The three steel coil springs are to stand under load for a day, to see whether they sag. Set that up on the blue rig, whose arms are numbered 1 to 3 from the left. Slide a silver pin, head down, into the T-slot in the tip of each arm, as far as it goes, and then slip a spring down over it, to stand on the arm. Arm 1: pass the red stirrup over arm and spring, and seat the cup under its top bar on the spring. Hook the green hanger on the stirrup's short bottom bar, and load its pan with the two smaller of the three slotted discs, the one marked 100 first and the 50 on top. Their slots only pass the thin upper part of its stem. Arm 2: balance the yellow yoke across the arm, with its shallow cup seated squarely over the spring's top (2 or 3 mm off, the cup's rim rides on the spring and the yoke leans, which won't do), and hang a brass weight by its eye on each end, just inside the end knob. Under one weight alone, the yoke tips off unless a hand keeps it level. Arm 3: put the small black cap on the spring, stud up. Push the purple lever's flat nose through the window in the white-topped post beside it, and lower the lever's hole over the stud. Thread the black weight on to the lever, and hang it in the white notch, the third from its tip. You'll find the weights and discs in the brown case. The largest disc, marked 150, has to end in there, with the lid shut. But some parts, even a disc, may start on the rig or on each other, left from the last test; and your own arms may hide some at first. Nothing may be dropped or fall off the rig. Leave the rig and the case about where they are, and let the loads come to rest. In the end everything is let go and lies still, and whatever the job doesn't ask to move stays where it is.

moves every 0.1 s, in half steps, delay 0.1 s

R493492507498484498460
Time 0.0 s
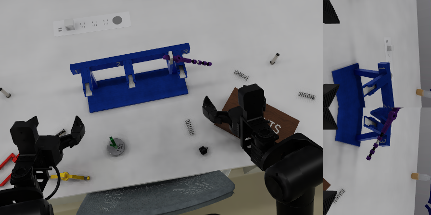C570 R543706341476559577596501529108e581698228 L425709323498558581600502501108e435703200

R486484514497470495460
R496476524499466492460
R495476523499466494464e594448562
R496478524497466491480
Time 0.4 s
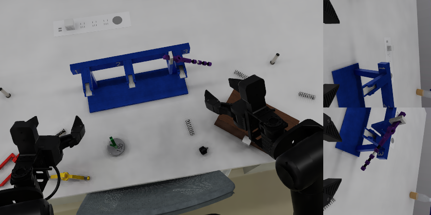C570 R538702343459561568585500552063e593691237 L425709323498558581600502501108e435703200

R496480524497466491489
R492478525499466494500
R493482523497466491500
R493482521497466491500e563410554
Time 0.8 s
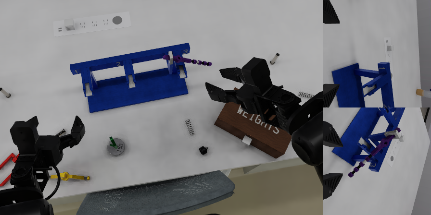C570 R535698347445565553568498573053e609677248 L425709323498558581600502501108e435703200

R493478523497464491500e551412552
R496482524497466491500
R494480525499466494500
R493480523497466493500
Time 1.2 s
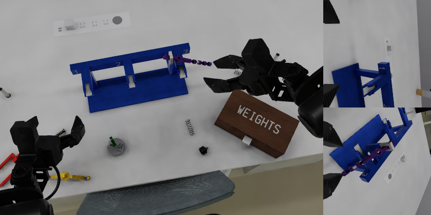C570 R532694350435568535545497589053e615662258 L425709323498558581600502501108e435703200

R492480525497466491500
R490476525499466494500
R490476525499466494500
R488476525499466494500
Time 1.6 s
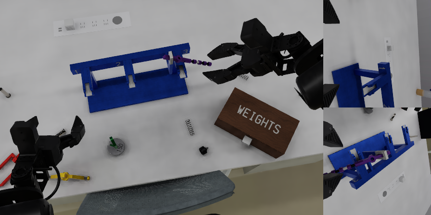C570 R530690353432572515520498598053e612654268 L425709323498558581600502501108e435703200

R486476526499466494500
R488476527497466493500
R486476524497466495500
R486474526499468496500
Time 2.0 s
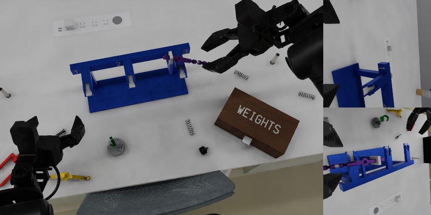C570 R527686357434575495493500600053e603650279 L425709323498558581600502501108e435703200

R486476524499468496500
R491484517498482498500
R496494512
R503500505
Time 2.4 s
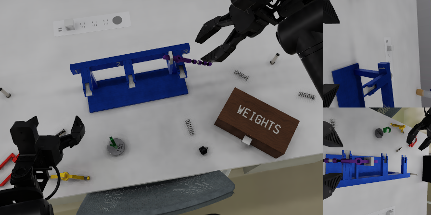C570 R525683360436576485479501598053e594646286 L425709323498558581600502501108e435703200

hold
hold
R488516498500500498476
R477530495503502496476
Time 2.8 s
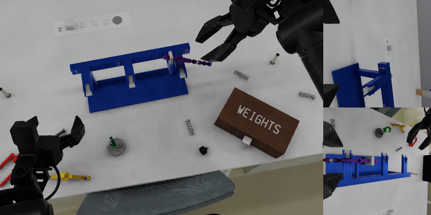C570 R524683360437576486479501598047e594646286 L425709323498558581600502501108e435703200

R477528493501502496482
R481524491500498498493
R481522495
R481522493e504496499
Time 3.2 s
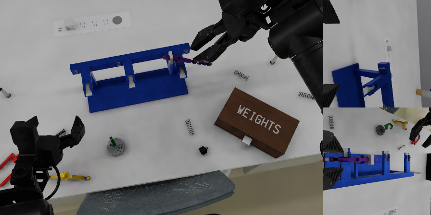C570 R521688359438577487480500598029e594648286 L425709323498558581600502501108e435703200

R487516494e506490499
R494510497
R490508497
R488510496
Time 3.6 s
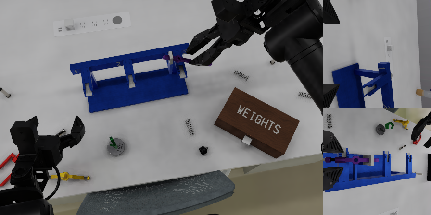C570 R519691359438577487480500598029e594648286 L425709323498558581600502501108e435703200

R487512494
R487514494
R490510497
R494506497
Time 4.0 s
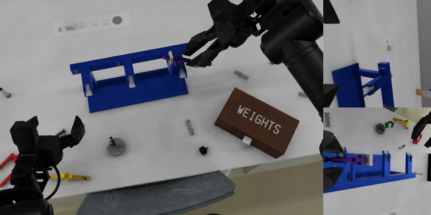C570 R517693358438577487479500598029e593648286 L425709323498558581600502501108e435703200

hold
hold
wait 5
R500498500500500500471
R500498500500500500471
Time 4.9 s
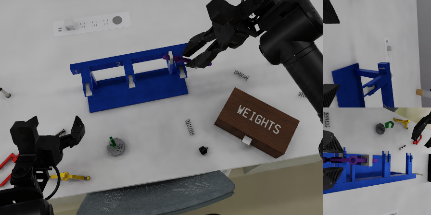C570 R516693358438577487479501598020e593648286 L425709323498558581600502501108e435703200

R500498500500500500481
R500498500500500500489
R500498500500500500489
R500498500500500500489
R502496500501500494490
R504496501501500490490
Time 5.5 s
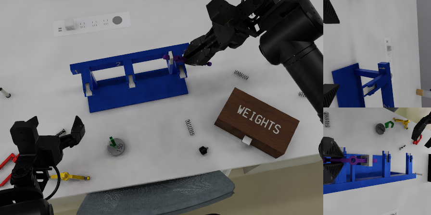C570 R517693358439578487480501598012e593648286 L425709323498558581600502501108e435703200

R502492500504500488490
R502492500504500488490
R504492501504498488490
R508492501504498488490
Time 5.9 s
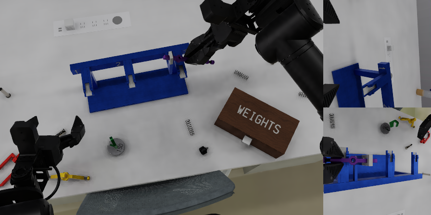C570 R518693358446583488480501598012e592646287 L425709323498558581600502501108e435703200

R510494503504498488490
R512496504501500490490e503474507
R514496504501500490490e503474505
R514496504503500492490
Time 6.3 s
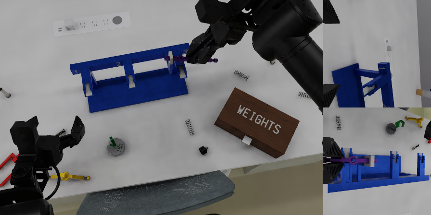C570 R520692359453588489479501598012e592643288 L425709323498558581600502501108e435703200

R512496504501500494490
R514498504501500492490
R516498504501500490490
R512498504501500494490
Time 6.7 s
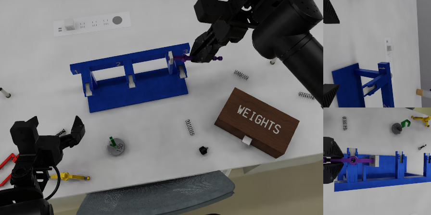C570 R523692359458590490479501598012e593640289 L425709323498558581600502501108e435703200

R508496503503500496490
R512496504503500494490e506480501
R516496504501500492490e506476503
R516494504501500492490
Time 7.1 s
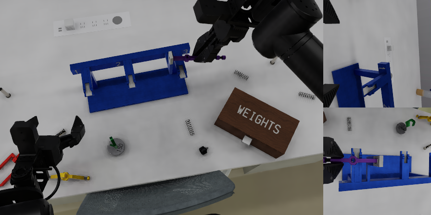C570 R524692360462592491479500598012e593638289 L425709323498558581600502501108e435703200

R516496504501500494490
R518498505501500494490
R519496507503502492490
R517496507503502494490
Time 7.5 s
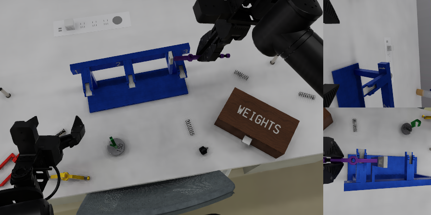C570 R528692360466594492479500598012e593636289 L425709323498558581600502501108e435703200

R506496503
Re502486502
Re502486502
R506496503
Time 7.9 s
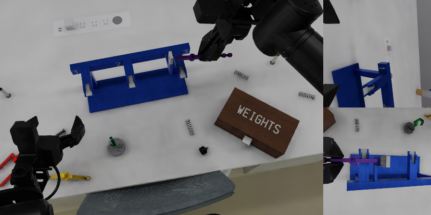C570 R528692360467594493479500598012e593635289 L425709323498558581600502501108e435703200

R504496503
R502498502
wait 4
R527514512499512494490
R549530521500524488490
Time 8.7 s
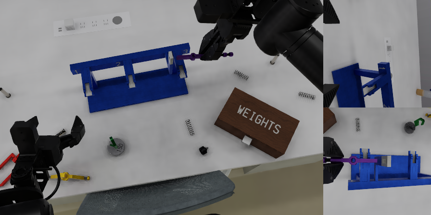C570 R530692361468595494482501598012e594634289 L425709323498558581600502501108e435703200

R538522516499516490490
R527530508499514492490
R529544510499520490490
R528564504498520488490
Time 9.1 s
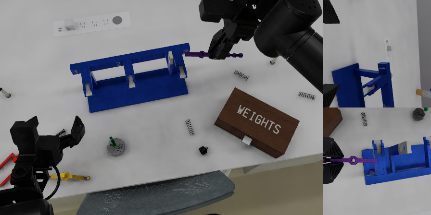C570 R538698365475597498497501600012e594635289 L425709323498558581600502501108e435703200

R519574497498518490490
R513568496497516491490
R509568493497516491490
R507572495497516491490
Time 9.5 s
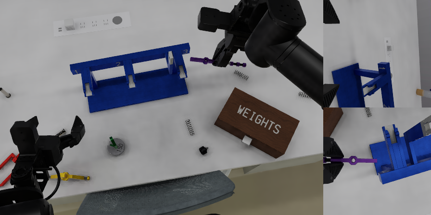C570 R540711365481598501510501600012e592640289 L425709323498558581600502501108e435703200

R511580492498518490490
R507552493499512494490
R505550493497510493490
R508556499499514494490
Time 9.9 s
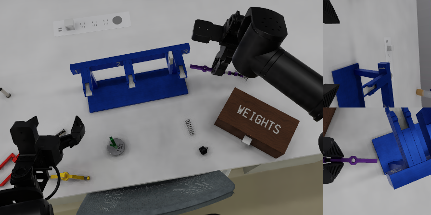C570 R542723365487599502519500598012e588645289 L425709323498558581600502501108e435703200

R505560493497512493490
R505540493497508495490
R503532496498506498490
R506532499
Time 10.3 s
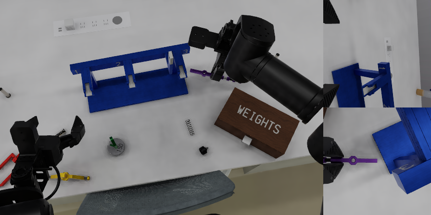C570 R542731365490599502525500597012e585648290 L425709323498558581600502501108e435703200

R505532495498504498490
R503526496
R500516498
R504514499
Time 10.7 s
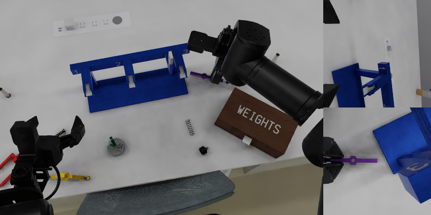C570 R543736364491600502527501596012e583650289 L425709323498558581600502501108e435703200

R502514500
R502518498
R502518498
R502518498500502500490
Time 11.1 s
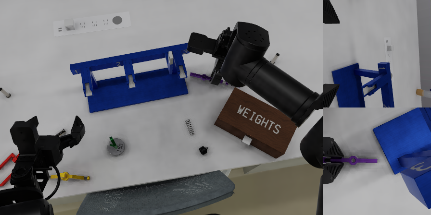C570 R543738364491600502526500596012e583651289 L425709323498558581600502501108e435703200

R502512498
R500506498
hold
hold
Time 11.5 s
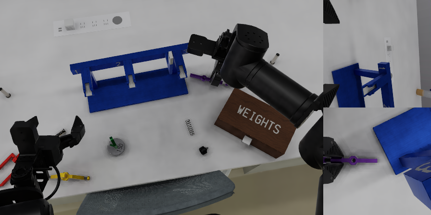C570 R543740364491600502527500596012e582652289 L425709323498558581600502501108e435703200

hold
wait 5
R500500498500500500517
R500500498500500500517
R500500500500500500514
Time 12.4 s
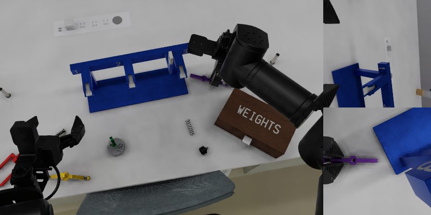C570 R543740364491600502528500596022e582652289 L425709323498558581600502501108e435703200

R498498500500500500506
hold
hold
hold
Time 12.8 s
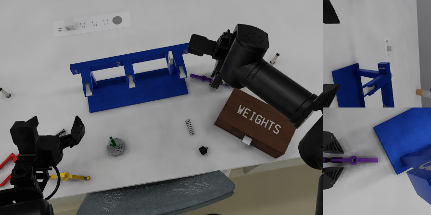C570 R543740364491600502528500596027e582652289 L425709323498558581600502501108e437704200

R498490500500500500524 L498504500501490490460
R500482500500500500524 L494508497503480480460
R500476500500498500518 L490510497504474476460
R500476500500498500507 L488512496504474476463
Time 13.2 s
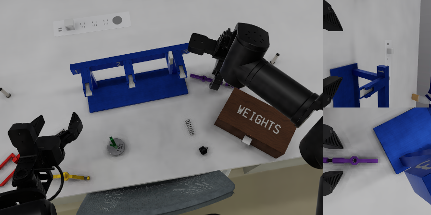C570 R543737364491600502528501596050e583651289 L425710323495557582599490513071e443704199

R502474500 L485512494504474476479
R504470501502500500500 L477516491503472478488
R506468503 L481518493503474478500
R506466501502500502500 L487520492502476476500
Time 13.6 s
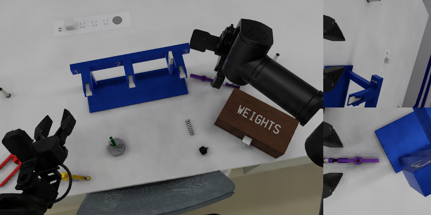C570 R544732364491600502528501596051e586649289 L423711323490555583592473530051e445704195

R510466501503500505500 L489518494502476476500
R514468502503502505500 L489516494501476478500
R521474505505506507500 L495516495501478478500e495496477
R525478506507506509500 L499516496501480478500e495496481
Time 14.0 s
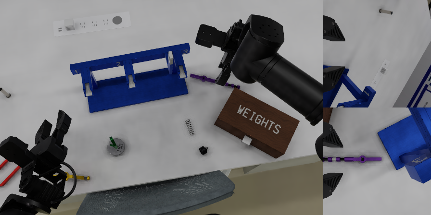C570 R547726364487599505530499595051e591647287 L421713322484555582579457544051e446703191

R534484503507508509500 L497516493499480480500
R532486503507508509500 L497514493497482477500
R532486503507508509500 L499512496497482477500e495500495
R530488502505508509500 L492512497497480477500e490500497
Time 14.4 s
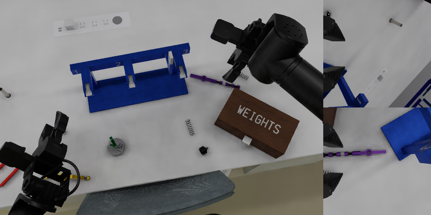C570 R554723366481598511536497593051e599647283 L419715321481559579563446555051e447703189

R530488502505508509500 L499514496496482475500
R530488502507506509500 L495514495496482475500
R532490503507506509500 L492510497496480475500e493502507
R532494503507508509500 L493510495494482475500e487502508
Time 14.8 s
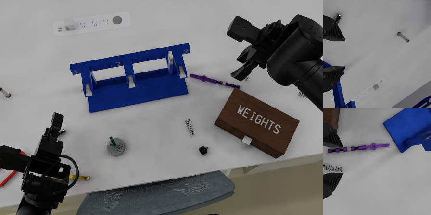C570 R561721366476596516542496591051e605647279 L418718320482565574543438565051e447703190

R532494505507508509500 L496510497494484475500
R532496505507508509500 L492510497494482475500
R532496505507510509500 L490508497492482473500e489502519
R532498503504510511500 L489508494490484472500e483502520
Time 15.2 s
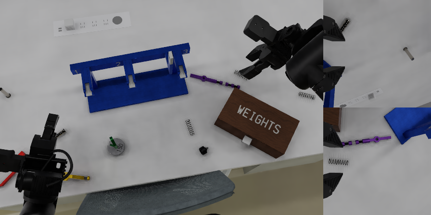C570 R567719368470593523548494587051e611647274 L417720318487572568522435573051e446704193

R534500505504508511500 L490508497490484472500
R540502506507510509500 L488508496490484470500
R544504506507512509500 L489508494490484470500e476500525
R542504506505510509500 L485508494488484470500e467500521
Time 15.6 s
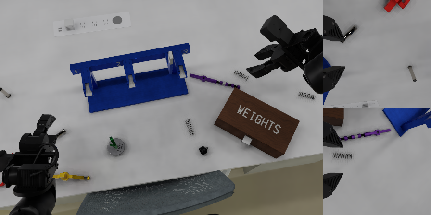C570 R573719369465589529554494584051e615648269 L415722317496579561499439579051e445704199

R542508506505512509500 L491510495486486470500
R543510508505514509500 L488508496487486468500
R546512507505512509500 L487506494487486468500e449494519
R545510509507512509500 L484506496488486470500e392484494
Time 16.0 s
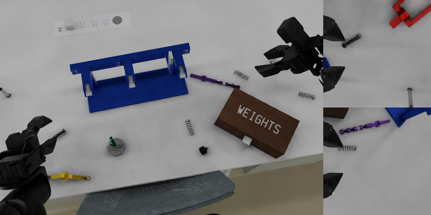C570 R580720371461585535561495579051e619648265 L413724315510584553477450583051e437703203

R546512507505512509500 L489508494488488474500
R542512506505512509500 L493512491486490474500
R541512508505512509500 L495510493486490472500e419472504
R542512506505512509500 L489510492486488474500e430472506
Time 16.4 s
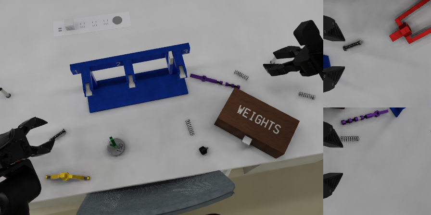C570 R588721373458580542567497574051e621648262 L412726313525585547460465585051e420699204

R542512506505512509500 L489508492486488474500
R542512506505512509500e504516484 L489508494488488472500
R538512506505512507500e502516488 L488506496490488474500
R530512504503508507500 L487506494489490478500e465480505
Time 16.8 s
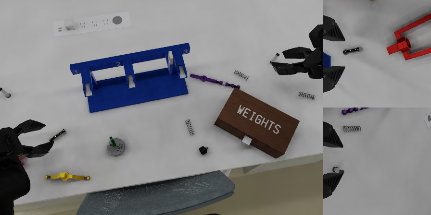C570 R595723375457575549573498568051e622650259 L411728312538583542448482583051e411695205

R524510504501506506500 L488504496492492483500e467482503
R516506502501504504500 L490504499495496491500
R512506500502504502500 L496504497495496493500
R514506500502504502500 L496502497496496489500e476484498
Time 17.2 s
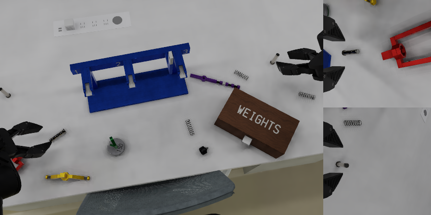C570 R598724376455573552575500566051e622651258 L410728311544581539443491582051e406692206

R518506503502506502500 L496502497496496487500e468478495
R518504503501506504500 L489506494493494491500
R516504502501504504500 L497508495494494489500
R512504500 L498502500497498493500
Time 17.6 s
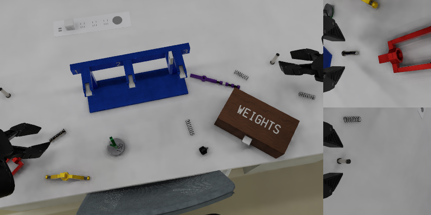C570 R601724377456571554578501563051e622652258 L409729310550578538440499580051e402690206

R504504499 Le484488498
Le484488496
hold
L502502498
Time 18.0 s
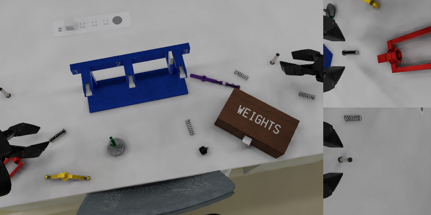C570 R601725377455571554578501563051e622652258 L409729311550578538440500580051e401689206

hold
hold
R490516511500500500476 L513516508500498498476
R481528521500500500476 L524530516502498498476
R477522517500500500482 L521526511502500498482
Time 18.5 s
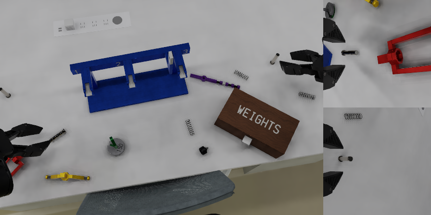C570 R600728378456571554578501563034e620654259 L411732312551577539439500579033e401689206

R484514516502500500493 L513520508500500500493e492494499
R489514517 L511520510e490492502
R488516514 L511520506
R490508511 L509512505
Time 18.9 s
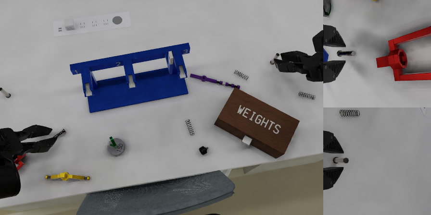C570 R597732381456571555578501563028e616657262 L414735314550577539439499579027e402690207

R493506509 L507510507
R495508509 L505510507
R493508509 L507510507
R493508509 L507512507
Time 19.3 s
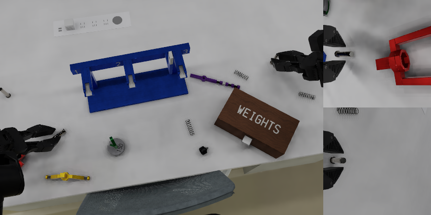C570 R596733383456571555578501563028e614659264 L415737315551577539439500579027e403690207

R492508511 L507512507
R495504507 L503508505
R497500504
hold
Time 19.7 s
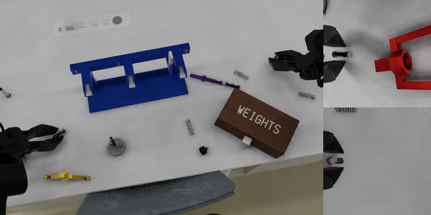C570 R595735384456571555578501563028e612660266 L416739316551577539439500579027e403691208

hold
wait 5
R500498500500500500473 L500498500500500500472
R500498500500500500473 L500498500500500500472
R498498500500500500482 L500500500500500500482
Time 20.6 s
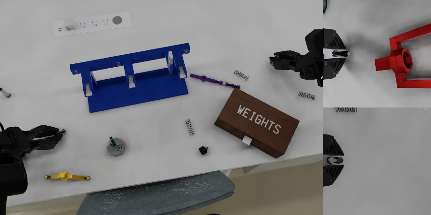C570 R595735384456571555578500563011e612659266 L416739316551577539439499579010e403691208

R500498500500500500490 L500500500500500500490
R500500500500500500490 L500500500500500500490
R498500500500500500490 L500500500500500500490
R496484499 L502474500502502500490
R494470499 L504450501
R492462499 L515442506508512511490
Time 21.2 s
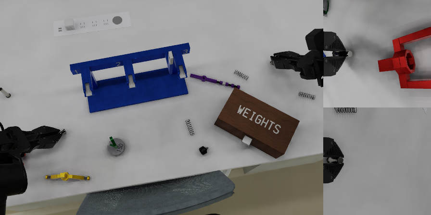C570 R595732384456571554578501562011e613658265 L417735315551577539440500580010e403690208

R490464497 L527446512515520520490
R477468491 L541458510517526521490
R464472487 L541464510517528523490
R456474481 L541466510517526523490e468474499
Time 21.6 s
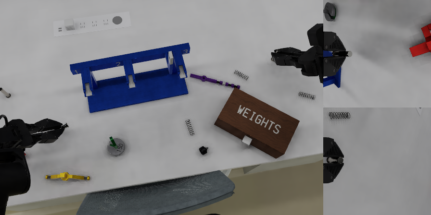C570 R591726382456571555578501562011e617656262 L423726318545580540455482588010e399687209

R455474479 L543464510519526523490e465470501
R453474479 L541466508519528523490
R449476478500496500490 L543466508517528523490
R449476478 L541466510517526523490
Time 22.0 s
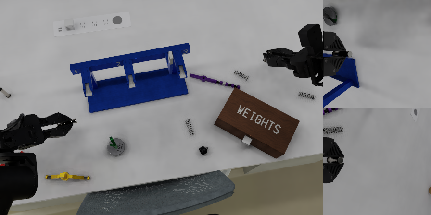C570 R582721378456571554578501563011e620654259 L431719321539582543477464590010e394683210

R449476478 L543466510517528523490
R449476478 L541468510517528523490e475470519
R447476476 L539468510517526523490e475468519
R449474478 L539468510517526523490
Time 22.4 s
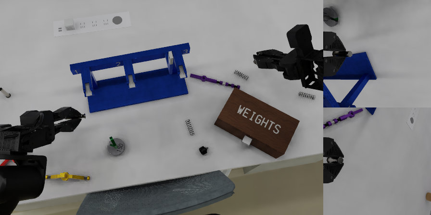C570 R572717374456571554578501563011e622652258 L438713323533582546501451587010e391679213

R449474478500496500490 L541470510517526523490
R449474478 L537472510517526523490
R449472478 L537474508517528523490
R447470478e496512497 L535474509517526523490
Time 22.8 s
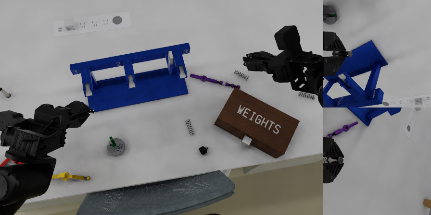C570 R563712370455572554577501563011e622652258 L446707326529581550526443578010e389676217

R447472478e494516499 L535474511517526523490
R445474478502496500490 L533476511517528525490e491480523
R447474478 L531478511517526525490e491478523
R447472478 L531478511517526523490
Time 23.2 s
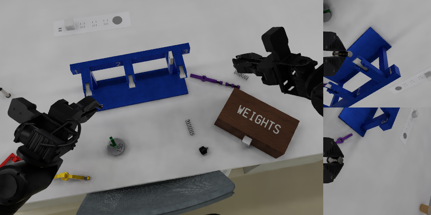C570 R553708366455572553577500564011e620654258 L452702328525580555550441563010e388673221

R446468480 L533480511517526523490
R446468480 L527482512517526525490
R444468482 L529484512515526524490
R444468480502496502490 L526484514517526523490
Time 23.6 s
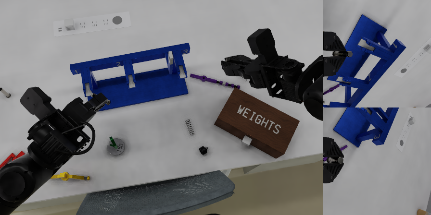C570 R544704361455572553577500564011e618656261 L459698331522577560571445544010e387670226

R446468480 L527484512517526523490
R448470480 L523486511517526525490
R446468480 L524486514517526525490
R446468480 L524488514515524524490
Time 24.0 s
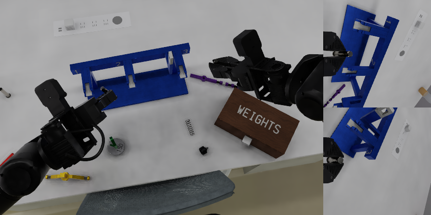C570 R534699357454572552576501565011e614659264 L464695333521573565587455522010e388668230

R446468480 L525488512515524524490
R446468480502496500490 L524488514517526523490
R446468480 L524488514517526523490
R452472483 L522488513517524525490
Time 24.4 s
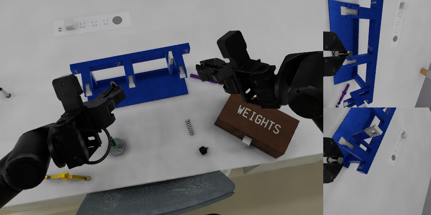C570 R524694354454572552576501565011e608662268 L470693336521568570596471500010e389665235

R454478481 L525488512517526525490
R458480484 L525488512515526522490
R462484484e494488515 L520488513515522522490
R477490491e507480509 L513490510510514514490
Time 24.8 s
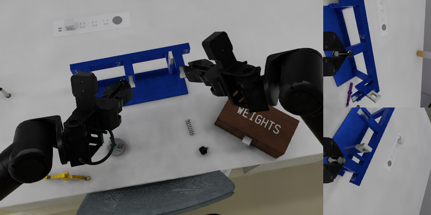C570 R515690350453571552575502566011e603663271 L474691338523564574597489479010e390662239

R492502499 L513498508508514511490
R494510501 L512502512510516516490
R494510499 L511502506506512511490
R496510497 L503506505503504505490
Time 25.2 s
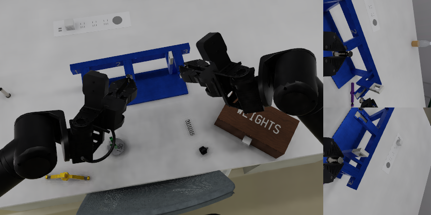C570 R514691351454571553575500566011e604662272 L477691340525561575595499469010e390661242

R496508497 L499512506
R496510497e509492497 L499514504
R496510499e509492497 L499514504
R500508500 L499514504
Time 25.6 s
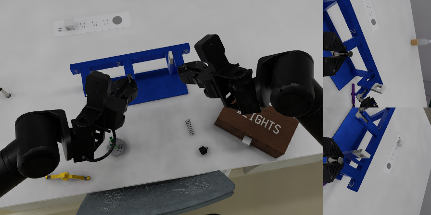C570 R513693351453571552575501566011e604662272 L477693341525561575595500469010e391661242

R500504502 L502512502
L502504502
L500500500
hold
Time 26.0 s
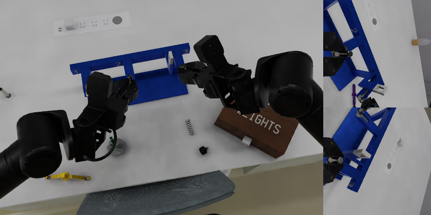C570 R513694351453571552575500566011e604661272 L477695341524561575595500469010e391662242

hold
R500506500 L500504502
R500512502500498500490 L501510504500502500490
R500514500 L499512504
R502512500 L500510502
R502510500 L500510500
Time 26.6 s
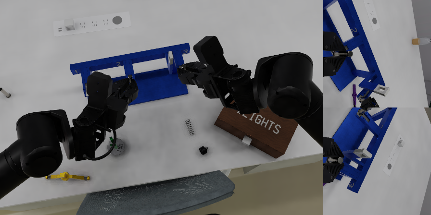C570 R513695351453571552574500567011e604662272 L477696342525561575595500468010e391662242

R502506500 L500508500
R502504498
hold
hold
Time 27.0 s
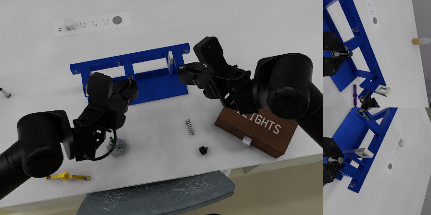C570 R513696352453571552574500567011e604662272 L477697342525561575595500468010e391663242

hold
R500502500
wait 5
R500500502 L500500502
R499498506 L499496506
R496498514 L496498514
R495498519 L495498518
R498498512 L496498514
R499498510 L498498512
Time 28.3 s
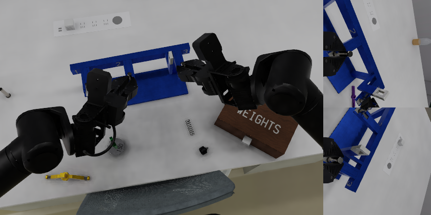C570 R513696354453571552575501567011e603662273 L476697345525561575595500468010e392662243

R498498514 L498498512
R498498516 L496498514
R498498516 L496498514
R498498514 L498498514
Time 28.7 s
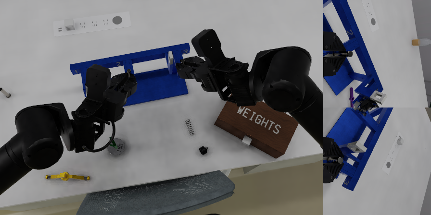C570 R512696357453571552574501567011e602661274 L476697347525561575595500468010e393662244

R498498512 L498498512
R499498508 L499498506
R499498504
hold
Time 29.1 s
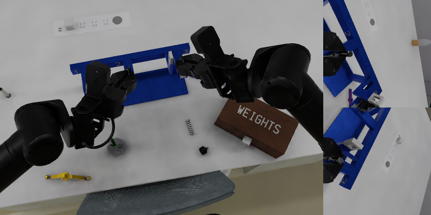C570 R512696358453571552574501567011e601661275 L476697349525561575595500468010e393662245

hold
hold
R500498502
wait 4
R500498502
R499500504
hold
hold
hold
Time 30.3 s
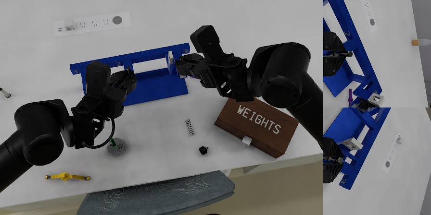C570 R512696358453571552574501567011e601661275 L476697349525561575595500468010e393662245

hold
R500498502500500502514 L500498500500500500514
R500498502500500502512 L500498500500500500512
R502500502500502500510 L500500500500500500510
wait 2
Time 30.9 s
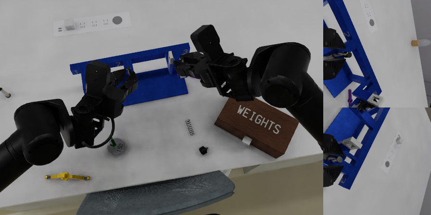C570 R512696359453571552575501567021e601661275 L475697349525561575595500468021e393662245

hold
hold
R510486489500500500510 L497488481500500500529
R517474480500500500510 L491474464500500500529
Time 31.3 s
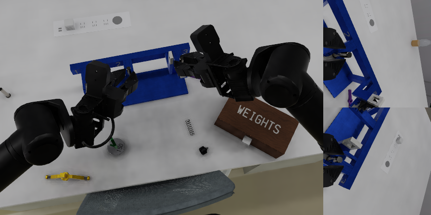C570 R512695358453572551575502566024e602660275 L475696348524562575595500469028e392661244

R526470478500498498508 L478462456500498498522
R530474478 L464462454500496500509
R520482489 L476476472
R516502498499498496500 L466492495500492498500
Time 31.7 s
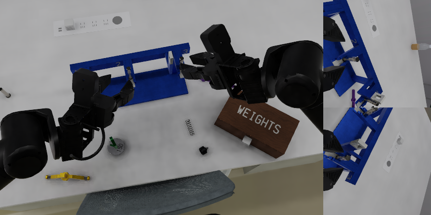C570 R518690355453572551575501567031e605658274 L469690340522561576596501471050e387658238

R520516503495496493500 L445504506496486497500
R527516510495498493500e514474504 L428506511496482499500
R519508509e514476502 L454502509498488500500
R522520515497498495500 L454504507498488498500e494506483
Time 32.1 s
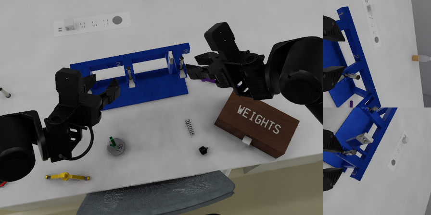C570 R521693355455575548573500568031e606655274 L458691342515563576598499481050e384657234

R525536522493498493500 L440506509498484498500e491506478
R533544525491498491500 L426510511496480499500
R516526515495498495500 L456506508498488498500
R520524517495498495500 L454508507498490498500
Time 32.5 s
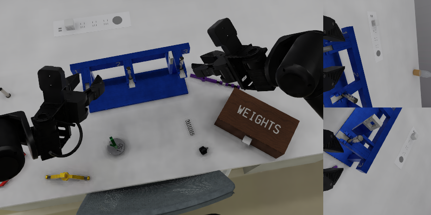C570 R526700360458579544572500569031e606653276 L447692344508563577600498491050e382657231

R525534522491496493500 L441514505498486500500
R533542525491498491500 L426514507498482500500
R518524515495498493500e498480512 L457510504498490500500
R518522513495498493500e496478512 L457514504498490500500
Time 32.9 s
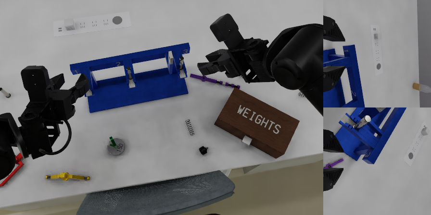C570 R531707363461584538571501571031e604650278 L435694345501564576600498501050e380655227

R528526518493496491500 L443520502496488499500
R535534521492498489500 L429524502496484499500
R518520513495498493500 L457514502498490500500
R519516509493498493500 L460520500498492500500
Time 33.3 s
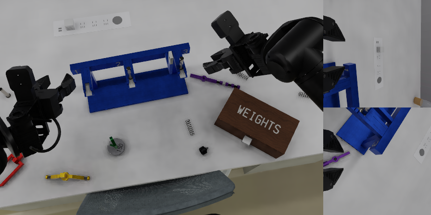C570 R536712367465588533569500572031e602647281 L424698346494566575600498509050e379654224

R529522512491496491500 L446526498498490500500
R534526515490496488500 L432532498496488499500
R521516509495498491500 L458520498498492500500e500508488
R521512507495496491500 L456522498498492502500e500510486
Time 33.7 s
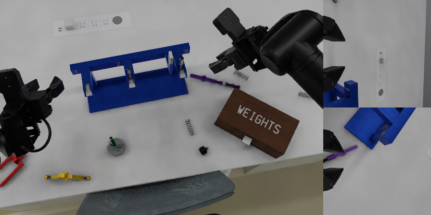C570 R542717369470591528568500574031e599644284 L413703346489567574599498516050e378654221

R531516507490494488500 L448532496498492500500
R537518512490496486500 L434536494498488500500
R523510509495498491500 L456524496498492500500
R524510504493496491500 L460524496498494502500
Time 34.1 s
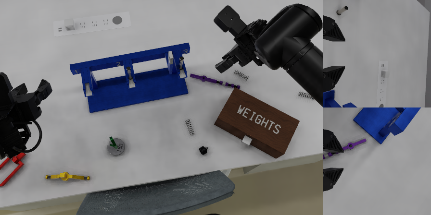C570 R548720370477595521565500576031e595641287 L403709345485568572597498522050e377655219

R532512503490494488500 L446530498498490502500
R537514508490496484500 L434536494496488499500
R525508506494498489500 L458526494496492499500
R524506504493496491500 L456526496498492502500
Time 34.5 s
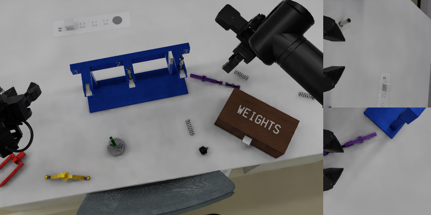C570 R554723370484598513563500578031e591638290 L392714345480569570596499529050e377655218

R534508503490494488500 L448532496498492502500
R536510501490494484500 L440538493496490499500
R526506504494496489500 L458526496496492499500
R520506503495498493500 L464522495498494502500
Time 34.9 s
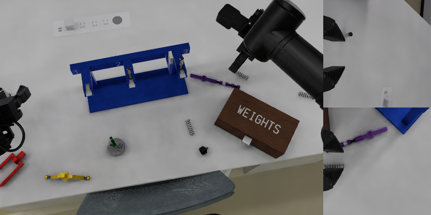C570 R559724370491599506560500580031e586636292 L382719344475570567594500535050e377655217

R522506501495498491500 L470522498498494500500
R520506501495496491500 L470522496498494500500
R514504502495496493500 L478516497
R514502502497498495500 L482514497498498500500
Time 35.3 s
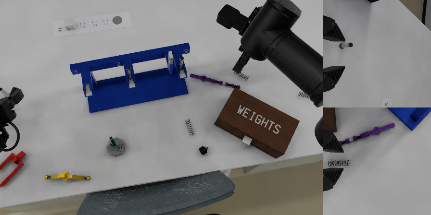C570 R563726370497600502559500581031e583636293 L376722344473570566593501538050e377656217

R510502501499498496500 L484512498e504512499
R510502501498500498500 L488510498498498500500e504512499
R506502501496498497500 L488508498
R510500501 L488508498500496500500
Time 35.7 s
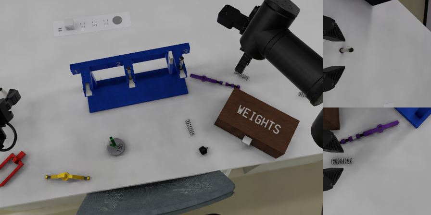C570 R565726371498600500558501582031e581636294 L373724344472571565592501539050e378657217

R508502501499498496500 L488508498
R506500499 L494506499
R500500500
hold
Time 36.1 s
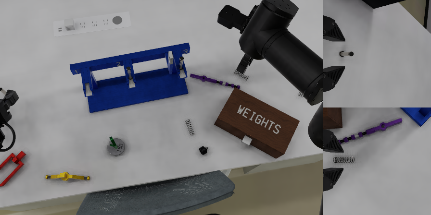C570 R566726371500600500558500582031e580636294 L372725343471571564591501540050e378658218

hold
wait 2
R502522498 L494514515500500500476
R502540498500496502500 L488528525500500500476
R501538494 L491524517498500500482
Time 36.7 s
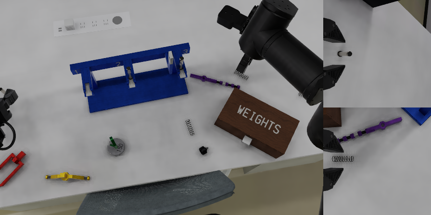C570 R566730371500600500556500583031e579637294 L371728346471570565592501540033e379659219

R503532494 L492520513498500500493
R498528498 L493518517
R501530496 L494520513
R498520498 L497512510
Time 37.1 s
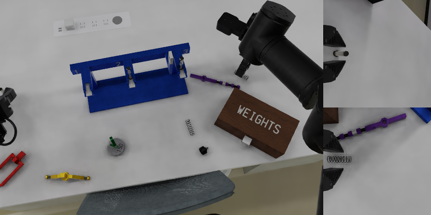C570 R566735371500600500556500583031e578640294 L369732349471571564592501540027e382662223

R498516498 L497510508
R498516498 L497510508
R500520498 L497512508
R500520498 L497510510
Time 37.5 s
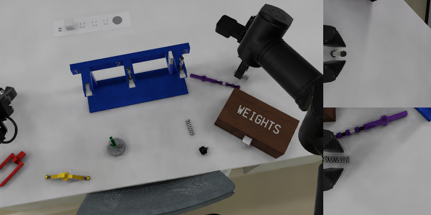C570 R566738371500600500556500583031e576642294 L368733351471571564591501540027e383663225

R498518498 L499512508
R500512498 L497508504
R500506498
R500504498
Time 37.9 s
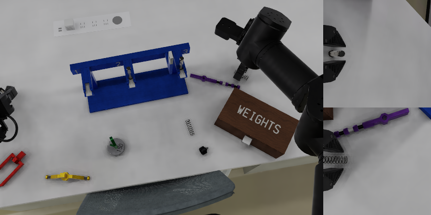C570 R566740371499600500556501583031e575643293 L368735352471571564591501540027e384664226

hold
R500504498
R500504498
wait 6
R500500500500500500475 L500500500500500500473
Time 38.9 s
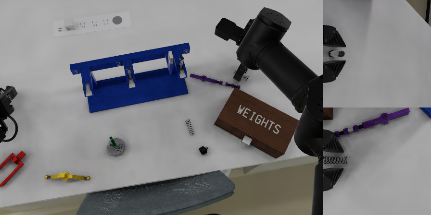C570 R566740370499600500556501583031e575643293 L368735352471571564592501540027e384664227

R500500500500500500475 L500500500500500500473
R500500500500500500483 L500500500500500500482
R500500500500500500493 L500500500500500500490
R500500500500500500493 L500500500500500500490
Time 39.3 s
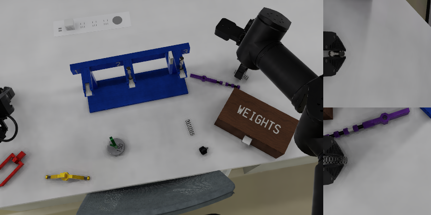C570 R566740370499600500556501583015e576643293 L368735352471571564592501540010e384663226

R500500500500500500493 L500500500500500500490
R496474499 L504480501
R494448501502500502490 L506458499
R466438509510498516490 L520446501502504500490
R446444512516498527490 L530446500502508498490
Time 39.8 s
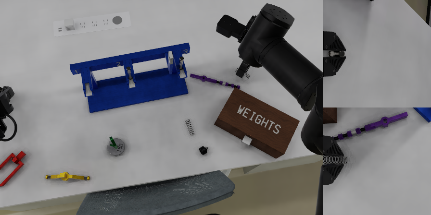C570 R564733371496600502556501583015e581640292 L369729351471571564592502539010e382662225

R436450511518498531490 L549454497502512498490
R432456508517496533490 L555452496504512501490
R435464504518496531490 L564458493502514498490
R441464503518498529490 L564462491500516498490
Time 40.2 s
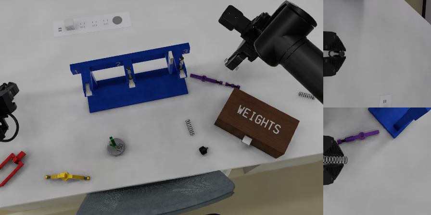C570 R552724374474595516555501583015e594639288 L381721350478571567595500531010e380659223

R460476498511498520490 L541472496502510500490
R464478495512498518490 L543470496502508498490
R454470495517498523490 L554464492502512498490
R465476493512498518490 L543470494502510500490
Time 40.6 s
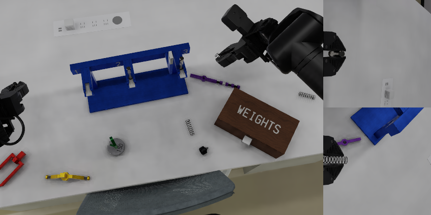C570 R543718374459587526555501584015e602641283 L391716348484571569597500523010e379657221

R470476487512498518490 L543470494502510500490e501504496
R459466488519498523490 L556464492502514498490e501502496
R473476488514498516490 L547470495502510498490
R475478480514500516490 L546474493500510500490
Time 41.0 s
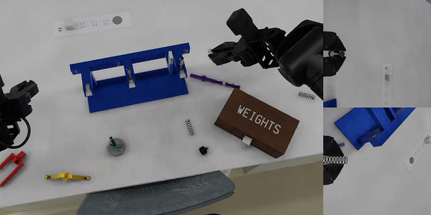C570 R538713373449579534555499584015e610644276 L401710347490571570599499515010e378656221

R464464481521500523490e539520453 L556468490500514500490
R477478478514498516490e530518464 L543468496502512498490
R478478474514500516490 L541470494502512500490
R468460473523502524490 L554468488502514500490
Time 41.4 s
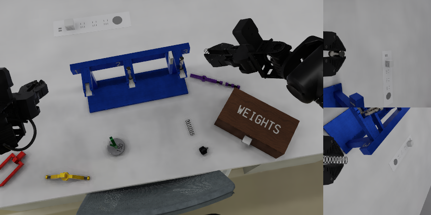C570 R533706371439565545556495583015e616646269 L410706345496571570600499506010e378656221

R478476474514500516490 L544472492502510498490
R478480470512502516490 L542474492500512500490
R467456475521504523490 L554468488500516502490
R476476474512500516490 L543472494502512500490
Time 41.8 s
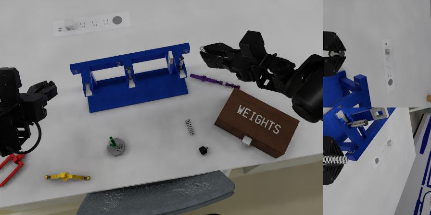C570 R528697368432548556560492580015e621647263 L421701342503571570600499496010e378655222

R474478474510502516490 L544476492502512500490
R467454477517506523490 L557472486500516500490
R473474476510502516490 L544476490502512500490
R473476478508504515490 L540478492502512500490
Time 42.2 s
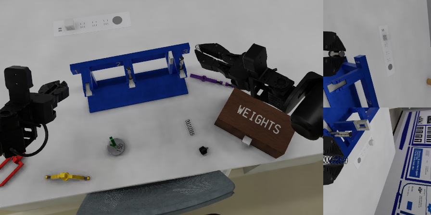C570 R524692364429535561563492577015e623648259 L430697340509571570599499487010e379654224

R467456479513508522490 L555474486500516500490
R469470475508504517490 L548476489500514500490e510510516
R469470477508504517490 L540480492502512500490e510510516
R465456479511508522490 L540480490500512500490
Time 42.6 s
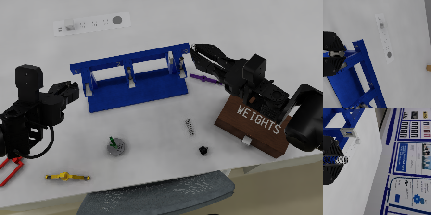C570 R520683363430519569569495572015e623650257 L439693338516571568597500478010e380655227

R465466477509506520490 L536482491500510500490
R469474479508504515490 L529488496502508500490
R472478482506504515490 L525498496500508500490
R474480482504502515490 L521500497500506500490
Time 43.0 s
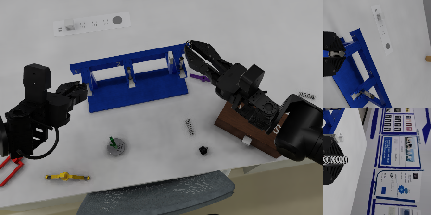C570 R515676360432506573573499568015e621654257 L445691336521571567596500471010e381656229

R480488485504502511490 L512498500502504500490
R485500490e493522495 L508504499
R489514490 L506508501
R497516495 L504510501
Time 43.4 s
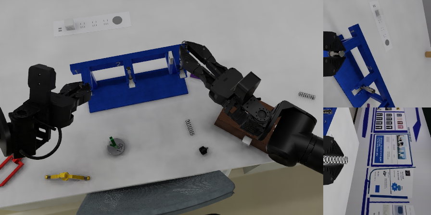C570 R512676358433501574574501567015e620658256 L447692337521571567595500469010e381656230

R498516498 L502510502
R496516497 L501510504
R496516497 L502508502
R496510497 L502504500
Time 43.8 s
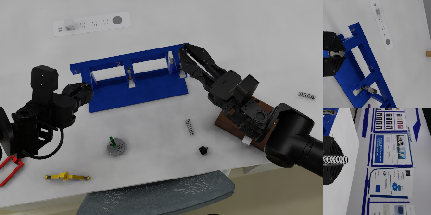C570 R512678358433501574574501567015e619659256 L447694337522571567595500469010e382657230

R496504497
R496502497
R498502498
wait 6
L500506502500502502490
L499512504
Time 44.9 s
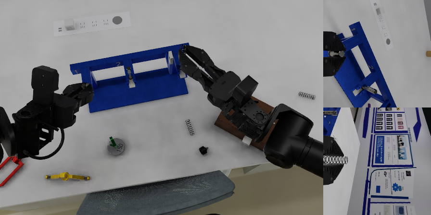C570 R512679358433501574574501567015e619660256 L447694337521571567595501469010e382657230

L500512502
L500510502
L500510500
L500508500
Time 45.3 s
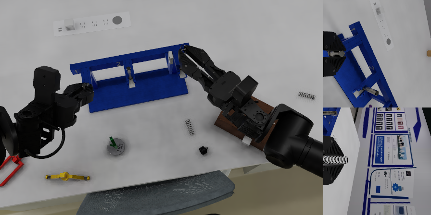C570 R512679358433501574574501567015e619660256 L447696338522571567595501468010e382658230

hold
hold
hold
hold
L500502500
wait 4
L499500504
L499498508
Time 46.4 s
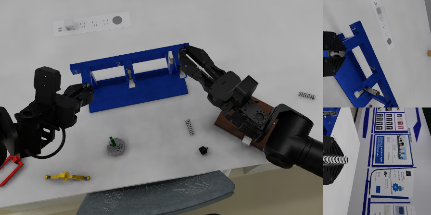C570 R512679358433501574574501567015e619660256 L448697338522571567595501468010e382658230

L496498514
L493498517
L494500511
L497500510
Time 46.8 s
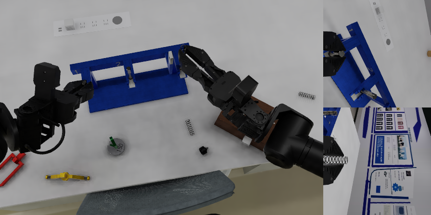C570 R512679358433501574574501567015e619660256 L447697341522571567595501469010e383658232

L498498512
L496498514
L496500514
L496500514
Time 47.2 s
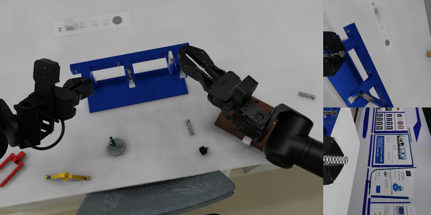C570 R512679358433501574574501567015e619660256 L446697343522571567595501469010e384658234

L497498510
L497498506
hold
hold
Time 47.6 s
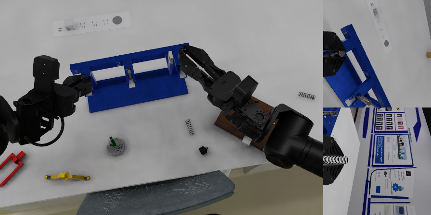C570 R512679358433501574574501567015e619660256 L446697345522571567595501468010e385658235

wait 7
R498504500
R498510500
R500510500
R500506502
hold
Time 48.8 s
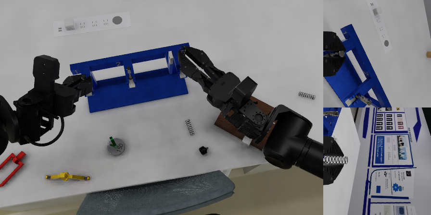C570 R512680358433501574574501567015e619660256 L446697345522571567595501468010e385658235

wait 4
R502502500
R502506500
R500508500
R500512498
R500508498
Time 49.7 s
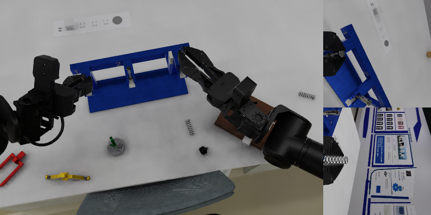C570 R512681358433501574574501567015e618661256 L446697345522571567595501468010e385658235

R500504498
hold
hold
R500516500
R500532500
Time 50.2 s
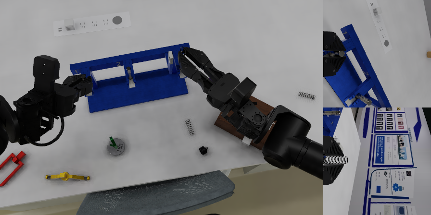C570 R512682358433500574574500567015e618662256 L446697345522571567595501468010e385658235

R500540498
R500534498
R500526500
R500516500
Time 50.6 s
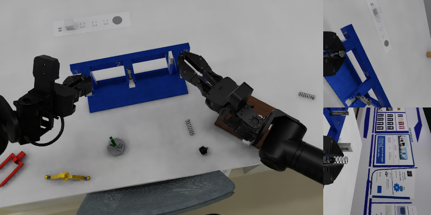C570 R512688358433501574574501567015e616664256 L446697345522571567595501468010e385658235

R500512500
R500514500
R500518498
R500518498
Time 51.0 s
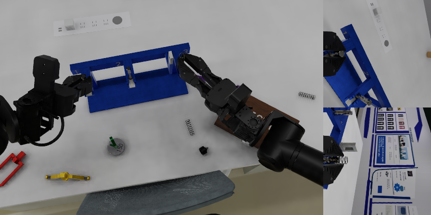C570 R512691358433501574574501567015e615666256 L446697345522571567595501468010e385658235

R500516498
R500510500
R500506500
hold
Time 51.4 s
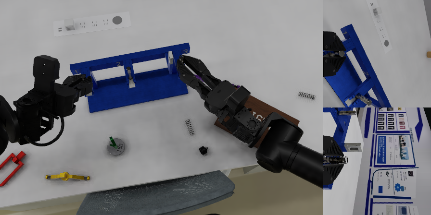C570 R512692358433501574574501567015e614667255 L446697345522571567595501468010e385658235

hold
hold
R500500498500500502514 L500500502500500500514
R500500498500500502512 L500500502500500500512
R502502500500500500510 L500500500498500500510
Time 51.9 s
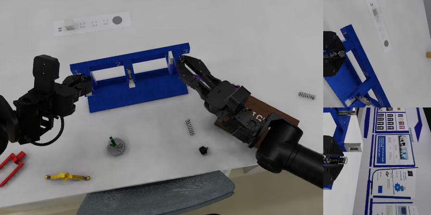C570 R512692358433500574574501567023e614667255 L445696345521571567595501469018e385658235

L503502496
L503504496
L505506495
L505506495
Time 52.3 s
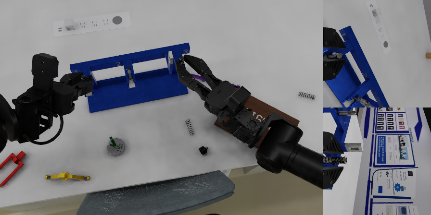C570 R512693358433501574574501567026e614667255 L445696346521571567595501469021e385658235

L505504495
L505504495
L505504495
L505504495
L505506495
L503504496
L503502496
L503502496
L502504498
L502504498
L502502498
L500502498
L501504496
L500504498
L500502498
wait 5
R515500482500500500530 L501500496
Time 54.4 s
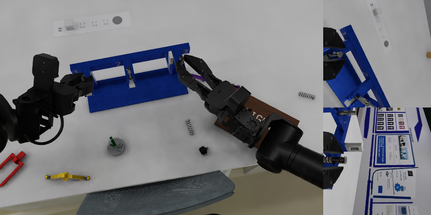C570 R512693358433501574574501567026e616666254 L446696345522572566595501469021e385658235

R531500466500500500530 L501500494
R543502454497498495522 L501498496
R549506453493498491508 L499496496
R531502470495498493500 L498494498
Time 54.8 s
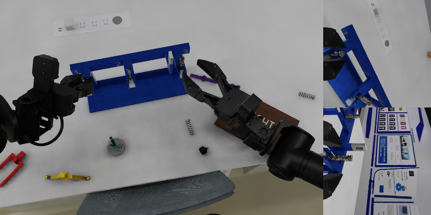C570 R521693351433504574574500567055e621659251 L446696344522572566595500468021e384658235

R532510487490496484500 L498494498
R547518495482492473500 L500494498
R561514501482492469500 L498494498
R558506505484492469500 L499494496
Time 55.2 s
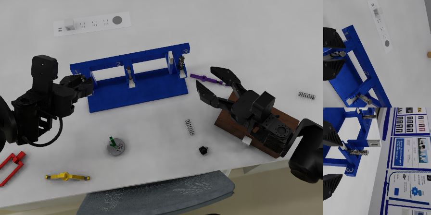C570 R532699349432524570571496570055e628647249 L445696344522572566595500468021e384657234

R556510504482492469500 L499492496
R556506506484494469500 L501494496
R556506504484494469500 L499494496
R556506504482492469500 L499494496
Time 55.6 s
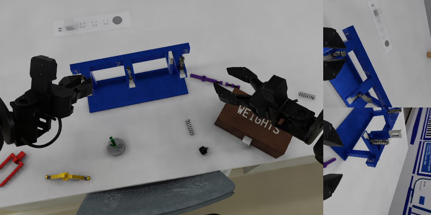C570 R545704349438550561566490575055e632635247 L445695343522572566595500468021e384657234

R555506508482492469500 L498494498
R557504510484494469500 L499494496
R563506513484494469500 L499494496
R561508513484494469500 L499494496
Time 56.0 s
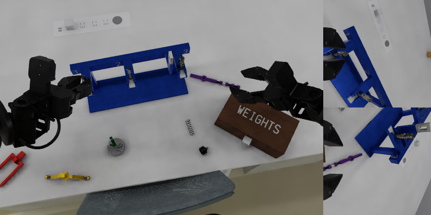C570 R558709349449572547558488581055e632632248 L445694342522572566595500468021e383657233

R558508515484494469500 L499494496
R555508512484494469500 L499492496
R556508514484494471500 L499490494
R555510512482494471500 L497490493
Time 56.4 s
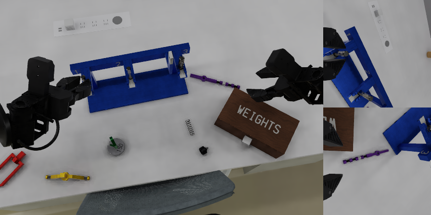C570 R571713350467588534550486585055e629636254 L445693341522572566595500468021e382656233

R557514510482494469500 L497490493
R553514510482492469500 L497492493
R555516508482494469500 L499492494
R555518508482494471500 L499492494
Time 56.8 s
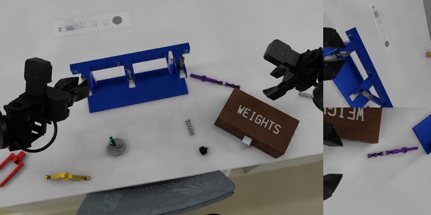C570 R585717351488597519543488590055e623640262 L444691339522572566595500468021e382655232

R557518509482494469500 L499492494
R559518509483494467500e466512539 L497490495
R558518507480494469500e466512537 L497492493
R560522505480494469500 L497490493
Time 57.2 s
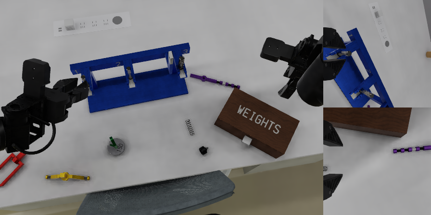C570 R598721351510599505536492593055e617642270 L444690338522572566595500468021e381654231

R535510507490496482500 L498492498
R527508506492496485500 L500494498
R538508506489496480500 L498494498
R536512503487496480500 L498492498
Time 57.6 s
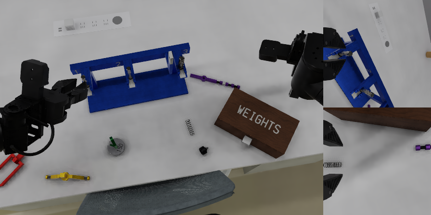C570 R606724351525597496532496595055e612643274 L443689337522572566595500468021e381654230

R519504505494498489500 L500494498
R515504506495498491500 L500494498
R519504505496496489500 L498496498
R516504504495498491500 L498496500
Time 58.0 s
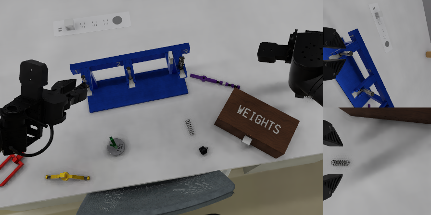C570 R611726352533594492530498595055e609643277 L443688337522572566595501468021e380654230

R514502504495498493500 L500496500
R514500504497498491500 L500496498
R512502504497498491500e488488512 L500496498
R510502503495498493500e486486514 L500496500
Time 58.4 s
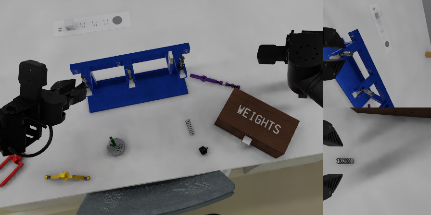C570 R614727351538592488529500596055e607643279 L443688336522572566595501468021e380653230

R513496508497498493500
R507498505
hold
R497496504
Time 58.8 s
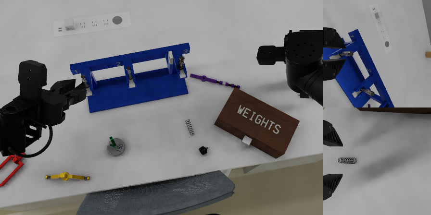C570 R616727352540591487528501596055e605642281 L443688336522572566595501468021e380653230

R497496504
R497498504
R497498504
R497498504
R497498504
R497498504
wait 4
R510518498502500500476
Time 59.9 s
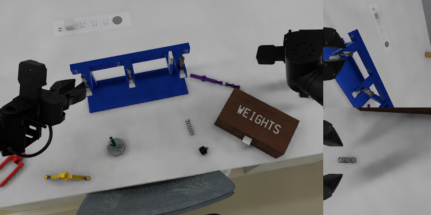C570 R616727352540591487528501596055e605642281 L443688336522572566595501468021e380653230

R519534495502500502476
R518532487498502502482
R516526490498502500493
R511526494
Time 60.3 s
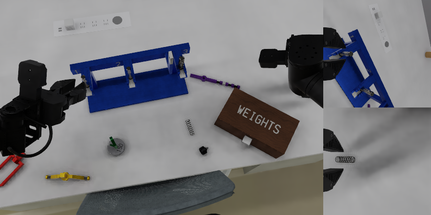C570 R619732352540591488528500596032e605644280 L443688336522572566595501468021e380653230

R509528493
R505520495
R503516494
R505514497
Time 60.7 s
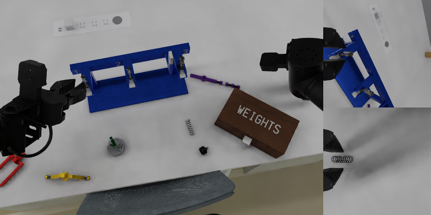C570 R620736351540591488528500596032e605646280 L443688336522572566595501468021e380653230

R505516495
R505516495
R505518495
R503512496
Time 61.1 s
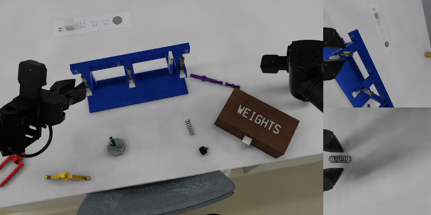C570 R622739351540591488528500596032e605647280 L443688336522572566595501468021e380653230

R499506496
R498504498
R498504498
R498502498
hold
R498502498
R498502498
R498502498
R498502498
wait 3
R498502500500500502475
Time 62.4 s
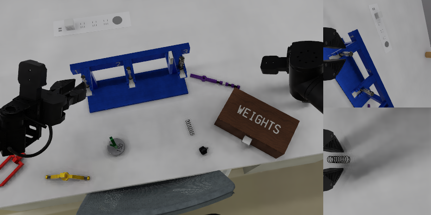C570 R622739351540591488528500596032e604647280 L443688336522572566595501468021e380653230

R498500500500500502475
R502500500500500500482
R502502500500500500493
R502502500500500500493
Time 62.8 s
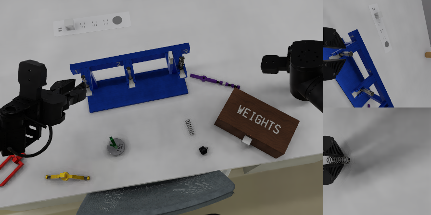C570 R621739351539591488528501596015e605647279 L443688336522572566595501468021e380653230

R502502498500500500493
R498472500
R494444501502498500490
R462430509509492509490
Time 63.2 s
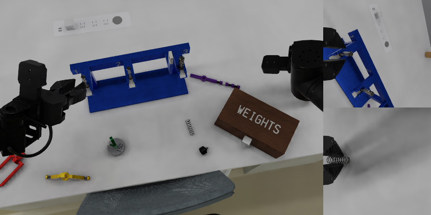C570 R621734350539591488528501596015e607645278 L443688336522572566595501468021e380653230

R432434506511488520490
R412434505512486526490
R408432505514486528490
R408434505516486529490
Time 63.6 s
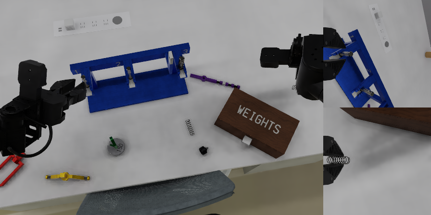C570 R605722350523597497520498598015e615639273 L443688336522572566595501468021e380653230

R413436503516488527490
R411440499514490526490
R410442497512490528490
R422450494511492524490
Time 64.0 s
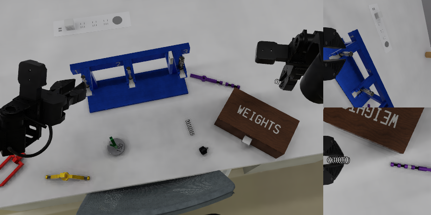C570 R586710350503600508514492599015e620635268 L443688336522572566595501468021e380653230

R434458492509496522490
R437464491509496520490
R437464491509496520490
R435466486507498521490
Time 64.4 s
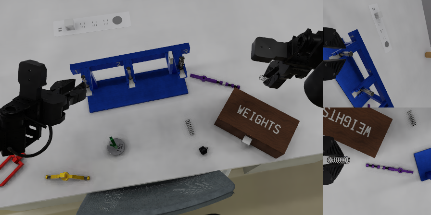C570 R573702348487598514513488598015e622633265 L443688336522572566595501468021e380653230

R437466487507500521490
R461478492504498513490
R461478490504498513490
R444474486505500519490
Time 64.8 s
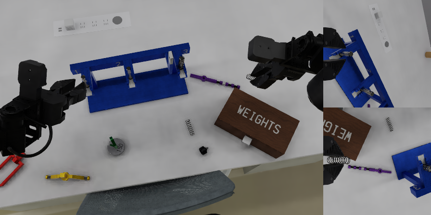C570 R562697345475595517514487598015e624633263 L443688336522572566595501468021e380653230

R436468482507502521490
R455478487504500515490
R457478488504500515490
R444474486505502521490
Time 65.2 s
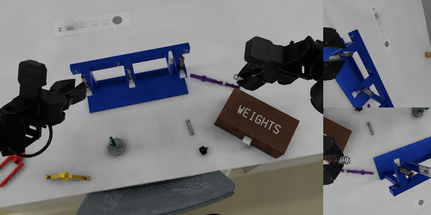C570 R551692343462590520517485597015e625632262 L443688336522572566595501468021e380653230

R436472480505502523490
R456480485504502515490e501512496
R453482489504502515490e498516500
R437480489505504519490
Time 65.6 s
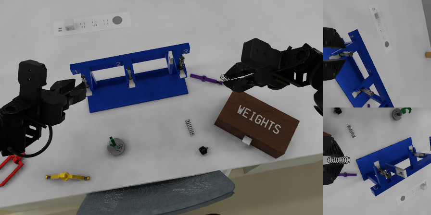C570 R540687340451584524522485596015e626633260 L443688336522572566595501468021e380653230

R432476484505506521490
R459484490502502512490
R456486494502504512490
R438482495503508519490
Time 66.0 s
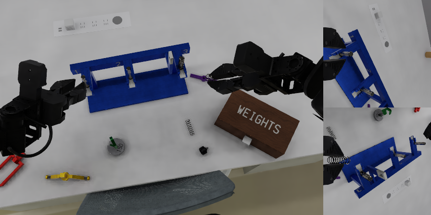C570 R530683339442576529528486595015e625636261 L443688336522572566595501468021e380653230

R435482490503506519490
R434484496506510517490
R429484500505512519490
R436488495502508516490
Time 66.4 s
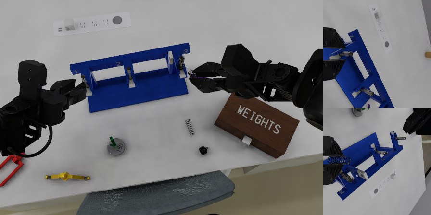C570 R516679338435567536538487592015e622640264 L443688336522572566595501468021e380653230

R439490503502512514490
R430490508504516517490
R439494503502512514490
R440496507500514512490e456554522
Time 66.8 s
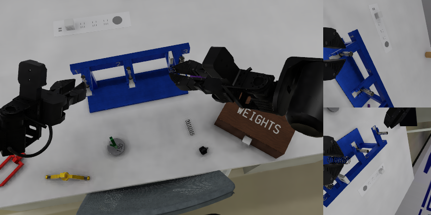C570 R504677340432559544548490587015e616648268 L443688336522572566595501468021e380653230

R435494517502520514490e443564528
R439498513500516514490
R441502516500518514490
R436500523500522514490
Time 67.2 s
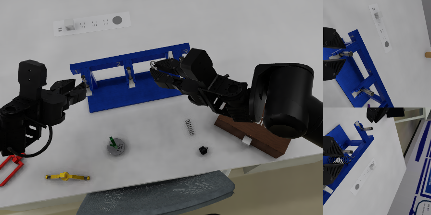C570 R492675345434551556561493579015e605658273 L443688336522572566595501468021e380653230

R435506513498516512490
R445504514501514510490
R456506514501514510490
R462508509499512508490
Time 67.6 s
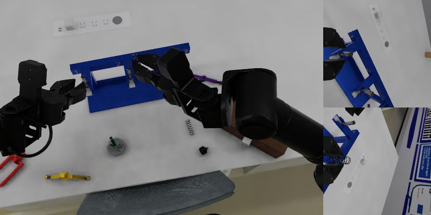C570 R481675348437545563570498571015e595666276 L443688336522572566595501468021e380653230

R471510508499510506490
R481506505499506504490
R491514503
R499518504
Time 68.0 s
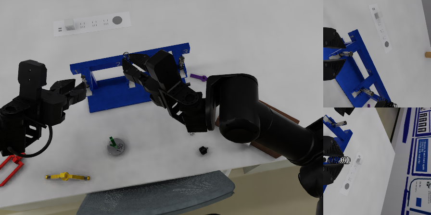C570 R477676349439543566574501568015e589669276 L443688336522572566595501468021e380653230

R500522502
R500522500
R500520502e493514491
R500520502e493514491
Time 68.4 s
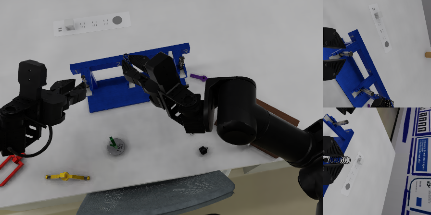C570 R476679349439543566574501568015e589671275 L443688336522572566595501468021e380653230

R498514502
R500506502
hold
hold
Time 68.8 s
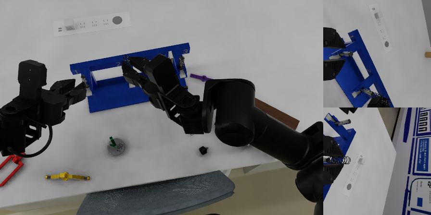C570 R476681349439543566574501567015e589672274 L443688336522572566595501468021e380653230

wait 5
R500508500500502502490
R500512500
R500512498
R500510500
R500512500
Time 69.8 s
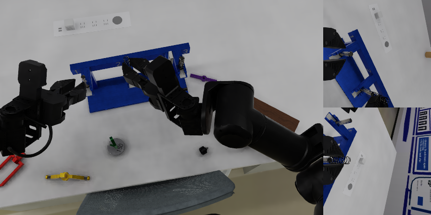C570 R476682349439543567574502567015e589673273 L443688336522572566595501468021e380653230

R500512498
R500506500
hold
hold
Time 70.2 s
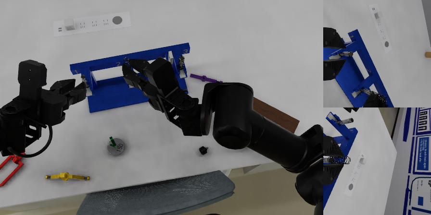C570 R476684349439543567574502567015e589674272 L443688336522572566595501468021e380653230

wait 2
R500514500
R500528500
R503526496
R502524498
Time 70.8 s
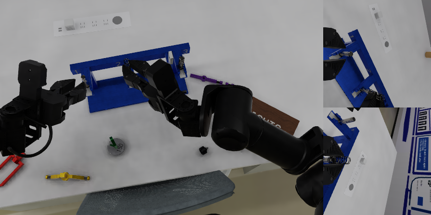C570 R476687349439543567574502567015e589674271 L443688336522572566595501468021e380653230

R500522500
R500528498
R502518498
R502514498
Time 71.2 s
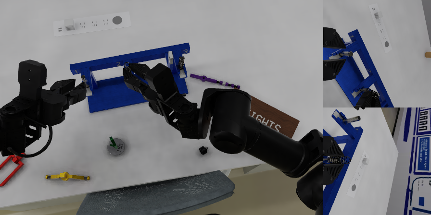C570 R476691349439543567574502567015e589676270 L443688336522572566595501468021e380653230

R502514500
R500518498
R502518498
R500518498
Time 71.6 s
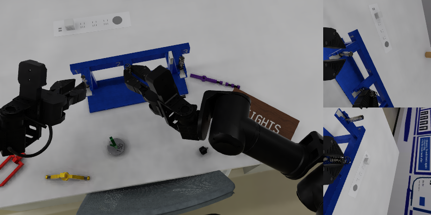C570 R476693349439543567574502567015e590676269 L443688336522572566595501468021e380653230

R502512500
R500506500
hold
hold
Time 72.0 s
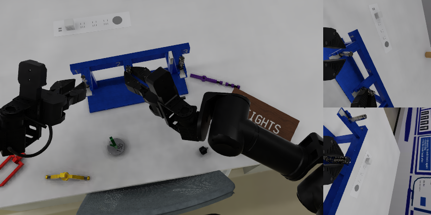C570 R476695349439543567574502567015e590677269 L443688336522572566595501468021e380653230

hold
hold
R500498500502500500514
R500498500502500500512
R500500498500500500510
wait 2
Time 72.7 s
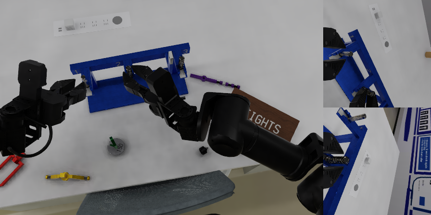C570 R476695349439542567575501567026e590677269 L443688336522572566595501468021e380653230

hold
hold
R513492484500500500530 L493506491497506504532
R524484471498500500530 L485514482493512505532
R538474463498500500522 L479516481491512507524
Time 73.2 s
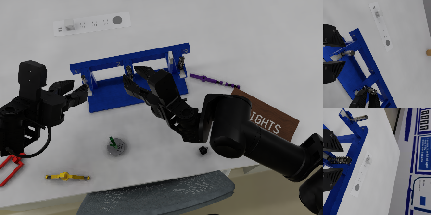C570 R478694346439544567575502567048e593676268 L443689334524574563593501464045e380652229

R548468461500500500508 L478518483491510507509
R534478473 L485512490493506505500
R543492486498498498500 L485510490493506505500
R560498489495498495500 L488512486493508505500
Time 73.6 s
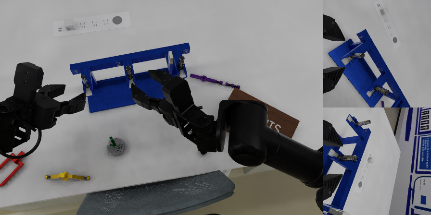C570 R487690340439545565574503567055e602672264 L439692331525578558591503458053e379650229

R566496494497500493500 L486512488495506505500
R564496493497500493500 L484514487493506505500
R568500492495500493500e549470473 L484514485493508505500
R568498494495500493500e545468472 L486514488493508505500
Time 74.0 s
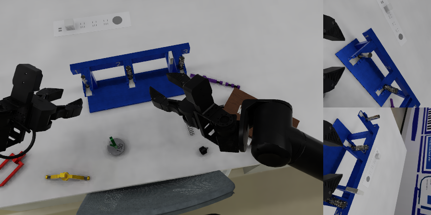C570 R501691339442550564574501567055e612665260 L437694329525581553588504453053e378648229

R568498494493500495500 L484516485493506505500e492478497
R572498494495500495500 L480516485493506507500e491474495
R567498496497500493500 L478516487493506507500
R566502492495500493500 L482514485493506505500
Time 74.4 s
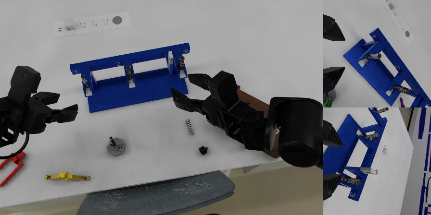C570 R515691338444556561574502567055e622655254 L434697326525584548585505448053e377645228

R570500492493500493500 L478516483493506507500
R568502492493500493500 L480516483493506507500
R568500494495500493500 L480518483493506507500
R570502490495500493500 L476520482495506507500e491480491
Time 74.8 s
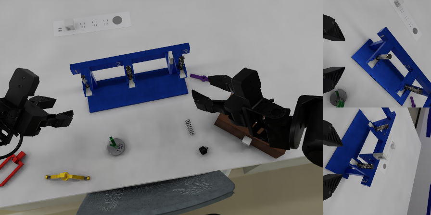C570 R529691337446561558574502567055e630638249 L430700323523587543583506444053e377644228

R568504492495500491500 L477518480495506507500e492478489
R570510492492500489500 L475518480493506509500
R574512495492502487500e491380491 L475520480493506509500
R566510502496502487500e489414490 L478518483493504507500
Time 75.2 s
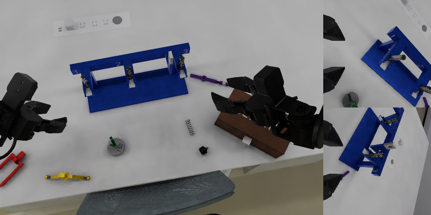C570 R542691335450566556575501566055e632617246 L424704319520590538580508440053e375641226

R561516509492506483500 L471524478493504509500
R566516522491510476500 L461528474490506511500
R545512509489510476500 L456532469488506510500
R522516485485510478500 L458532470490506513500
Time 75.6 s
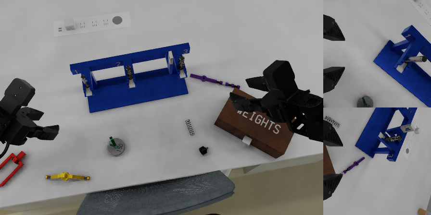C570 R554695336464577553578494562055e630608247 L417709314515594532577509437053e375640225

R498518459482506483500 L464530472490504511500
R486520441480506487500 L469526475489504506500
R484520443481504489500 L474518482491502505500
R475524448479504489500 L470520483491500507500
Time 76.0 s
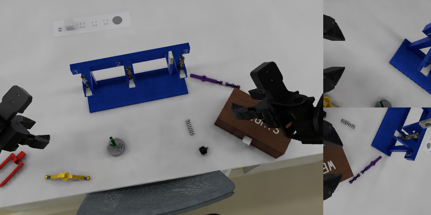C570 R554699327476587543581494559055e625602254 L411714310510596525574510434053e374639223

R467530449477508489500 L461526478489502508500e498486498
R454540459475510488500e427458580 L461528476487500506500e498486500
R446548468473512488500 L462524480487498506500
R465532489485508492500 L477514491493498503500
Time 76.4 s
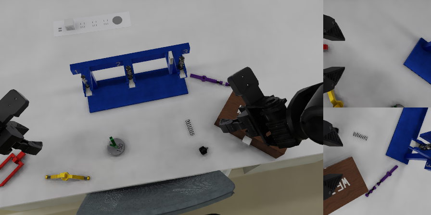C570 R545706318486595528586498551055e614594266 L403719306506598517574508433053e374637223

R466534499487508494500 L481514491493500503500
R455542505481514493500 L475516488491500503500
R452542509483514491500 L476516486490498502500
R452542513485514494500 L473518488489498504500
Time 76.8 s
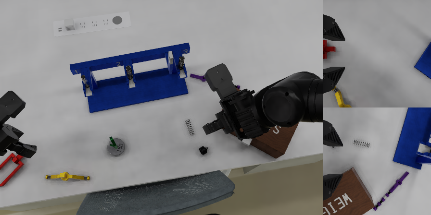C570 R537713318492598518590499544055e597593279 L399721303504599512574505433053e374637224

R451542515485514494500 L473518488487498504500
R455538516487512494500 L476518486488496502500
R474522510492506497500 L483510493494496501500
R491508507 L490504497
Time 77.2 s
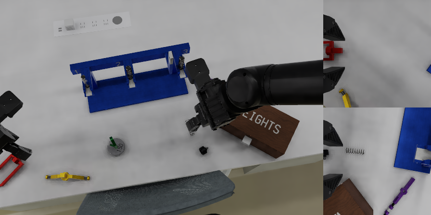C570 R529720320497600509593500537055e585595287 L395724301502600505575502434053e375637226

R497500504
hold
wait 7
R520486485499508508495
R543472470500518514495
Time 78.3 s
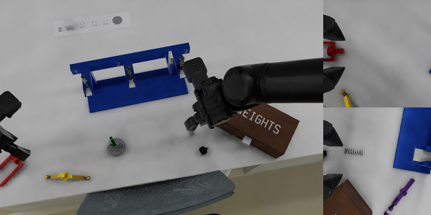C570 R530719319495599509594502534054e588596285 L394725301502600505575502434053e375637226

R552470461500520514500
R551468459500518516500
R551466459500518516500
R546470464500518514500
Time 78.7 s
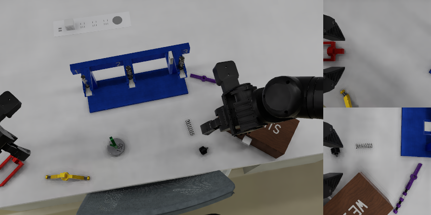C570 R541713312485598510597512520051e607598273 L394725301502600505575502434053e375637226

R543472468500522516500e602548414
R547470467499526518500e609580395
R536476475497530520500
R524480487497530520500
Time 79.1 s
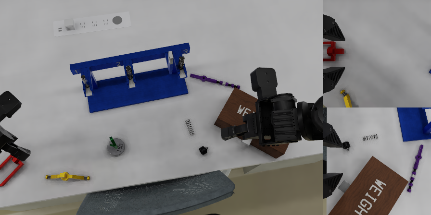C570 R551708307477596513597523501051e626608256 L394725301502600505575502434053e375637226

R516490502498532516500
R498494516497534518500
R503502523497534510500
R503514521493530505500
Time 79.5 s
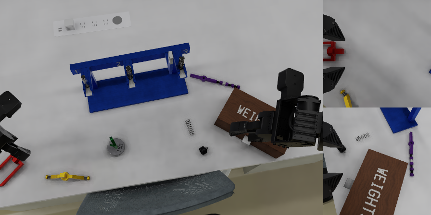C570 R555707310472594517592532476051e632621247 L394725301502600505575502434053e375637226

R488520510491528505500
R486520512490532502500
R475522504487530504500
R465522501485530504500e473628504
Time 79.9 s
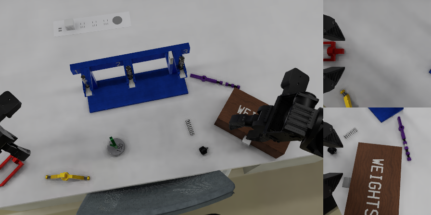C570 R553712311474595515584530454051e631638247 L394725301502600505575502434053e375637226

R462522498484532500500
R454522493482530499500
R448524484480528499500
R448526482478528497500e447554545
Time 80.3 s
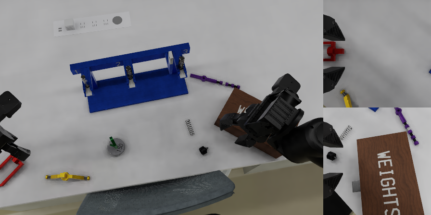C570 R546718310480598507570520432051e623657250 L394725301502600505575502434053e375637226

R465516489488514498500e474512537
R473512494490510497500
R473516490487516494500
R468518487486516496500
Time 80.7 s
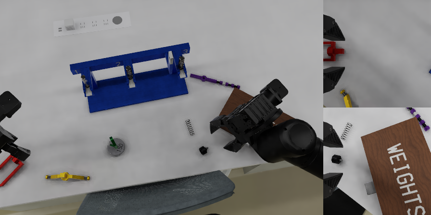C570 R540722307483598499561510421051e616663256 L394725301502600505575502434053e375637226

R483508493494508497500
R486506496494506497500
R487508494492508497500e490488525
R487508494494506497500
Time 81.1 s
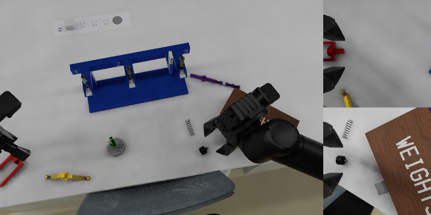C570 R537724306485599494555504417051e613664261 L394725301502600505575502434053e375637226

R488506496496506499500
R487508494494508499500
R489508494492508497500e488486525
R489506494494506497500e490482527
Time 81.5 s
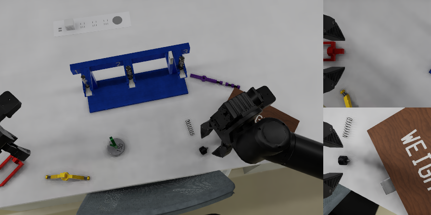C570 R534726304485598491551499414051e611663264 L394725301502600505575502434053e375637226

R494500501
hold
hold
hold
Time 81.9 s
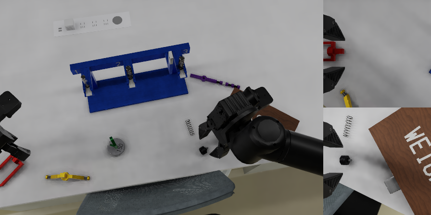C570 R534726304486599491549499413051e609662267 L394725301502600505575502434053e375637226

R494522499500500500490
R490538497500500500490
R493536491498498500492
R495530491e501488508
R497528495e502482512
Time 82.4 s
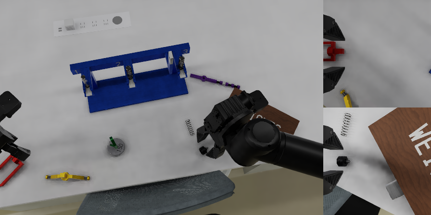C570 R531733303485598490550499413041e609663267 L394725301502600505575502434053e375637226

R502522500
R502514500
R498514500
R498516498
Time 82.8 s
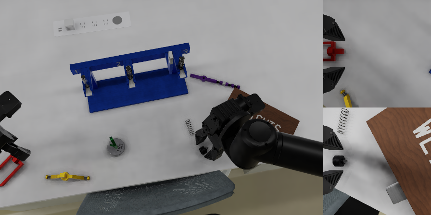C570 R531736304485598491550499413041e608661268 L394725301502600505575502434053e375637226

R499518496e501492506
R499518496e501490508
R502512502
R500508500
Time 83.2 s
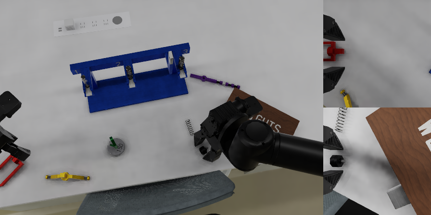C570 R531739303486598490550499413041e608661269 L394725301502600505575502434053e375637226

hold
hold
hold
hold
R502500500500500500471
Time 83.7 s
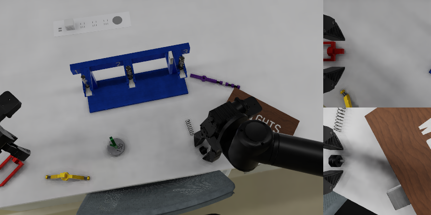C570 R531739303486598490550499413041e608661269 L394725301502600505575502434053e375637226

R502500500500500500471
R500500500500500500479
R500500500500500500489
R500500500500500500489
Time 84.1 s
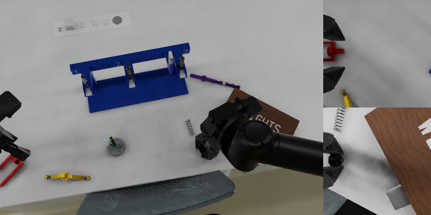C570 R531739303486598490550499413024e608660269 L394725301502600505575502434053e375637226

R500500500500500500489
R500474502
R499450504502498500490
R490438515516490500490
R487440522525482498490
R485448520527476496490
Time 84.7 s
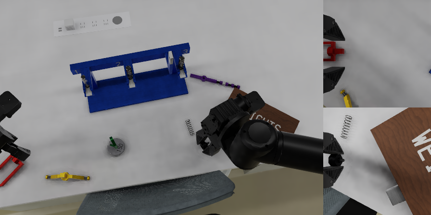C570 R530730306487599498555506416024e609657271 L394725301502600505575502434053e375637226

R484454524529476496490e503462519
R485456522529476496490e503460519
R486452526531474495490
R484454524529474494490
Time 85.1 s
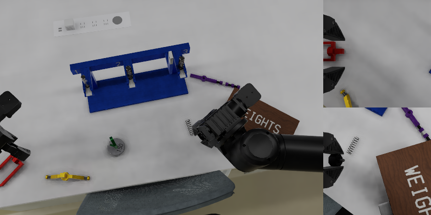C570 R528721312489598518568521430024e610651273 L394725301502600505575502434053e375637226

R485458522529476496490
R487456522529476496490
R487456522529474494490e507470505
R484458524529474494490e509470505
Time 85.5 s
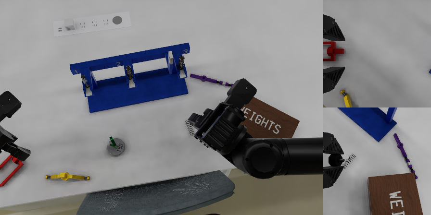C570 R525712318488592537580531449024e611648274 L394725301502600505575502434053e375637226

R486458526531476496490
R486460526529476496490
R488462525529476494490
R488462527529476496490
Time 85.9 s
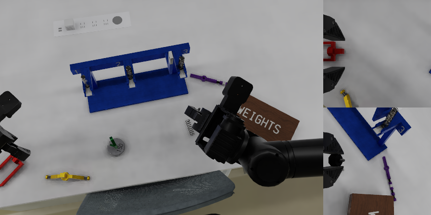C570 R522704325483582555588537471024e613644273 L394725301502600505575502434053e375637226

R488466525527476496490
R490464529529476494490
R488466529529476494490
R490470529529476496490
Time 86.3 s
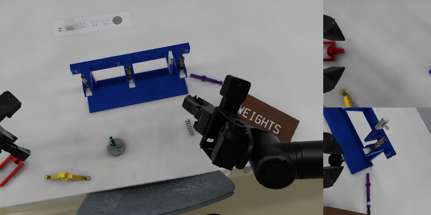C570 R519697331475570567593537496024e616641271 L394725301502600505575502434053e375637226

R491470533529478496490
R497474536527480494490
R494474538527478494490
R496476538527478494490
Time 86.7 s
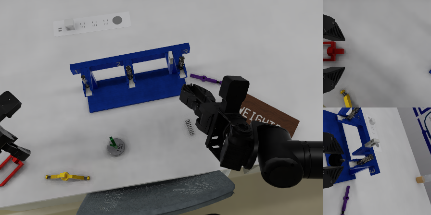C570 R516691338464555575592533520024e619639268 L394725301502600505575502434053e375637226

R498478538529480494490
R498480540529480494490
R498482540527478494490
R498482540527478494490
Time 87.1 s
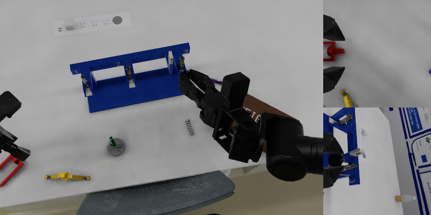C570 R514686345452540578588524542024e621638265 L394725301502600505575502434053e375637226

R498480542527480494490
R498480542527480496490
R498480540527480496490
R502490527517490496490
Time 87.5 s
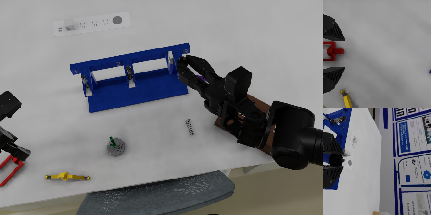C570 R512681354440525576580510560024e622638265 L394725301502600505575502434053e375637226

R501498520513492496490
R493498519516486498490
R499500520512490498490
R502512510504496499490
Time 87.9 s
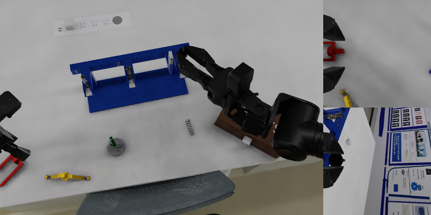C570 R512680358435519573575502566024e621639265 L394725301502600505575502434053e375637226

R501514504
R500520500
R500518500
R500518500502500498490e498516498
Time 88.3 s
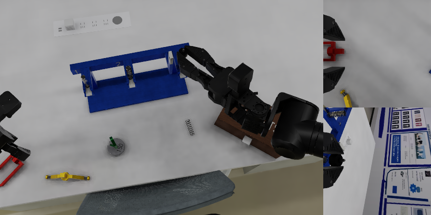C570 R512682358434518573575502567024e620641266 L394725301502600505575502434053e375637226

R500514500e499516496
R500510500
hold
hold
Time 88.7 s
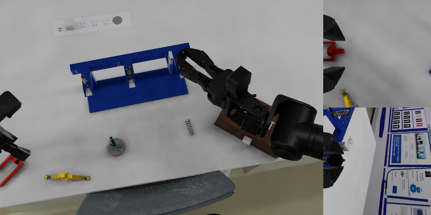C570 R512685358434518573575501567024e620642266 L394725301502600505575502434053e375637226

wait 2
R500504500
R500510500
R500508500
R500504500
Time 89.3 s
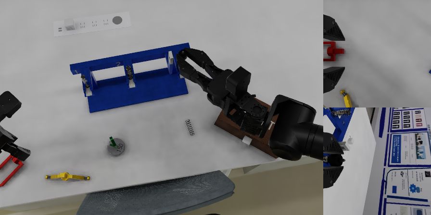C570 R512685358434518573575501567024e620643266 L394725301502600505575502434053e375637226

R500502498
hold
R498502498
R498504498498498500490
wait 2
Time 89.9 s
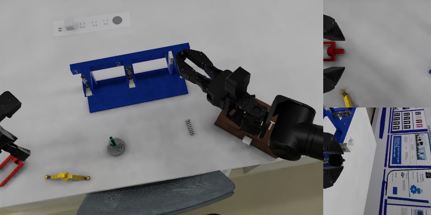C570 R511686358433518572574501567024e620643266 L394725301502600505575502434053e375637226

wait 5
R500502500
R502506500
R500508500
R498510500
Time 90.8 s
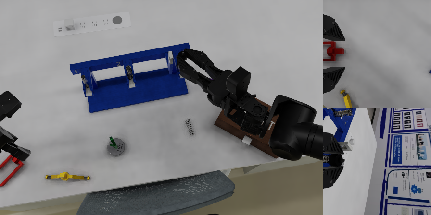C570 R512686359434518573574501567024e620643266 L394725301502600505575502434053e375637226

R498508498
R498508498
R499508496
R499508496
R501508496
R501508496
R499508496
R499508496
R501508496
R501508496
R499508496
R499508496
R501508496
R501508496
R499508496
R499508496
R501508496
R501508496
R499506496
R499506496
R499508496
R499508496
R499506496
R501508496
R499508496
R499500496
R501492494
R499492494
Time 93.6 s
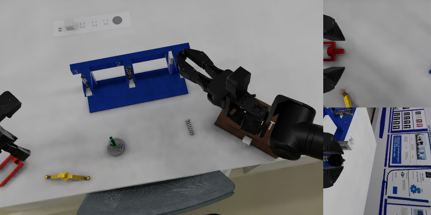C570 R512686359434519573574501567024e620643266 L394725301502600505575502434053e375637226

R495494495
R493494495
R495494495
R495494495
R494494497
R494494497
R494494497
R495494495
R495494495
R494496497
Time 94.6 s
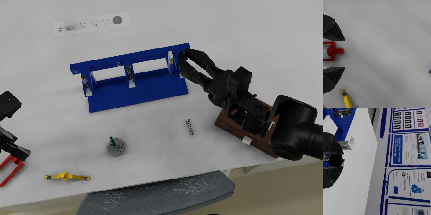C570 R513686358434519573574501567024e620643266 L394725301502600505575502434053e375637226

R496496497
R496496497
R496496497
R496496497
R496496497
R496498497
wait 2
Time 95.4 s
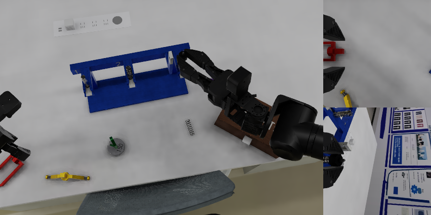C570 R512686358434519573574501567024e620643266 L394725301502600505575502434053e375637226

hold
R498502500
R496506499
R498510500
R500516502
R504514503
R506510503
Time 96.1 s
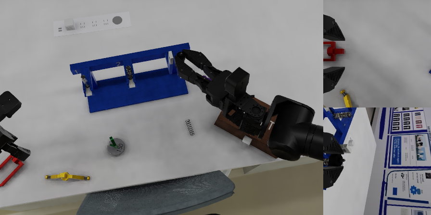C570 R511686358433518572574501568024e619643266 L394725301502600505575502434053e375637226

R506508503
R506508503
R506508503
R506508503
R506508503
R504506501
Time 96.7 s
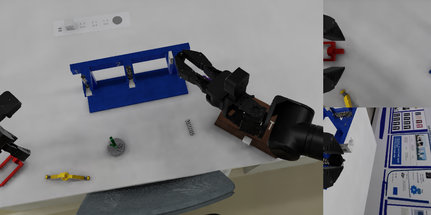C570 R511686358434518573574501567024e619643266 L394725301502600505575502434053e375637226

R502506500
R502506500
R502506498
R502506498
R502506498
R502506498
R502506500
R500504500
R500504500
R502504500
R502504500
R500504500
R500504500
R500504500
R502504500
R502504500
R500504500
R502498498
R504490499
R503492496
R497492495
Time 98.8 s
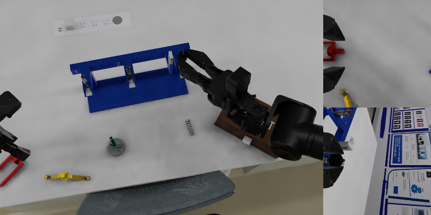C570 R513686358434519573574501567024e620643266 L394725301502600505575502434053e375637226

R494492497
R494492497
R494490497
R494490497
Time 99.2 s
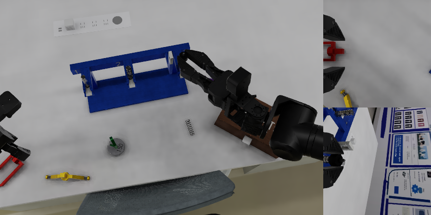C570 R513687358434519573574501567024e620643266 L394725301502600505575502434053e375637226

R494490497
R494490497
R494490497
R496492499
R498494502
R500496502
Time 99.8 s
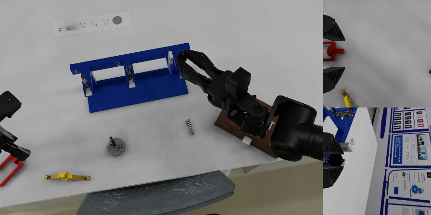C570 R512686358434519572574501567024e620643266 L394725301502600505575502434053e375637226

R500496500
R500496502
R500496502
R498496502
R498496502
R500496502
hold
hold
hold
R500496502
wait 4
R500504500
R498506500
R500510502
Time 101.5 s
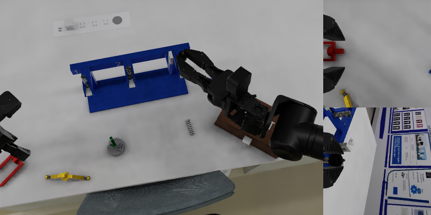C570 R511685358433518572574501568024e620643266 L394725301502600505575502434053e375637226

R502516502
R502514500
R502512498
R502508500
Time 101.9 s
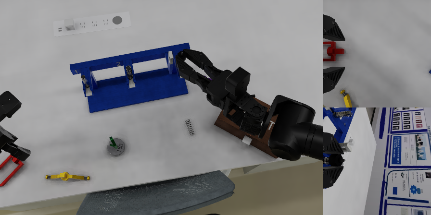C570 R511686358434518572574501567024e619643266 L394725301502600505575502434053e375637226

R502508500
R502508498
R502508498
R502508500
R502508500
R502508498
R504508499
R504508501
R502508500
R502508498
R502508498
R502508498
R502508498
R502508498
R502506500
R502504500
R502504500
R502504500
R502504500
R502504500
R502504500
R502504500
R504498501
R504490501
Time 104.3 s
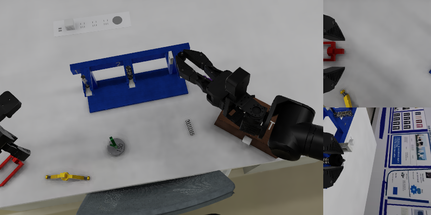C570 R512686358434518573574501567024e620643266 L394725301502600505575502434053e375637226

R502490500
R494488497
R492488497
R492488497
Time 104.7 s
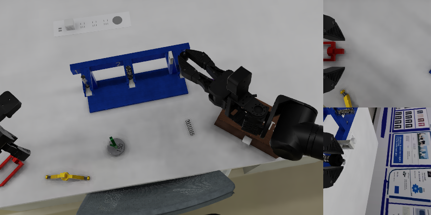C570 R513687359434520573574501567024e620643266 L394725301502600505575502434053e375637226

R492488497
R492488497
R492488497
R494490499
R496492499
R498494500
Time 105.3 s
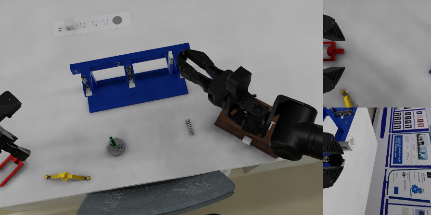C570 R512686358434519573574501567024e620643266 L394725301502600505575502434053e375637226

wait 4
R500502500
R498506500
R498510502
R500516502
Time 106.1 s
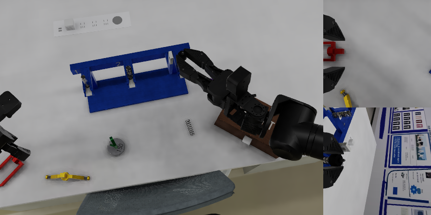C570 R511685358433518572574501568024e620643266 L394725301502600505575502434053e375637226

R504514503
R504512503
R506510503
R506510503
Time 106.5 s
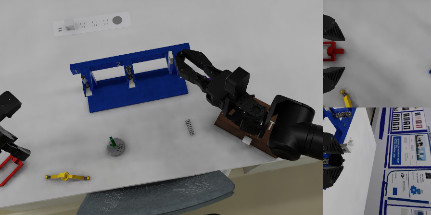C570 R511686358433518572574501568024e619643266 L394725301502600505575502434053e375637226

R506508503
R506508503
R506508503
R506508503
R506508503
R504508501
R502506500
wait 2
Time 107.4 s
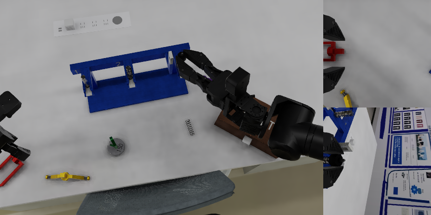C570 R512687358434519573574501567024e619643266 L394725301502600505575502434053e375637226

hold
R500506500
R500512500
R500510500
R500504500
hold
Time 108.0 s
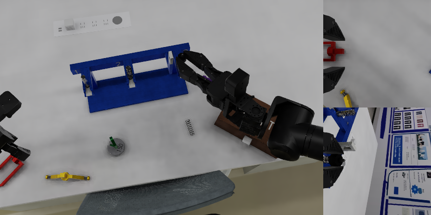C570 R512689358434519573574501567024e619644266 L394725301502600505575502434053e375637226

hold
R500500500500500502514
R500498500500500502512
R500502498500500500509
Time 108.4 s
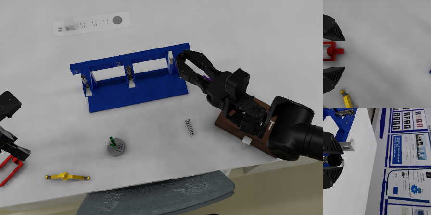C570 R512688358434518573574502567032e619644266 L394725301502600505575502434053e375637226

hold
hold
hold
R515498484500500500507
R529494468500500500507
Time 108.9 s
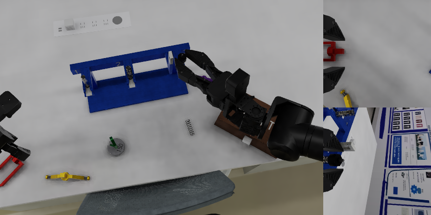C570 R513688358434518573574501567036e620643265 L394725301502600505575502434053e375637226

R535496455496502497506
R536496451494502497500
R521512455483504491500
R510530461472508486500
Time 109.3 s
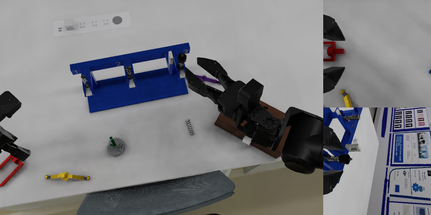C570 R521690349437526573576503565041e625639259 L394725301502600505575502434053e375637226

R495524467472508484500
R494520475474506484500
R490520474474506486500
R491520476474508486500
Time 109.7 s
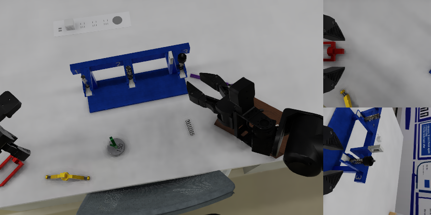C570 R522699343447550569582507557041e626636259 L394725301502600505575502434053e375637226

R488520474472506486500
R489520476472506484500
R489520478474508484500
R494524483474508484500
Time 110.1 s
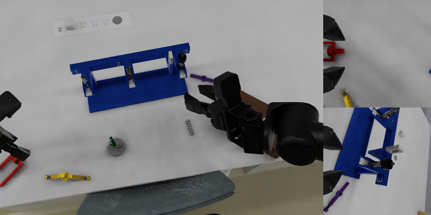C570 R521706337459570558586509550041e622636266 L394725301502600505575502434053e375637226

R497528481474508484500e466512537
R496526483474510484500e464514539
R495532479472510486500
R497532479472508484500
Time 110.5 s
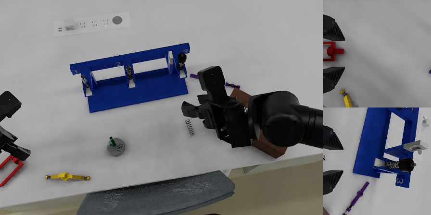C570 R521713331472585544590508542041e614637274 L394725301502600505575502434053e375637226

R498530484472508484500
R497532481472508484500
R497518491483506489500
R497514493485504492500
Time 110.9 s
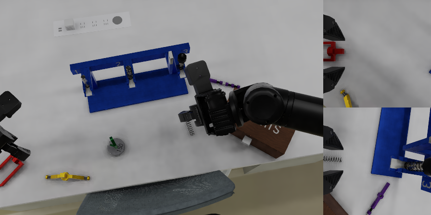C570 R521719327484594529593505536041e606638281 L394725301502600505575502434053e375637226

R502518488481506489500
R499520490483506489500
R499510496493502495500
R501508496493502495500
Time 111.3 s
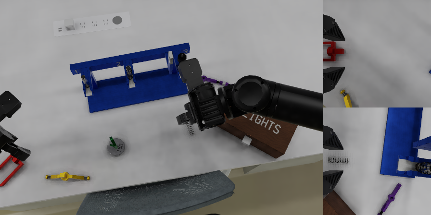C570 R521723325491598519595503532041e600639285 L394725301502600505575502434053e375637226

R501508494491504495500
R499510496491504495500
R499510494491502495500
R499510494491502495500
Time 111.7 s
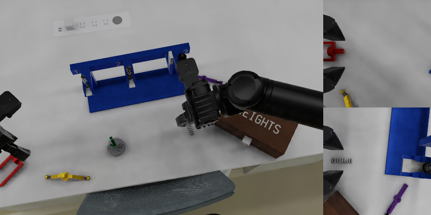C570 R521725323495599512595501530041e597640286 L394725301502600505575502434053e375637226

R501508496491504495500
R500504500496502497500
hold
hold
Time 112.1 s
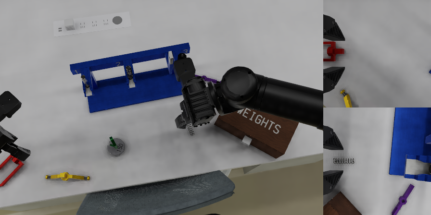C570 R521727322498600508596500528041e595640287 L394725301502600505575502434053e375637226

hold
hold
R500520502500500500490 L487518494495500503476
R497542504500498500490 L476538486491498507476
R500536498498500498492 L484530487491498505482
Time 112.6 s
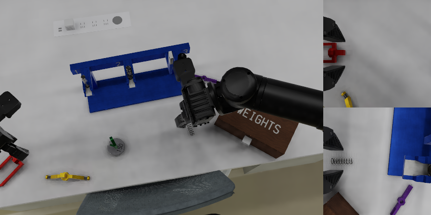C570 R521730323497600509596500529035e594641288 L392728300499600502575502434036e375638227

R503532496 L491528493493500503494
R502534502 L490532497
R502528500 L495526495
R500524500 L497522495
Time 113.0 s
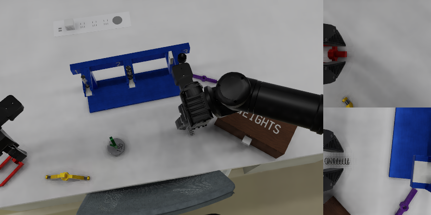C570 R521736323498600508596500529032e592643288 L390733299498600499575501434030e376639228

R500524502 L500524500
R502526498 L500524498
R502516498 L502512500
R500508500 L502510500
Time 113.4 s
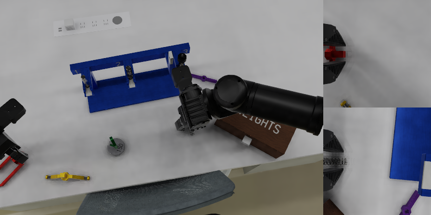C570 R521739323498600508596500529032e591645288 L390737299498600499575501434030e376641229

L502512502
L502516500
L502516502
L502514500
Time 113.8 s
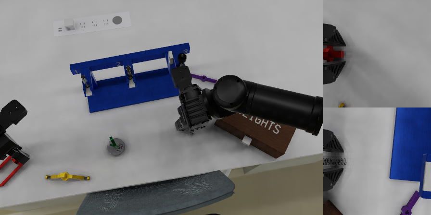C570 R520740324498600508596500529032e591645288 L390739299498600499575501434030e377642229

L502508500
hold
hold
hold
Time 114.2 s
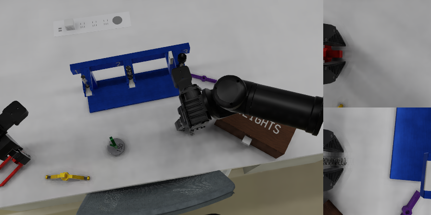C570 R521740324498600508596500529032e591645288 L390740299498600499575501434030e377642229

R500500498500500500475 L502500502500498500475
R500500498500500500475 L500500502500498500475
R500500500500500500483 L500498500500500500483
R500500500500500500493 L500500500500500500492
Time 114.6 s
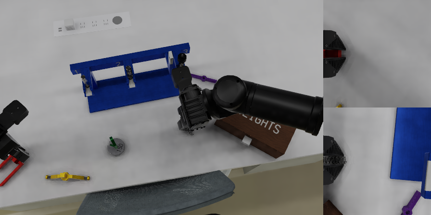C570 R521740324498600508596500529015e591645288 L390740299498600499576501435014e377642230

R500500500500500500493 L500500498500500500492
R500500500500500500493 L498500500500500500492
R496472499502500502490 L500476502
R492444501 L501454504502500500490
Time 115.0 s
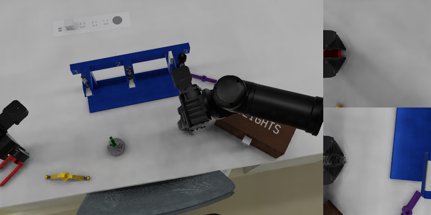C570 R521739323498600508596500528015e592645288 L390739299499600499576500435014e377642229

R465434507515494510490 L507448523513500496490
R442440510526488518490 L515454537520500491490
R434450498525486520490 L519462547524498489490
R434456498525486520490 L523468550526498488490
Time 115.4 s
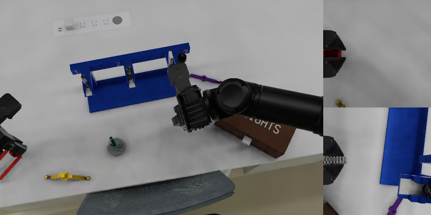C570 R512727325488597522594504534015e595643287 L393730306503599511576505436014e375639226

R454472493516490515490 L513478532518498490490
R454472493516490515490e507518491 L511478532518498490490
R443464502524488518490e508522489 L520476545524498489490
R454474493516492515490 L513480534517498492490
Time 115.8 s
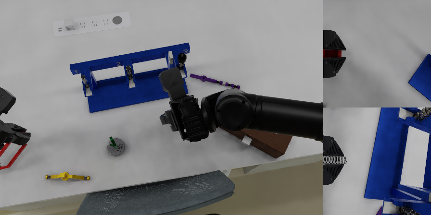C570 R501721326475590535590509542015e597645285 L396725315511596527578509438014e374639222

R456472494516492515490 L516480531518498490490
R443462502524488518490 L520474543524498487490
R456472496516490513490 L512480530517498492490
R458470496514490514490 L514480528517498492490
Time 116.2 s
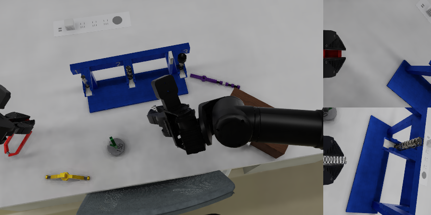C570 R493716327464582545587511549015e597647284 L400721322517590539580511441014e373639218

R445458504523488520490 L521474537524496487490
R462470500516492513490 L514480526518498490490
R462474496514492512490 L513482518518498490490
R447458506523488520490 L520472527524496487490
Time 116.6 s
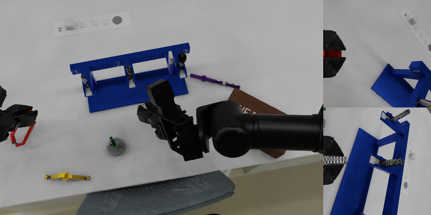C570 R484709330453570553582513555015e597649284 L403716329522582553582514444014e372639215

R462472498514490514490 L514482516515498492490
R464474499514492512490e497522491 L517480509516498490490
R450458509524490518490e493528491 L522468513524494487490
R461470502514492514490 L515482506515496492490
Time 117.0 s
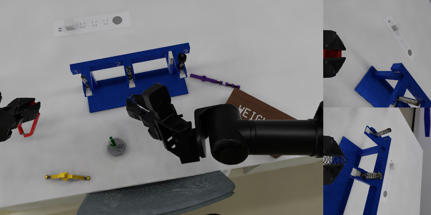C570 R474701331441555559576513564015e596652283 L407709333526570566585516450014e372639211

R467470507516492515490 L520484499514498490490
R457454520523490520490 L524474502520496485490
R470474512514494512490 L517486496514496490490
R470474512514494512490 L518486488514496490490
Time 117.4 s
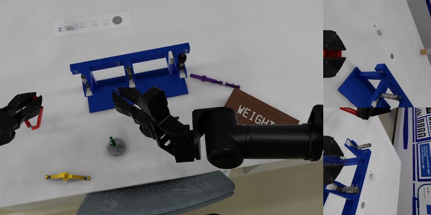C570 R467694334433541561571513569015e594656282 L410705334529560574588514454014e371637206

R455458518523490520490 L524470487520496487490
R470474514516494513490 L518486487513498492490
R472478512514494512490 L519486483514496490490
R457458518521490519490 L523472479520494485490
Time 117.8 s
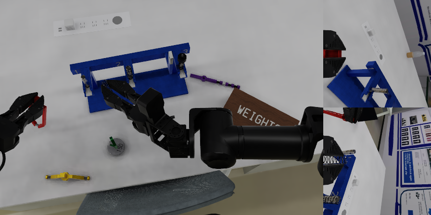C570 R459686337425524561565510576015e591659282 L413699332531547583590514459014e371636202

R470476514514494512490 L519486481512496490490
R469476516516492513490 L522486475512496488490
R455456520525488520490e464534495 L526464472523492483490
R454462524523490520490e454538493 L532468462523492481490
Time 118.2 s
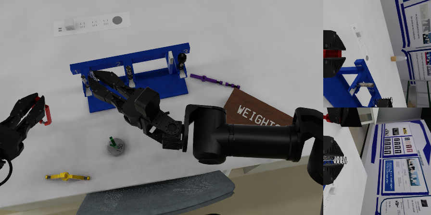C570 R451678340418504557557505582015e586663282 L417692328530531590593510466014e371636199

R458468522519492519490 L532470460521494481490
R477488517512498512490 L525478469516496486490
R495510509 L517490480509498491490
R499514504 L512492488507498493490
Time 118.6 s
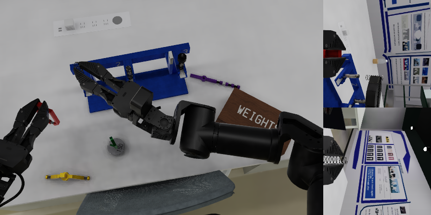C570 R445675343417492554554502584015e579668281 L422686323529516594595504470014e371636197

R500510502 L512492490505498495490
R498510500 L512492490505498495490
R500510500 L512490490507498495490
R498510500 L512492488507500495490
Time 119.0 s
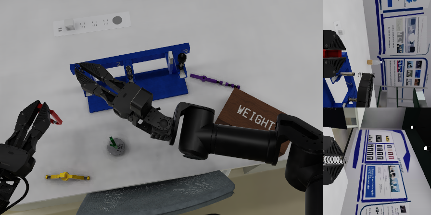C570 R445677343417492555555502584015e578669281 L423684321527510596596502473014e371637197

R500506500502498500490 L509496491
L505500497
hold
hold
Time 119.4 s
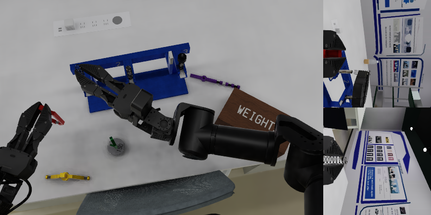C570 R445678343416491554554501584015e578670280 L424683320527508596596501472014e371638198

hold
R500506502
R500512502
R498512500
R498510500
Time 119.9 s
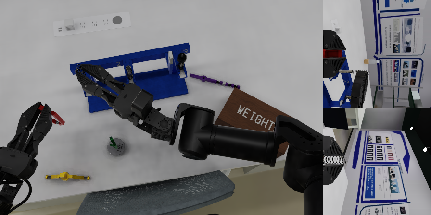C570 R445680343416491554554501584015e577670280 L424683320528508596596501472014e371638198

R498512500
R498508498
R498506498
hold
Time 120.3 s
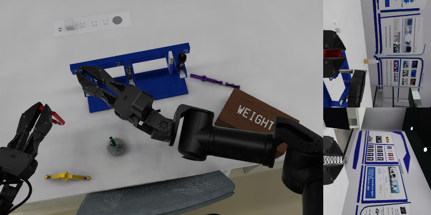C570 R445681343416491554554501584015e577671279 L424683320528508596596501472014e371638198

hold
R500514500
R500528500
R500536500
R498530500
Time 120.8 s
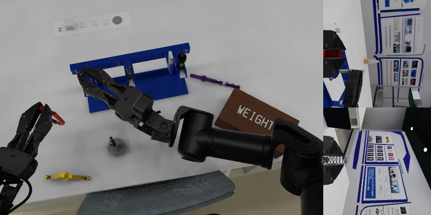C570 R445686343416491554554501584015e576672279 L424683320528508596596501472014e371638198

R498524500
R500512500
R500510500
R500512500
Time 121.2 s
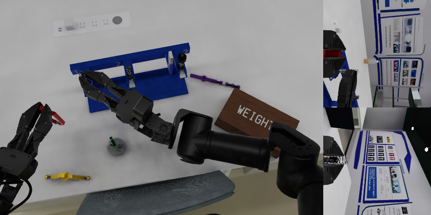C570 R445689343416491554554501584015e574674277 L424683320528508596596501472014e371638198

R498516498
R498516498
R500514500
R500508500
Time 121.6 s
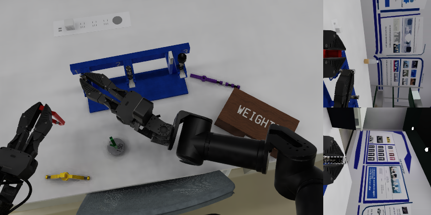C570 R445692343416491554554501584015e573675277 L424683320528508596596501472014e371638198

hold
hold
hold
R500498500500500500514
R500498500500500500512
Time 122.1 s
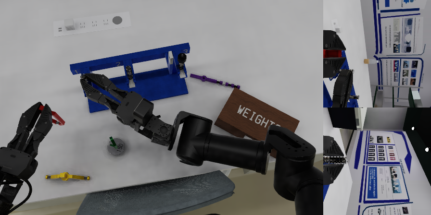C570 R445692343416491554554501584016e573675277 L424683320528508596596501472014e371638198

R498498500500500500510
hold
hold
hold
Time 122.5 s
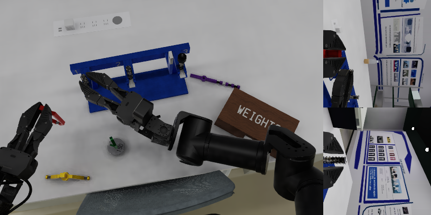C570 R445692343416492554554501584026e574675276 L424683320528508596596501472014e371639199

R513500492 L524506516500492502490
R529502482 L548512531502486502490
R532504478 L562506533504488501490
R544502474498498500500 L554504532502486502490
R559500468496496497500 L556502531502484502490
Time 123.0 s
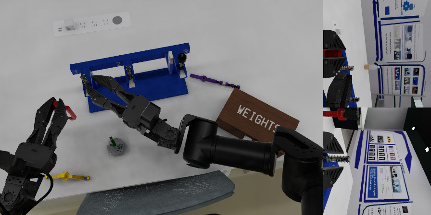C570 R451693339416492554554501584026e581674275 L434687327516509598599504484014e373647206

R556500474497496495500 L551496526504488501490
R555496484495492491500 L540490516502488498490
R562490489494486487500 L529488510500482500490
R573482499494486485500 L536484505500484500490
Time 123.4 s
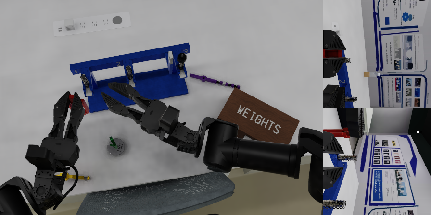C570 R464694336413500548548501587026e594669274 L441687330503509600600505496014e376654214

R547484499498492490500e554468488 L526486504502492498490
R545484497496492489500e551468483 L516480498502490498490
R558486490492488487500 L511476492500480498490
R575480501494488485500 L524470489499480496490
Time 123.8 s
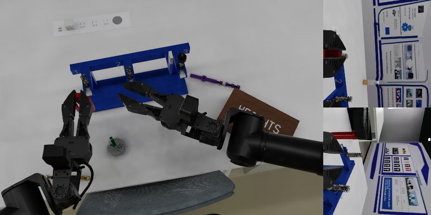C570 R476693335410512541542501591026e606660271 L445684329492509599600504507014e379658219

R546480501497492491500 L517478494500490498490
R542482500497492491500 L510480498500494498490e511518506
R544486492496490489500 L502486500500490498490e511520506
R548482503498492490500 L508486499501490496490
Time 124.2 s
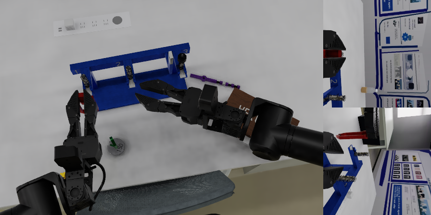C570 R486691334408521535536502593026e615651268 L448680328485509598599503515014e381662222

R535484497497492493500 L506490501500492498490
R528486500499496496500 L504490501
R521488497499496496500 L502490500500496500490
R510490498 L500494500
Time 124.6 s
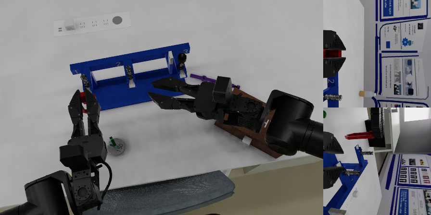C570 R493690334408526530532502595026e619646266 L448679328480510597598502520014e383664224

R502490500 L501494508
R498492498 L496496516e505512495
R498492498 L493496517e507514495
R498492498 L492500515
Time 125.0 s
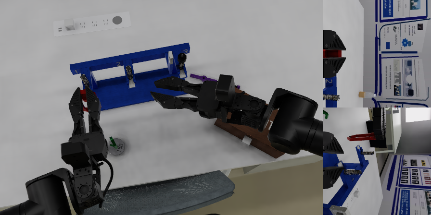C570 R494690334408526530532502595026e619646265 L449678330480509598598502520014e384665225

R496492497 L493500517
R496494497 L496500514
R498496498 L497498508
R498496498 L497498504
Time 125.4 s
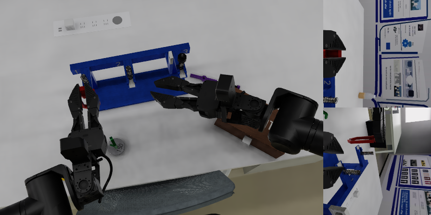C570 R493689334408526530532502595026e620645265 L448678332480510597598502520014e384666225

R498496498 L497498504
R498496498 L497498504
R498496498 L497500504
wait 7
L496498516
L491498531500498498490
L488496539
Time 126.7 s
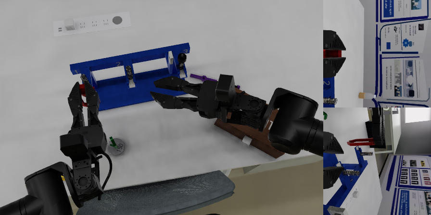C570 R493689334408526530531502595026e620645265 L447679335480510597598502520014e385666226

L491498535
L493498523
L495498518e506510499
L495498518e508512499
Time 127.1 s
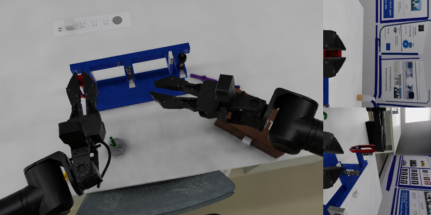C570 R493689334408526530531502595026e620645265 L446678341479510597598501521014e386667228

L493500517
L494502515
L496502512
L497502510
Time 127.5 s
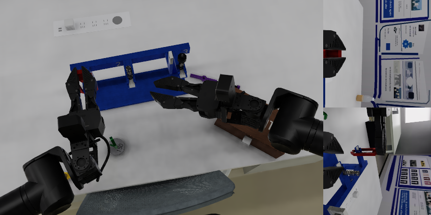C570 R493689334408526530531502595026e620645265 L445678344479510597598501521014e387668228

L498506512
L497506510
L497502504
hold
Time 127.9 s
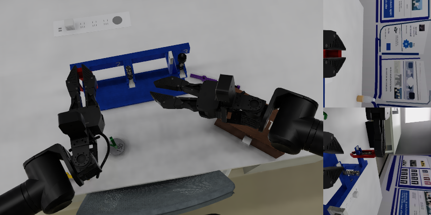C570 R493689334408526530531502595026e620645265 L445680345479510597598501521014e388669229

hold
hold
L500500500
L498502500
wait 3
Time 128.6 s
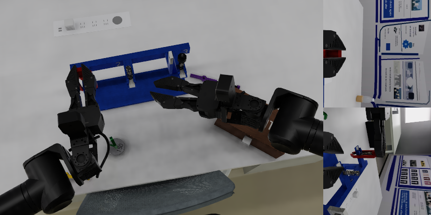C570 R493689334408526530531502595026e620645265 L444680346479509597598501521014e388669229

hold
L498504500
L498506500
L498506500
hold
hold
hold
L502502498
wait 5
L502506500
L502508500
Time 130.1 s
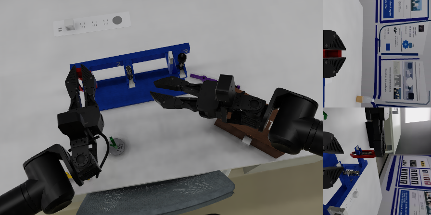C570 R493689334408526530531502595026e620645265 L444680345479509597598501521014e388669229

L500510500
L500512500
L500512500
L500512498
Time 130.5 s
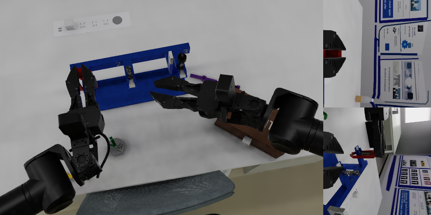C570 R493689334408526530531502595026e620645265 L445681345479509597598501521014e388669229

hold
hold
L500502500500500498514
L500500500500500498511
L500500502500500500509
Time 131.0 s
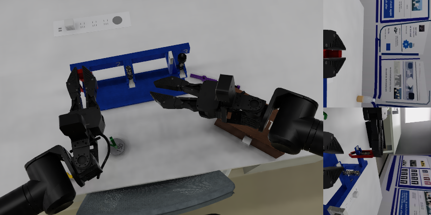C570 R493689334408526530531502595026e620645265 L445682345479510597598501521021e388669229

hold
hold
hold
R523520505499502494526 L505496482500500500506
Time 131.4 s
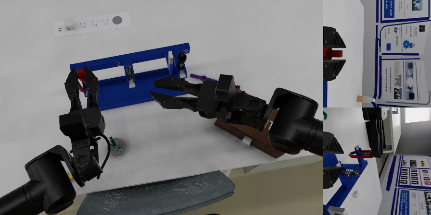C570 R493689334408526530531502595026e620645265 L445682345479510597598501521024e388669228

R547540509496502487526 L508494461500500500506
R541534508496504489519 L509496467
R543536512496506489507 L504500456
R551544512494504487500 L497500437
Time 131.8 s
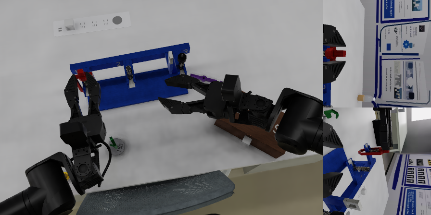C570 R501695335411533530533502594051e622643263 L445681338479509597598501521029e386669225

R543536510496504489500 L499504449498502498500
R538530514498504490500 L480508461499504492500e481492453
R541534512496504489500 L458512457501504490500e473480437
R547538513496506489500 L445518451499502490500
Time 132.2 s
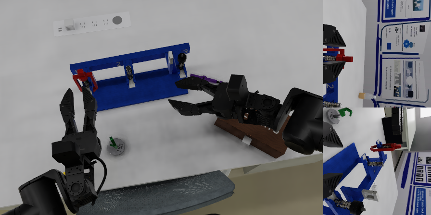C570 R508701336414540531534503594051e624642261 L441683328481510598598497519029e382666217

R531526509497504491500 L468510471499500494500
R529526508497502491500 L468510471499500494500
R536530513498502490500 L457512461501504490500
R546536517496504487500 L446520454499504490500
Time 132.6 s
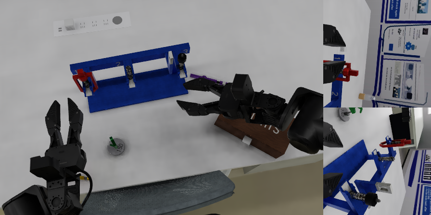C570 R514706337417546531536503593051e624641260 L433684321484511598598491517029e377659208

R530524513497502491500 L464516468497500493500
R530522515498502490500 L468518467497502495500
R538528520496502487500 L462520456499504494500
R541528522496500487500 L456528453499502494500
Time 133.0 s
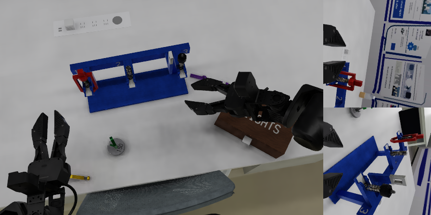C570 R521711340421553530537503593051e625640260 L425688313486512598598486515029e374651201

R543528527496500485500 L465534450497504495500
R542528529494500483500 L468540445494506497500
R534522527496500485500 L475536452496504499500
R534518531498500486500 L485538451496504501500
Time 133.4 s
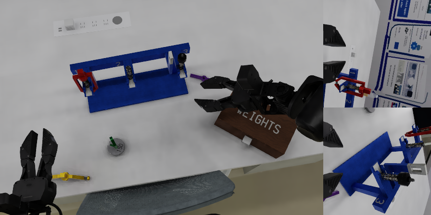C570 R528717344427562527536502593051e623640262 L419694303490514598598484512029e373645197

R537520534496498483500 L492544446493506503500
R534516531496500485500 L491542450493506503500
R529512535496500487500e485512516 L501542452495506505500
R531516535496496485500e481514521 L510548449495506507500
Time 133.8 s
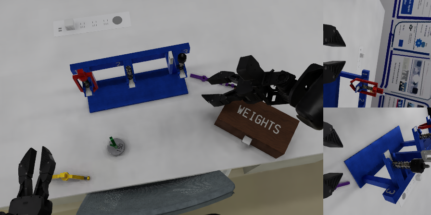C570 R535720349433571523534502594051e621640265 L418702294494517598599487508029e372644195

R531518535496498485500 L512552449493506507500
R530518533494498483500 L515550452493506509500
R529514537496496483500 L519550452493506509500
R527512534496496485500 L519548454493506509500
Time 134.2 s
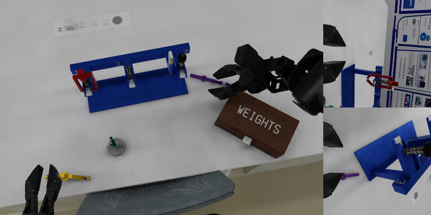C570 R540723355441579518530501595051e617641270 L422712283498521598600493504029e373647194

R521512523498500490500 L511534467495504505500
R517508521499500492500 L510528473495504505500
R520512517497498491500 L510526475497504506500
R517510519497500491500 L510526475497504504500
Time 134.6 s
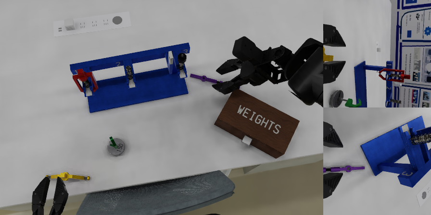C570 R543725359446583515529501596051e613641274 L425718277500524597600498500029e374649193

R514508516497500493500 L507520481497502504500
R512506512499500494500 L506514485497502504500
R512506512 L506512487
R511506510499500496500 L504512488498502502500
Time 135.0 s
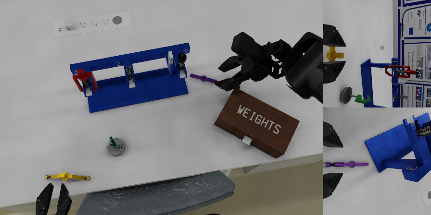C570 R545726361449585514528501596051e611641276 L426722274501525597600500499029e374651192

R511508508 L504512488
R509506509499500496500 L504510488498502502500
R511506508 L504510488
R507504507 L503506492
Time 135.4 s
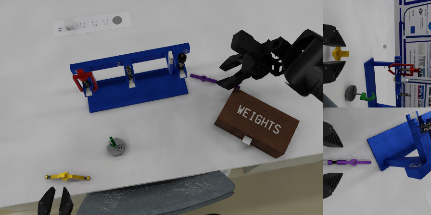C570 R546726362451586513527501596051e610641277 L427724272502527596600501497029e375652192

R508504503 L500504498
R504504501
R504504501
R504504501
R504504501
R504504501
R504504503
R504502503
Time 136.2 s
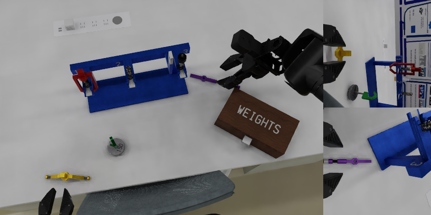C570 R547727363451586513528501596051e610641277 L427724272502527596600501497029e375652192

hold
hold
R491520503500500498477 L501504520
R483536506500500498477 L500508538
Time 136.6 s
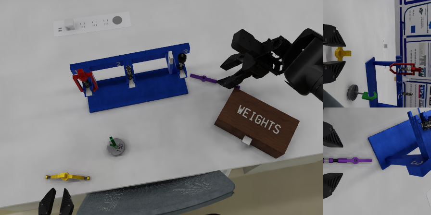C570 R547728364452586514528500596046e609642278 L427725273502528596600501497029e375652192

R482534501498500500482 L499504534500500502500
R488530500498500500493 L498502528
R490526502 L502502527
R490526501 L502502527
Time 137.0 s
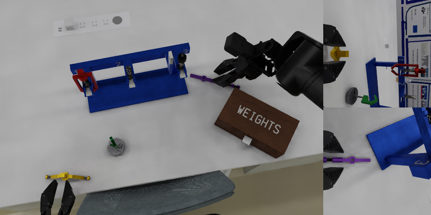C570 R543733364452587513528501596029e605644280 L427727279502528596600501497029e375654193

R494518501 L501502518
R496516501 L498502514
R496516501 L498502514
R494516499 L500502516
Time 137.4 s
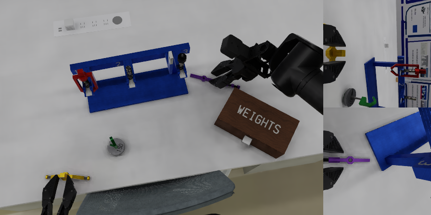C570 R542736365452587513528501596029e603646281 L427727282502528596600501497029e376655194

R494516501 L499502518
R494516501 L500502516
R498512500 L499500510
R500506498 L499500504
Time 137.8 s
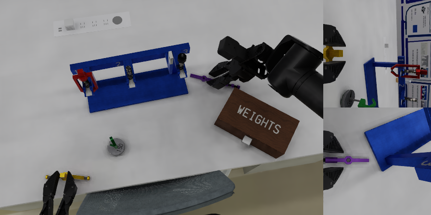C570 R540738365452587513528501596029e602647281 L427728284502528596600501497029e376656195

R502504500
R502504500
R502504498
R500504498
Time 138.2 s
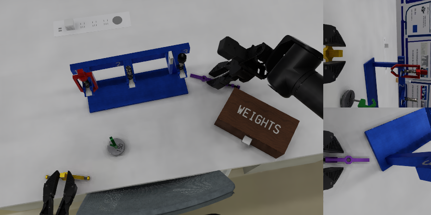C570 R540739365452587513528501596029e602647281 L427728285502528596600501497029e376656195

R500504498
hold
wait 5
R500500500500500500472 L500498500500500500476
R500500500500500500472 L500498500500500500476
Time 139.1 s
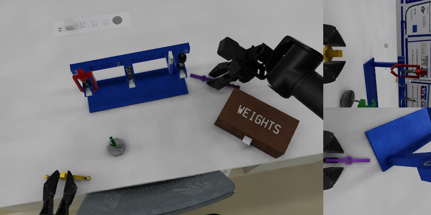C570 R540739365452587513528501596020e602647281 L427728285502528596600501497023e376656195

R500500500500500500481 L500498500500498500483
R500500500500500500489 L500498500500498500493
R500500500500500500489 L502500500500500500492
R500500500500500500489 L502500500500502500493
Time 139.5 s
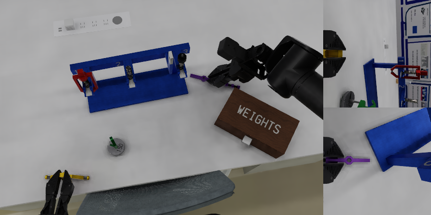C570 R540739365452587513528501596012e602647281 L427728285501528596600502498014e376655195

hold
R500482500 L498474500
R500464500 L496450499
R496450501498496502490 L482434501503498496490
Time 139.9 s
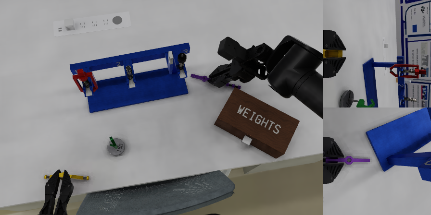C570 R542737364453587513528501596012e602646281 L426723285502528596600502497014e374651194

R492444501 L465432503505498495490
R497440506498494502490 L459436506505500495490
R499434504494490501490 L462442509505498497490
R503432509494488499490 L481446519505496497490
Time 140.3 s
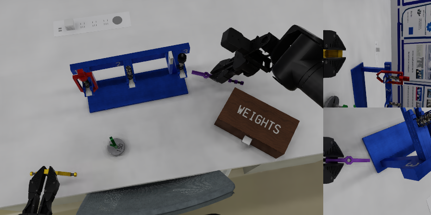C570 R541726364451587506523506597012e603642282 L418711286501526597600500499014e372641193

R502432510494488499490 L500446528
R501432510496490499490 L524444544502496498490
R501430510496490499490 L540444555502492500490
R499438508496490499490 L553448554502492498490
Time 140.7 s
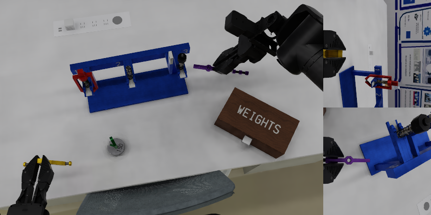C570 R542714364452588497515511598012e601637285 L421702294497525597600500504014e371637194

R497446510500492500490 L553454548502494498490
R497454506500492500490 L548460544502496500490
R495454505500492498490 L548462544502496500490
R491450505502492498490 L550462546502494500490
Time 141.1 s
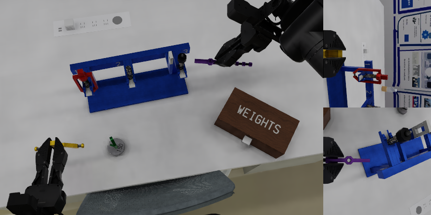C570 R541705365453588494509512599012e599633286 L430695303492526596600501508014e372643198

R489454504504494499490e498492502 L543464539
R488456502507492497490e500494500 L543462539502496498490
R476456496506490499490 L544466543500494500490
R480460497504492499490 L545462539502496500490
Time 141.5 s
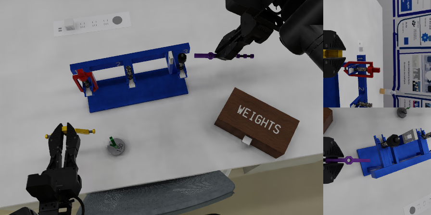C570 R540697365455589494504508600012e598631287 L439690311487526596599502513014e375653204

R480456501508492499490 L542464541502496500490
R476452500510492498490 L548464544502494500490e535566548
R478456501510494498490 L541464538e536560542
R478460499509492497490 L537468540500494500490
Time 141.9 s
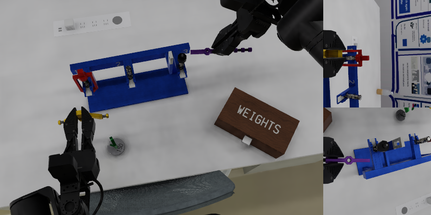C570 R536690366457590497500503600012e598628287 L448683319484525595599502516014e381665215

R480462497509492495490 L540470544500492502490
R478464497509492495490 L542462543
R479468495507492495490 L540470542500496500490
R479472495507494493490 L542470547500494500490e568548561
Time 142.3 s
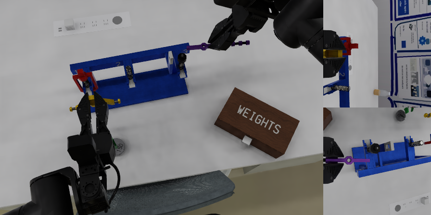C570 R533684366461592500496498600012e598625287 L456679328479527594598504520014e391674226

R479472495507492493490 L547466551502494500490e576548558
R482478495505494497490 L526482532
R485482492503494494490 L527486534500496500490
R483482489501492490490 L536486546
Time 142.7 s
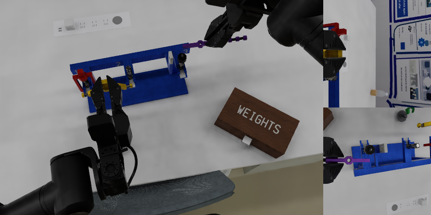C570 R531680365465594502492495600012e596622288 L464674336476526593597504524014e403681236

R481482491501492492490 L533486539e558524529
R483482491501494490490 L529496539498500498490e558528517
R485484490500494486490 L528504545
R483486489501492490490 L519504533
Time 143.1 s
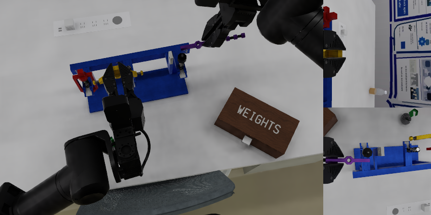C570 R528678363473596500487496599012e593620290 L471673345477527593597503524014e413684241

R487490490499494492490 L514508526500500498490
R492492489498494490490 L519512525e533518499
R487490492499496490490 L517512523500502498490e537522495
R492492497499498494490 L512514518
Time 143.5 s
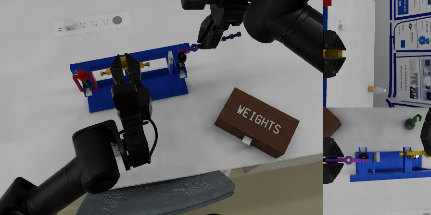C570 R525677361479598499483498599012e589617291 L475674350478527594597502522014e419686244

R495492495499496494490 L502514510
R497494495499496494490 L501514504
R495494495499498494490 L502516500
R494494497499498494490 L502520498e513518482
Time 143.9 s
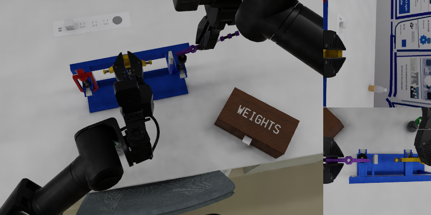C570 R524677360484599497481500598012e586616292 L475676352477527594597502523014e421688242

R494492497499498492490 L502518498e515520480
R496492497501498494490e488476500 L500518498
R498494498e496480497 L498508500
R502494500
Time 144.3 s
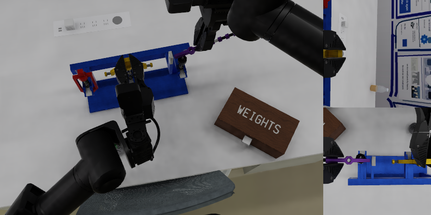C570 R524676360488599497480501598012e584614293 L475679352478527594597502523014e423690240

R498496500
R498496498
R498496498
R498496498
R498496498
R498496498
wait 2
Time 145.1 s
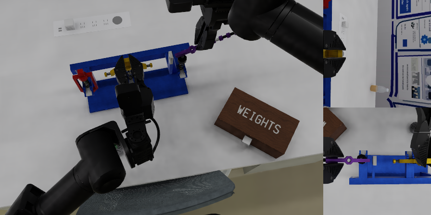C570 R524676360488599497480501598012e584613292 L475679352478527594597502523014e423690240

hold
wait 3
L502502500
L502506500
L502510500
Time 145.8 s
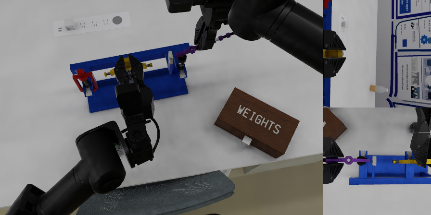C570 R524676360488599497480501598012e584613292 L475679352478527594597501523014e423690240

L502514500
L502510500
L502506500e507506495
hold
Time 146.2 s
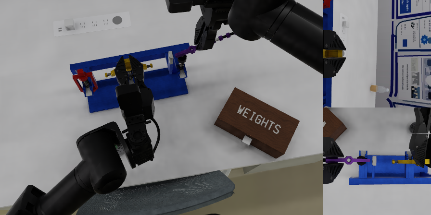C570 R524676360488599497480501598012e584613292 L475680352478527594597502523014e423690239

hold
hold
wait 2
L500504500
L500506500
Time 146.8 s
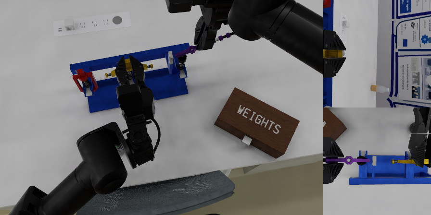C570 R524676360488599497480501598012e584613292 L475681352478527594597502523014e424691239

L500508500
L500508500
L500506500
L500504500
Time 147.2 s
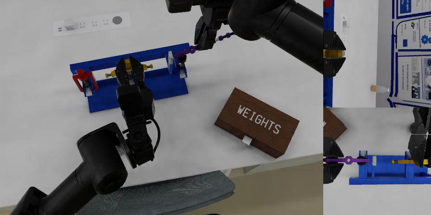C570 R524676359488599497480501598012e584613292 L475682352478527594597502523014e424691239

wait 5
L500502498
L500504498
hold
hold
hold
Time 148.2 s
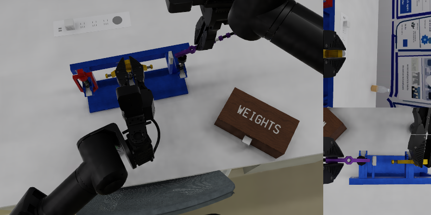C570 R524676359488599497480501598012e584613292 L475682352478527594597501523014e423691238

hold
L502502500498502500514
L500502500498502500511
L500500500500500500509
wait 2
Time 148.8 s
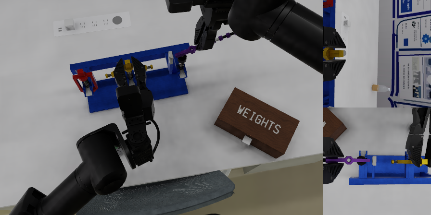C570 R524676359488599497480501598012e584613292 L475683352478528594597502522024e423691238

hold
L505492481
L508484461
L516482448
R498500500 L514482445500504500500e509520469
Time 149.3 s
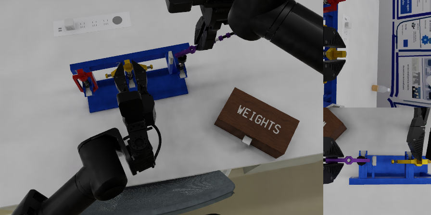C570 R524676359488599497480501598012e584613292 L476680346477527593597502523024e422692236

L513484451494520501500e489512468
L504482458488532500500
Re496486499 L490476470490532502500
Re496484499 L491474476490532502500
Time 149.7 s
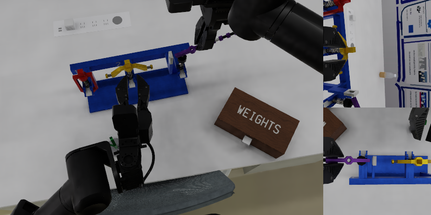C570 R523676359487599496480501598012e584612292 L480679336497536593600504502024e417692231

R503498505 L487478476490532501500e448474494
R501500504 L483482475490530501500e449472492
R499502504 L478498470486526500500
R499502504 L472502468484526498500
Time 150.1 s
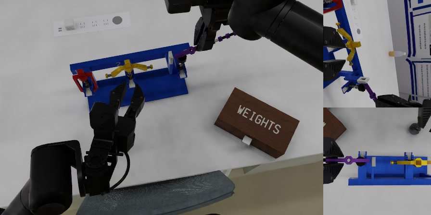C570 R523676359488599497479501598012e584611292 L479679329519546587598502478024e405686229

R501502504 L467514463481524495500
R501502504 L461522460481520495500
R501502504 L458534459479516495500
R501502504 L456540459479512493500
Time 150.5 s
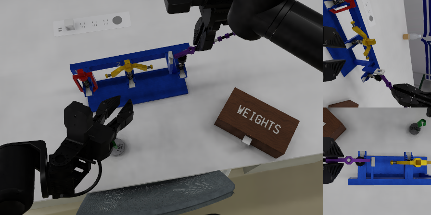C570 R523676359488599497479501598012e584611292 L473684320536557574592493462024e393678223

R501502504 L464532468482508495500
Re496488499 L467534467482506495500
Re496488497 L463538462481508493500
R504496503 L463540466482508495500
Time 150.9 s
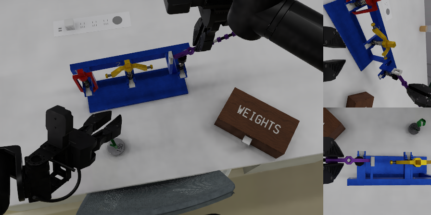C570 R523676359488599496480501598012e583610292 L467692312544565563588482457024e386673214

L462538468486510498500e485486463
L459542464486514498500e485486461
L467530475490508499500
L467528477494512501500
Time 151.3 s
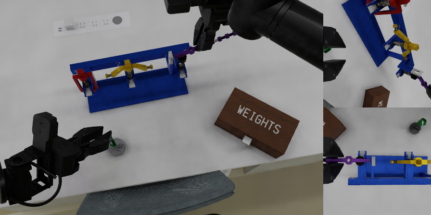C570 R523676359488599497480501598012e583609292 L460700305550569553584476452024e383669207

R498498502 L464534468494520501500
R498500500 L458536471497522506500
L461532474503526507500
L469524477509528507500
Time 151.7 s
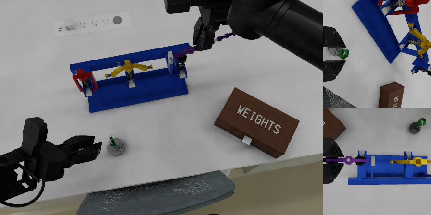C570 R523676359488599497480501598012e583609292 L453706300556571543575478438024e379664201

L475522480513528510500
L488514486507518505500
L488512488505516505500
L481510493511520508500
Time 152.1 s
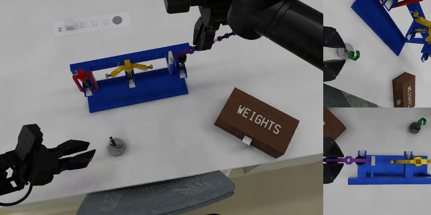C570 R523676359488599497480501598012e583609292 L449710297559571538565487425024e376656197

L483512491509518507500
L491508495504510503500
Re496490497 L490504499504508503500
Re496488497 L488506496505510505500
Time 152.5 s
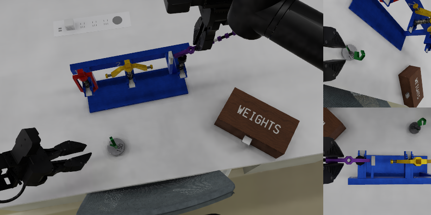C570 R523676359487599497480501598012e583609292 L447711296561571536557493418024e375652196

L489508494507512505500
L488508496508514503500
L488506496506512503500
L492504497502504502500
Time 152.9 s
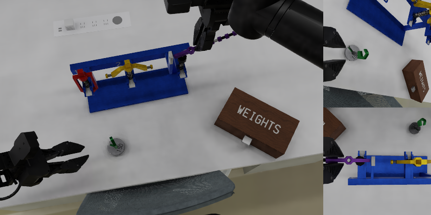C570 R523676359488599497480501598012e583608292 L445713295562571534549499413024e374650196

hold
hold
hold
hold
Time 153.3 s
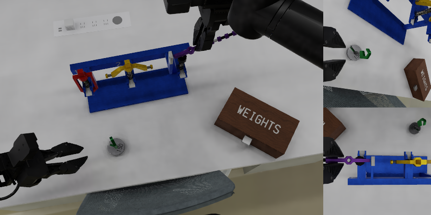C570 R523676359488599497480501598012e583608292 L444713294562571534549499413024e374650195

hold
hold
hold
R500500502
R498502502
R500502500
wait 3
R496504497
R492506497
R486508496
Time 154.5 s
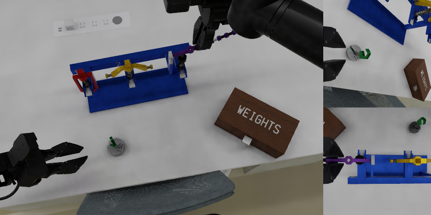C570 R522676360488599497480500598012e582608292 L444713294562571534549499413024e374650195

R485508494
R489504494
R500500500
R500500500500500500490
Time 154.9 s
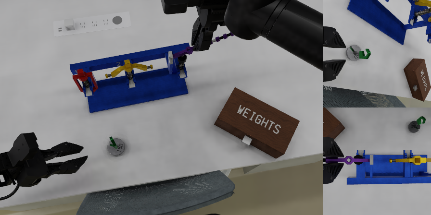C570 R522677359488599497480500598012e582608292 L444713294562571534549499413024e374650195

hold
hold
hold
hold
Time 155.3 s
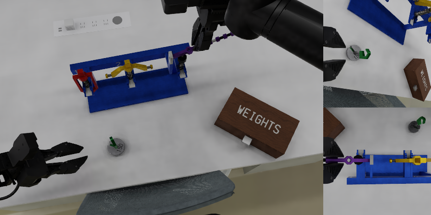C570 R522677359488599497481501598012e582608292 L444713294562571534549499413024e374650195

R498498498
R500496498500498498490
R496498497
R490500497
R486504496
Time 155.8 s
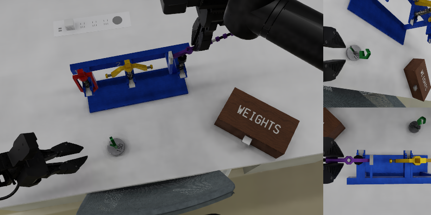C570 R521677359489599497480501598012e581608292 L444713294562571534549499413024e374650195

R484506496
R490504497
R490504497
R488506496
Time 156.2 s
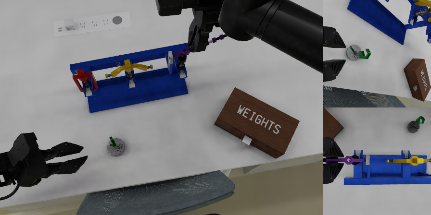C570 R519677359489599497480501598012e580608293 L444713294562571534549499413024e374650195

R490504497
R488504496
R486506496
R488506496
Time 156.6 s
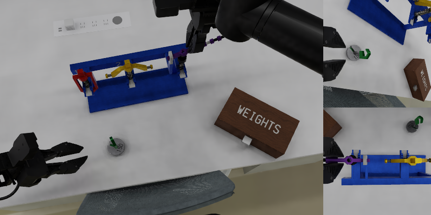C570 R517678358489599497480501598012e579608293 L444713294562571534549499413024e374650195

R494502497
hold
hold
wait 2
R496502497500498502490
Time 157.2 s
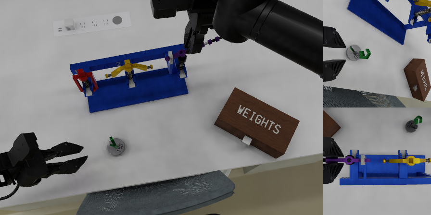C570 R517678358489599497480501598012e579608293 L444713294562571534549499413024e374650195

hold
hold
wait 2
R502502500497500504490
R502504500497500506490
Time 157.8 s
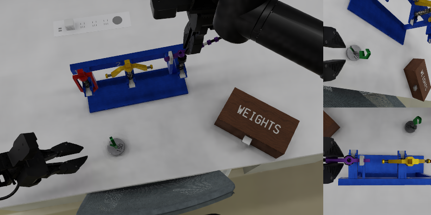C570 R516679358487599497479500598012e579609293 L444713294562571534549499413024e374650195

R506504501497502508490
R506504501499502508490
R506504501499500508490
R502504498497500508490
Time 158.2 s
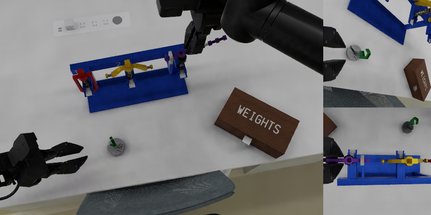C570 R517679358482598496479500598012e582610293 L444713294562571534549499413024e374650195

R502504500497500508490
R504504501497500508490
R506504501497502508490
R506504501497502508490
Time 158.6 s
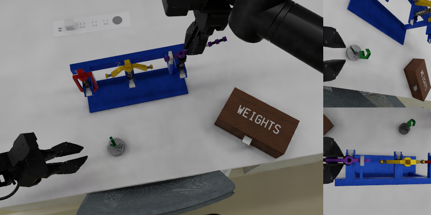C570 R517680358477597494479501598012e585612292 L444713294562571534549499413024e374650195

R506504501497500508490
R506504501497502510490
R506506501496502512490
R504506501496500512490
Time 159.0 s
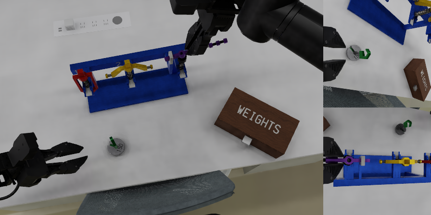C570 R518681358470595493479501598012e588614291 L444713294562571534549499413024e374650195

R504506501496502514490
R504508501496502516490
R504508501496502516490
R504508501496502516490
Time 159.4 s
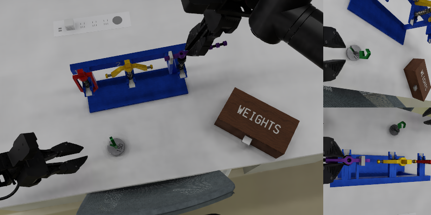C570 R518682358460591491479501598012e591617290 L444713294562571534549499413024e374650195

R504508501496500516490
R504508501496500514490
R504506501497502508490
R504502501
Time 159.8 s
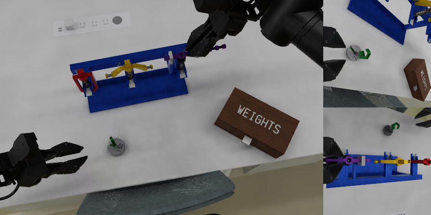C570 R518683358452587489479500598012e594620290 L444713294562571534549499413024e374650195

R504502501
R504502501
R504502501
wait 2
R502500500498500500514
R502500500498500500512
R500500502500500500510
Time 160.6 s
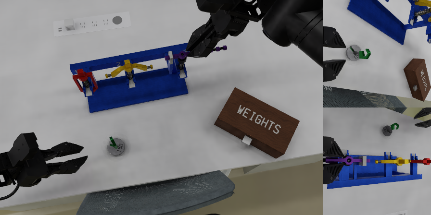C570 R518683358452587488479502598020e594621289 L444713294562571534549499413024e374650195

hold
hold
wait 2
R508480501
R518460503
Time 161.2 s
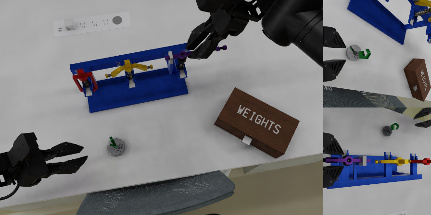C570 R519683358452587488479502598023e595620289 L444713294562571534549499413024e374650195

R523446505501502504500
R524446504501502506500
R508472485497508518500
R486498470494514529500
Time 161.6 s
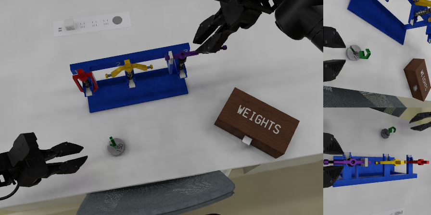C570 R522673358445583490482501598023e599619286 L444713294562571534549499413024e374650195

R486522457492516527500
R486526456493514523500
R493530450496514524500
R500538447499516522500
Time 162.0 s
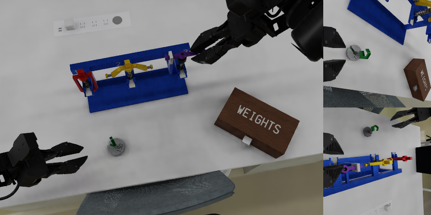C570 R519678351429570495494502600023e611625278 L444713294562571534549499413024e374650195

R511546441497516518500
R513546437500516516500
R512540449500514512500
R514544447499514510500
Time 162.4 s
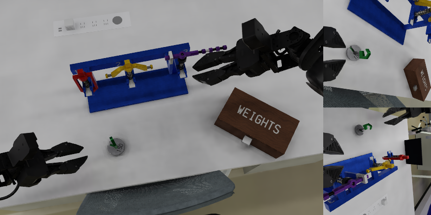C570 R522686341421561505507502600023e622629266 L444713294562571534549499413024e374650195

R516546444500516512500
R521552438500516512500
R513540451499510508500
R513538453499512506500
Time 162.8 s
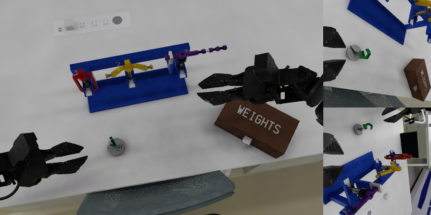C570 R526694332418555515518501598023e629631254 L444713294562571534549499413024e374650195

R518540450503516509500
R524554437501516510500
R512536457497510506500
R512536459497512506500
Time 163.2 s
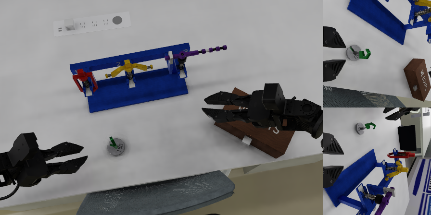C570 R530702324417550525529501596023e633631246 L444713294562571534549499413024e374650195

R517536456503518509500
R519546450497516506500
R519542452497518508500
R523542451499526510500
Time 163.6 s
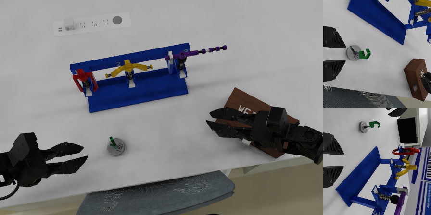C570 R534708318419544538542500591023e634631241 L444713294562571534549499413024e374650195

R517538456495516505500
R514534460495516505500
R521532467499528508500
R525546453493532507500
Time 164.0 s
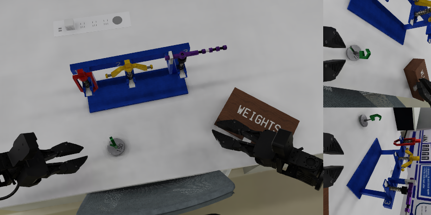C570 R540716312425541552558503581023e635632239 L444713294562571534549499413024e374650195

R525542457491532507500
R521534465491532507500
R521532469491534507500
R518526472489534506500
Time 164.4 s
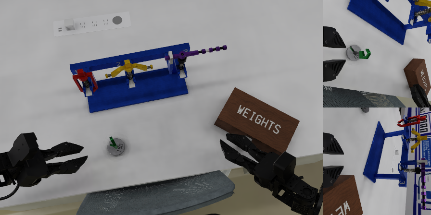C570 R547723307440541569577509563023e634635240 L444713294562571534549499413024e374650195

R518526474489532506500
R506512485493518505500
R504514484493514505500
R514512490493522503500
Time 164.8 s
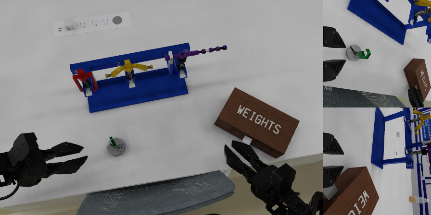C570 R550726305452542576587514547023e633639242 L444713294562571534549499413024e374650195

R510516485493520503500
R499506490497510504500e499516496
R499506492497508504500e499512492
R509510491496512501500
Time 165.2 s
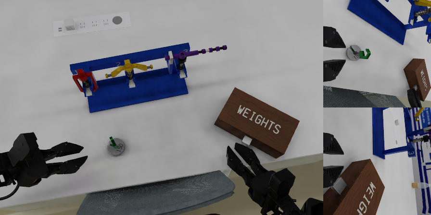C570 R552728303460544580591517537023e632643243 L444713294562571534549499413024e374650195

R509510491496512501500
R507506493495512503500
R507506493495514503500
R501504494498508502500
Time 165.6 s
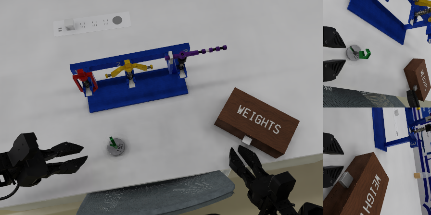C570 R556731302468546583595518527023e631645243 L444713294562571534549499413024e374650195

R493500495
hold
hold
hold
R501512504500500502477
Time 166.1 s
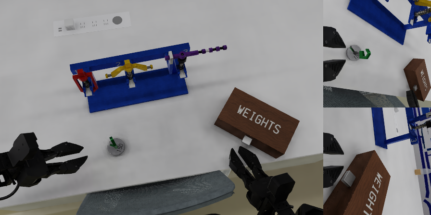C570 R555731302468546583595519526023e630647244 L444713294562571534549499413024e374650195

R504526511500500502477
R512534516500500500485
R513530520
R518520527
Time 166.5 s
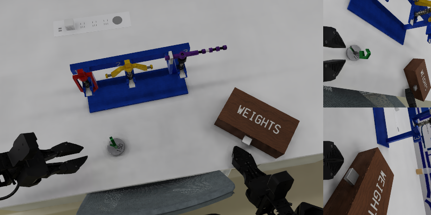C570 R556736304467546582594520526000e629649245 L444713294562571534549499413024e374650195

R521510535
R520486531500502498500
R519470523497504495500
R510452516494506497500
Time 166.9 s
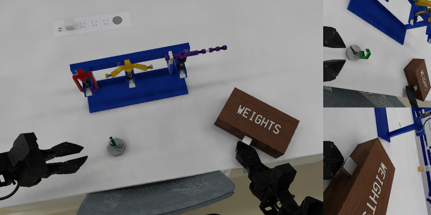C570 R560736308469549582595519525000e630645244 L444713294562571534549499413024e374650195

R510442516494508497500
R515428522490512497500
R518420529488514496500
R520410543489514494500
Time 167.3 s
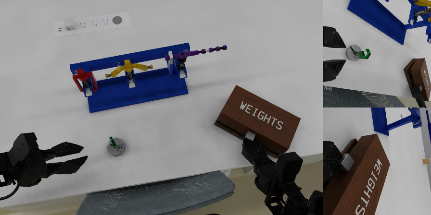C570 R564725310478558578597517515000e634634238 L444713294562571534549499413024e374650195

R525410552487516494500
R527408565489516494500
R528414569489514492500
R528426573491512493500
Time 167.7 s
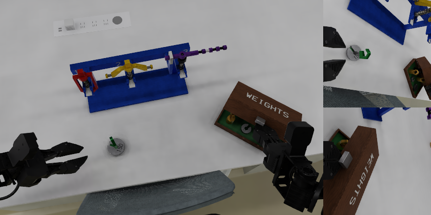C570 R571713319491571570599512501000e636624233 L444713294562571534549499413024e374650195

R525436575493512495500
R525454564497510495500
R527464565497510493500
R532478559491512495500
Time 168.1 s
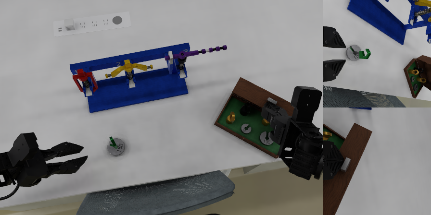C570 R576705330499576565599507493000e635624236 L444713294562571534549499413024e374650195

R528476557495510495500
R525482550497508495500
R520490539496506497500
R517492535496506497500
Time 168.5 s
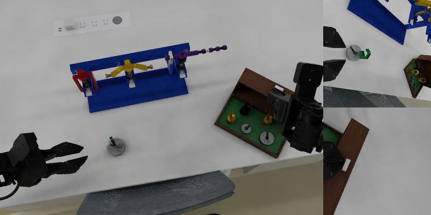C570 R580703338505579560599504487000e634626242 L444713294562571534549499413024e374650195

R514492526498506498500
R511492524
R511496520498504500500
R512496518
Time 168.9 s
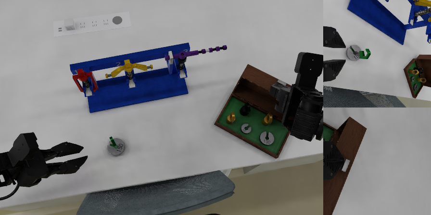C570 R582703342507581558599502484000e633627245 L444713294562571534549499413024e374650195

R511494520498504498500
R512496518
R508494517
R506494511
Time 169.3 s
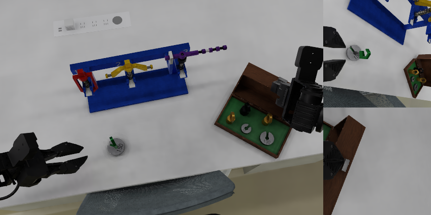C570 R584703344509582557599501483000e632628247 L444713294562571534549499413024e374650195

R503494507
R501496506
R501496506
R501496504
R503496505
R503496505
R503496505
R503496505
R503496505
R503496505
R502496502
hold
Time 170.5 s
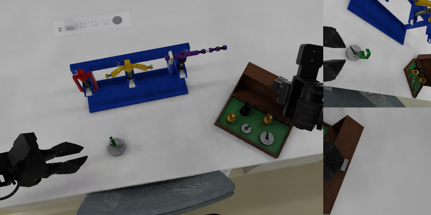C570 R584703345509581557598501483000e632628247 L444713294562571534549499413024e374650195

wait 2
R481508479501494494540
R462518458502490488540
R446530439498486488540
R445540445501478492540
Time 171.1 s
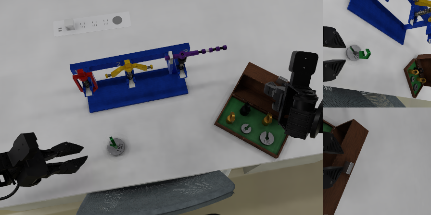C570 R579705340512580559599495487038e632629247 L444713294562571534549499413024e374650195

R448544454505474495532
R471534465500486498521
R476538482501484504509
R476540496507478507500
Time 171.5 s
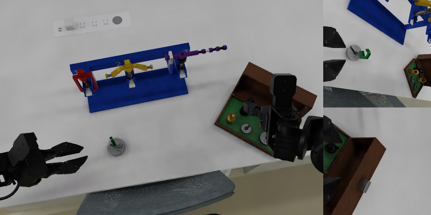C570 R571710336503576565600494502069e632630247 L444713294562571534549499413024e374650195

R486548488503480505500
R497532491502490502500
R499526496502492502500
R496526501504490503500
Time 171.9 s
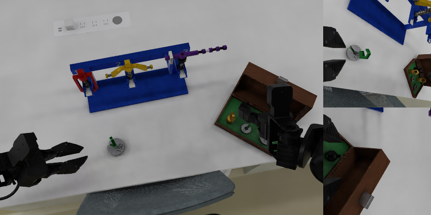C570 R568716335493574567599497513069e633631245 L444713294562571534549499413024e374650195

R500528498502492502500
R498524498500492502500
R498520498502492502500
R498518500502494502500
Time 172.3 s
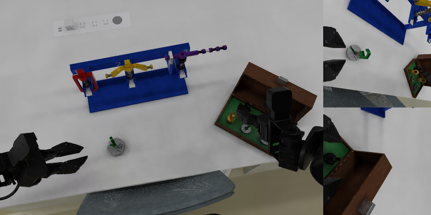C570 R567720336487572568598499520069e633631245 L444713294562571534549499413024e374650195

R501522496500494502500
R498518500502494502500
R501512496
R501508494
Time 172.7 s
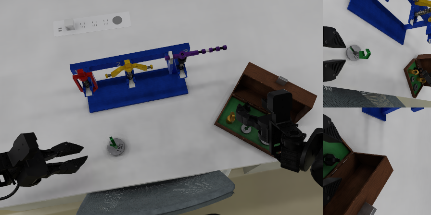C570 R567722336484571569597500523069e633631244 L444713294562571534549499413024e374650195

R501506496
R501506496
R501504496
R501504496
R501504496
R500504498
R500504498
R500504498
R500504498
R500504498
R498504498
hold
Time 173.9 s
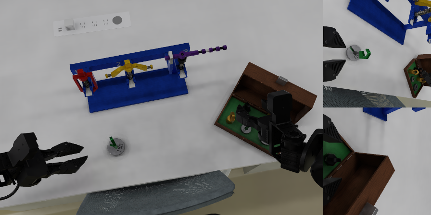C570 R567723336484571568597500523069e633631244 L444713294562571534549499413024e374650195

hold
hold
hold
R502512500500502500468
R502526500500502500468
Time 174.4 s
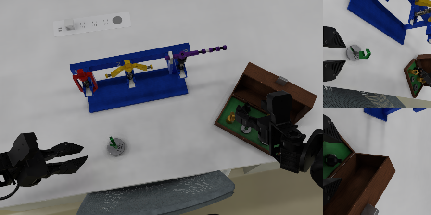C570 R567723336484571569597500523063e633632245 L444713294562571534549499413024e374650195

R501536496498502500476
R501536496498502500491
R500532498
R500528498
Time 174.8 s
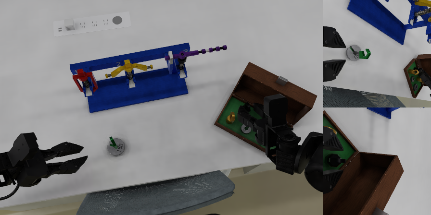C570 R567730336484571569598500522038e632635247 L444713294562571534549499413024e374650195

R500522498500502500500
R500512500
R500512498
R500512500
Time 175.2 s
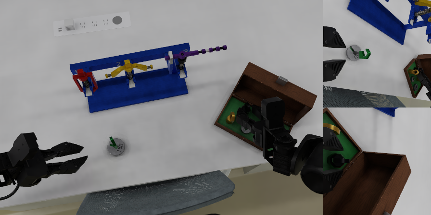C570 R567733336485571569598500521038e631637248 L444713294562571534549499413024e374650195

R500516498
R500516500
R500514500500502500500
R500506500
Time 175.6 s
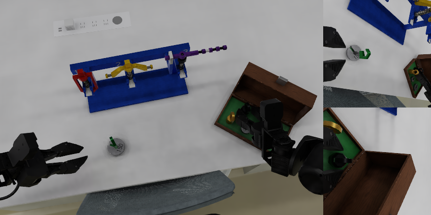C570 R567736336485571569598500520038e630638249 L444713294562571534549499413024e374650195

hold
hold
hold
R500500500500500500480
R500500500500500500480
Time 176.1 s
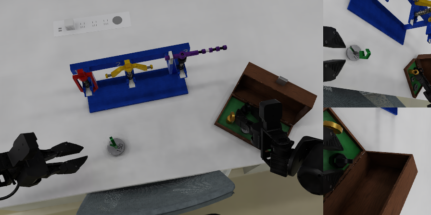C570 R567736336486571569598500520033e630639249 L444713294562571534549499413024e374650195

R500500500500500500485
R500500500500500500489
R500500500500500500489
R500500500500500500489
R500466500
R500434500
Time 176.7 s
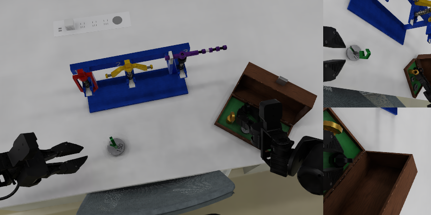C570 R568736334486572568598500520030e631638249 L444713294562571534549499413024e374650195

R477412517503502505490
R457414528503502507490
R434420539503502509490
R418424549502504510490
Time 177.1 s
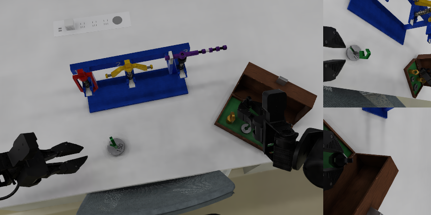C570 R563722338487573567599502516030e631635250 L444713294562571534549499413024e374650195

R425420558503500509490
R444416566
R474408581506498499490
R484406583507494497490
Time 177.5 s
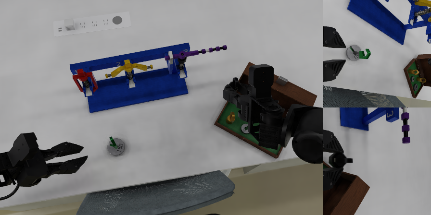C570 R551708349485573566598505517030e627636258 L444713294562571534549499413024e374650195

R492408584507496495490
R491412577507496497490
R486440551506496499490e482504524
R486464526e490508513
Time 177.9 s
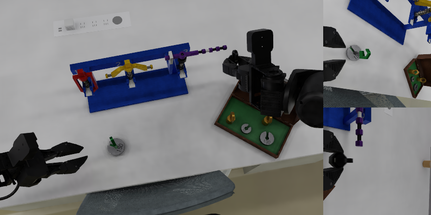C570 R550694362485571568598501521030e623635264 L444713294562571534549499413024e374650195

R485490506
R487490506
R487486508
R489486508
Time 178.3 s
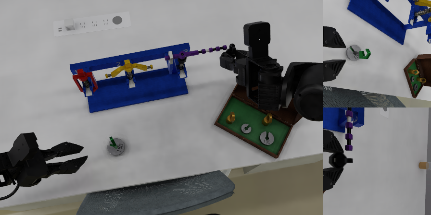C570 R547693363485572568598501521030e621636266 L444713294562571534549499413024e374650195

R493488507
R497490506
R499490506
R499490504
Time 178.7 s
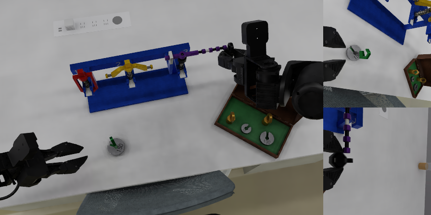C570 R547693363484572568598501521030e621636267 L444713294562571534549499413024e374650195

R500492502
R500494502
R500494502
R500494502
R500494502
R498494502
R498494502
hold
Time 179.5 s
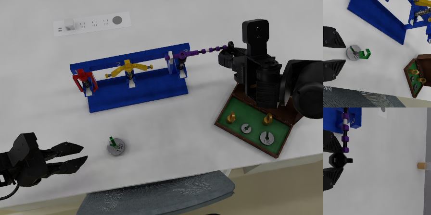C570 R547692364484571568598501521030e621636267 L444713294562571534549499413024e374650195

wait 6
R496500499
R492500499
R490498499
R490498497
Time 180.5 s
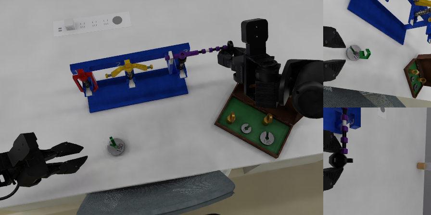C570 R546692364485571568598501521030e620636268 L444713294562571534549499413024e374650195

R492498499
R494500499
hold
hold
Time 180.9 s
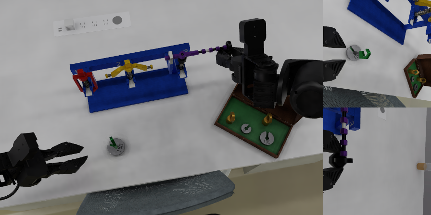C570 R545692364485571569598501521030e620636268 L444713294562571534549499413024e374650195

hold
R494500497
R490500497
R485500494
R483500493
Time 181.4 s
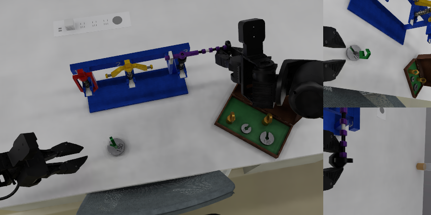C570 R544691363485571569598501520030e619636269 L444713294562571534549499413024e374650195

R487502494
R486502496
R487502494
R483502493
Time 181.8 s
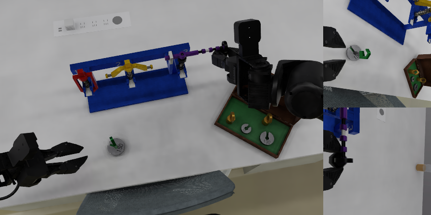C570 R541691363485571569598501521030e618637270 L444713294562571534549499413024e374650195

R485504494
R483504493
R485504494
R483504493
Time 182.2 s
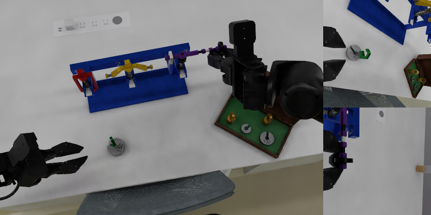C570 R538691362485571569598501521030e617637271 L444713294562571534549499413024e374650195

R485504494
R483504493
R483504493
R483504493
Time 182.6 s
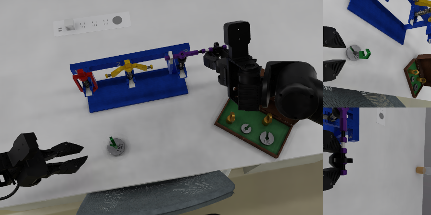C570 R536691362485571569598501521030e615638273 L444713294562571534549499413024e374650195

R485502494
R485502494
R483502493
R483502493
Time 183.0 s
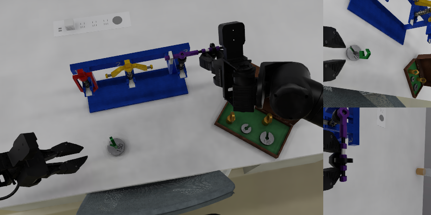C570 R533691361485571569598501520030e614639274 L444713294562571534549499413024e374650195

R485502494
R487504494
R487504494
R491506495
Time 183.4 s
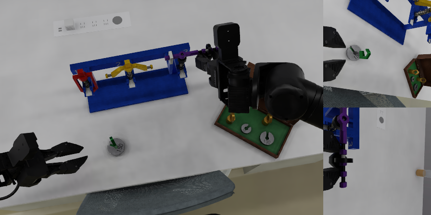C570 R530691361485571569598501521030e613640275 L444713294562571534549499413024e374650195

R497510495
R501512496
R499514496
R499510496
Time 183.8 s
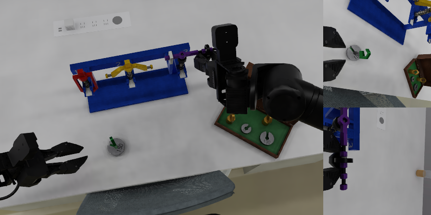C570 R530692361485571569598501521030e612640275 L444713294562571534549499413024e374650195

R499508496
R498506498
R498506498
R499506496
R500506498
R500506498
R501506496
R501506496
R500506498
R500504498
R500504498
R500506498
R500506498
R501506496
R501506496
R500504498
R500504498
R500506498
R500506498
R500506498
R500504498
R500504498
R500504498
R500504498
R500504498498500498514
R500504498498500498510
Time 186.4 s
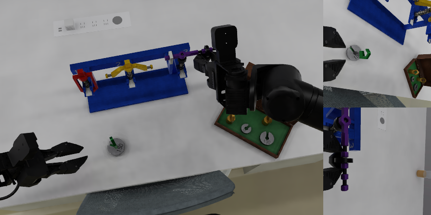C570 R530693360485571569598501521031e612640275 L444713294562571534549499413024e374650195

R502500500500502500507
R504500501
hold
hold
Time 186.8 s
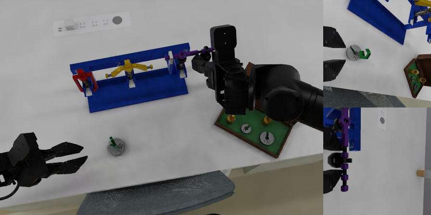C570 R530692360485571569598501520039e612640275 L444713294562571534549499413024e374650195

hold
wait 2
R505504479500498500531
R510504459498496500531
R518514460495484493523
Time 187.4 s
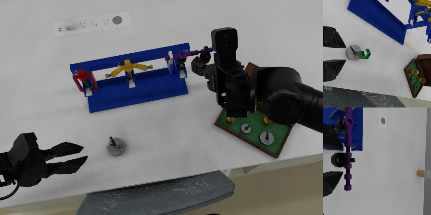C570 R531693356484571568598501521061e614639273 L444713294562571534549499413024e374650195

R521520467493472491509
R528518476492468489500
R530518478492468487500
R533518485492468489500
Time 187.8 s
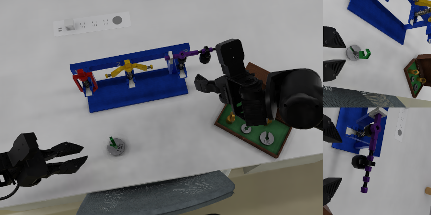C570 R534698349475577558590496544069e619636269 L444713294562571534549499413024e374650195

R533520485492468489500
R535520485492470487500
R533520483492468489500
R533520483492468489500
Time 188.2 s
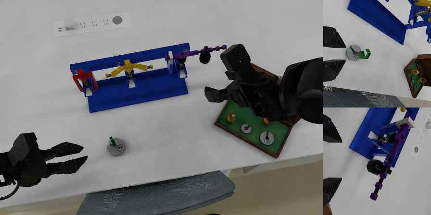C570 R539703344467583545574493567069e622633266 L444713294562571534549499413024e374650195

R533520483492468487500
R529520482492468489500
R531520482492468489500
R532522478490468488500
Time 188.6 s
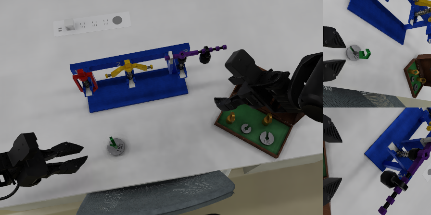C570 R546708339465589531555492583069e623631265 L444713294562571534549499413024e374650195

R526522474490466488500
R526522476492466487500
R526522476492466489500
R514512486495482493500
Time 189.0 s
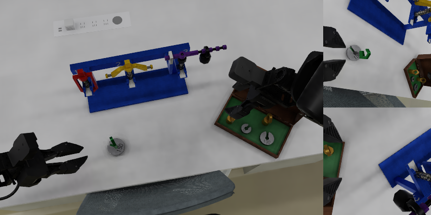C570 R551713334467593515531495595069e624631264 L444713294562571534549499413024e374650195

R514512488495484493500
R514512486495478493500
R516516486495480493500e501510496
R513508494497490495500e501510496
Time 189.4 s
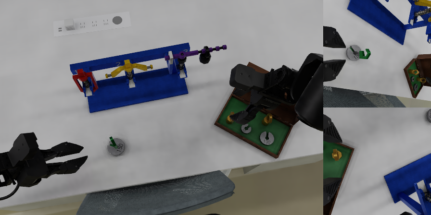C570 R553715331470595508517497599069e624631263 L444713294562571534549499413024e374650195

R511510494496492497500
R511508496496490497500
R515510494497490495500
R515510494497490495500
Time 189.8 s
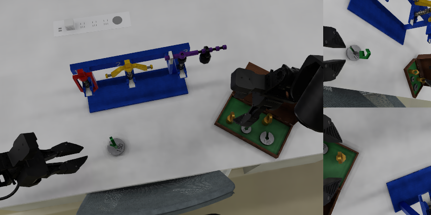C570 R555717329472596503509499600069e624632263 L444713294562571534549499413024e374650195

R513508494497490495500
R512506498497492495500
R508502501
R505500505
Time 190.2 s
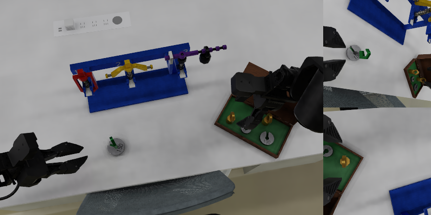C570 R556718327474597500503501600069e624632263 L444713294562571534549499413024e374650195

R503500505
R503500505
R503498505
R503498505
R503500505
R503500505
R503498505
R503498505
R503500505
R503500505
R503498505
R503498505
R503500505
R503500505
R503498505
R503498505
R503500505
R503500505
R503498505
R503498505
R503500505
R503500505
R503498505
R499520506500500500477
R495538505500500500477
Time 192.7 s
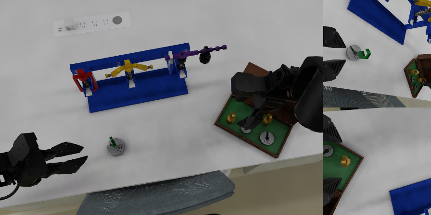C570 R556719328474597500503501600065e624633263 L444713294562571534549499413024e374650195

R498536500500500498482
R498530500500500498493
R496526501
R498526500
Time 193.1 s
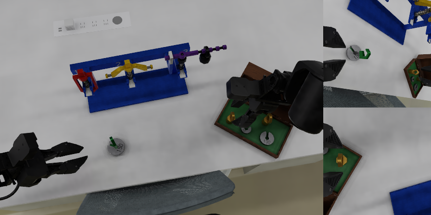C570 R555725328474597500502500600047e623635265 L444713294562571534549499413024e374650195

R500518502
R502516502
R500516502
R500518502
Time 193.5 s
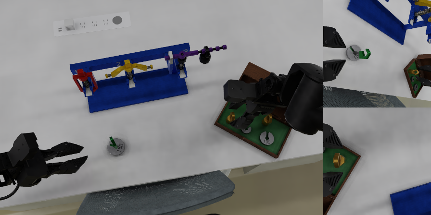C570 R554729328475597500502500600047e622636266 L444713294562571534549499413024e374650195

R500516502
R500516502
R502512502
R504506501
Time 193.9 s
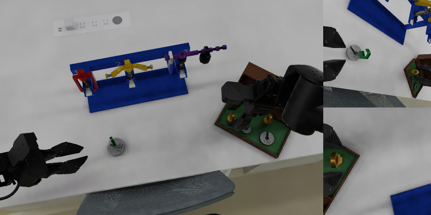C570 R553731328474597500502500600047e621637266 L444713294562571534549499413024e374650195

R504502503
R504502503
R504502503
R504502503
R504502503
R504502503
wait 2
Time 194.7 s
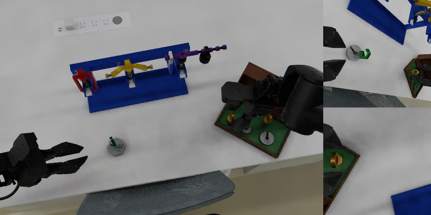C570 R554731328475597500502500600047e621637266 L444713294562571534549499413024e374650195

hold
hold
R500500500500500500471
R500500500500500500471
R500500500500500500479
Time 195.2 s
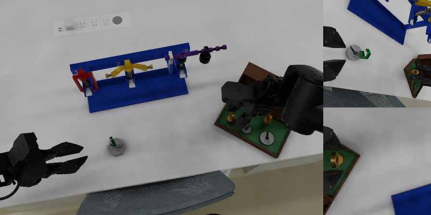C570 R554731328475597500502500600030e621637266 L444713294562571534549499413024e374650195

R500500500500500500489
R500500500500500500489
R500500500500500500489
R498470500500502502490
R494442499
R462444500503512507490
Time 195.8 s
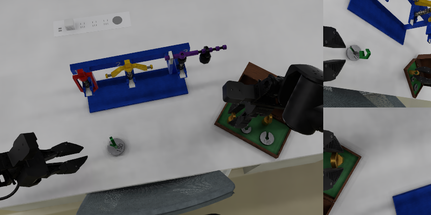C570 R554727328475597499504502600030e621636267 L444713294562571534549499413024e374650195

R432464498506522511490
R448482494503512509490
R449490490503512509490
R436494493504524511490
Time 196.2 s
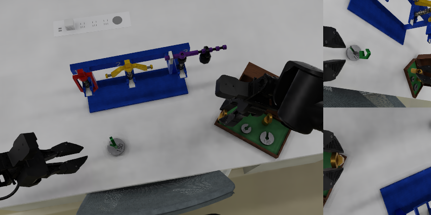C570 R544723328469595507519500598030e620637268 L444713294562571534549499413024e374650195

R435494488502518510490
R437494491503518509490
R430494492503524509490
R437494491503516509490
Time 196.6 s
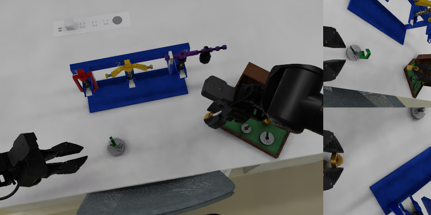C570 R531723326465593514536499593030e615641271 L444713294562571534549499413024e374650195

R440496493501518506490e469544516
R436498495499526506490e459552520
R436498493499520508490
R442500495499520504490
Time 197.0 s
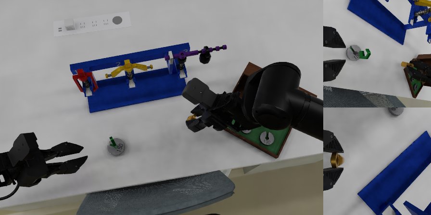C570 R519723324464591520550500587030e608649276 L444713294562571534549499413024e374650195

R434500496498526500490
R438500493496520501490
R438502495496520499490
R436504499495526495490
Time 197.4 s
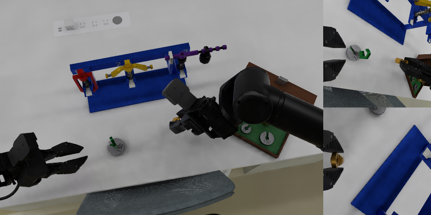C570 R508724324470592525565501576030e598656280 L444713294562571534549499413024e374650195

R438504493494518497490
R442502497494520497490
R434504498493526493490
R440502495495518495490
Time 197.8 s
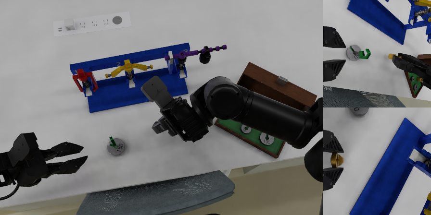C570 R495725322478595524577501564030e584660284 L444713294562571534549499413024e374650195

R444502498495518495490
R447502502495522493490
R444502496495516495490
R470500500496508497490
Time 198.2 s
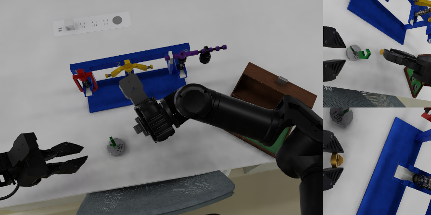C570 R485727321485596522585500553030e572662287 L444713294562571534549499413024e374650195

R479506503498506500490
R483512506500508498490e482486510
R482512499498508498490e482482512
R490504502
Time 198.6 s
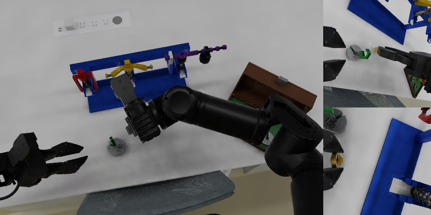C570 R481730320488597521587500549030e567661287 L444713294562571534549499413024e374650195

R493504505
R495508503
R497512504
R498514502e503486507
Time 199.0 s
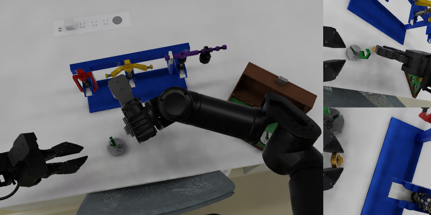C570 R481731321488597522588500548030e565660288 L444713294562571534549499413024e374650195

R500514500e503484509
R503504507
R499498504
hold
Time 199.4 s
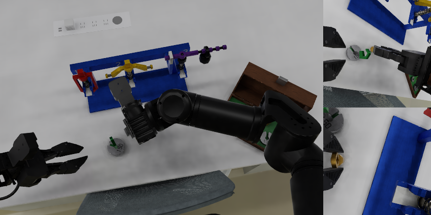C570 R480733321488597521588500548030e566659289 L444713294562571534549499413024e374650195

hold
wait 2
R500498502502500500517
R500498502502500500517
R498498500500500500514
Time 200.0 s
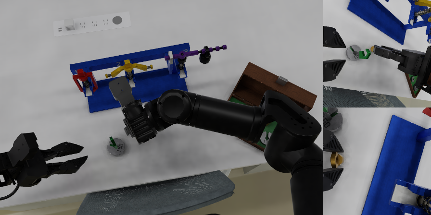C570 R481733321488597522588500548040e566659289 L444713294562571534549499413024e374650195

R498498498500500500506
hold
hold
hold
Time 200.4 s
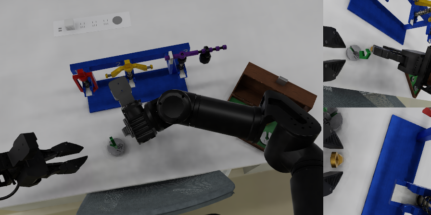C570 R481733321489597522588500548046e566659289 L444713294562571534549499413024e374650195

R501484494498498502534
R504468488498500502534
R505452493500500500526
R501446490500498500510
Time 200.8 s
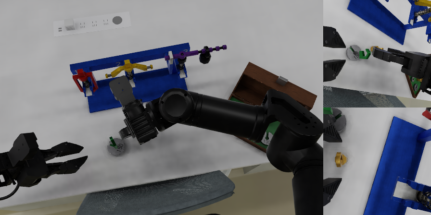C570 R482729319489597521588500548078e568657289 L444713294562571534549499413024e374650195

R499456490501494506500
R498470490501490510500e529470510
R499484482500480514500e540472506
R497486479501472518500
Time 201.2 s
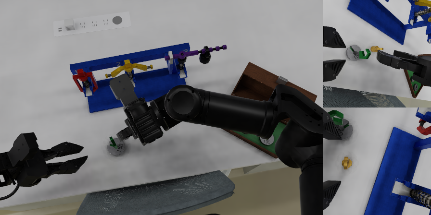C570 R481722316480596519583506555080e572654290 L444713294562571534549499413024e374650195

R497494477499472518500
R495496481500474516500
R493502481502476514500
R489504480504476513500
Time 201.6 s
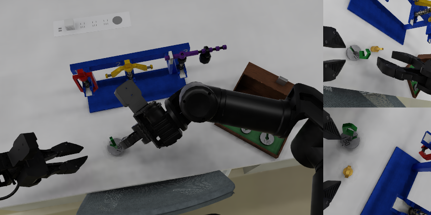C570 R480722312465593515569515570080e579653290 L444713294562571534549499413024e374650195

R485506480505476509500
R481506481507476507500
R474508482509476505500
R471510479512476504500
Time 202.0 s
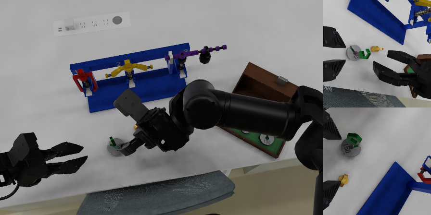C570 R476723309458590513555514582080e580653289 L444713294562571534549499413024e374650195

R470512481512476504500
R474512482510480501500
R480510485510484499500
R488506488504490501500
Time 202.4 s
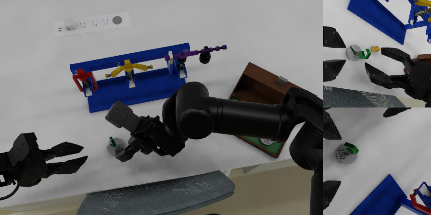C570 R470725307455588515543507590080e578655289 L444713294562571534549499413024e374650195

R489504490504492501500e494512497
R489504494506492501500e492512497
R484504487504490503500
R485504490504490501500
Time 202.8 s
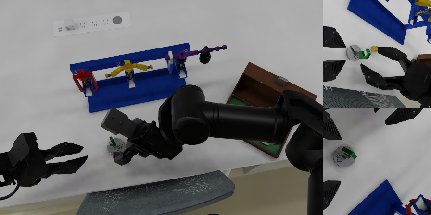C570 R468726306453587516538504592080e576656289 L444713294562571534549499413024e374650195

R488506488506490499500
R489504492504492501500
R495500495
hold
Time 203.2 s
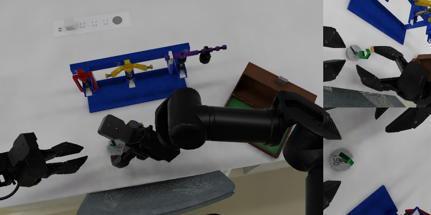C570 R467727305453587515533501594080e575656289 L444713294562571534549499413024e374650195

hold
hold
R483514504500500500488
R471526508500500500488
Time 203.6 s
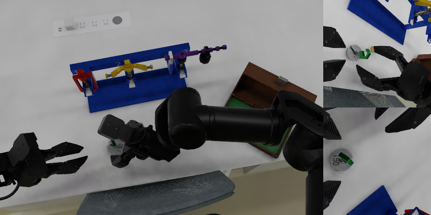C570 R465727305452586516533501594078e574656289 L444713294562571534549499413024e374650195

R474528508500502498491
R485530506
R489530504
R493530503
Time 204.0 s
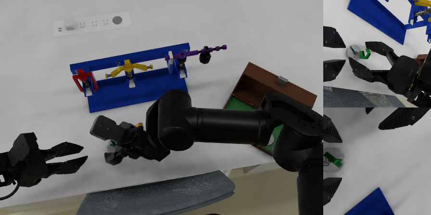C570 R461732306453587516533500594069e569658289 L444713294562571534549499413024e374650195

R496520501
R500518502
R500518502
R502520500
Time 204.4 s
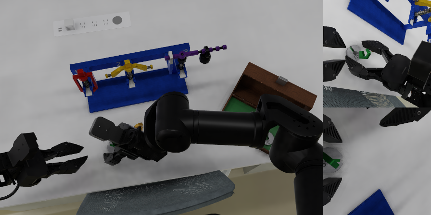C570 R460735307453587516533500594069e568659289 L444713294562571534549499413024e374650195

R500520500
R500520500
R502514500
R502508500
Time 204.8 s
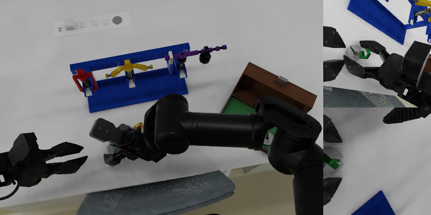C570 R459738307453587516533500594069e567660288 L444713294562571534549499413024e374650195

R502506502
R502506502
R502506500
R502504500
R502504500
R502504500
R502504500
R502504500
R502504502
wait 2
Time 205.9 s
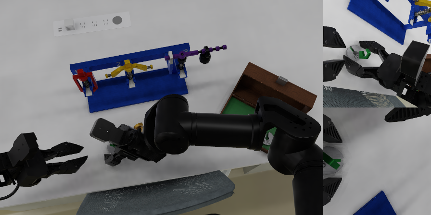C570 R460739307453587516534501594069e567660288 L444713294562571534549499413024e374650195

hold
hold
R500500500500500500474
R500500500500500500474
R500500500498500500480
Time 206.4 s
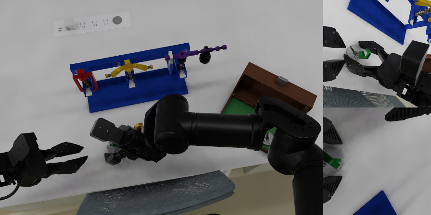C570 R460739307453587516534501594054e567660288 L444713294562571534549499413024e374650195

R500500500500500500490
R500500500500500500490
R502500498500500500490
R502492498
R500484498
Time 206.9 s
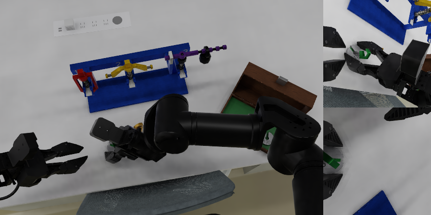C570 R460739307453587516534501594054e567660288 L444713294562571534549499413024e374650195

R498478500
R495470503
R495468503
R496470501
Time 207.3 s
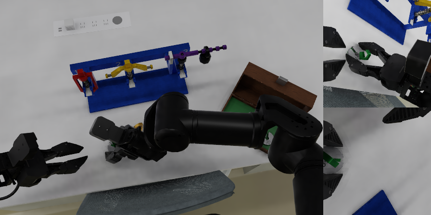C570 R460735307454587515534501594054e567659289 L444713294562571534549499413024e374650195

R496470501
R495470503
R495478503
R497486504
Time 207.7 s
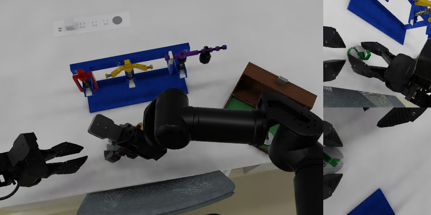C570 R460732307454587516534501594054e567658289 L444713294562571534549499413024e374650195

R498492500
R496492499
R496492499
R496492499
R496492499
R496492499
R498492502
R498494502
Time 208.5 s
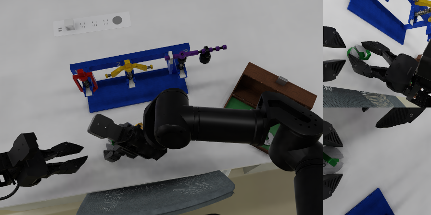C570 R460731307453587516534501594054e568658289 L444713294562571534549499413024e374650195

hold
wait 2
R502498498
R503500496
R507500497
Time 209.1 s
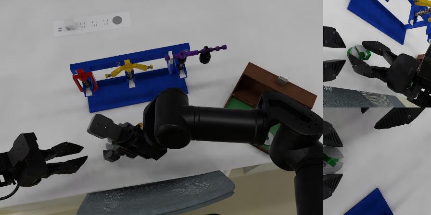C570 R460731307453587516534501594054e568657289 L444713294562571534549499413024e374650195

R509502495
R511502496
R511502494
R517502492
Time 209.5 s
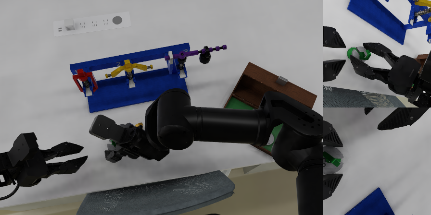C570 R462730306453587516534501594054e570657289 L444713294562571534549499413024e374650195

R522504491
R524504491
R520502491
R517502492
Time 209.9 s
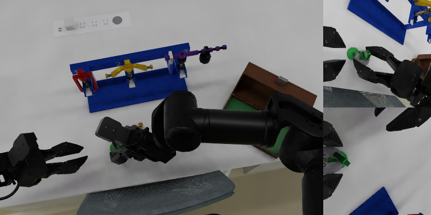C570 R466730305453587516534501594054e573658289 L444713294562571534549499413024e374650195

R509502495
R509502495
R513502494
R515504492
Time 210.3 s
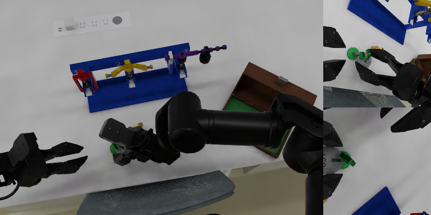C570 R468730304453587516533501594054e576658288 L444713294562571534549499413024e374650195

R513502494
R507502495
hold
hold
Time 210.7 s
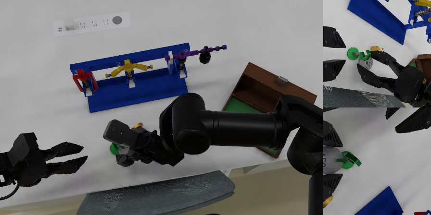C570 R469730303453587516534501594054e578658288 L444713294562571534549499413024e374650195

hold
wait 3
R529496508500508500490 L502506502500500500511
R558492517500518500490 L505512505500500500511
R564492518500520500490 L507514505500500500509
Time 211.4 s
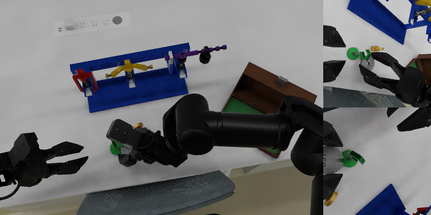C570 R475730305454587519540501592054e582658286 L445714295562571534549499413032e374651196

R562494517500520500490 L507514505
R566494520500522500490 L507516505
R550496516498518500490 L506512503
R550498518498518500490 L506512503
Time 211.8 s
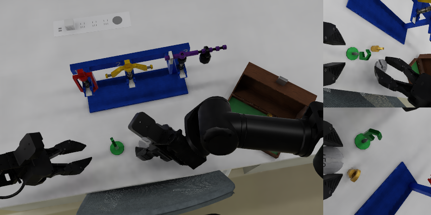C570 R488729309458587525553501585054e593657282 L447717295562571533549499413035e375654197

R559496525500522500490e543506472 L505514505
R565498528500524500490e543506470 L506514503
R561500523500524500490 L505514505
R565500528500524500490 L505514505
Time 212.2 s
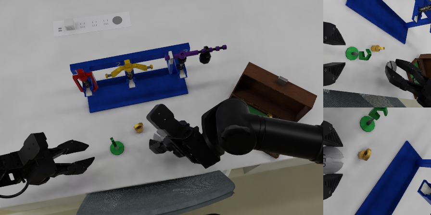C570 R500728314463587533566500575054e601657277 L448719296561571534549499413035e376656198

R561500527500524500490 L506514503
R562500529500524498490 L506514503
R563502527498524500490 L508516503
R559500527500524500490 L508514501
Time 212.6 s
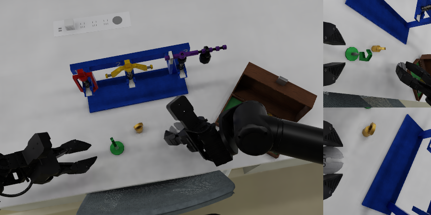C570 R512728320469587538578501562054e608655272 L449722297562571534549499413035e377659199

R561502525500524500490 L508514501
R563504526500526500490 L507516505
R559504525500522498490e522500477 L505514505
R556504520498522500490e520502477 L506514503500498500500
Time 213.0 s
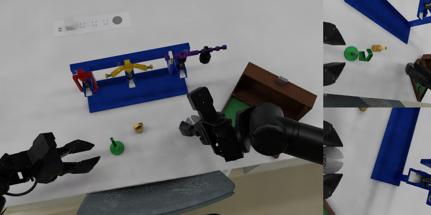C570 R525728326476587544588500548054e614653267 L451724298562571534549499413035e378662199

R566506522498526500490 L508516503
R558508521500522498490 L506514501
R560510521500522498490 L506514503
R567510522500526500490 L507516505
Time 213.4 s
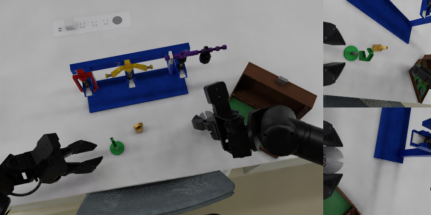C570 R535728329483587547594501533054e618652263 L452727298561571534550499413035e379664200

R558508519500522498490 L508512503
R554510516498522498490 L505512505
R558510519498522500490 L505514505
R560510519500522498490 L506514503
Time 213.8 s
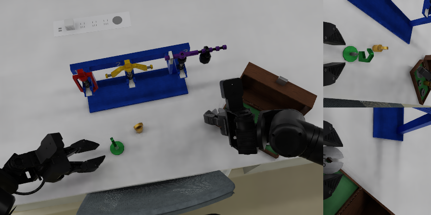C570 R547730333491587549599500517054e621651261 L453729299561571534550499413035e381666201

R535508511500512500490 L504508501
R527508508498510500490 L502506502
R533506511500512500490 L504508503
R533506511500512498490 L504508501
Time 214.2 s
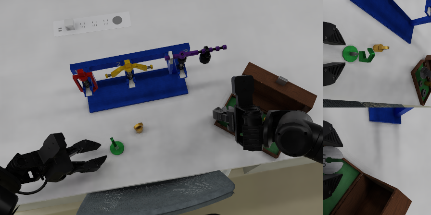C570 R553730335495587549600501508054e622649259 L454731300561571535550499413035e381668201

R529506508500510498490 L502506500
R523504507500508500490 L502506502
R521506507500508500490 L502504502
R519506507500508500490 L502504500
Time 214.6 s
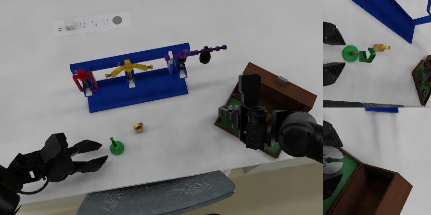C570 R557731336498587550600500503054e623649258 L454732300561571534550499413035e382668201

R519504507498506498490 L502504502
R521504507498506498490 L504504503
R515502508
R509500507
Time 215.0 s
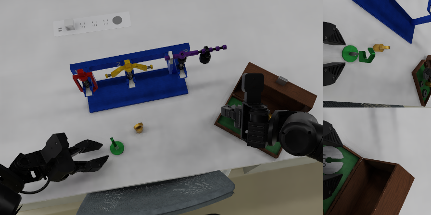C570 R559732336500587549600500500054e623649258 L455732300561571534550499413035e382669202

R505500505
R505500505
R505500505
R505500505
R505500505
R505500505
R504500503
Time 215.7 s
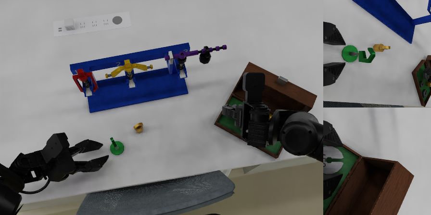C570 R560732337501587549600500499054e623649258 L455732300561571534550499413035e382669202

hold
hold
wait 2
R500512500 L517508509500500502490
R500520500 L530516517500500502490
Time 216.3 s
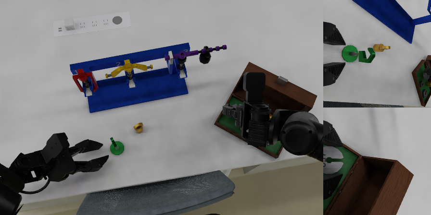C570 R560732338501587550600500499054e623649258 L456733301560572534550499413033e383670203

R499522496 L528510514500502500493
R499522496 L520510513
R501522496 L520510513
R501522494 L521510509
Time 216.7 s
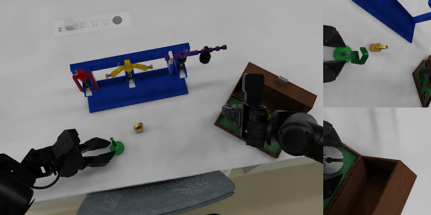C570 R560735338501587550600500499054e623650258 L461736304561572534549499413027e386674206

R499518494 L513504508
R499510496 L509504507
R499506496 L509504507
R500504498 L511506506
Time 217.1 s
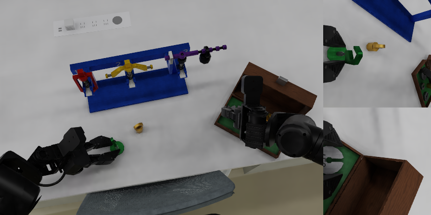C570 R560737337501587549600500499054e622651258 L464737305561572534549499413027e388677208

R500504498 L511506508
R499504496 L511506508
R499504496 L507504505
R499504496
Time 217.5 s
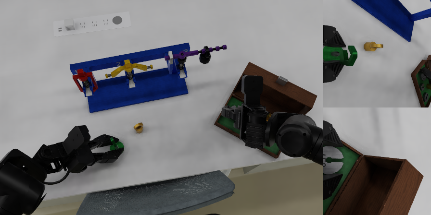C570 R560737337501587549600500499054e622651258 L466738306561572534549500413027e389678210

R499504496
R499504496
R499504496
R498504498
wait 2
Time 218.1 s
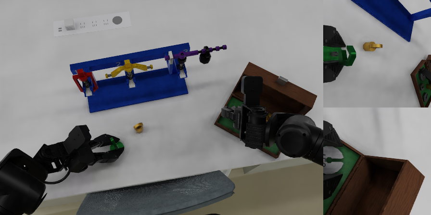C570 R560737337501587549600500499054e622651258 L466738306561572534549500413027e389678210

hold
hold
R500500500500500500516 L498500500500498500473
R500500500502500500516 L498500500500500500473
R500500500500500500513 L503500494498500498482
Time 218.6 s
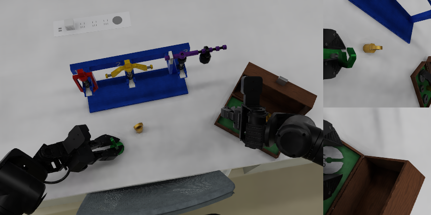C570 R560737338501587550600500499064e622651258 L466737307561572535550500413010e389678210

R499502496498500500505 L501500496500500500491
L501500496500500500490
L501500496500502500490
L501500496
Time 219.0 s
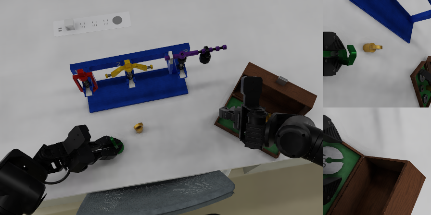C570 R560738337501587549600500499068e622651258 L466737307560572535550500413010e389678210

hold
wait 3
R502478486 L499476506
R504456472502500500500 L494454513498504500490
R509452465508502501500 L482450540502512498490
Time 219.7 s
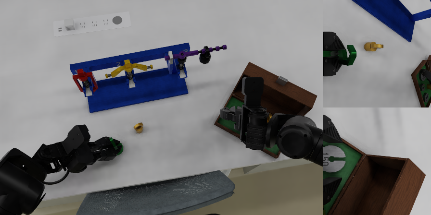C570 R561733335501587550600499498068e624649256 L465735306561573532548498412010e389677212

R516466458510506499500 L470460564504518499490
R514482462508504499500 L472480554504514501490
R516488458508504499500 L473482557504516501490
R527486453512508498500 L469484560502520498490
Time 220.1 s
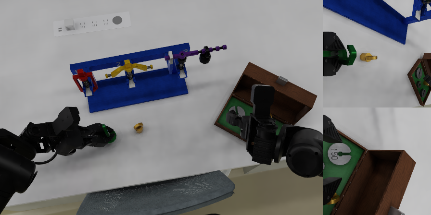C570 R565727329504582557600500493068e629643251 L459731315565572524536498407010e390675222

R528490448512508498500 L466480568502518498490
R533496444512508498500 L469484562502516500490
R538498447512508498500 L473484557502514498490
R534502450510508499500 L479486549502510498490
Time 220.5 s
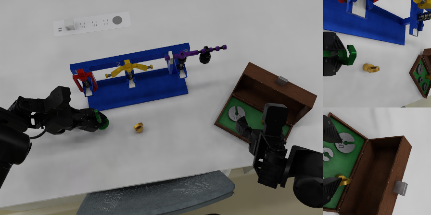C570 R572724321510574566599499486068e632638246 L453729326568572515523498403010e394673233

R519502464504504499500 L487488534502506500490
R517506470502504498500 L495490523
R519502479506504501500 L499490522
R518506476504502501500 L501492520
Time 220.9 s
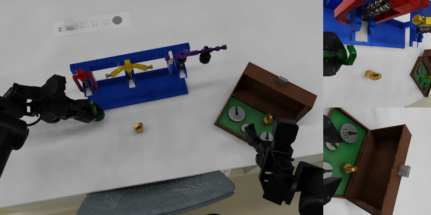C570 R577724316513571570598500482068e633635243 L450729331568572513521498402010e397672240

R513504482502502500500 L502490516
R511504483502502500500 L500490514
R510502485504502499500 L502490514
R510504485 L502492514
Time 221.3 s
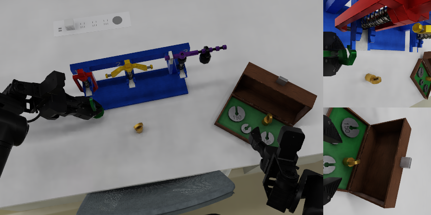C570 R580724314515568572598500480068e634634242 L450729333568572513521498402010e398671242

R510504487502502500500 L502492512
R510502489 L502490510
R507506491 L505490509
R505504497 L505490507
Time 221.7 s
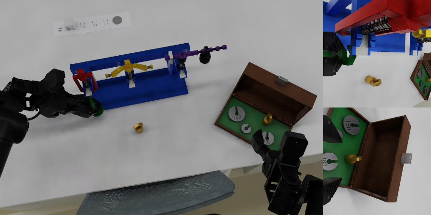C570 R581724312515567572598500479068e634634241 L449729335568572513521498402010e399671243

L503492505
L503492505
L503490505
L505490505
L505490505e506506501
L505490505
L505490505
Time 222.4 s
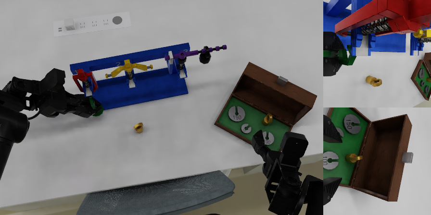C570 R582724312516567572598500479068e634634241 L449729335568573513521498402010e399671243

L503490505
L505490505
L505490505
L503490505
L503490507
L503488507
L505488507
L505488507
L503488507
L503488507
L503488507
L503488507
L503488507
L503492505
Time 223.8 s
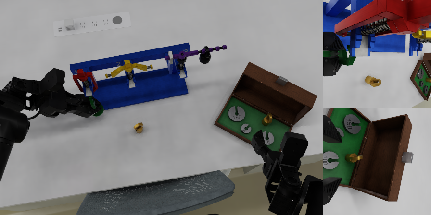C570 R582724312515567572598500479068e634634241 L449728335568572513521498402010e400672243

L504496503
L502498500
hold
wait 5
R500500500500500500485 L497498510502502500490
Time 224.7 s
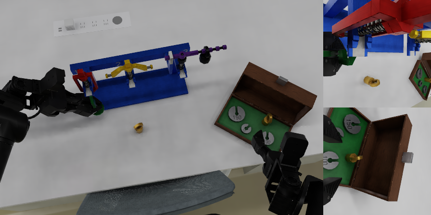C570 R582724312515567572598500479068e634634241 L450728335568572513521499402010e400671244

R500500500500500500485 L493498517502506500490
R500500500500500500488 L491500523
R500500500500500500495 L492502525
R501518506 L493502523
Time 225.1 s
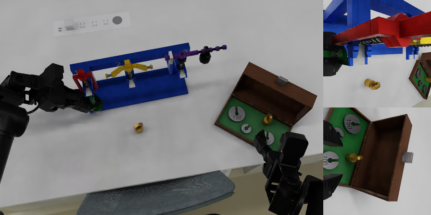C570 R582724312516567572598500479054e634634241 L448727339569572513518500402010e403670248

R502534512500498500500 L495502519
R503530509 L496502512
R503526507 L497506506
R499524506 L498510502
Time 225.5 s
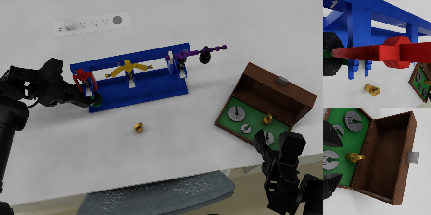C570 R582730314515567573598500480054e633637242 L448727342569572513518500402010e405669252

R499524504500498500500 L500510500
R500516502 L500508500
R502514500 L500508500
R498514502 L500508500
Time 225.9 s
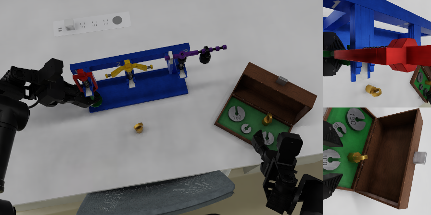C570 R583734315514567573598500481054e633640242 L448729342569572513518500402010e406669252

R498516502 L500508500
R500516502 L500508500
R500512502 L500508500
R500506500 L500506500
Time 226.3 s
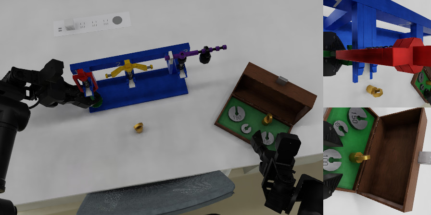C570 R583736316514567573598500481054e632642242 L448730342569572512518500402010e407669253

hold
hold
hold
R498500500500500500479 L500502500500500502514
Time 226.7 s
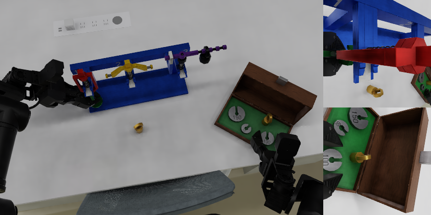C570 R583737316514567573598500481054e632642242 L448730342569572512518500402010e407669253

R498500500500500500479 L500502500500500502514
R498500500500500500484 L500500500498500500512
R500502500500500500489 L498502500498500500506
R500502500500500500489
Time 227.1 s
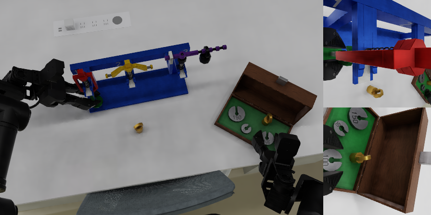C570 R583736316514567573598500481044e632642242 L448730343568572512518499402022e407669253

R500502500500500500489
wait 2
R496472499 L483496493
R490442501 L465490491
R485444506 L468492495
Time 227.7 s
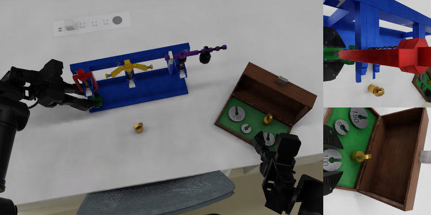C570 R583732315515568572598499480044e632640242 L444730341568572511518499402023e405669251

R465458519500494502490 L478490487503490496500
R446464524498490502490 L476488474503482494500
R445456532502490502490 L476494470503486496500
R441464530500490502490 L487490468503486494500
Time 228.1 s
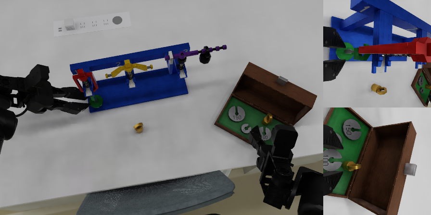C570 R575726318511569571599498486044e632639244 L439728338569570519526500404023e398670242

R434468533500490502490 L485488463503478492500
R426464538501488504490 L480490457505476493500
R452472525501492504490 L492496471503488494500
R452472523502492502490 L489496468501486494500
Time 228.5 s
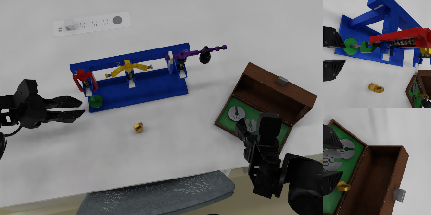C570 R565722323506570571600499492044e630643247 L436726331569566530539501408023e390672227

R438474525500488502490 L483488463503478492500
R431468532501488504490 L478492456503478494500
R435472529502488502490 L484490455505478493500
R432474524502486500490 L480490455503476492500
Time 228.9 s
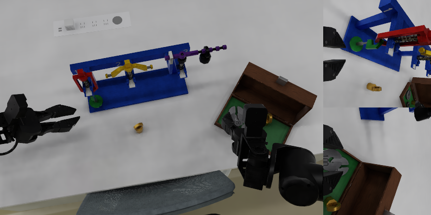C570 R552719327500572570600500501044e627647252 L433723325566561544555501416023e384670214

R432476522502488500490 L480494455503478494500
R431478518504488503490 L490498472501488496500
R427480513504486503490 L500502486e502504484
R428482511502486502490e467540521 L500498498e505508495
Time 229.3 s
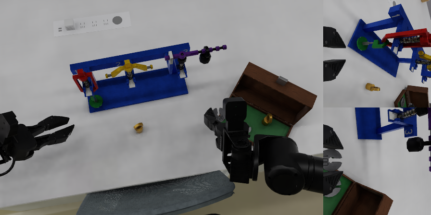C570 R538717329492571570599500511044e621654257 L430722319563558551563500422023e381667204

R426486507502486502490e465542519
R427490501504486503490
R428492497504484501490
R453492501502490500490
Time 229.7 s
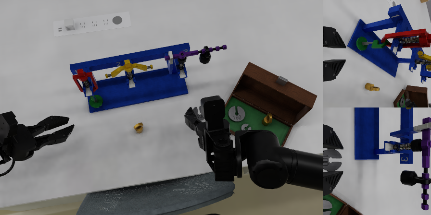C570 R523715329484571569598500522044e614661262 L430722319563558551563500422023e382668203

R451492501504490501490
R437494499504488501490
R426496493504484503490
R450494499504490503490
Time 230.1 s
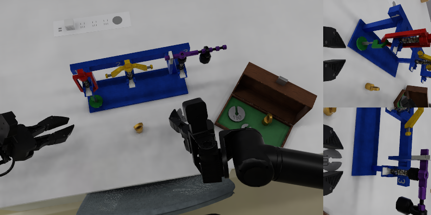C570 R511715328478569568595501531044e607666265 L430722319563558551563500422023e382668203

R449496501502490500490
R435498502502486500490
R425496503504484503490e453526517
R453496503504490501490e471520508
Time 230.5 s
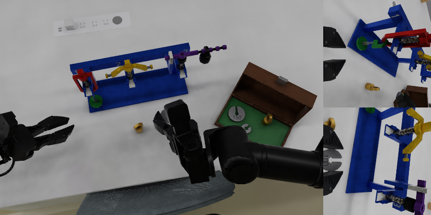C570 R499716327471569567592500540044e600669269 L430722319563558551563500422023e382668203

R455498503502490500490
R441502505502486500490
R428500508502484502490
R428502511502484502490
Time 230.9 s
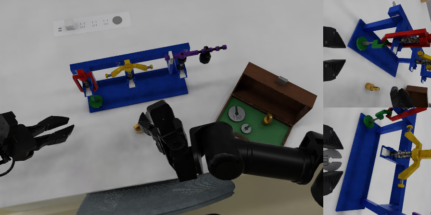C570 R487717327464568564588501548044e592672272 L430722319563558551563500422023e382668203

R429504516502486500490
R433504514502486500490e449510515
R433504514502484500490e450508513
R433506518502486500490
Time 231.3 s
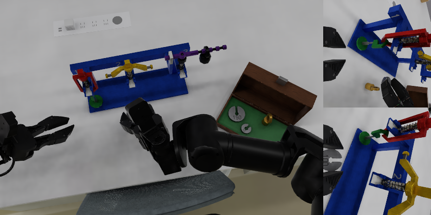C570 R473720329457568559581501558044e582673275 L430722319563558551563500422023e382668203

R430506520502486500490
R457500514502492500490
R463500515502492500490
R455502516500490500490
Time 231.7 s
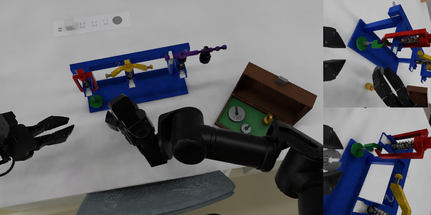C570 R462722332452568556577501564044e574673278 L430722319563558551563500422023e382668203

R456500514500490500490
R464498513502492500490
R474498510
R480496513
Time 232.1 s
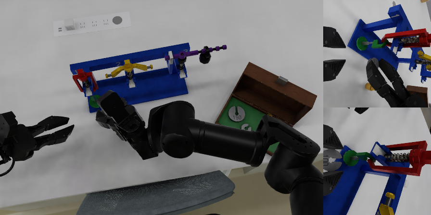C570 R455723333450568553573501568044e569672280 L430722319563558551563500422023e382668203

R484496516502498502490
R485496516
R488496514
R486492512
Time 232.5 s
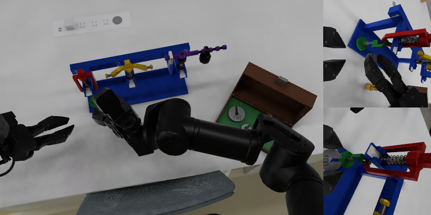C570 R452724335449568553572501569044e566672281 L430722319563558551563500422023e382668203

R488492512
R488492512
R493494509
R495492505
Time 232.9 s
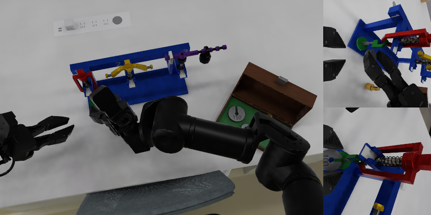C570 R450724337449568553572501569044e564671281 L430722319563558551563500422023e382668203

R497494504
R497492504
R499492504
R499492504
R497492504
R497492504
R499492504
R499492504
R497492504
R499494504
R499494504
R499492504
R499492504
R499492504
R497494504
R497494504
R499494504
R499494504
R500494502
R498496502
R498496502
R498496502
R500496502
R490494511
R483494518
R481494521
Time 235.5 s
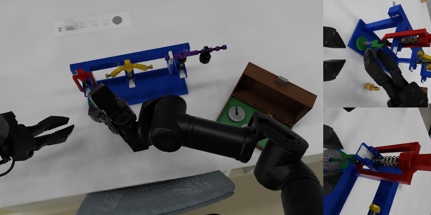C570 R449723339448567553572501569044e562671282 L430722319563558551563500422023e382668203

R483496520
R485496518
R485496518
R485496518
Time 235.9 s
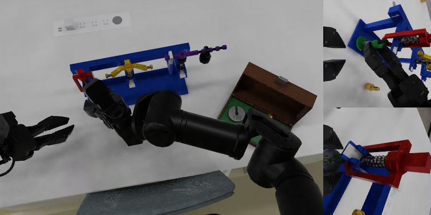C570 R445723342448567553572501569044e558669283 L430722319563558551563500422023e382668203

R483496518
R490504511
R497510506
R500516500e501494504
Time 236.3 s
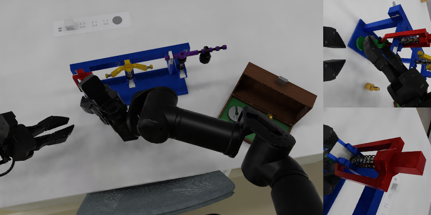C570 R443723345448567553572501569044e555668283 L430722319563558551563500422023e382668203

R500518498e501494504
R502516502
R503514505
R502512502
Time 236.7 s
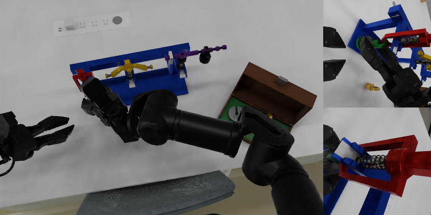C570 R443727345448567553572501569044e555668283 L430722319563558551563500422023e382668203

R500516498
R498518498
R498518498
R500510498
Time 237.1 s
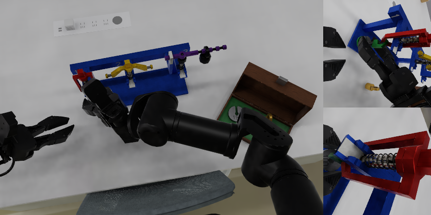C570 R443730345448567553572501569044e555669283 L430722319563558551563500422023e382668203

R500504498
hold
hold
hold
R500502500500498500514
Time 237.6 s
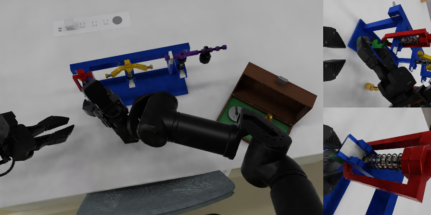C570 R443730344448567553572501569044e555669283 L430722319563558551563500422023e382668203

R500502500500498500512
R502502500500500500510
hold
hold
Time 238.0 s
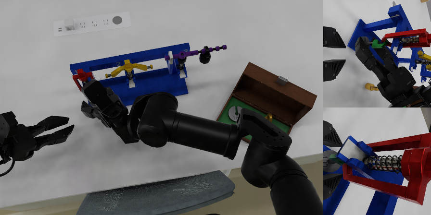C570 R443730344448567553572501570055e555669283 L430722319563558551563500422023e382668203

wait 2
R514488490
R523474479
R528466464
R533464456
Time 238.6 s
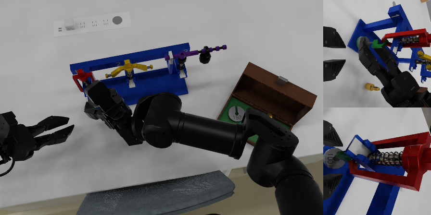C570 R448726341449567553572500569055e561669283 L430722319563558551563500422023e382668203

R545470454500502500500
R553474459500506500500
R537482469
R542486476498506502500
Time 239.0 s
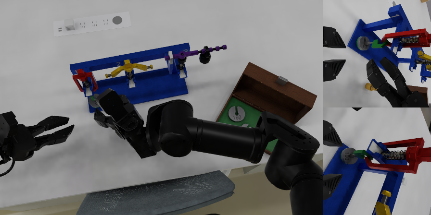C570 R457722334451568555574500567055e571670281 L430722319563558551563500422023e382668203

R558484480500512502500
R557488482500512500500
R556488480498512500500
R561484481498514502500e545516472
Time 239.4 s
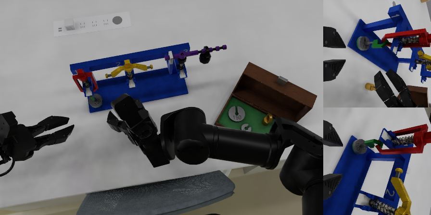C570 R470720331457568559581500559055e580672278 L430722319563558551563500422023e382668203

R555488482500512502500e541516472
R556492480498512500500
R563490483498514500500
R552488488500512502500
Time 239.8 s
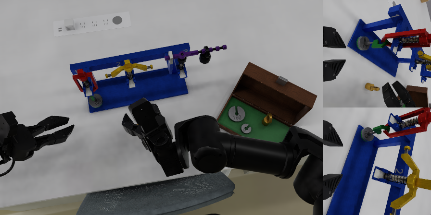C570 R483718328463569563586500550055e588673273 L430722319563558551563500422023e382668203

R555492486500510502500
R563492485498512500500
R560494489498512500500
R556494490500512500500e539500469
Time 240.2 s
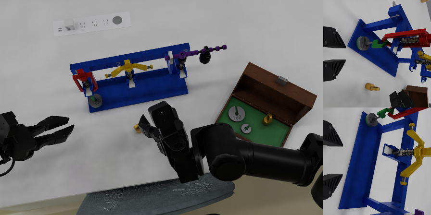C570 R495717326469569565590500543055e597672268 L430722319563558551563500422023e382668203

R566498492498512500500e541498466
R560498491498512502500
R564498493498512500500
R566498492498512500500
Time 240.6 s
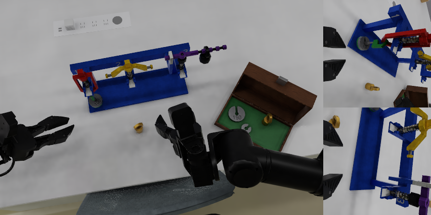C570 R508717325475570567594501534055e606670263 L430722319563558551563500422023e382668203

R567498496500512500500
R566502494498512500500
R568504494498512500500
R569502496498512500500
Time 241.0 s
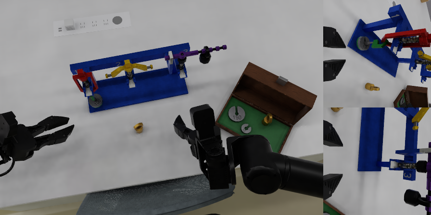C570 R523717325482571569597500525055e614665257 L430722319563558551563500422023e382668203

R549502495498508500500
R549502495498508500500
R559504495500510500500
R571506496500512500500e535466467
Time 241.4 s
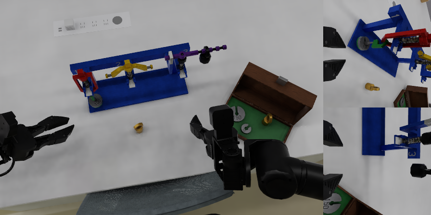C570 R535718325488571569599500517055e621659253 L430722319563558551563500422023e382668203

R541504494498508500500e520482477
R541506494498508500500
R555506494500512500500
R555508494500510500500
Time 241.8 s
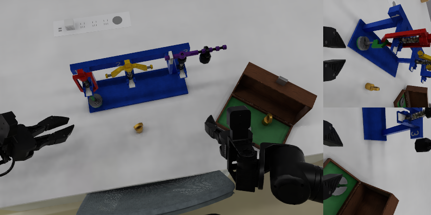C570 R547720324494571570600500508055e626653248 L430722319563558551563500422023e382668203

R548512491500508500500
R552512493502510500500
R536512491500508500500
R530514490500506498500
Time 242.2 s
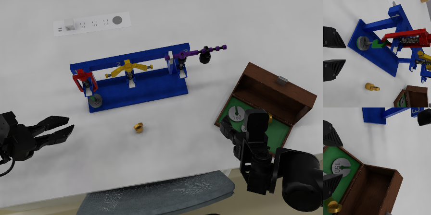C570 R556722323498571571600500502055e630647245 L430722319563558551563500422023e382668203

R529512494500506500500
R531514495500506500500
R527512496
R519512495498504500500
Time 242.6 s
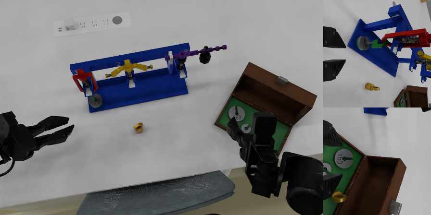C570 R562723323501570572600501498055e631644244 L430722319563558551563500422023e382668203

R517510496
R516506498500504498500
R517508496
R517508496500504500500
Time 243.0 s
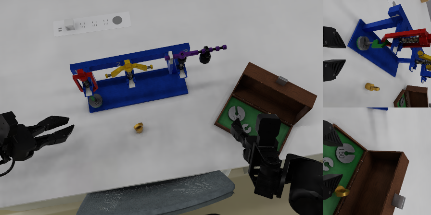C570 R565725322503570571600500496055e631643244 L430722319563558551563500422023e382668203

R512506498
R506504499
hold
hold
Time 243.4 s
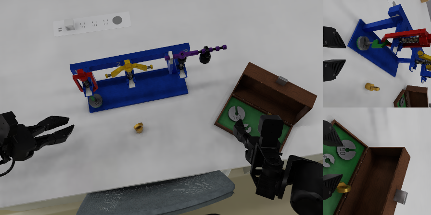C570 R566725322504570571600500494055e631643243 L430722319563558551563500422023e382668203

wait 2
R501518504500500500484
R501532508500498500484
R499530504500500500488
R500524502
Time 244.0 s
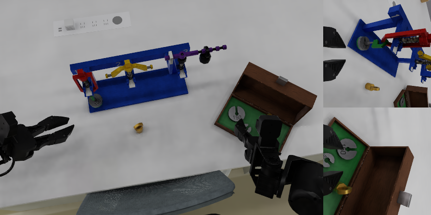C570 R567729323504570572600500495041e631645243 L430722319563558551563500422023e382668203

R500522500
R500520500
R500516500
R500514498
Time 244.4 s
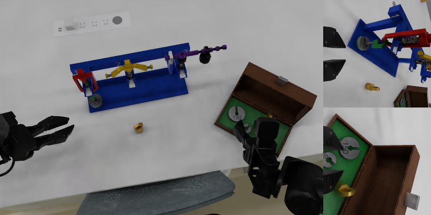C570 R567733324504570572600500495040e630648243 L430722319563558551563500422023e382668203

R498514498
R498516498
R498516500
R500510500
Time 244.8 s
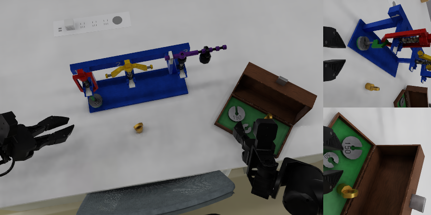C570 R567736324504570572600500495040e629650243 L430722319563558551563500422023e382668203

hold
hold
hold
R500498498494514501500
R501496496490530501500
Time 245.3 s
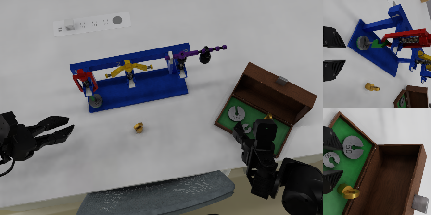C570 R568737323507571570600500490040e628653243 L430722319563558551563500422023e382668203

R494496497491536503500
R490496501493536503500
R495498503497538504500
R495502505502538502500
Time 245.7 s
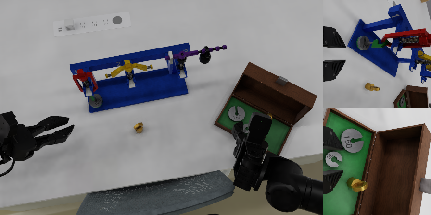C570 R568737322525575562593499463040e623663244 L430722319563558551563500422023e382668203

R495502505502522502500
R493500503
hold
hold
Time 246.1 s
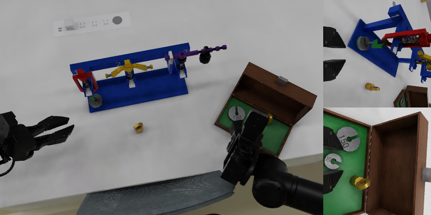C570 R567737322530574560589500455040e618669245 L430722319563558551563500422023e382668203

R500500502498500500481
R500498502498500500481
R502500500500500498485
R502500498500500498489
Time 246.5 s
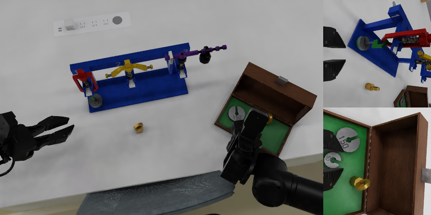C570 R567736323531574560589500455032e618669245 L430722319563558551563500422023e382668203

R500500498500500500489
R500500498500500500489
R496472501500488500490
R490444502498476500490
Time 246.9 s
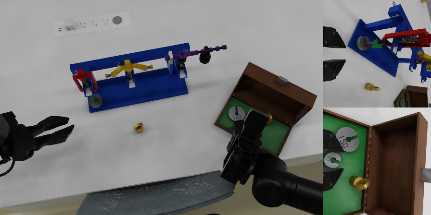C570 R567736322529575560590499457032e619667246 L430722319563558551563500422023e382668203

R464432511502472500490
R442436520504472501490
R431452518502474502490
R428456520504476503490
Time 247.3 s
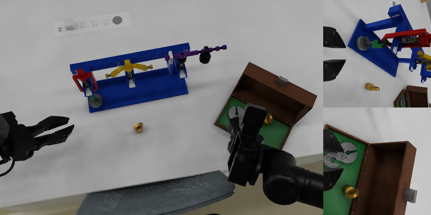C570 R559725324518575564597498475032e622662248 L430722319563558551563500422023e382668203

R439466513504480503490
R438470511502482502490
R430472508500480502490
R444476508502484502490
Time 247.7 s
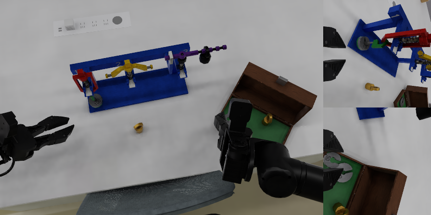C570 R546721326508575565599499489032e619663252 L430722319563558551563500422023e382668203

R445480506502484502490
R431482504502480502490
R434482506502482502490
R437486505502484500490
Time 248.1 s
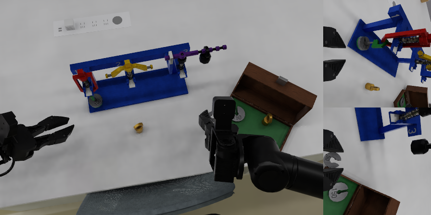C570 R534718327499575566600500502032e613667257 L430722319563558551563500422023e382668203

R431488502502482500490e461528520
R425488501502480500490
R457488504502488500490
R455490503500488502490
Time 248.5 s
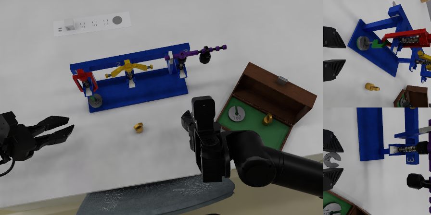C570 R522716327491575566599500513032e606671261 L430722319563558551563500422023e382668203

R437494501500484500490
R423492501502482500490
R455494501502490500490
R455494501502490500490
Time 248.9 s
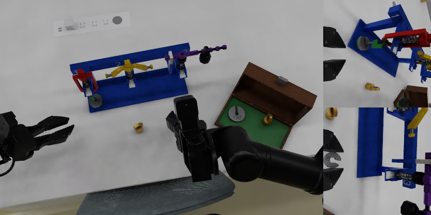C570 R510716326484575564597500523032e600674265 L430722319563558551563500422023e382668203

R439498501500484500490
R431496502500484502490
R434496506502486500490
R428498506502484500490
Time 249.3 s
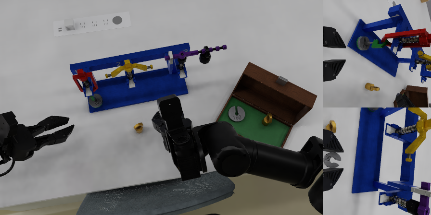C570 R498716326478575562594500533032e592675269 L430722319563558551563500422023e382668203

R435498504502486500490
R436500509502486500490
R430504508500486500490
R438502509500488500490
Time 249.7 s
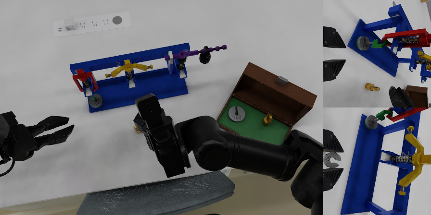C570 R484717327471575559590501543032e583676273 L430722319563558551563500422023e382668203

R436502511502488500490
R433504514502488500490
R440504511502490500490
R441504514502490500490e450500509
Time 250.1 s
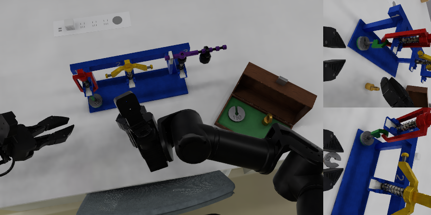C570 R471719329466575557586501550032e573675277 L430722319563558551563500422023e382668203

R433508512500488500490
R437506513500490500490
R443502516502490500490
R450504513502492500490
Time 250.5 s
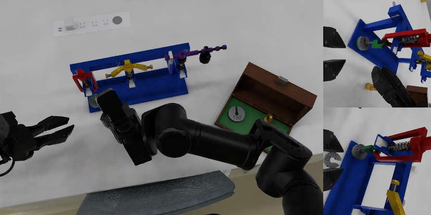C570 R458721330461575554582501557032e563674279 L430722319563558551563500422023e382668203

R458502512502494500490
R465502507500494500490
R474500508502496498490
R480498511
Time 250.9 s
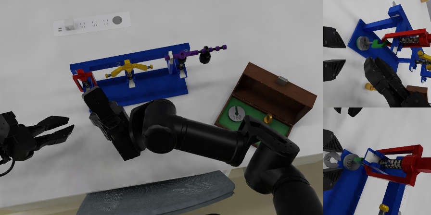C570 R451722332459575553580501560032e557673280 L430722319563558551563500422023e382668203

R484500510500498500490
R486498510e492482513
R488498512e492480515
R488496512
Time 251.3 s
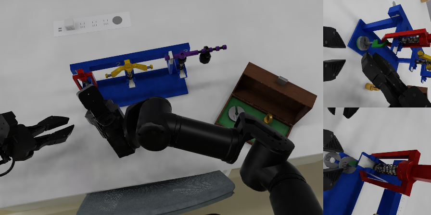C570 R448723334459575552579501561032e555671281 L430722319563558551563500422023e382668203

R486498510
R489498508502498500490
R495496505
R499496504
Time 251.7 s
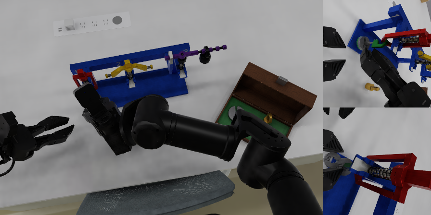C570 R446723335459575552579501562032e553669282 L430722319563558551563500422023e382668203

R499496504
R499496504
R499496504
R500496502
R500496502
hold
R500496502
R500496502
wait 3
R497500510
R495500521
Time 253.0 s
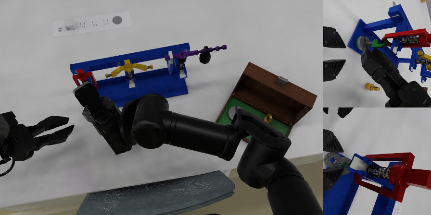C570 R446723336458574552579501562032e553669283 L430722319563558551563500422023e382668203

R496500526
R496500524
R495502521
R495502519
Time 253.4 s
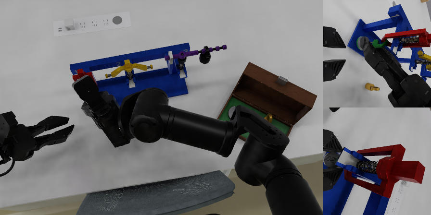C570 R445722341458574552579501562032e551667284 L430722319563558551563500422023e382668203

R495502519
R495502519e490478513
R498508512e495482509
R501512506
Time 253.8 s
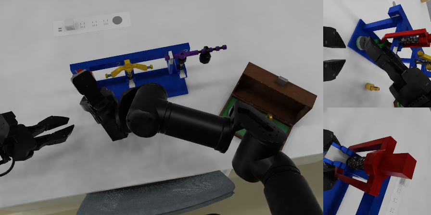C570 R444723344458574552579501562032e549664285 L430722319563558551563500422023e382668203

R504518503
R502520500
R502516498
R501516496
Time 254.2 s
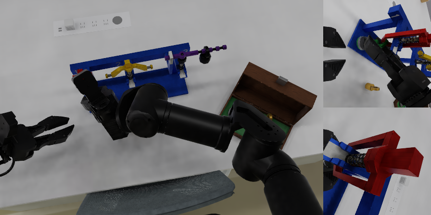C570 R444725344458574553579500562032e549664285 L430722319563558551563500422023e382668203

R500518498
R501522496
R501516496e499494504
R501508496e499492504
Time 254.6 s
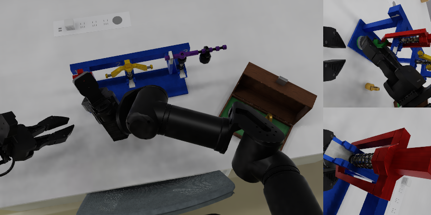C570 R444728343458574552579501562032e549664285 L430722319563558551563500422023e382668203

R504502503
R502502502
hold
hold
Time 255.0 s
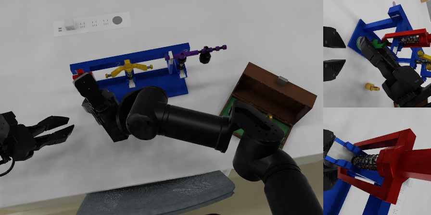C570 R444728344458574552579501562032e549664285 L430722319563558551563500422023e382668203

R500502502500502500514
R500502502500502500511
R502502500500500500509
hold
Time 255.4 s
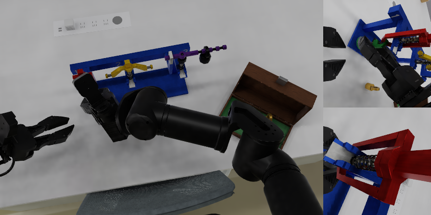C570 R444728344459574553579501561041e549664285 L430722319563558551563500422023e382668203

hold
hold
hold
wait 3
R511492481 L500500500500500500521
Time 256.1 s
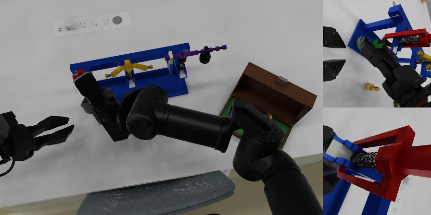C570 R444728344459574553579500561042e551664285 L430722319563558551563500422023e382668203

R523482465 L500500500500500500521
R533476454 L500500500500500500516
R540472451 L500500500500500500506
R525482467
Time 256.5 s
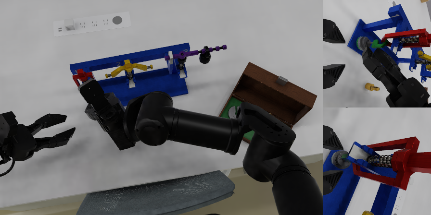C570 R451723336459574553579500561042e557666285 L430722319563558551563500422044e382668203

R534486477500502500500
R552482475500506500500
R552484477
R553488482500506502500
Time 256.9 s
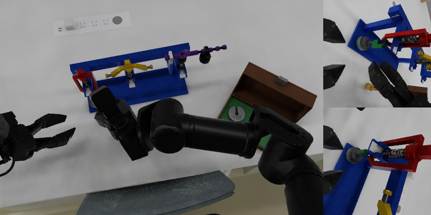C570 R460721331460574554580500560042e567668283 L430722319563558551563500422044e382668203

R565488487502510502500
R569490486502510502500
R569492486500510502500
R569492486500510500500
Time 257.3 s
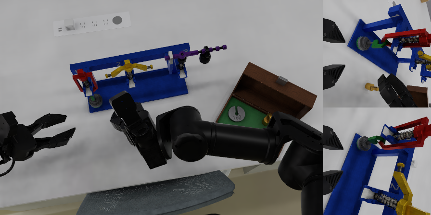C570 R473718328463573557584500554042e579669280 L430722319563558551563500422044e382668203

R562492489502510500500e549512473
R562492489502510502500e551510469
R570494488500510502500
R568494492502508500500
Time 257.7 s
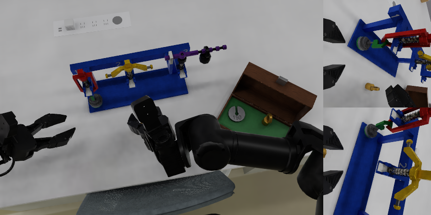C570 R487717326467573560588500548042e590670275 L430722319563558551563500422044e382668203

R566494494502508500500
R570496492502510500500
R572496494504510501500
R570498492504508501500
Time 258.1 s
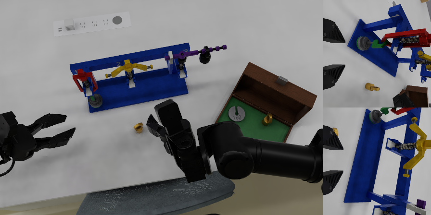C570 R501716325470571564591500542042e602667269 L430722319563558551563500422044e382668203

R572500492502508502500
R574500495502508502500e560480452
R547500497e535492469
R545502495502504500500
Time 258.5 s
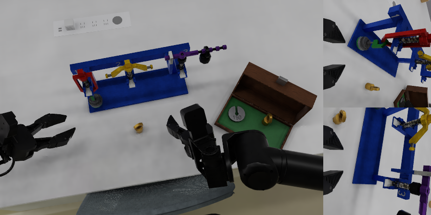C570 R514716324473570566593500538042e613662262 L430722319563558551563500422044e382668203

R559500497504506501500
R575502497504508501500
R545502497
R547502497502506500500
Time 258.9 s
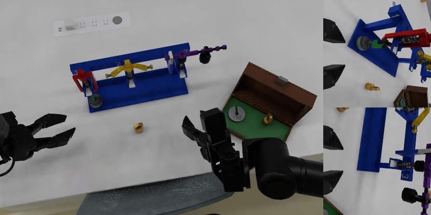C570 R525716323475568569594500535042e621656255 L430722319563558551563500422044e382668203

R559500497504506501500
R573504497504506499500
R574504495504508501500
R574506493502508500500
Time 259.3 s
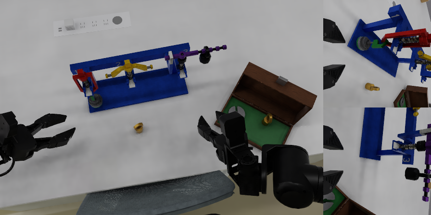C570 R538716324477565573595500530042e628647250 L430722319563558551563500422044e382668203

R574510491502508500500
R547506495
R548510491502506498500 L529506498502504498500
R562508493506508501500 L557512496505508497500
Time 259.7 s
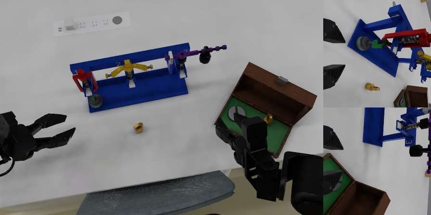C570 R549716323480562576597500525042e632638245 L431723319564558551562500422044e382669204

R572516489504510501500 L570514492505508495500
R574524491506512499500 L570512494503508492500
R572526490508512499500 L572514492503510492500
R567528488508512499500 L568514494505510495500
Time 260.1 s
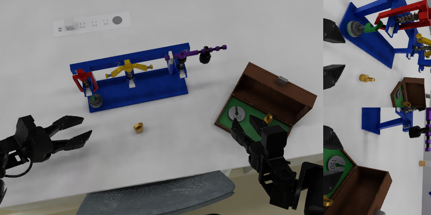C570 R562718321484557581598501519042e634633242 L446726318569553548557500418044e386674205

R563530487510514499500 L568514494505508495500
R561534487510516499500 L568512494503508492500
R555536486510514499500 L564512493503508494500
R536524491506508499500 L537508497503504496500
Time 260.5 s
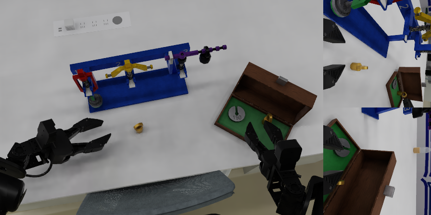C570 R573722319492549587600501509042e634636240 L460728317574549546552500415044e390680206

R530524490504508499500 L531506496503504496500
R531518495508510499500 L529508498
R530522490506508499500 L531508496500504498500
R525518494504506499500 L525506498502504498500e518516503
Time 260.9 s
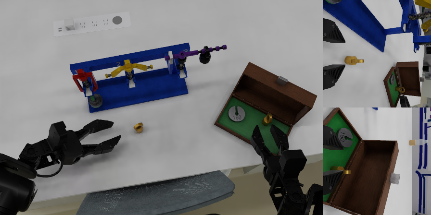C570 R578726318496545589600501504042e633640240 L466729316576547544550500414044e393682207

R523514495504506499500 L520506499e516516502
R519512497504506499500 L514504500500502498500
R517512496502506498500 L512504500
R516510498502504500500 L514504498
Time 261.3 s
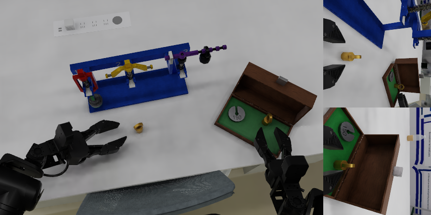C570 R581728317499543590600500501042e633643239 L469730316578546543549500413044e396685208

R516510498504504501500 L514504498502502498500
R515510496 L514502498
R510508498 L506504499
R508504501
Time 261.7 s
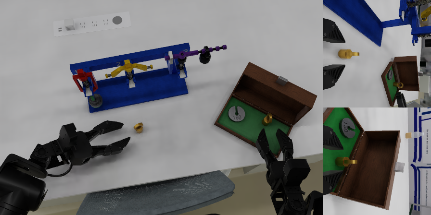C570 R582729316500541591600501499042e632645239 L472731315578545543548500412044e397685208

R506502501
R506502501
R506502501
R504502501
R504502501
R504502501
R504502501
R504502501
R504502501
R504502501
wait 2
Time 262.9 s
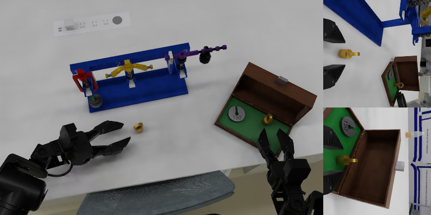C570 R583729317501541591600501499042e632645239 L472731315578545543548500412044e395684209

hold
Le480480511
Le462460525
Le457450530
L501504496e461450535
L501504496e464448537
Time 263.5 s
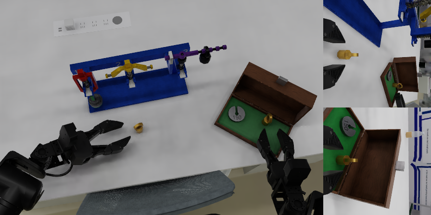C570 R583729317501541591600501499042e632645239 L472730316578544544549500413044e389676214

L501504496e470446540
L499504496e474446541
L499504496e479446543
L498506498e487460534
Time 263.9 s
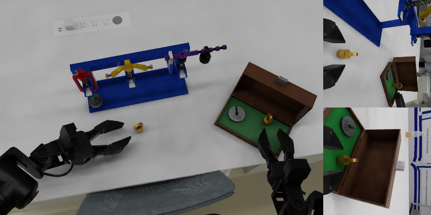C570 R583729317501541591600501499042e632645239 L472730316578544544549500413044e384667220

L498506498
L496502497
L496500499
hold
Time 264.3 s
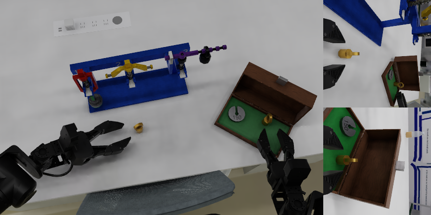C570 R583729317501541591600501499042e632645239 L472731316578545543548501412044e383664224

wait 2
R500510516 L515510508498498500494
R500518530500502500500 L528518516498498500494
R498508530 L525516510500500500495
R496504526 L515516510
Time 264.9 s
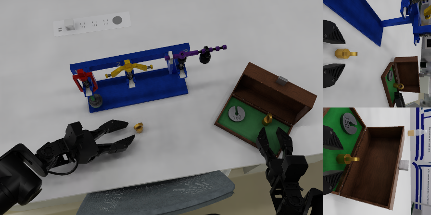C570 R583732320502542591600500498042e631648239 L476733318578545544549500413039e385666226

R498508524 L515516510
R496508524 L517514507
R497504518 L510512503
R498502516 L508512503
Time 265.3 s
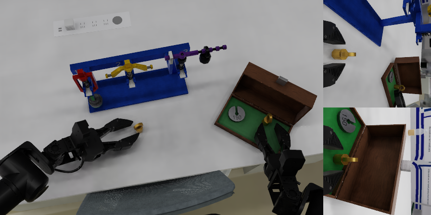C570 R583734323502542591600500498042e630650240 L478735319578545544549500413038e387668228

R498502516 L508512503
R498502516 L510512503
R498504516 L510512503
R498504514 L510510503
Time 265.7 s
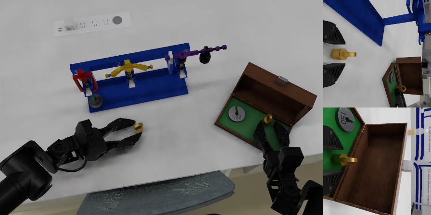C570 R584736325502542591600500498042e630651240 L480737320578545544549500413038e388669229

R497498510 L506506501
R497498506
R497498504
hold
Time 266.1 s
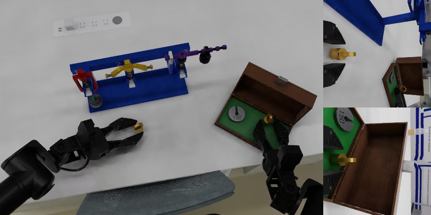C570 R583736327502541591600500498042e630652240 L481738321578545544549500413038e389670230

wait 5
L498502500
L498504500
hold
hold
hold
hold
R500500500500500500470 L498500498500498500473
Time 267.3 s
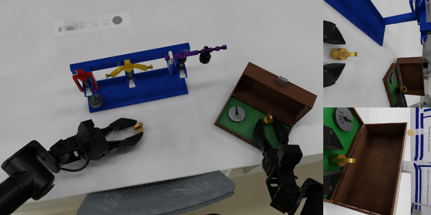C570 R583736327502541591600500498042e630652240 L481738321578545544549501413038e389670230

R500500500500500500470 L498500500500498500473
R500500500500500500478 L500502500498500500480
R500500500500500500489 L498502500498500500488
R500500500500500500489 L498502500500500500488
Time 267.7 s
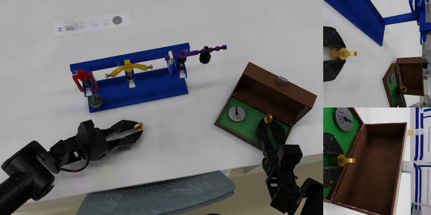C570 R583736327502541591600500498024e630651240 L481738321578545544549500413024e389670230

R500500500500500500489 L498502500500500500488
R501470496 L498478502500498502490
R499440494 L496452501498496502490
R480426501498494500490 L493432509500484500490
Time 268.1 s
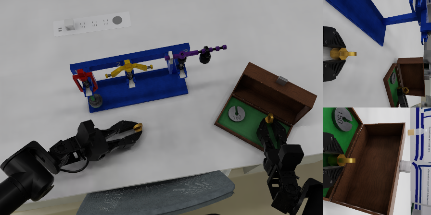C570 R584731326502542591600500498024e631647241 L480736320576547544550499414024e387668228

R463428507496490501490 L489426517502472500490
R445428514494486501490 L490432511500470502490
R433430518492482501490 L490432511500470502490
R429436518496484501490 L492438511502472500490
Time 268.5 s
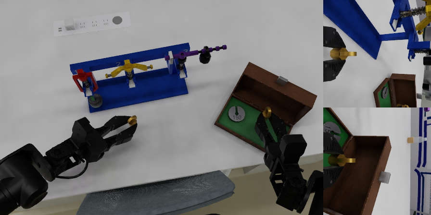C570 R574719328494548588600499507024e633637241 L476724323563549560569500428024e382662224

R433446516498488502490 L495448509502476500490
R450464511498492502490 L497464506500484500490
R448466510500492502490 L495468505500484500490
R436470509498492502490 L490466511502480500490
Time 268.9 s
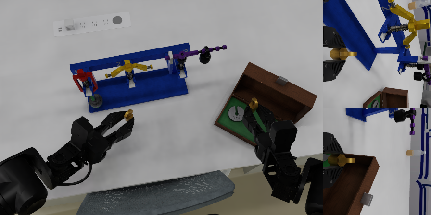C570 R563712330488550586599499514024e633634243 L473718325552550569580500440024e380659222

R434468510500492502490 L495464509502482500490
R431470512502494502490 L495470507502482500490
R428476510502494502490 L493470509502480500490
R420476508502494502490 L493470509502478498490
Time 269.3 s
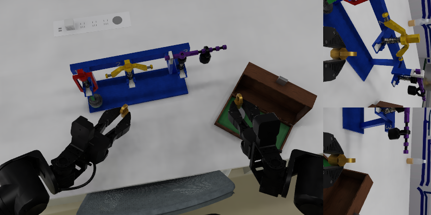C570 R550708332484551584598500519024e631640246 L471714326540551576588502453024e380659222

R450482507 L499476506502488498490
R448482507501496504490 L499478506502486498490
R436484507502496502490 L490476511504478499490
R424480509502494502490 L495472509504478499490
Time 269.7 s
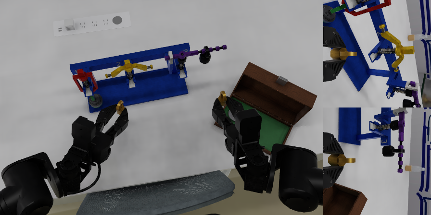C570 R538705332481551584598500521024e627649250 L468710328529550582594502466024e381660223

R456486510 L499480506502488498490
R460486512e472546512 L499480506502486498490
R443490514504500499490e457562518 L490480511502476498490
R428490511 L494476511505476497490
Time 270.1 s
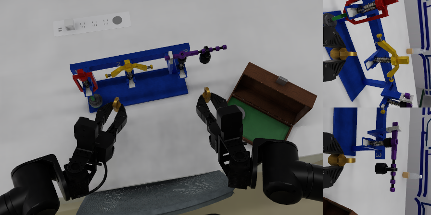C570 R527703334480550584597500524024e620658254 L466708330516549586598503480024e383663224

R458492508 L499482506502488498490
R456490512504498503490 L497484506502486498490
R443494516 L488478512504476499490
R444494512504500503490 L495480509505480497490
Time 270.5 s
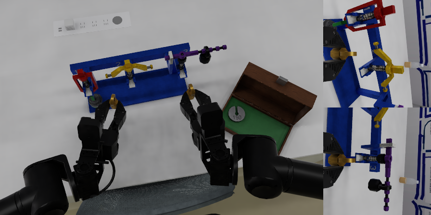C570 R516702336479549585597500525024e611667259 L464705331504548588600503494024e386667227

R445492516506500503490 L490482511504478499490
R442498520508502501490 L484482514504472499490
R451496517506502501490e446540510 L492482513504478499490
R459500516504502501490e453532505 L492484513504482499490
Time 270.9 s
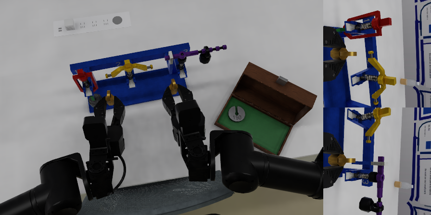C570 R504701339478545587597500525024e601674263 L462703333489546588599503511024e391672231

R467500519504504503490 L490484515504484499490
R471502516504502501490 L490486515502488498490
R476498515 L492488513502490498490
R486500510502502500490 L495490509502492498490
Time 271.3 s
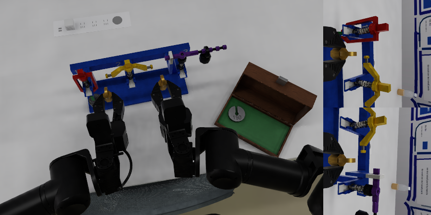C570 R498701343479542588597500523024e594678265 L460702335481545587598502520024e394674233

R492498511 L496490512
R496502514 L494490515
R494500515 L493490517e508510499
R494500515 L496492516e510512498
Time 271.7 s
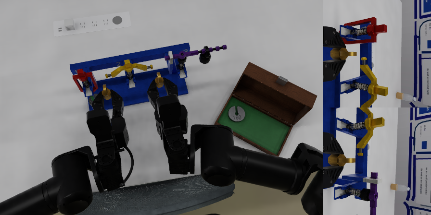C570 R497701345479542588597501522024e591679265 L459701337480545587598502521024e396675234

R494498515e488508496 L494494513
R496498514e488510496 L496492514
R499500508 L497492510
R502502502 L499492506
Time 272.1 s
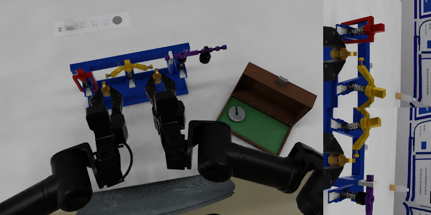C570 R495700347479542588597501523024e589680266 L459702339480545587598502521024e396676234

L499492504
L499492504
L497492504
L497494504
L500496502
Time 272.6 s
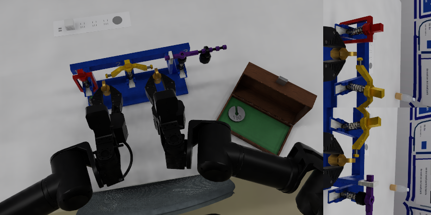C570 R495700347479542588597501523024e589680266 L459701339480545587598502521024e397676234

L500496502
L500496502
L500496502
L498496502
L498496502
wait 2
R499500510 L497498510500498500490
R495500518 L495498518
R493498519 L497496520
R493496517 L497496518
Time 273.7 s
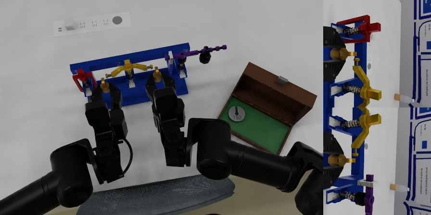C570 R495701350480542588597500522024e588680266 L458701342479545587597502522024e397676235

R494496513 L498498514
R496496514 L498498514
R494496513 L498500514
R494496515 L498498514e508510499
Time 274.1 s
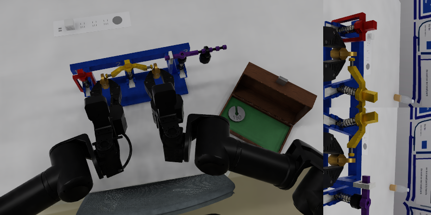C570 R495701352480542588598500522024e587679267 L458700345479545587597502522024e398676236

R495496509 L499500508e509510497
R497496504
hold
hold
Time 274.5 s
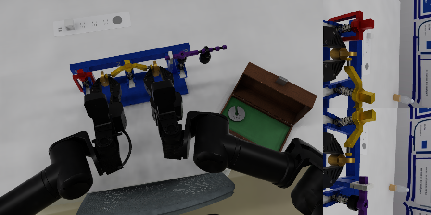C570 R494700353480542589597501522024e586679268 L457700346479545587597502522024e399677236

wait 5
R496500499 L504500501
R492500497 L508500501
R490500497 L510500501
R492500497 L510500501
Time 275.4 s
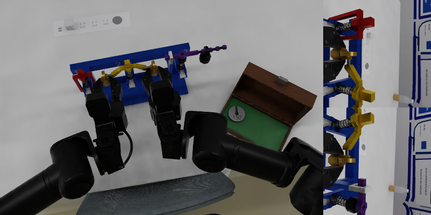C570 R493700353479542588597501523024e585679268 L459700346479545587597501522024e400677237

R496502497 L506500499
L504500499
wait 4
R494500499 L508500501
R488502498 L512500504
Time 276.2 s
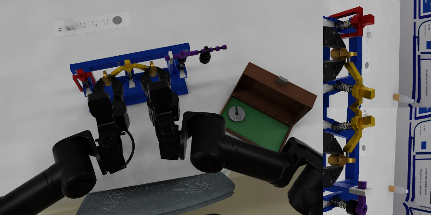C570 R492700353480542589598501522024e584680268 L460700346479545587597502522024e401678238

R488500498 L510500503
R492500499 L508502503
R494500499 L508502501
R496502499 L504504501
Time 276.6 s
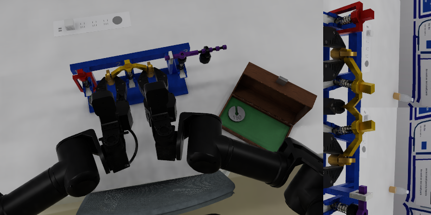C570 R490701352479542588597501522024e583680268 L462700347479545587597501522024e402679238

R498504500 L500506500e507512493
R500504502 L500506500e507514491
R500506500 L498508500
R500504500 L498504502
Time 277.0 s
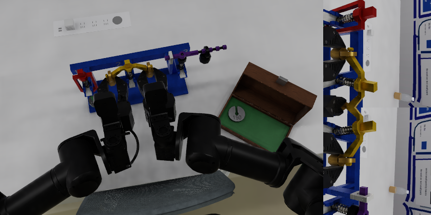C570 R490701353480542589598500522024e582680268 L462702347479544587598502522024e403680238

R500504498
hold
hold
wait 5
R498500500500500500514 L500500500502500500514
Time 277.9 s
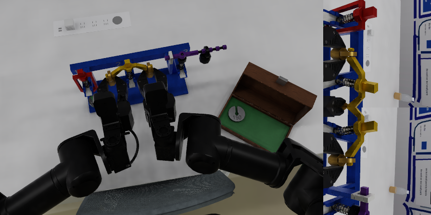C570 R490701353480542589597501522024e582681268 L462702347479545587597502522024e403680237

R498500500500500500510 L500500500502500500509
R500500500500500500507 L500502498500500502507
L500502498
L502504498
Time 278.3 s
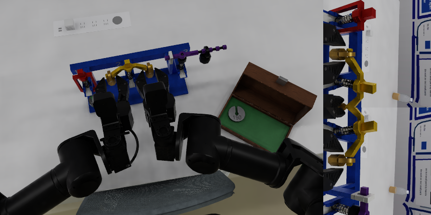C570 R490701353480542589597501522032e583681268 L462701347479543588597502523032e403680237

L502504498
L501504496
L501504496
L500504498
L502502498
L502502498
L503504496
L503504496
L502504498
L502504498
L503504496
L501504496
L500504498
L502502498
L503502496
L503504496
L502504498
L502502498
L503504496
L503504496
L502504498
L502504498
R503498482 L505500481
R507494467 L510498463
R511486453496498499500 L509490451494502499500
R515480454492498499500 L507486451490502497500
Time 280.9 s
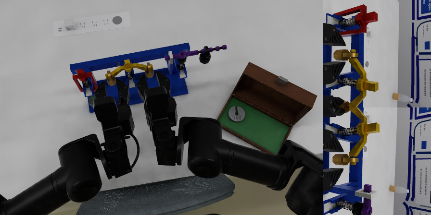C570 R492701347480543588597500522032e584681267 L462700341479545587597502523032e402680236

R513476468 L503482464494500497500
R510478475496500499500 L502486470494500499500
R510484475494500499500e501508490 L502488472494502499500
R509480483496500499500e500510488 L501486478496502499500e502508488
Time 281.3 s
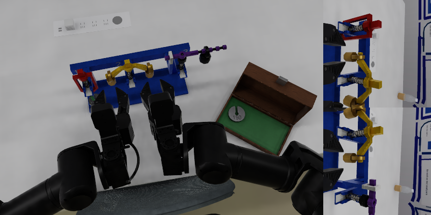C570 R494698341480547586597500522032e587680266 L463697335480549585597501523032e401680234

R506486485 L499490482e506510489
R504486486498500502500 L501494482496500499500
R504488486 L500496484494500499500
R506488489498500500500 L502494486
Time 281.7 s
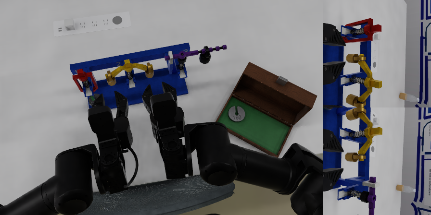C570 R496696338481550585598500522032e587681265 L463696331480552583597501523032e400680233

R506490487 L500490488
R503488490e496510489 L502494488498502500500
R501492496e495510491 L501498492
R498496498 Le505506497
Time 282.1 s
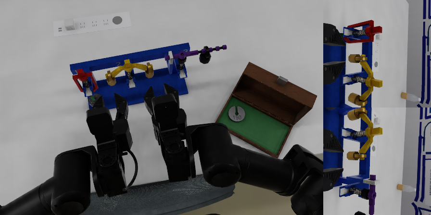C570 R496695337481551584597500522032e587682264 L463694330480553583597501522032e400680233

R500496500 Le507506497
R500496500
R500496498
R500496498
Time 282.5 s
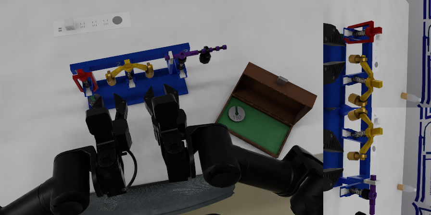C570 R496695336481550584597500522032e587682264 L463694329480553583598501522032e400681232

R498494500
R498494500
R500494500
R500494500
R500494500
R498494500
R498494500
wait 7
R530496502492500499468
R560494507486498498468
R579488516486500496478
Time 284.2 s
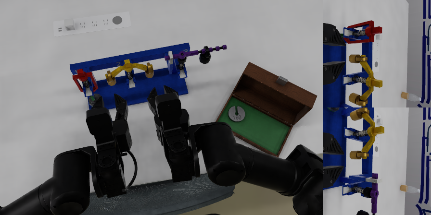C570 R502694336480555581597501523005e590680264 L463694329480553583598501522032e400681232

R551492510492502497500
R551490510492502497500e531482496
R560496503486498496500
R577492511486500496500
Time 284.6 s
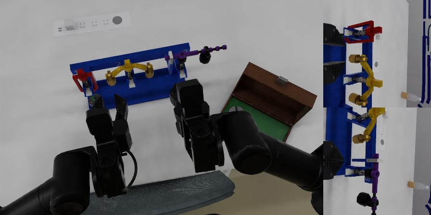C570 R513693338481563576597501523000e599674264 L463694329480553583598501522032e400681232

R549496507492500497500
R551494510492502497500
R560500505486500498500
R579494516486504496500
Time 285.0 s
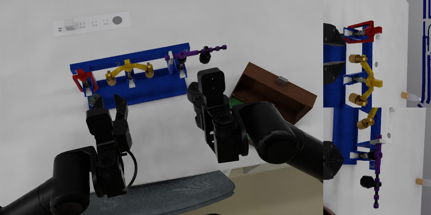C570 R524692338481569570597501524000e609667263 L463694329480553583598501522032e400681232

R582498518484506496500
R580498520486506496500e546440493
R580498520486506496500e544440490
R555498514490506497500
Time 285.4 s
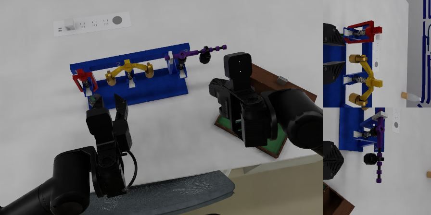C570 R539692340485577562598502522000e617657261 L463694329480553583598501522032e400681232

R554500516492506497500
R564504516486506498500
R582502522486510498500
R556500518492508499500
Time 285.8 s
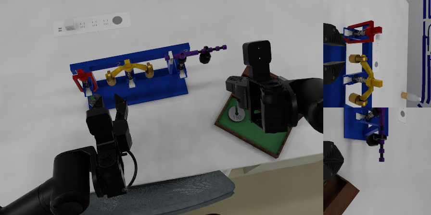C570 R551692343488582556598502518000e621650260 L463694329480553583598501522032e400681232

R554502516490508497500
R564506516486510498500
R579504524486514498500
R556504516490510499500
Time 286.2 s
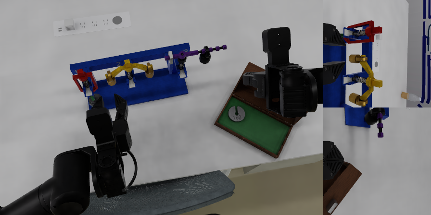C570 R563692346493586550599501512000e623646260 L463694329480553583598501522032e400681232

R554506516490508499500
R566510516486510498500
R572506521486514498500
R550504516490510499500
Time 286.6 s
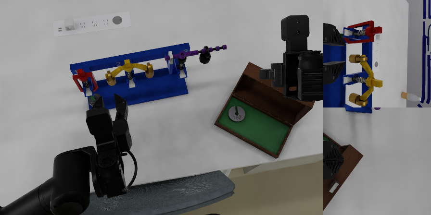C570 R574693349497590543600500506000e623644261 L463694329480553583598501522032e400681232

R541504512492506501500
R541506510492506501500
R537504512492508499500
R529504508494506499500
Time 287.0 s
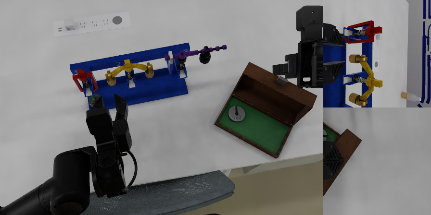C570 R582694351499592539600500502000e622642263 L463694329480553583598501522032e400681232

R523504507496504501500e501484506
R521504505496504501500e501484504
R523502505496504499500
R520504503496504499500
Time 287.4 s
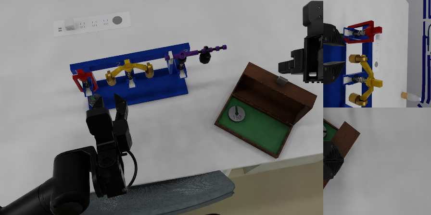C570 R586694352500593536600500500000e622641264 L463694329480553583598501522032e400681232

R518504503496504499500
R518504503496504499500
R512504504
R506504501
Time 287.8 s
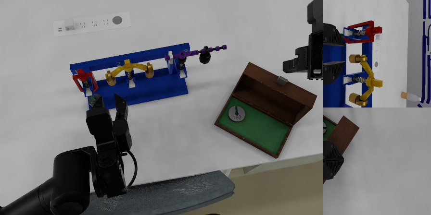C570 R588694353501594535600500498000e621641265 L463694329480553583598501522032e400681232

R504504499e502490500
R504504499
R504500501
hold
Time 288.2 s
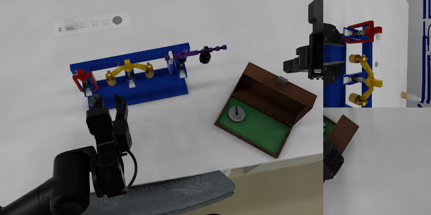C570 R588694353501594535600500498000e621640265 L463694329480553583598501522032e400681232

hold
R502504498
R502504498
R510522514
R518542527
R512550516
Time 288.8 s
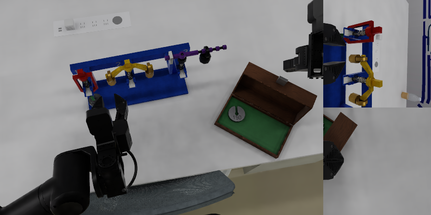C570 R590698356501594535600499499000e621641265 L463694329480553583598501522032e400681232

R502552498
R493532479
R485508465
R482492459502500498500
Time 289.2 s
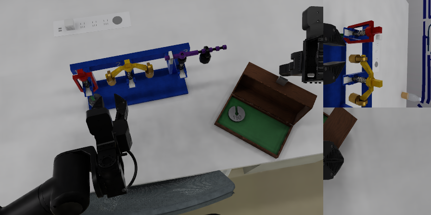C570 R589703354501594535600500497000e622642263 L463694329480553583598501522032e400681232

R475492450
R469496439502498498500
R466498432504498499500
R474502444
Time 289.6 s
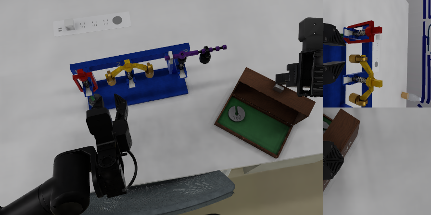C570 R583700343502592539600500497000e627637256 L463694329480553583598501522032e400681232

R474510446502498500500
R469512439504498501500
R471514437
R471520437500498498500
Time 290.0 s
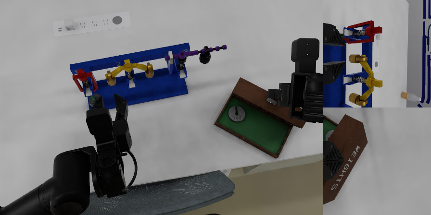C570 R577701333501591541600500498000e632629248 L463694329480553583598501522032e400681232

R467526434504500501500
R471528437
R475536440500498498500
R472542443502498498500
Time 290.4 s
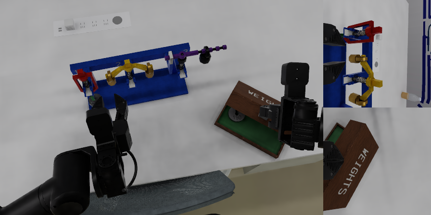C570 R571705323501589545600500497000e633624245 L463694329480553583598501522032e400681232

R474544442
R475550448500498500500
R478552456502500498500
R478552456498500500500
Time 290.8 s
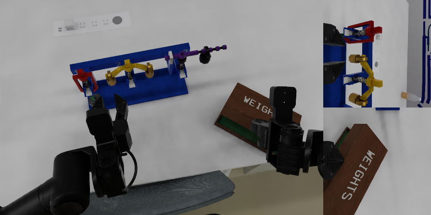C570 R566713315502588548600499498000e633626244 L463694329480553583598501522032e400681232

R480544469500500502500
R485538476
R489534478
R492526485
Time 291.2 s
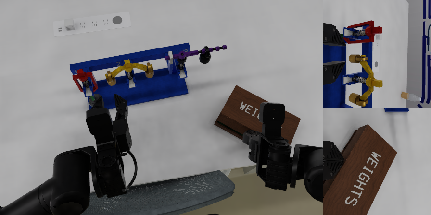C570 R563720310501587549600500498000e633631245 L463694329480553583598501522032e400681232

R496522489500500500500
R499522492
R499522492
R501520494
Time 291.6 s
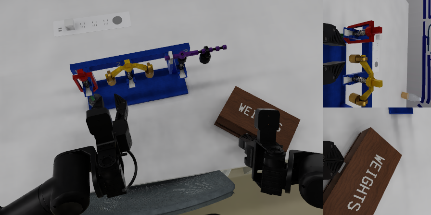C570 R561724309500587549600500499000e632635245 L463694329480553583598501522032e400681232

R501518496500502498500
R503518496
R503514496
R507508497
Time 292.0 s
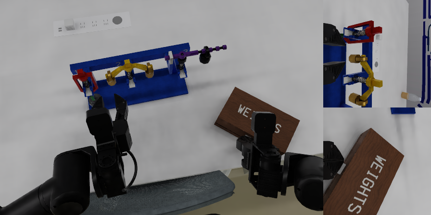C570 R560726308501587549600500498000e632638246 L463694329480553583598501522032e400681232

R506506499
R506506499
R506504499
R506504499
R506506499
R506506499
R506504499
R506504499
R506504499
R506504499
R506504499
R504504501
R504504501
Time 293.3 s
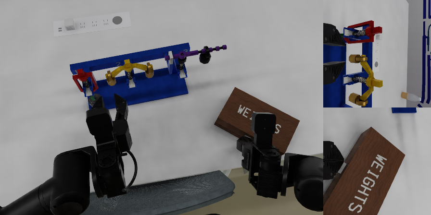C570 R561726308501587549600500498000e632638246 L463694329480553583598501522032e400681232

hold
hold
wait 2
R500500500500500500540 L475494488494512501538
R500500500500500500540 L451488477486526500538
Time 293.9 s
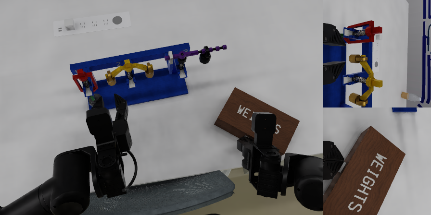C570 R560726308501587549600500498007e632637245 L462696327485556582598502517041e396677230

R504472501500500498540 L431472478488526500528
R508444503500500498540 L433470478490526501511
R494426511504498501533 L440476479491526503500
R492432513504498501522 L446478484493520503500
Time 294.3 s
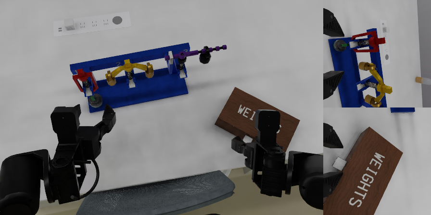C570 R562719308502588548600499497060e633632245 L450692322502564577600502496069e380661220

R493444509504498501510 L458482486494516501500
R495466507 L475488494498508502500
R493472505 L478490497498506502500
R493472503 L481494491494510499500
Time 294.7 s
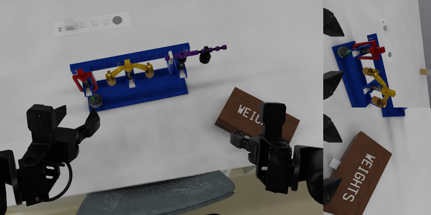C570 R562712309502587549600499497070e633628245 L445691319509567573599502486069e374649213

R493468507 L472490496496508499500
R495474503 L478492497498506502500
R495478503 L480494497498504502500
R493480503 L484494498498504500500
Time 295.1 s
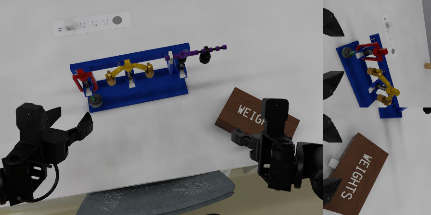C570 R562708310502587549600499497070e633626245 L442690317513569571598501480069e372643210

R493478503 L484492500498504500500
R494478501 L484492498498504500500
R494484501 L486494500
R494490501 L492496501
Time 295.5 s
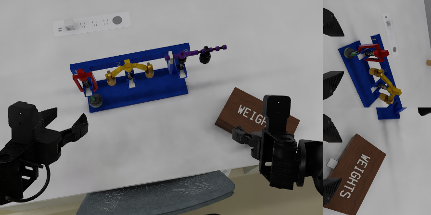C570 R561705311502587549600499497070e633625244 L439689316516570569597500478069e372640208

R494494499 L498498502
R494494499 L498498502
R496494499 L498498502
R494494499 L498498502
R494494499 L498496502
R494496499 L498496502
R494496499
R494496499
R494496499
R494496499
R496496499
R498496500
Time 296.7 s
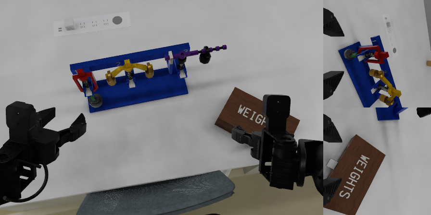C570 R561704311502587550600499498070e633625244 L439689316515570570598501478069e371640207

hold
hold
hold
hold
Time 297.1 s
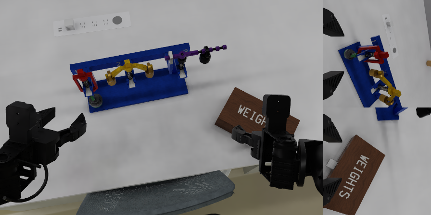C570 R561704311502587550600499498070e633625244 L439689316515570570598501478069e371640207

hold
hold
hold
hold
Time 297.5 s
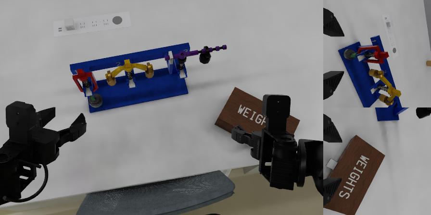C570 R561704311501587550600499498070e633625244 L439689316515570570598501478069e371640207

hold
hold
hold
hold
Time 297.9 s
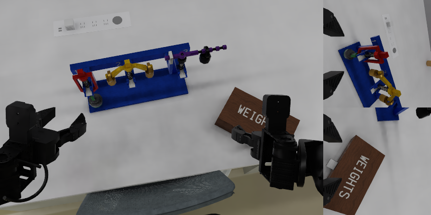C570 R561704311501587550600499498070e633625244 L439689316515570570598501478069e371640207

done
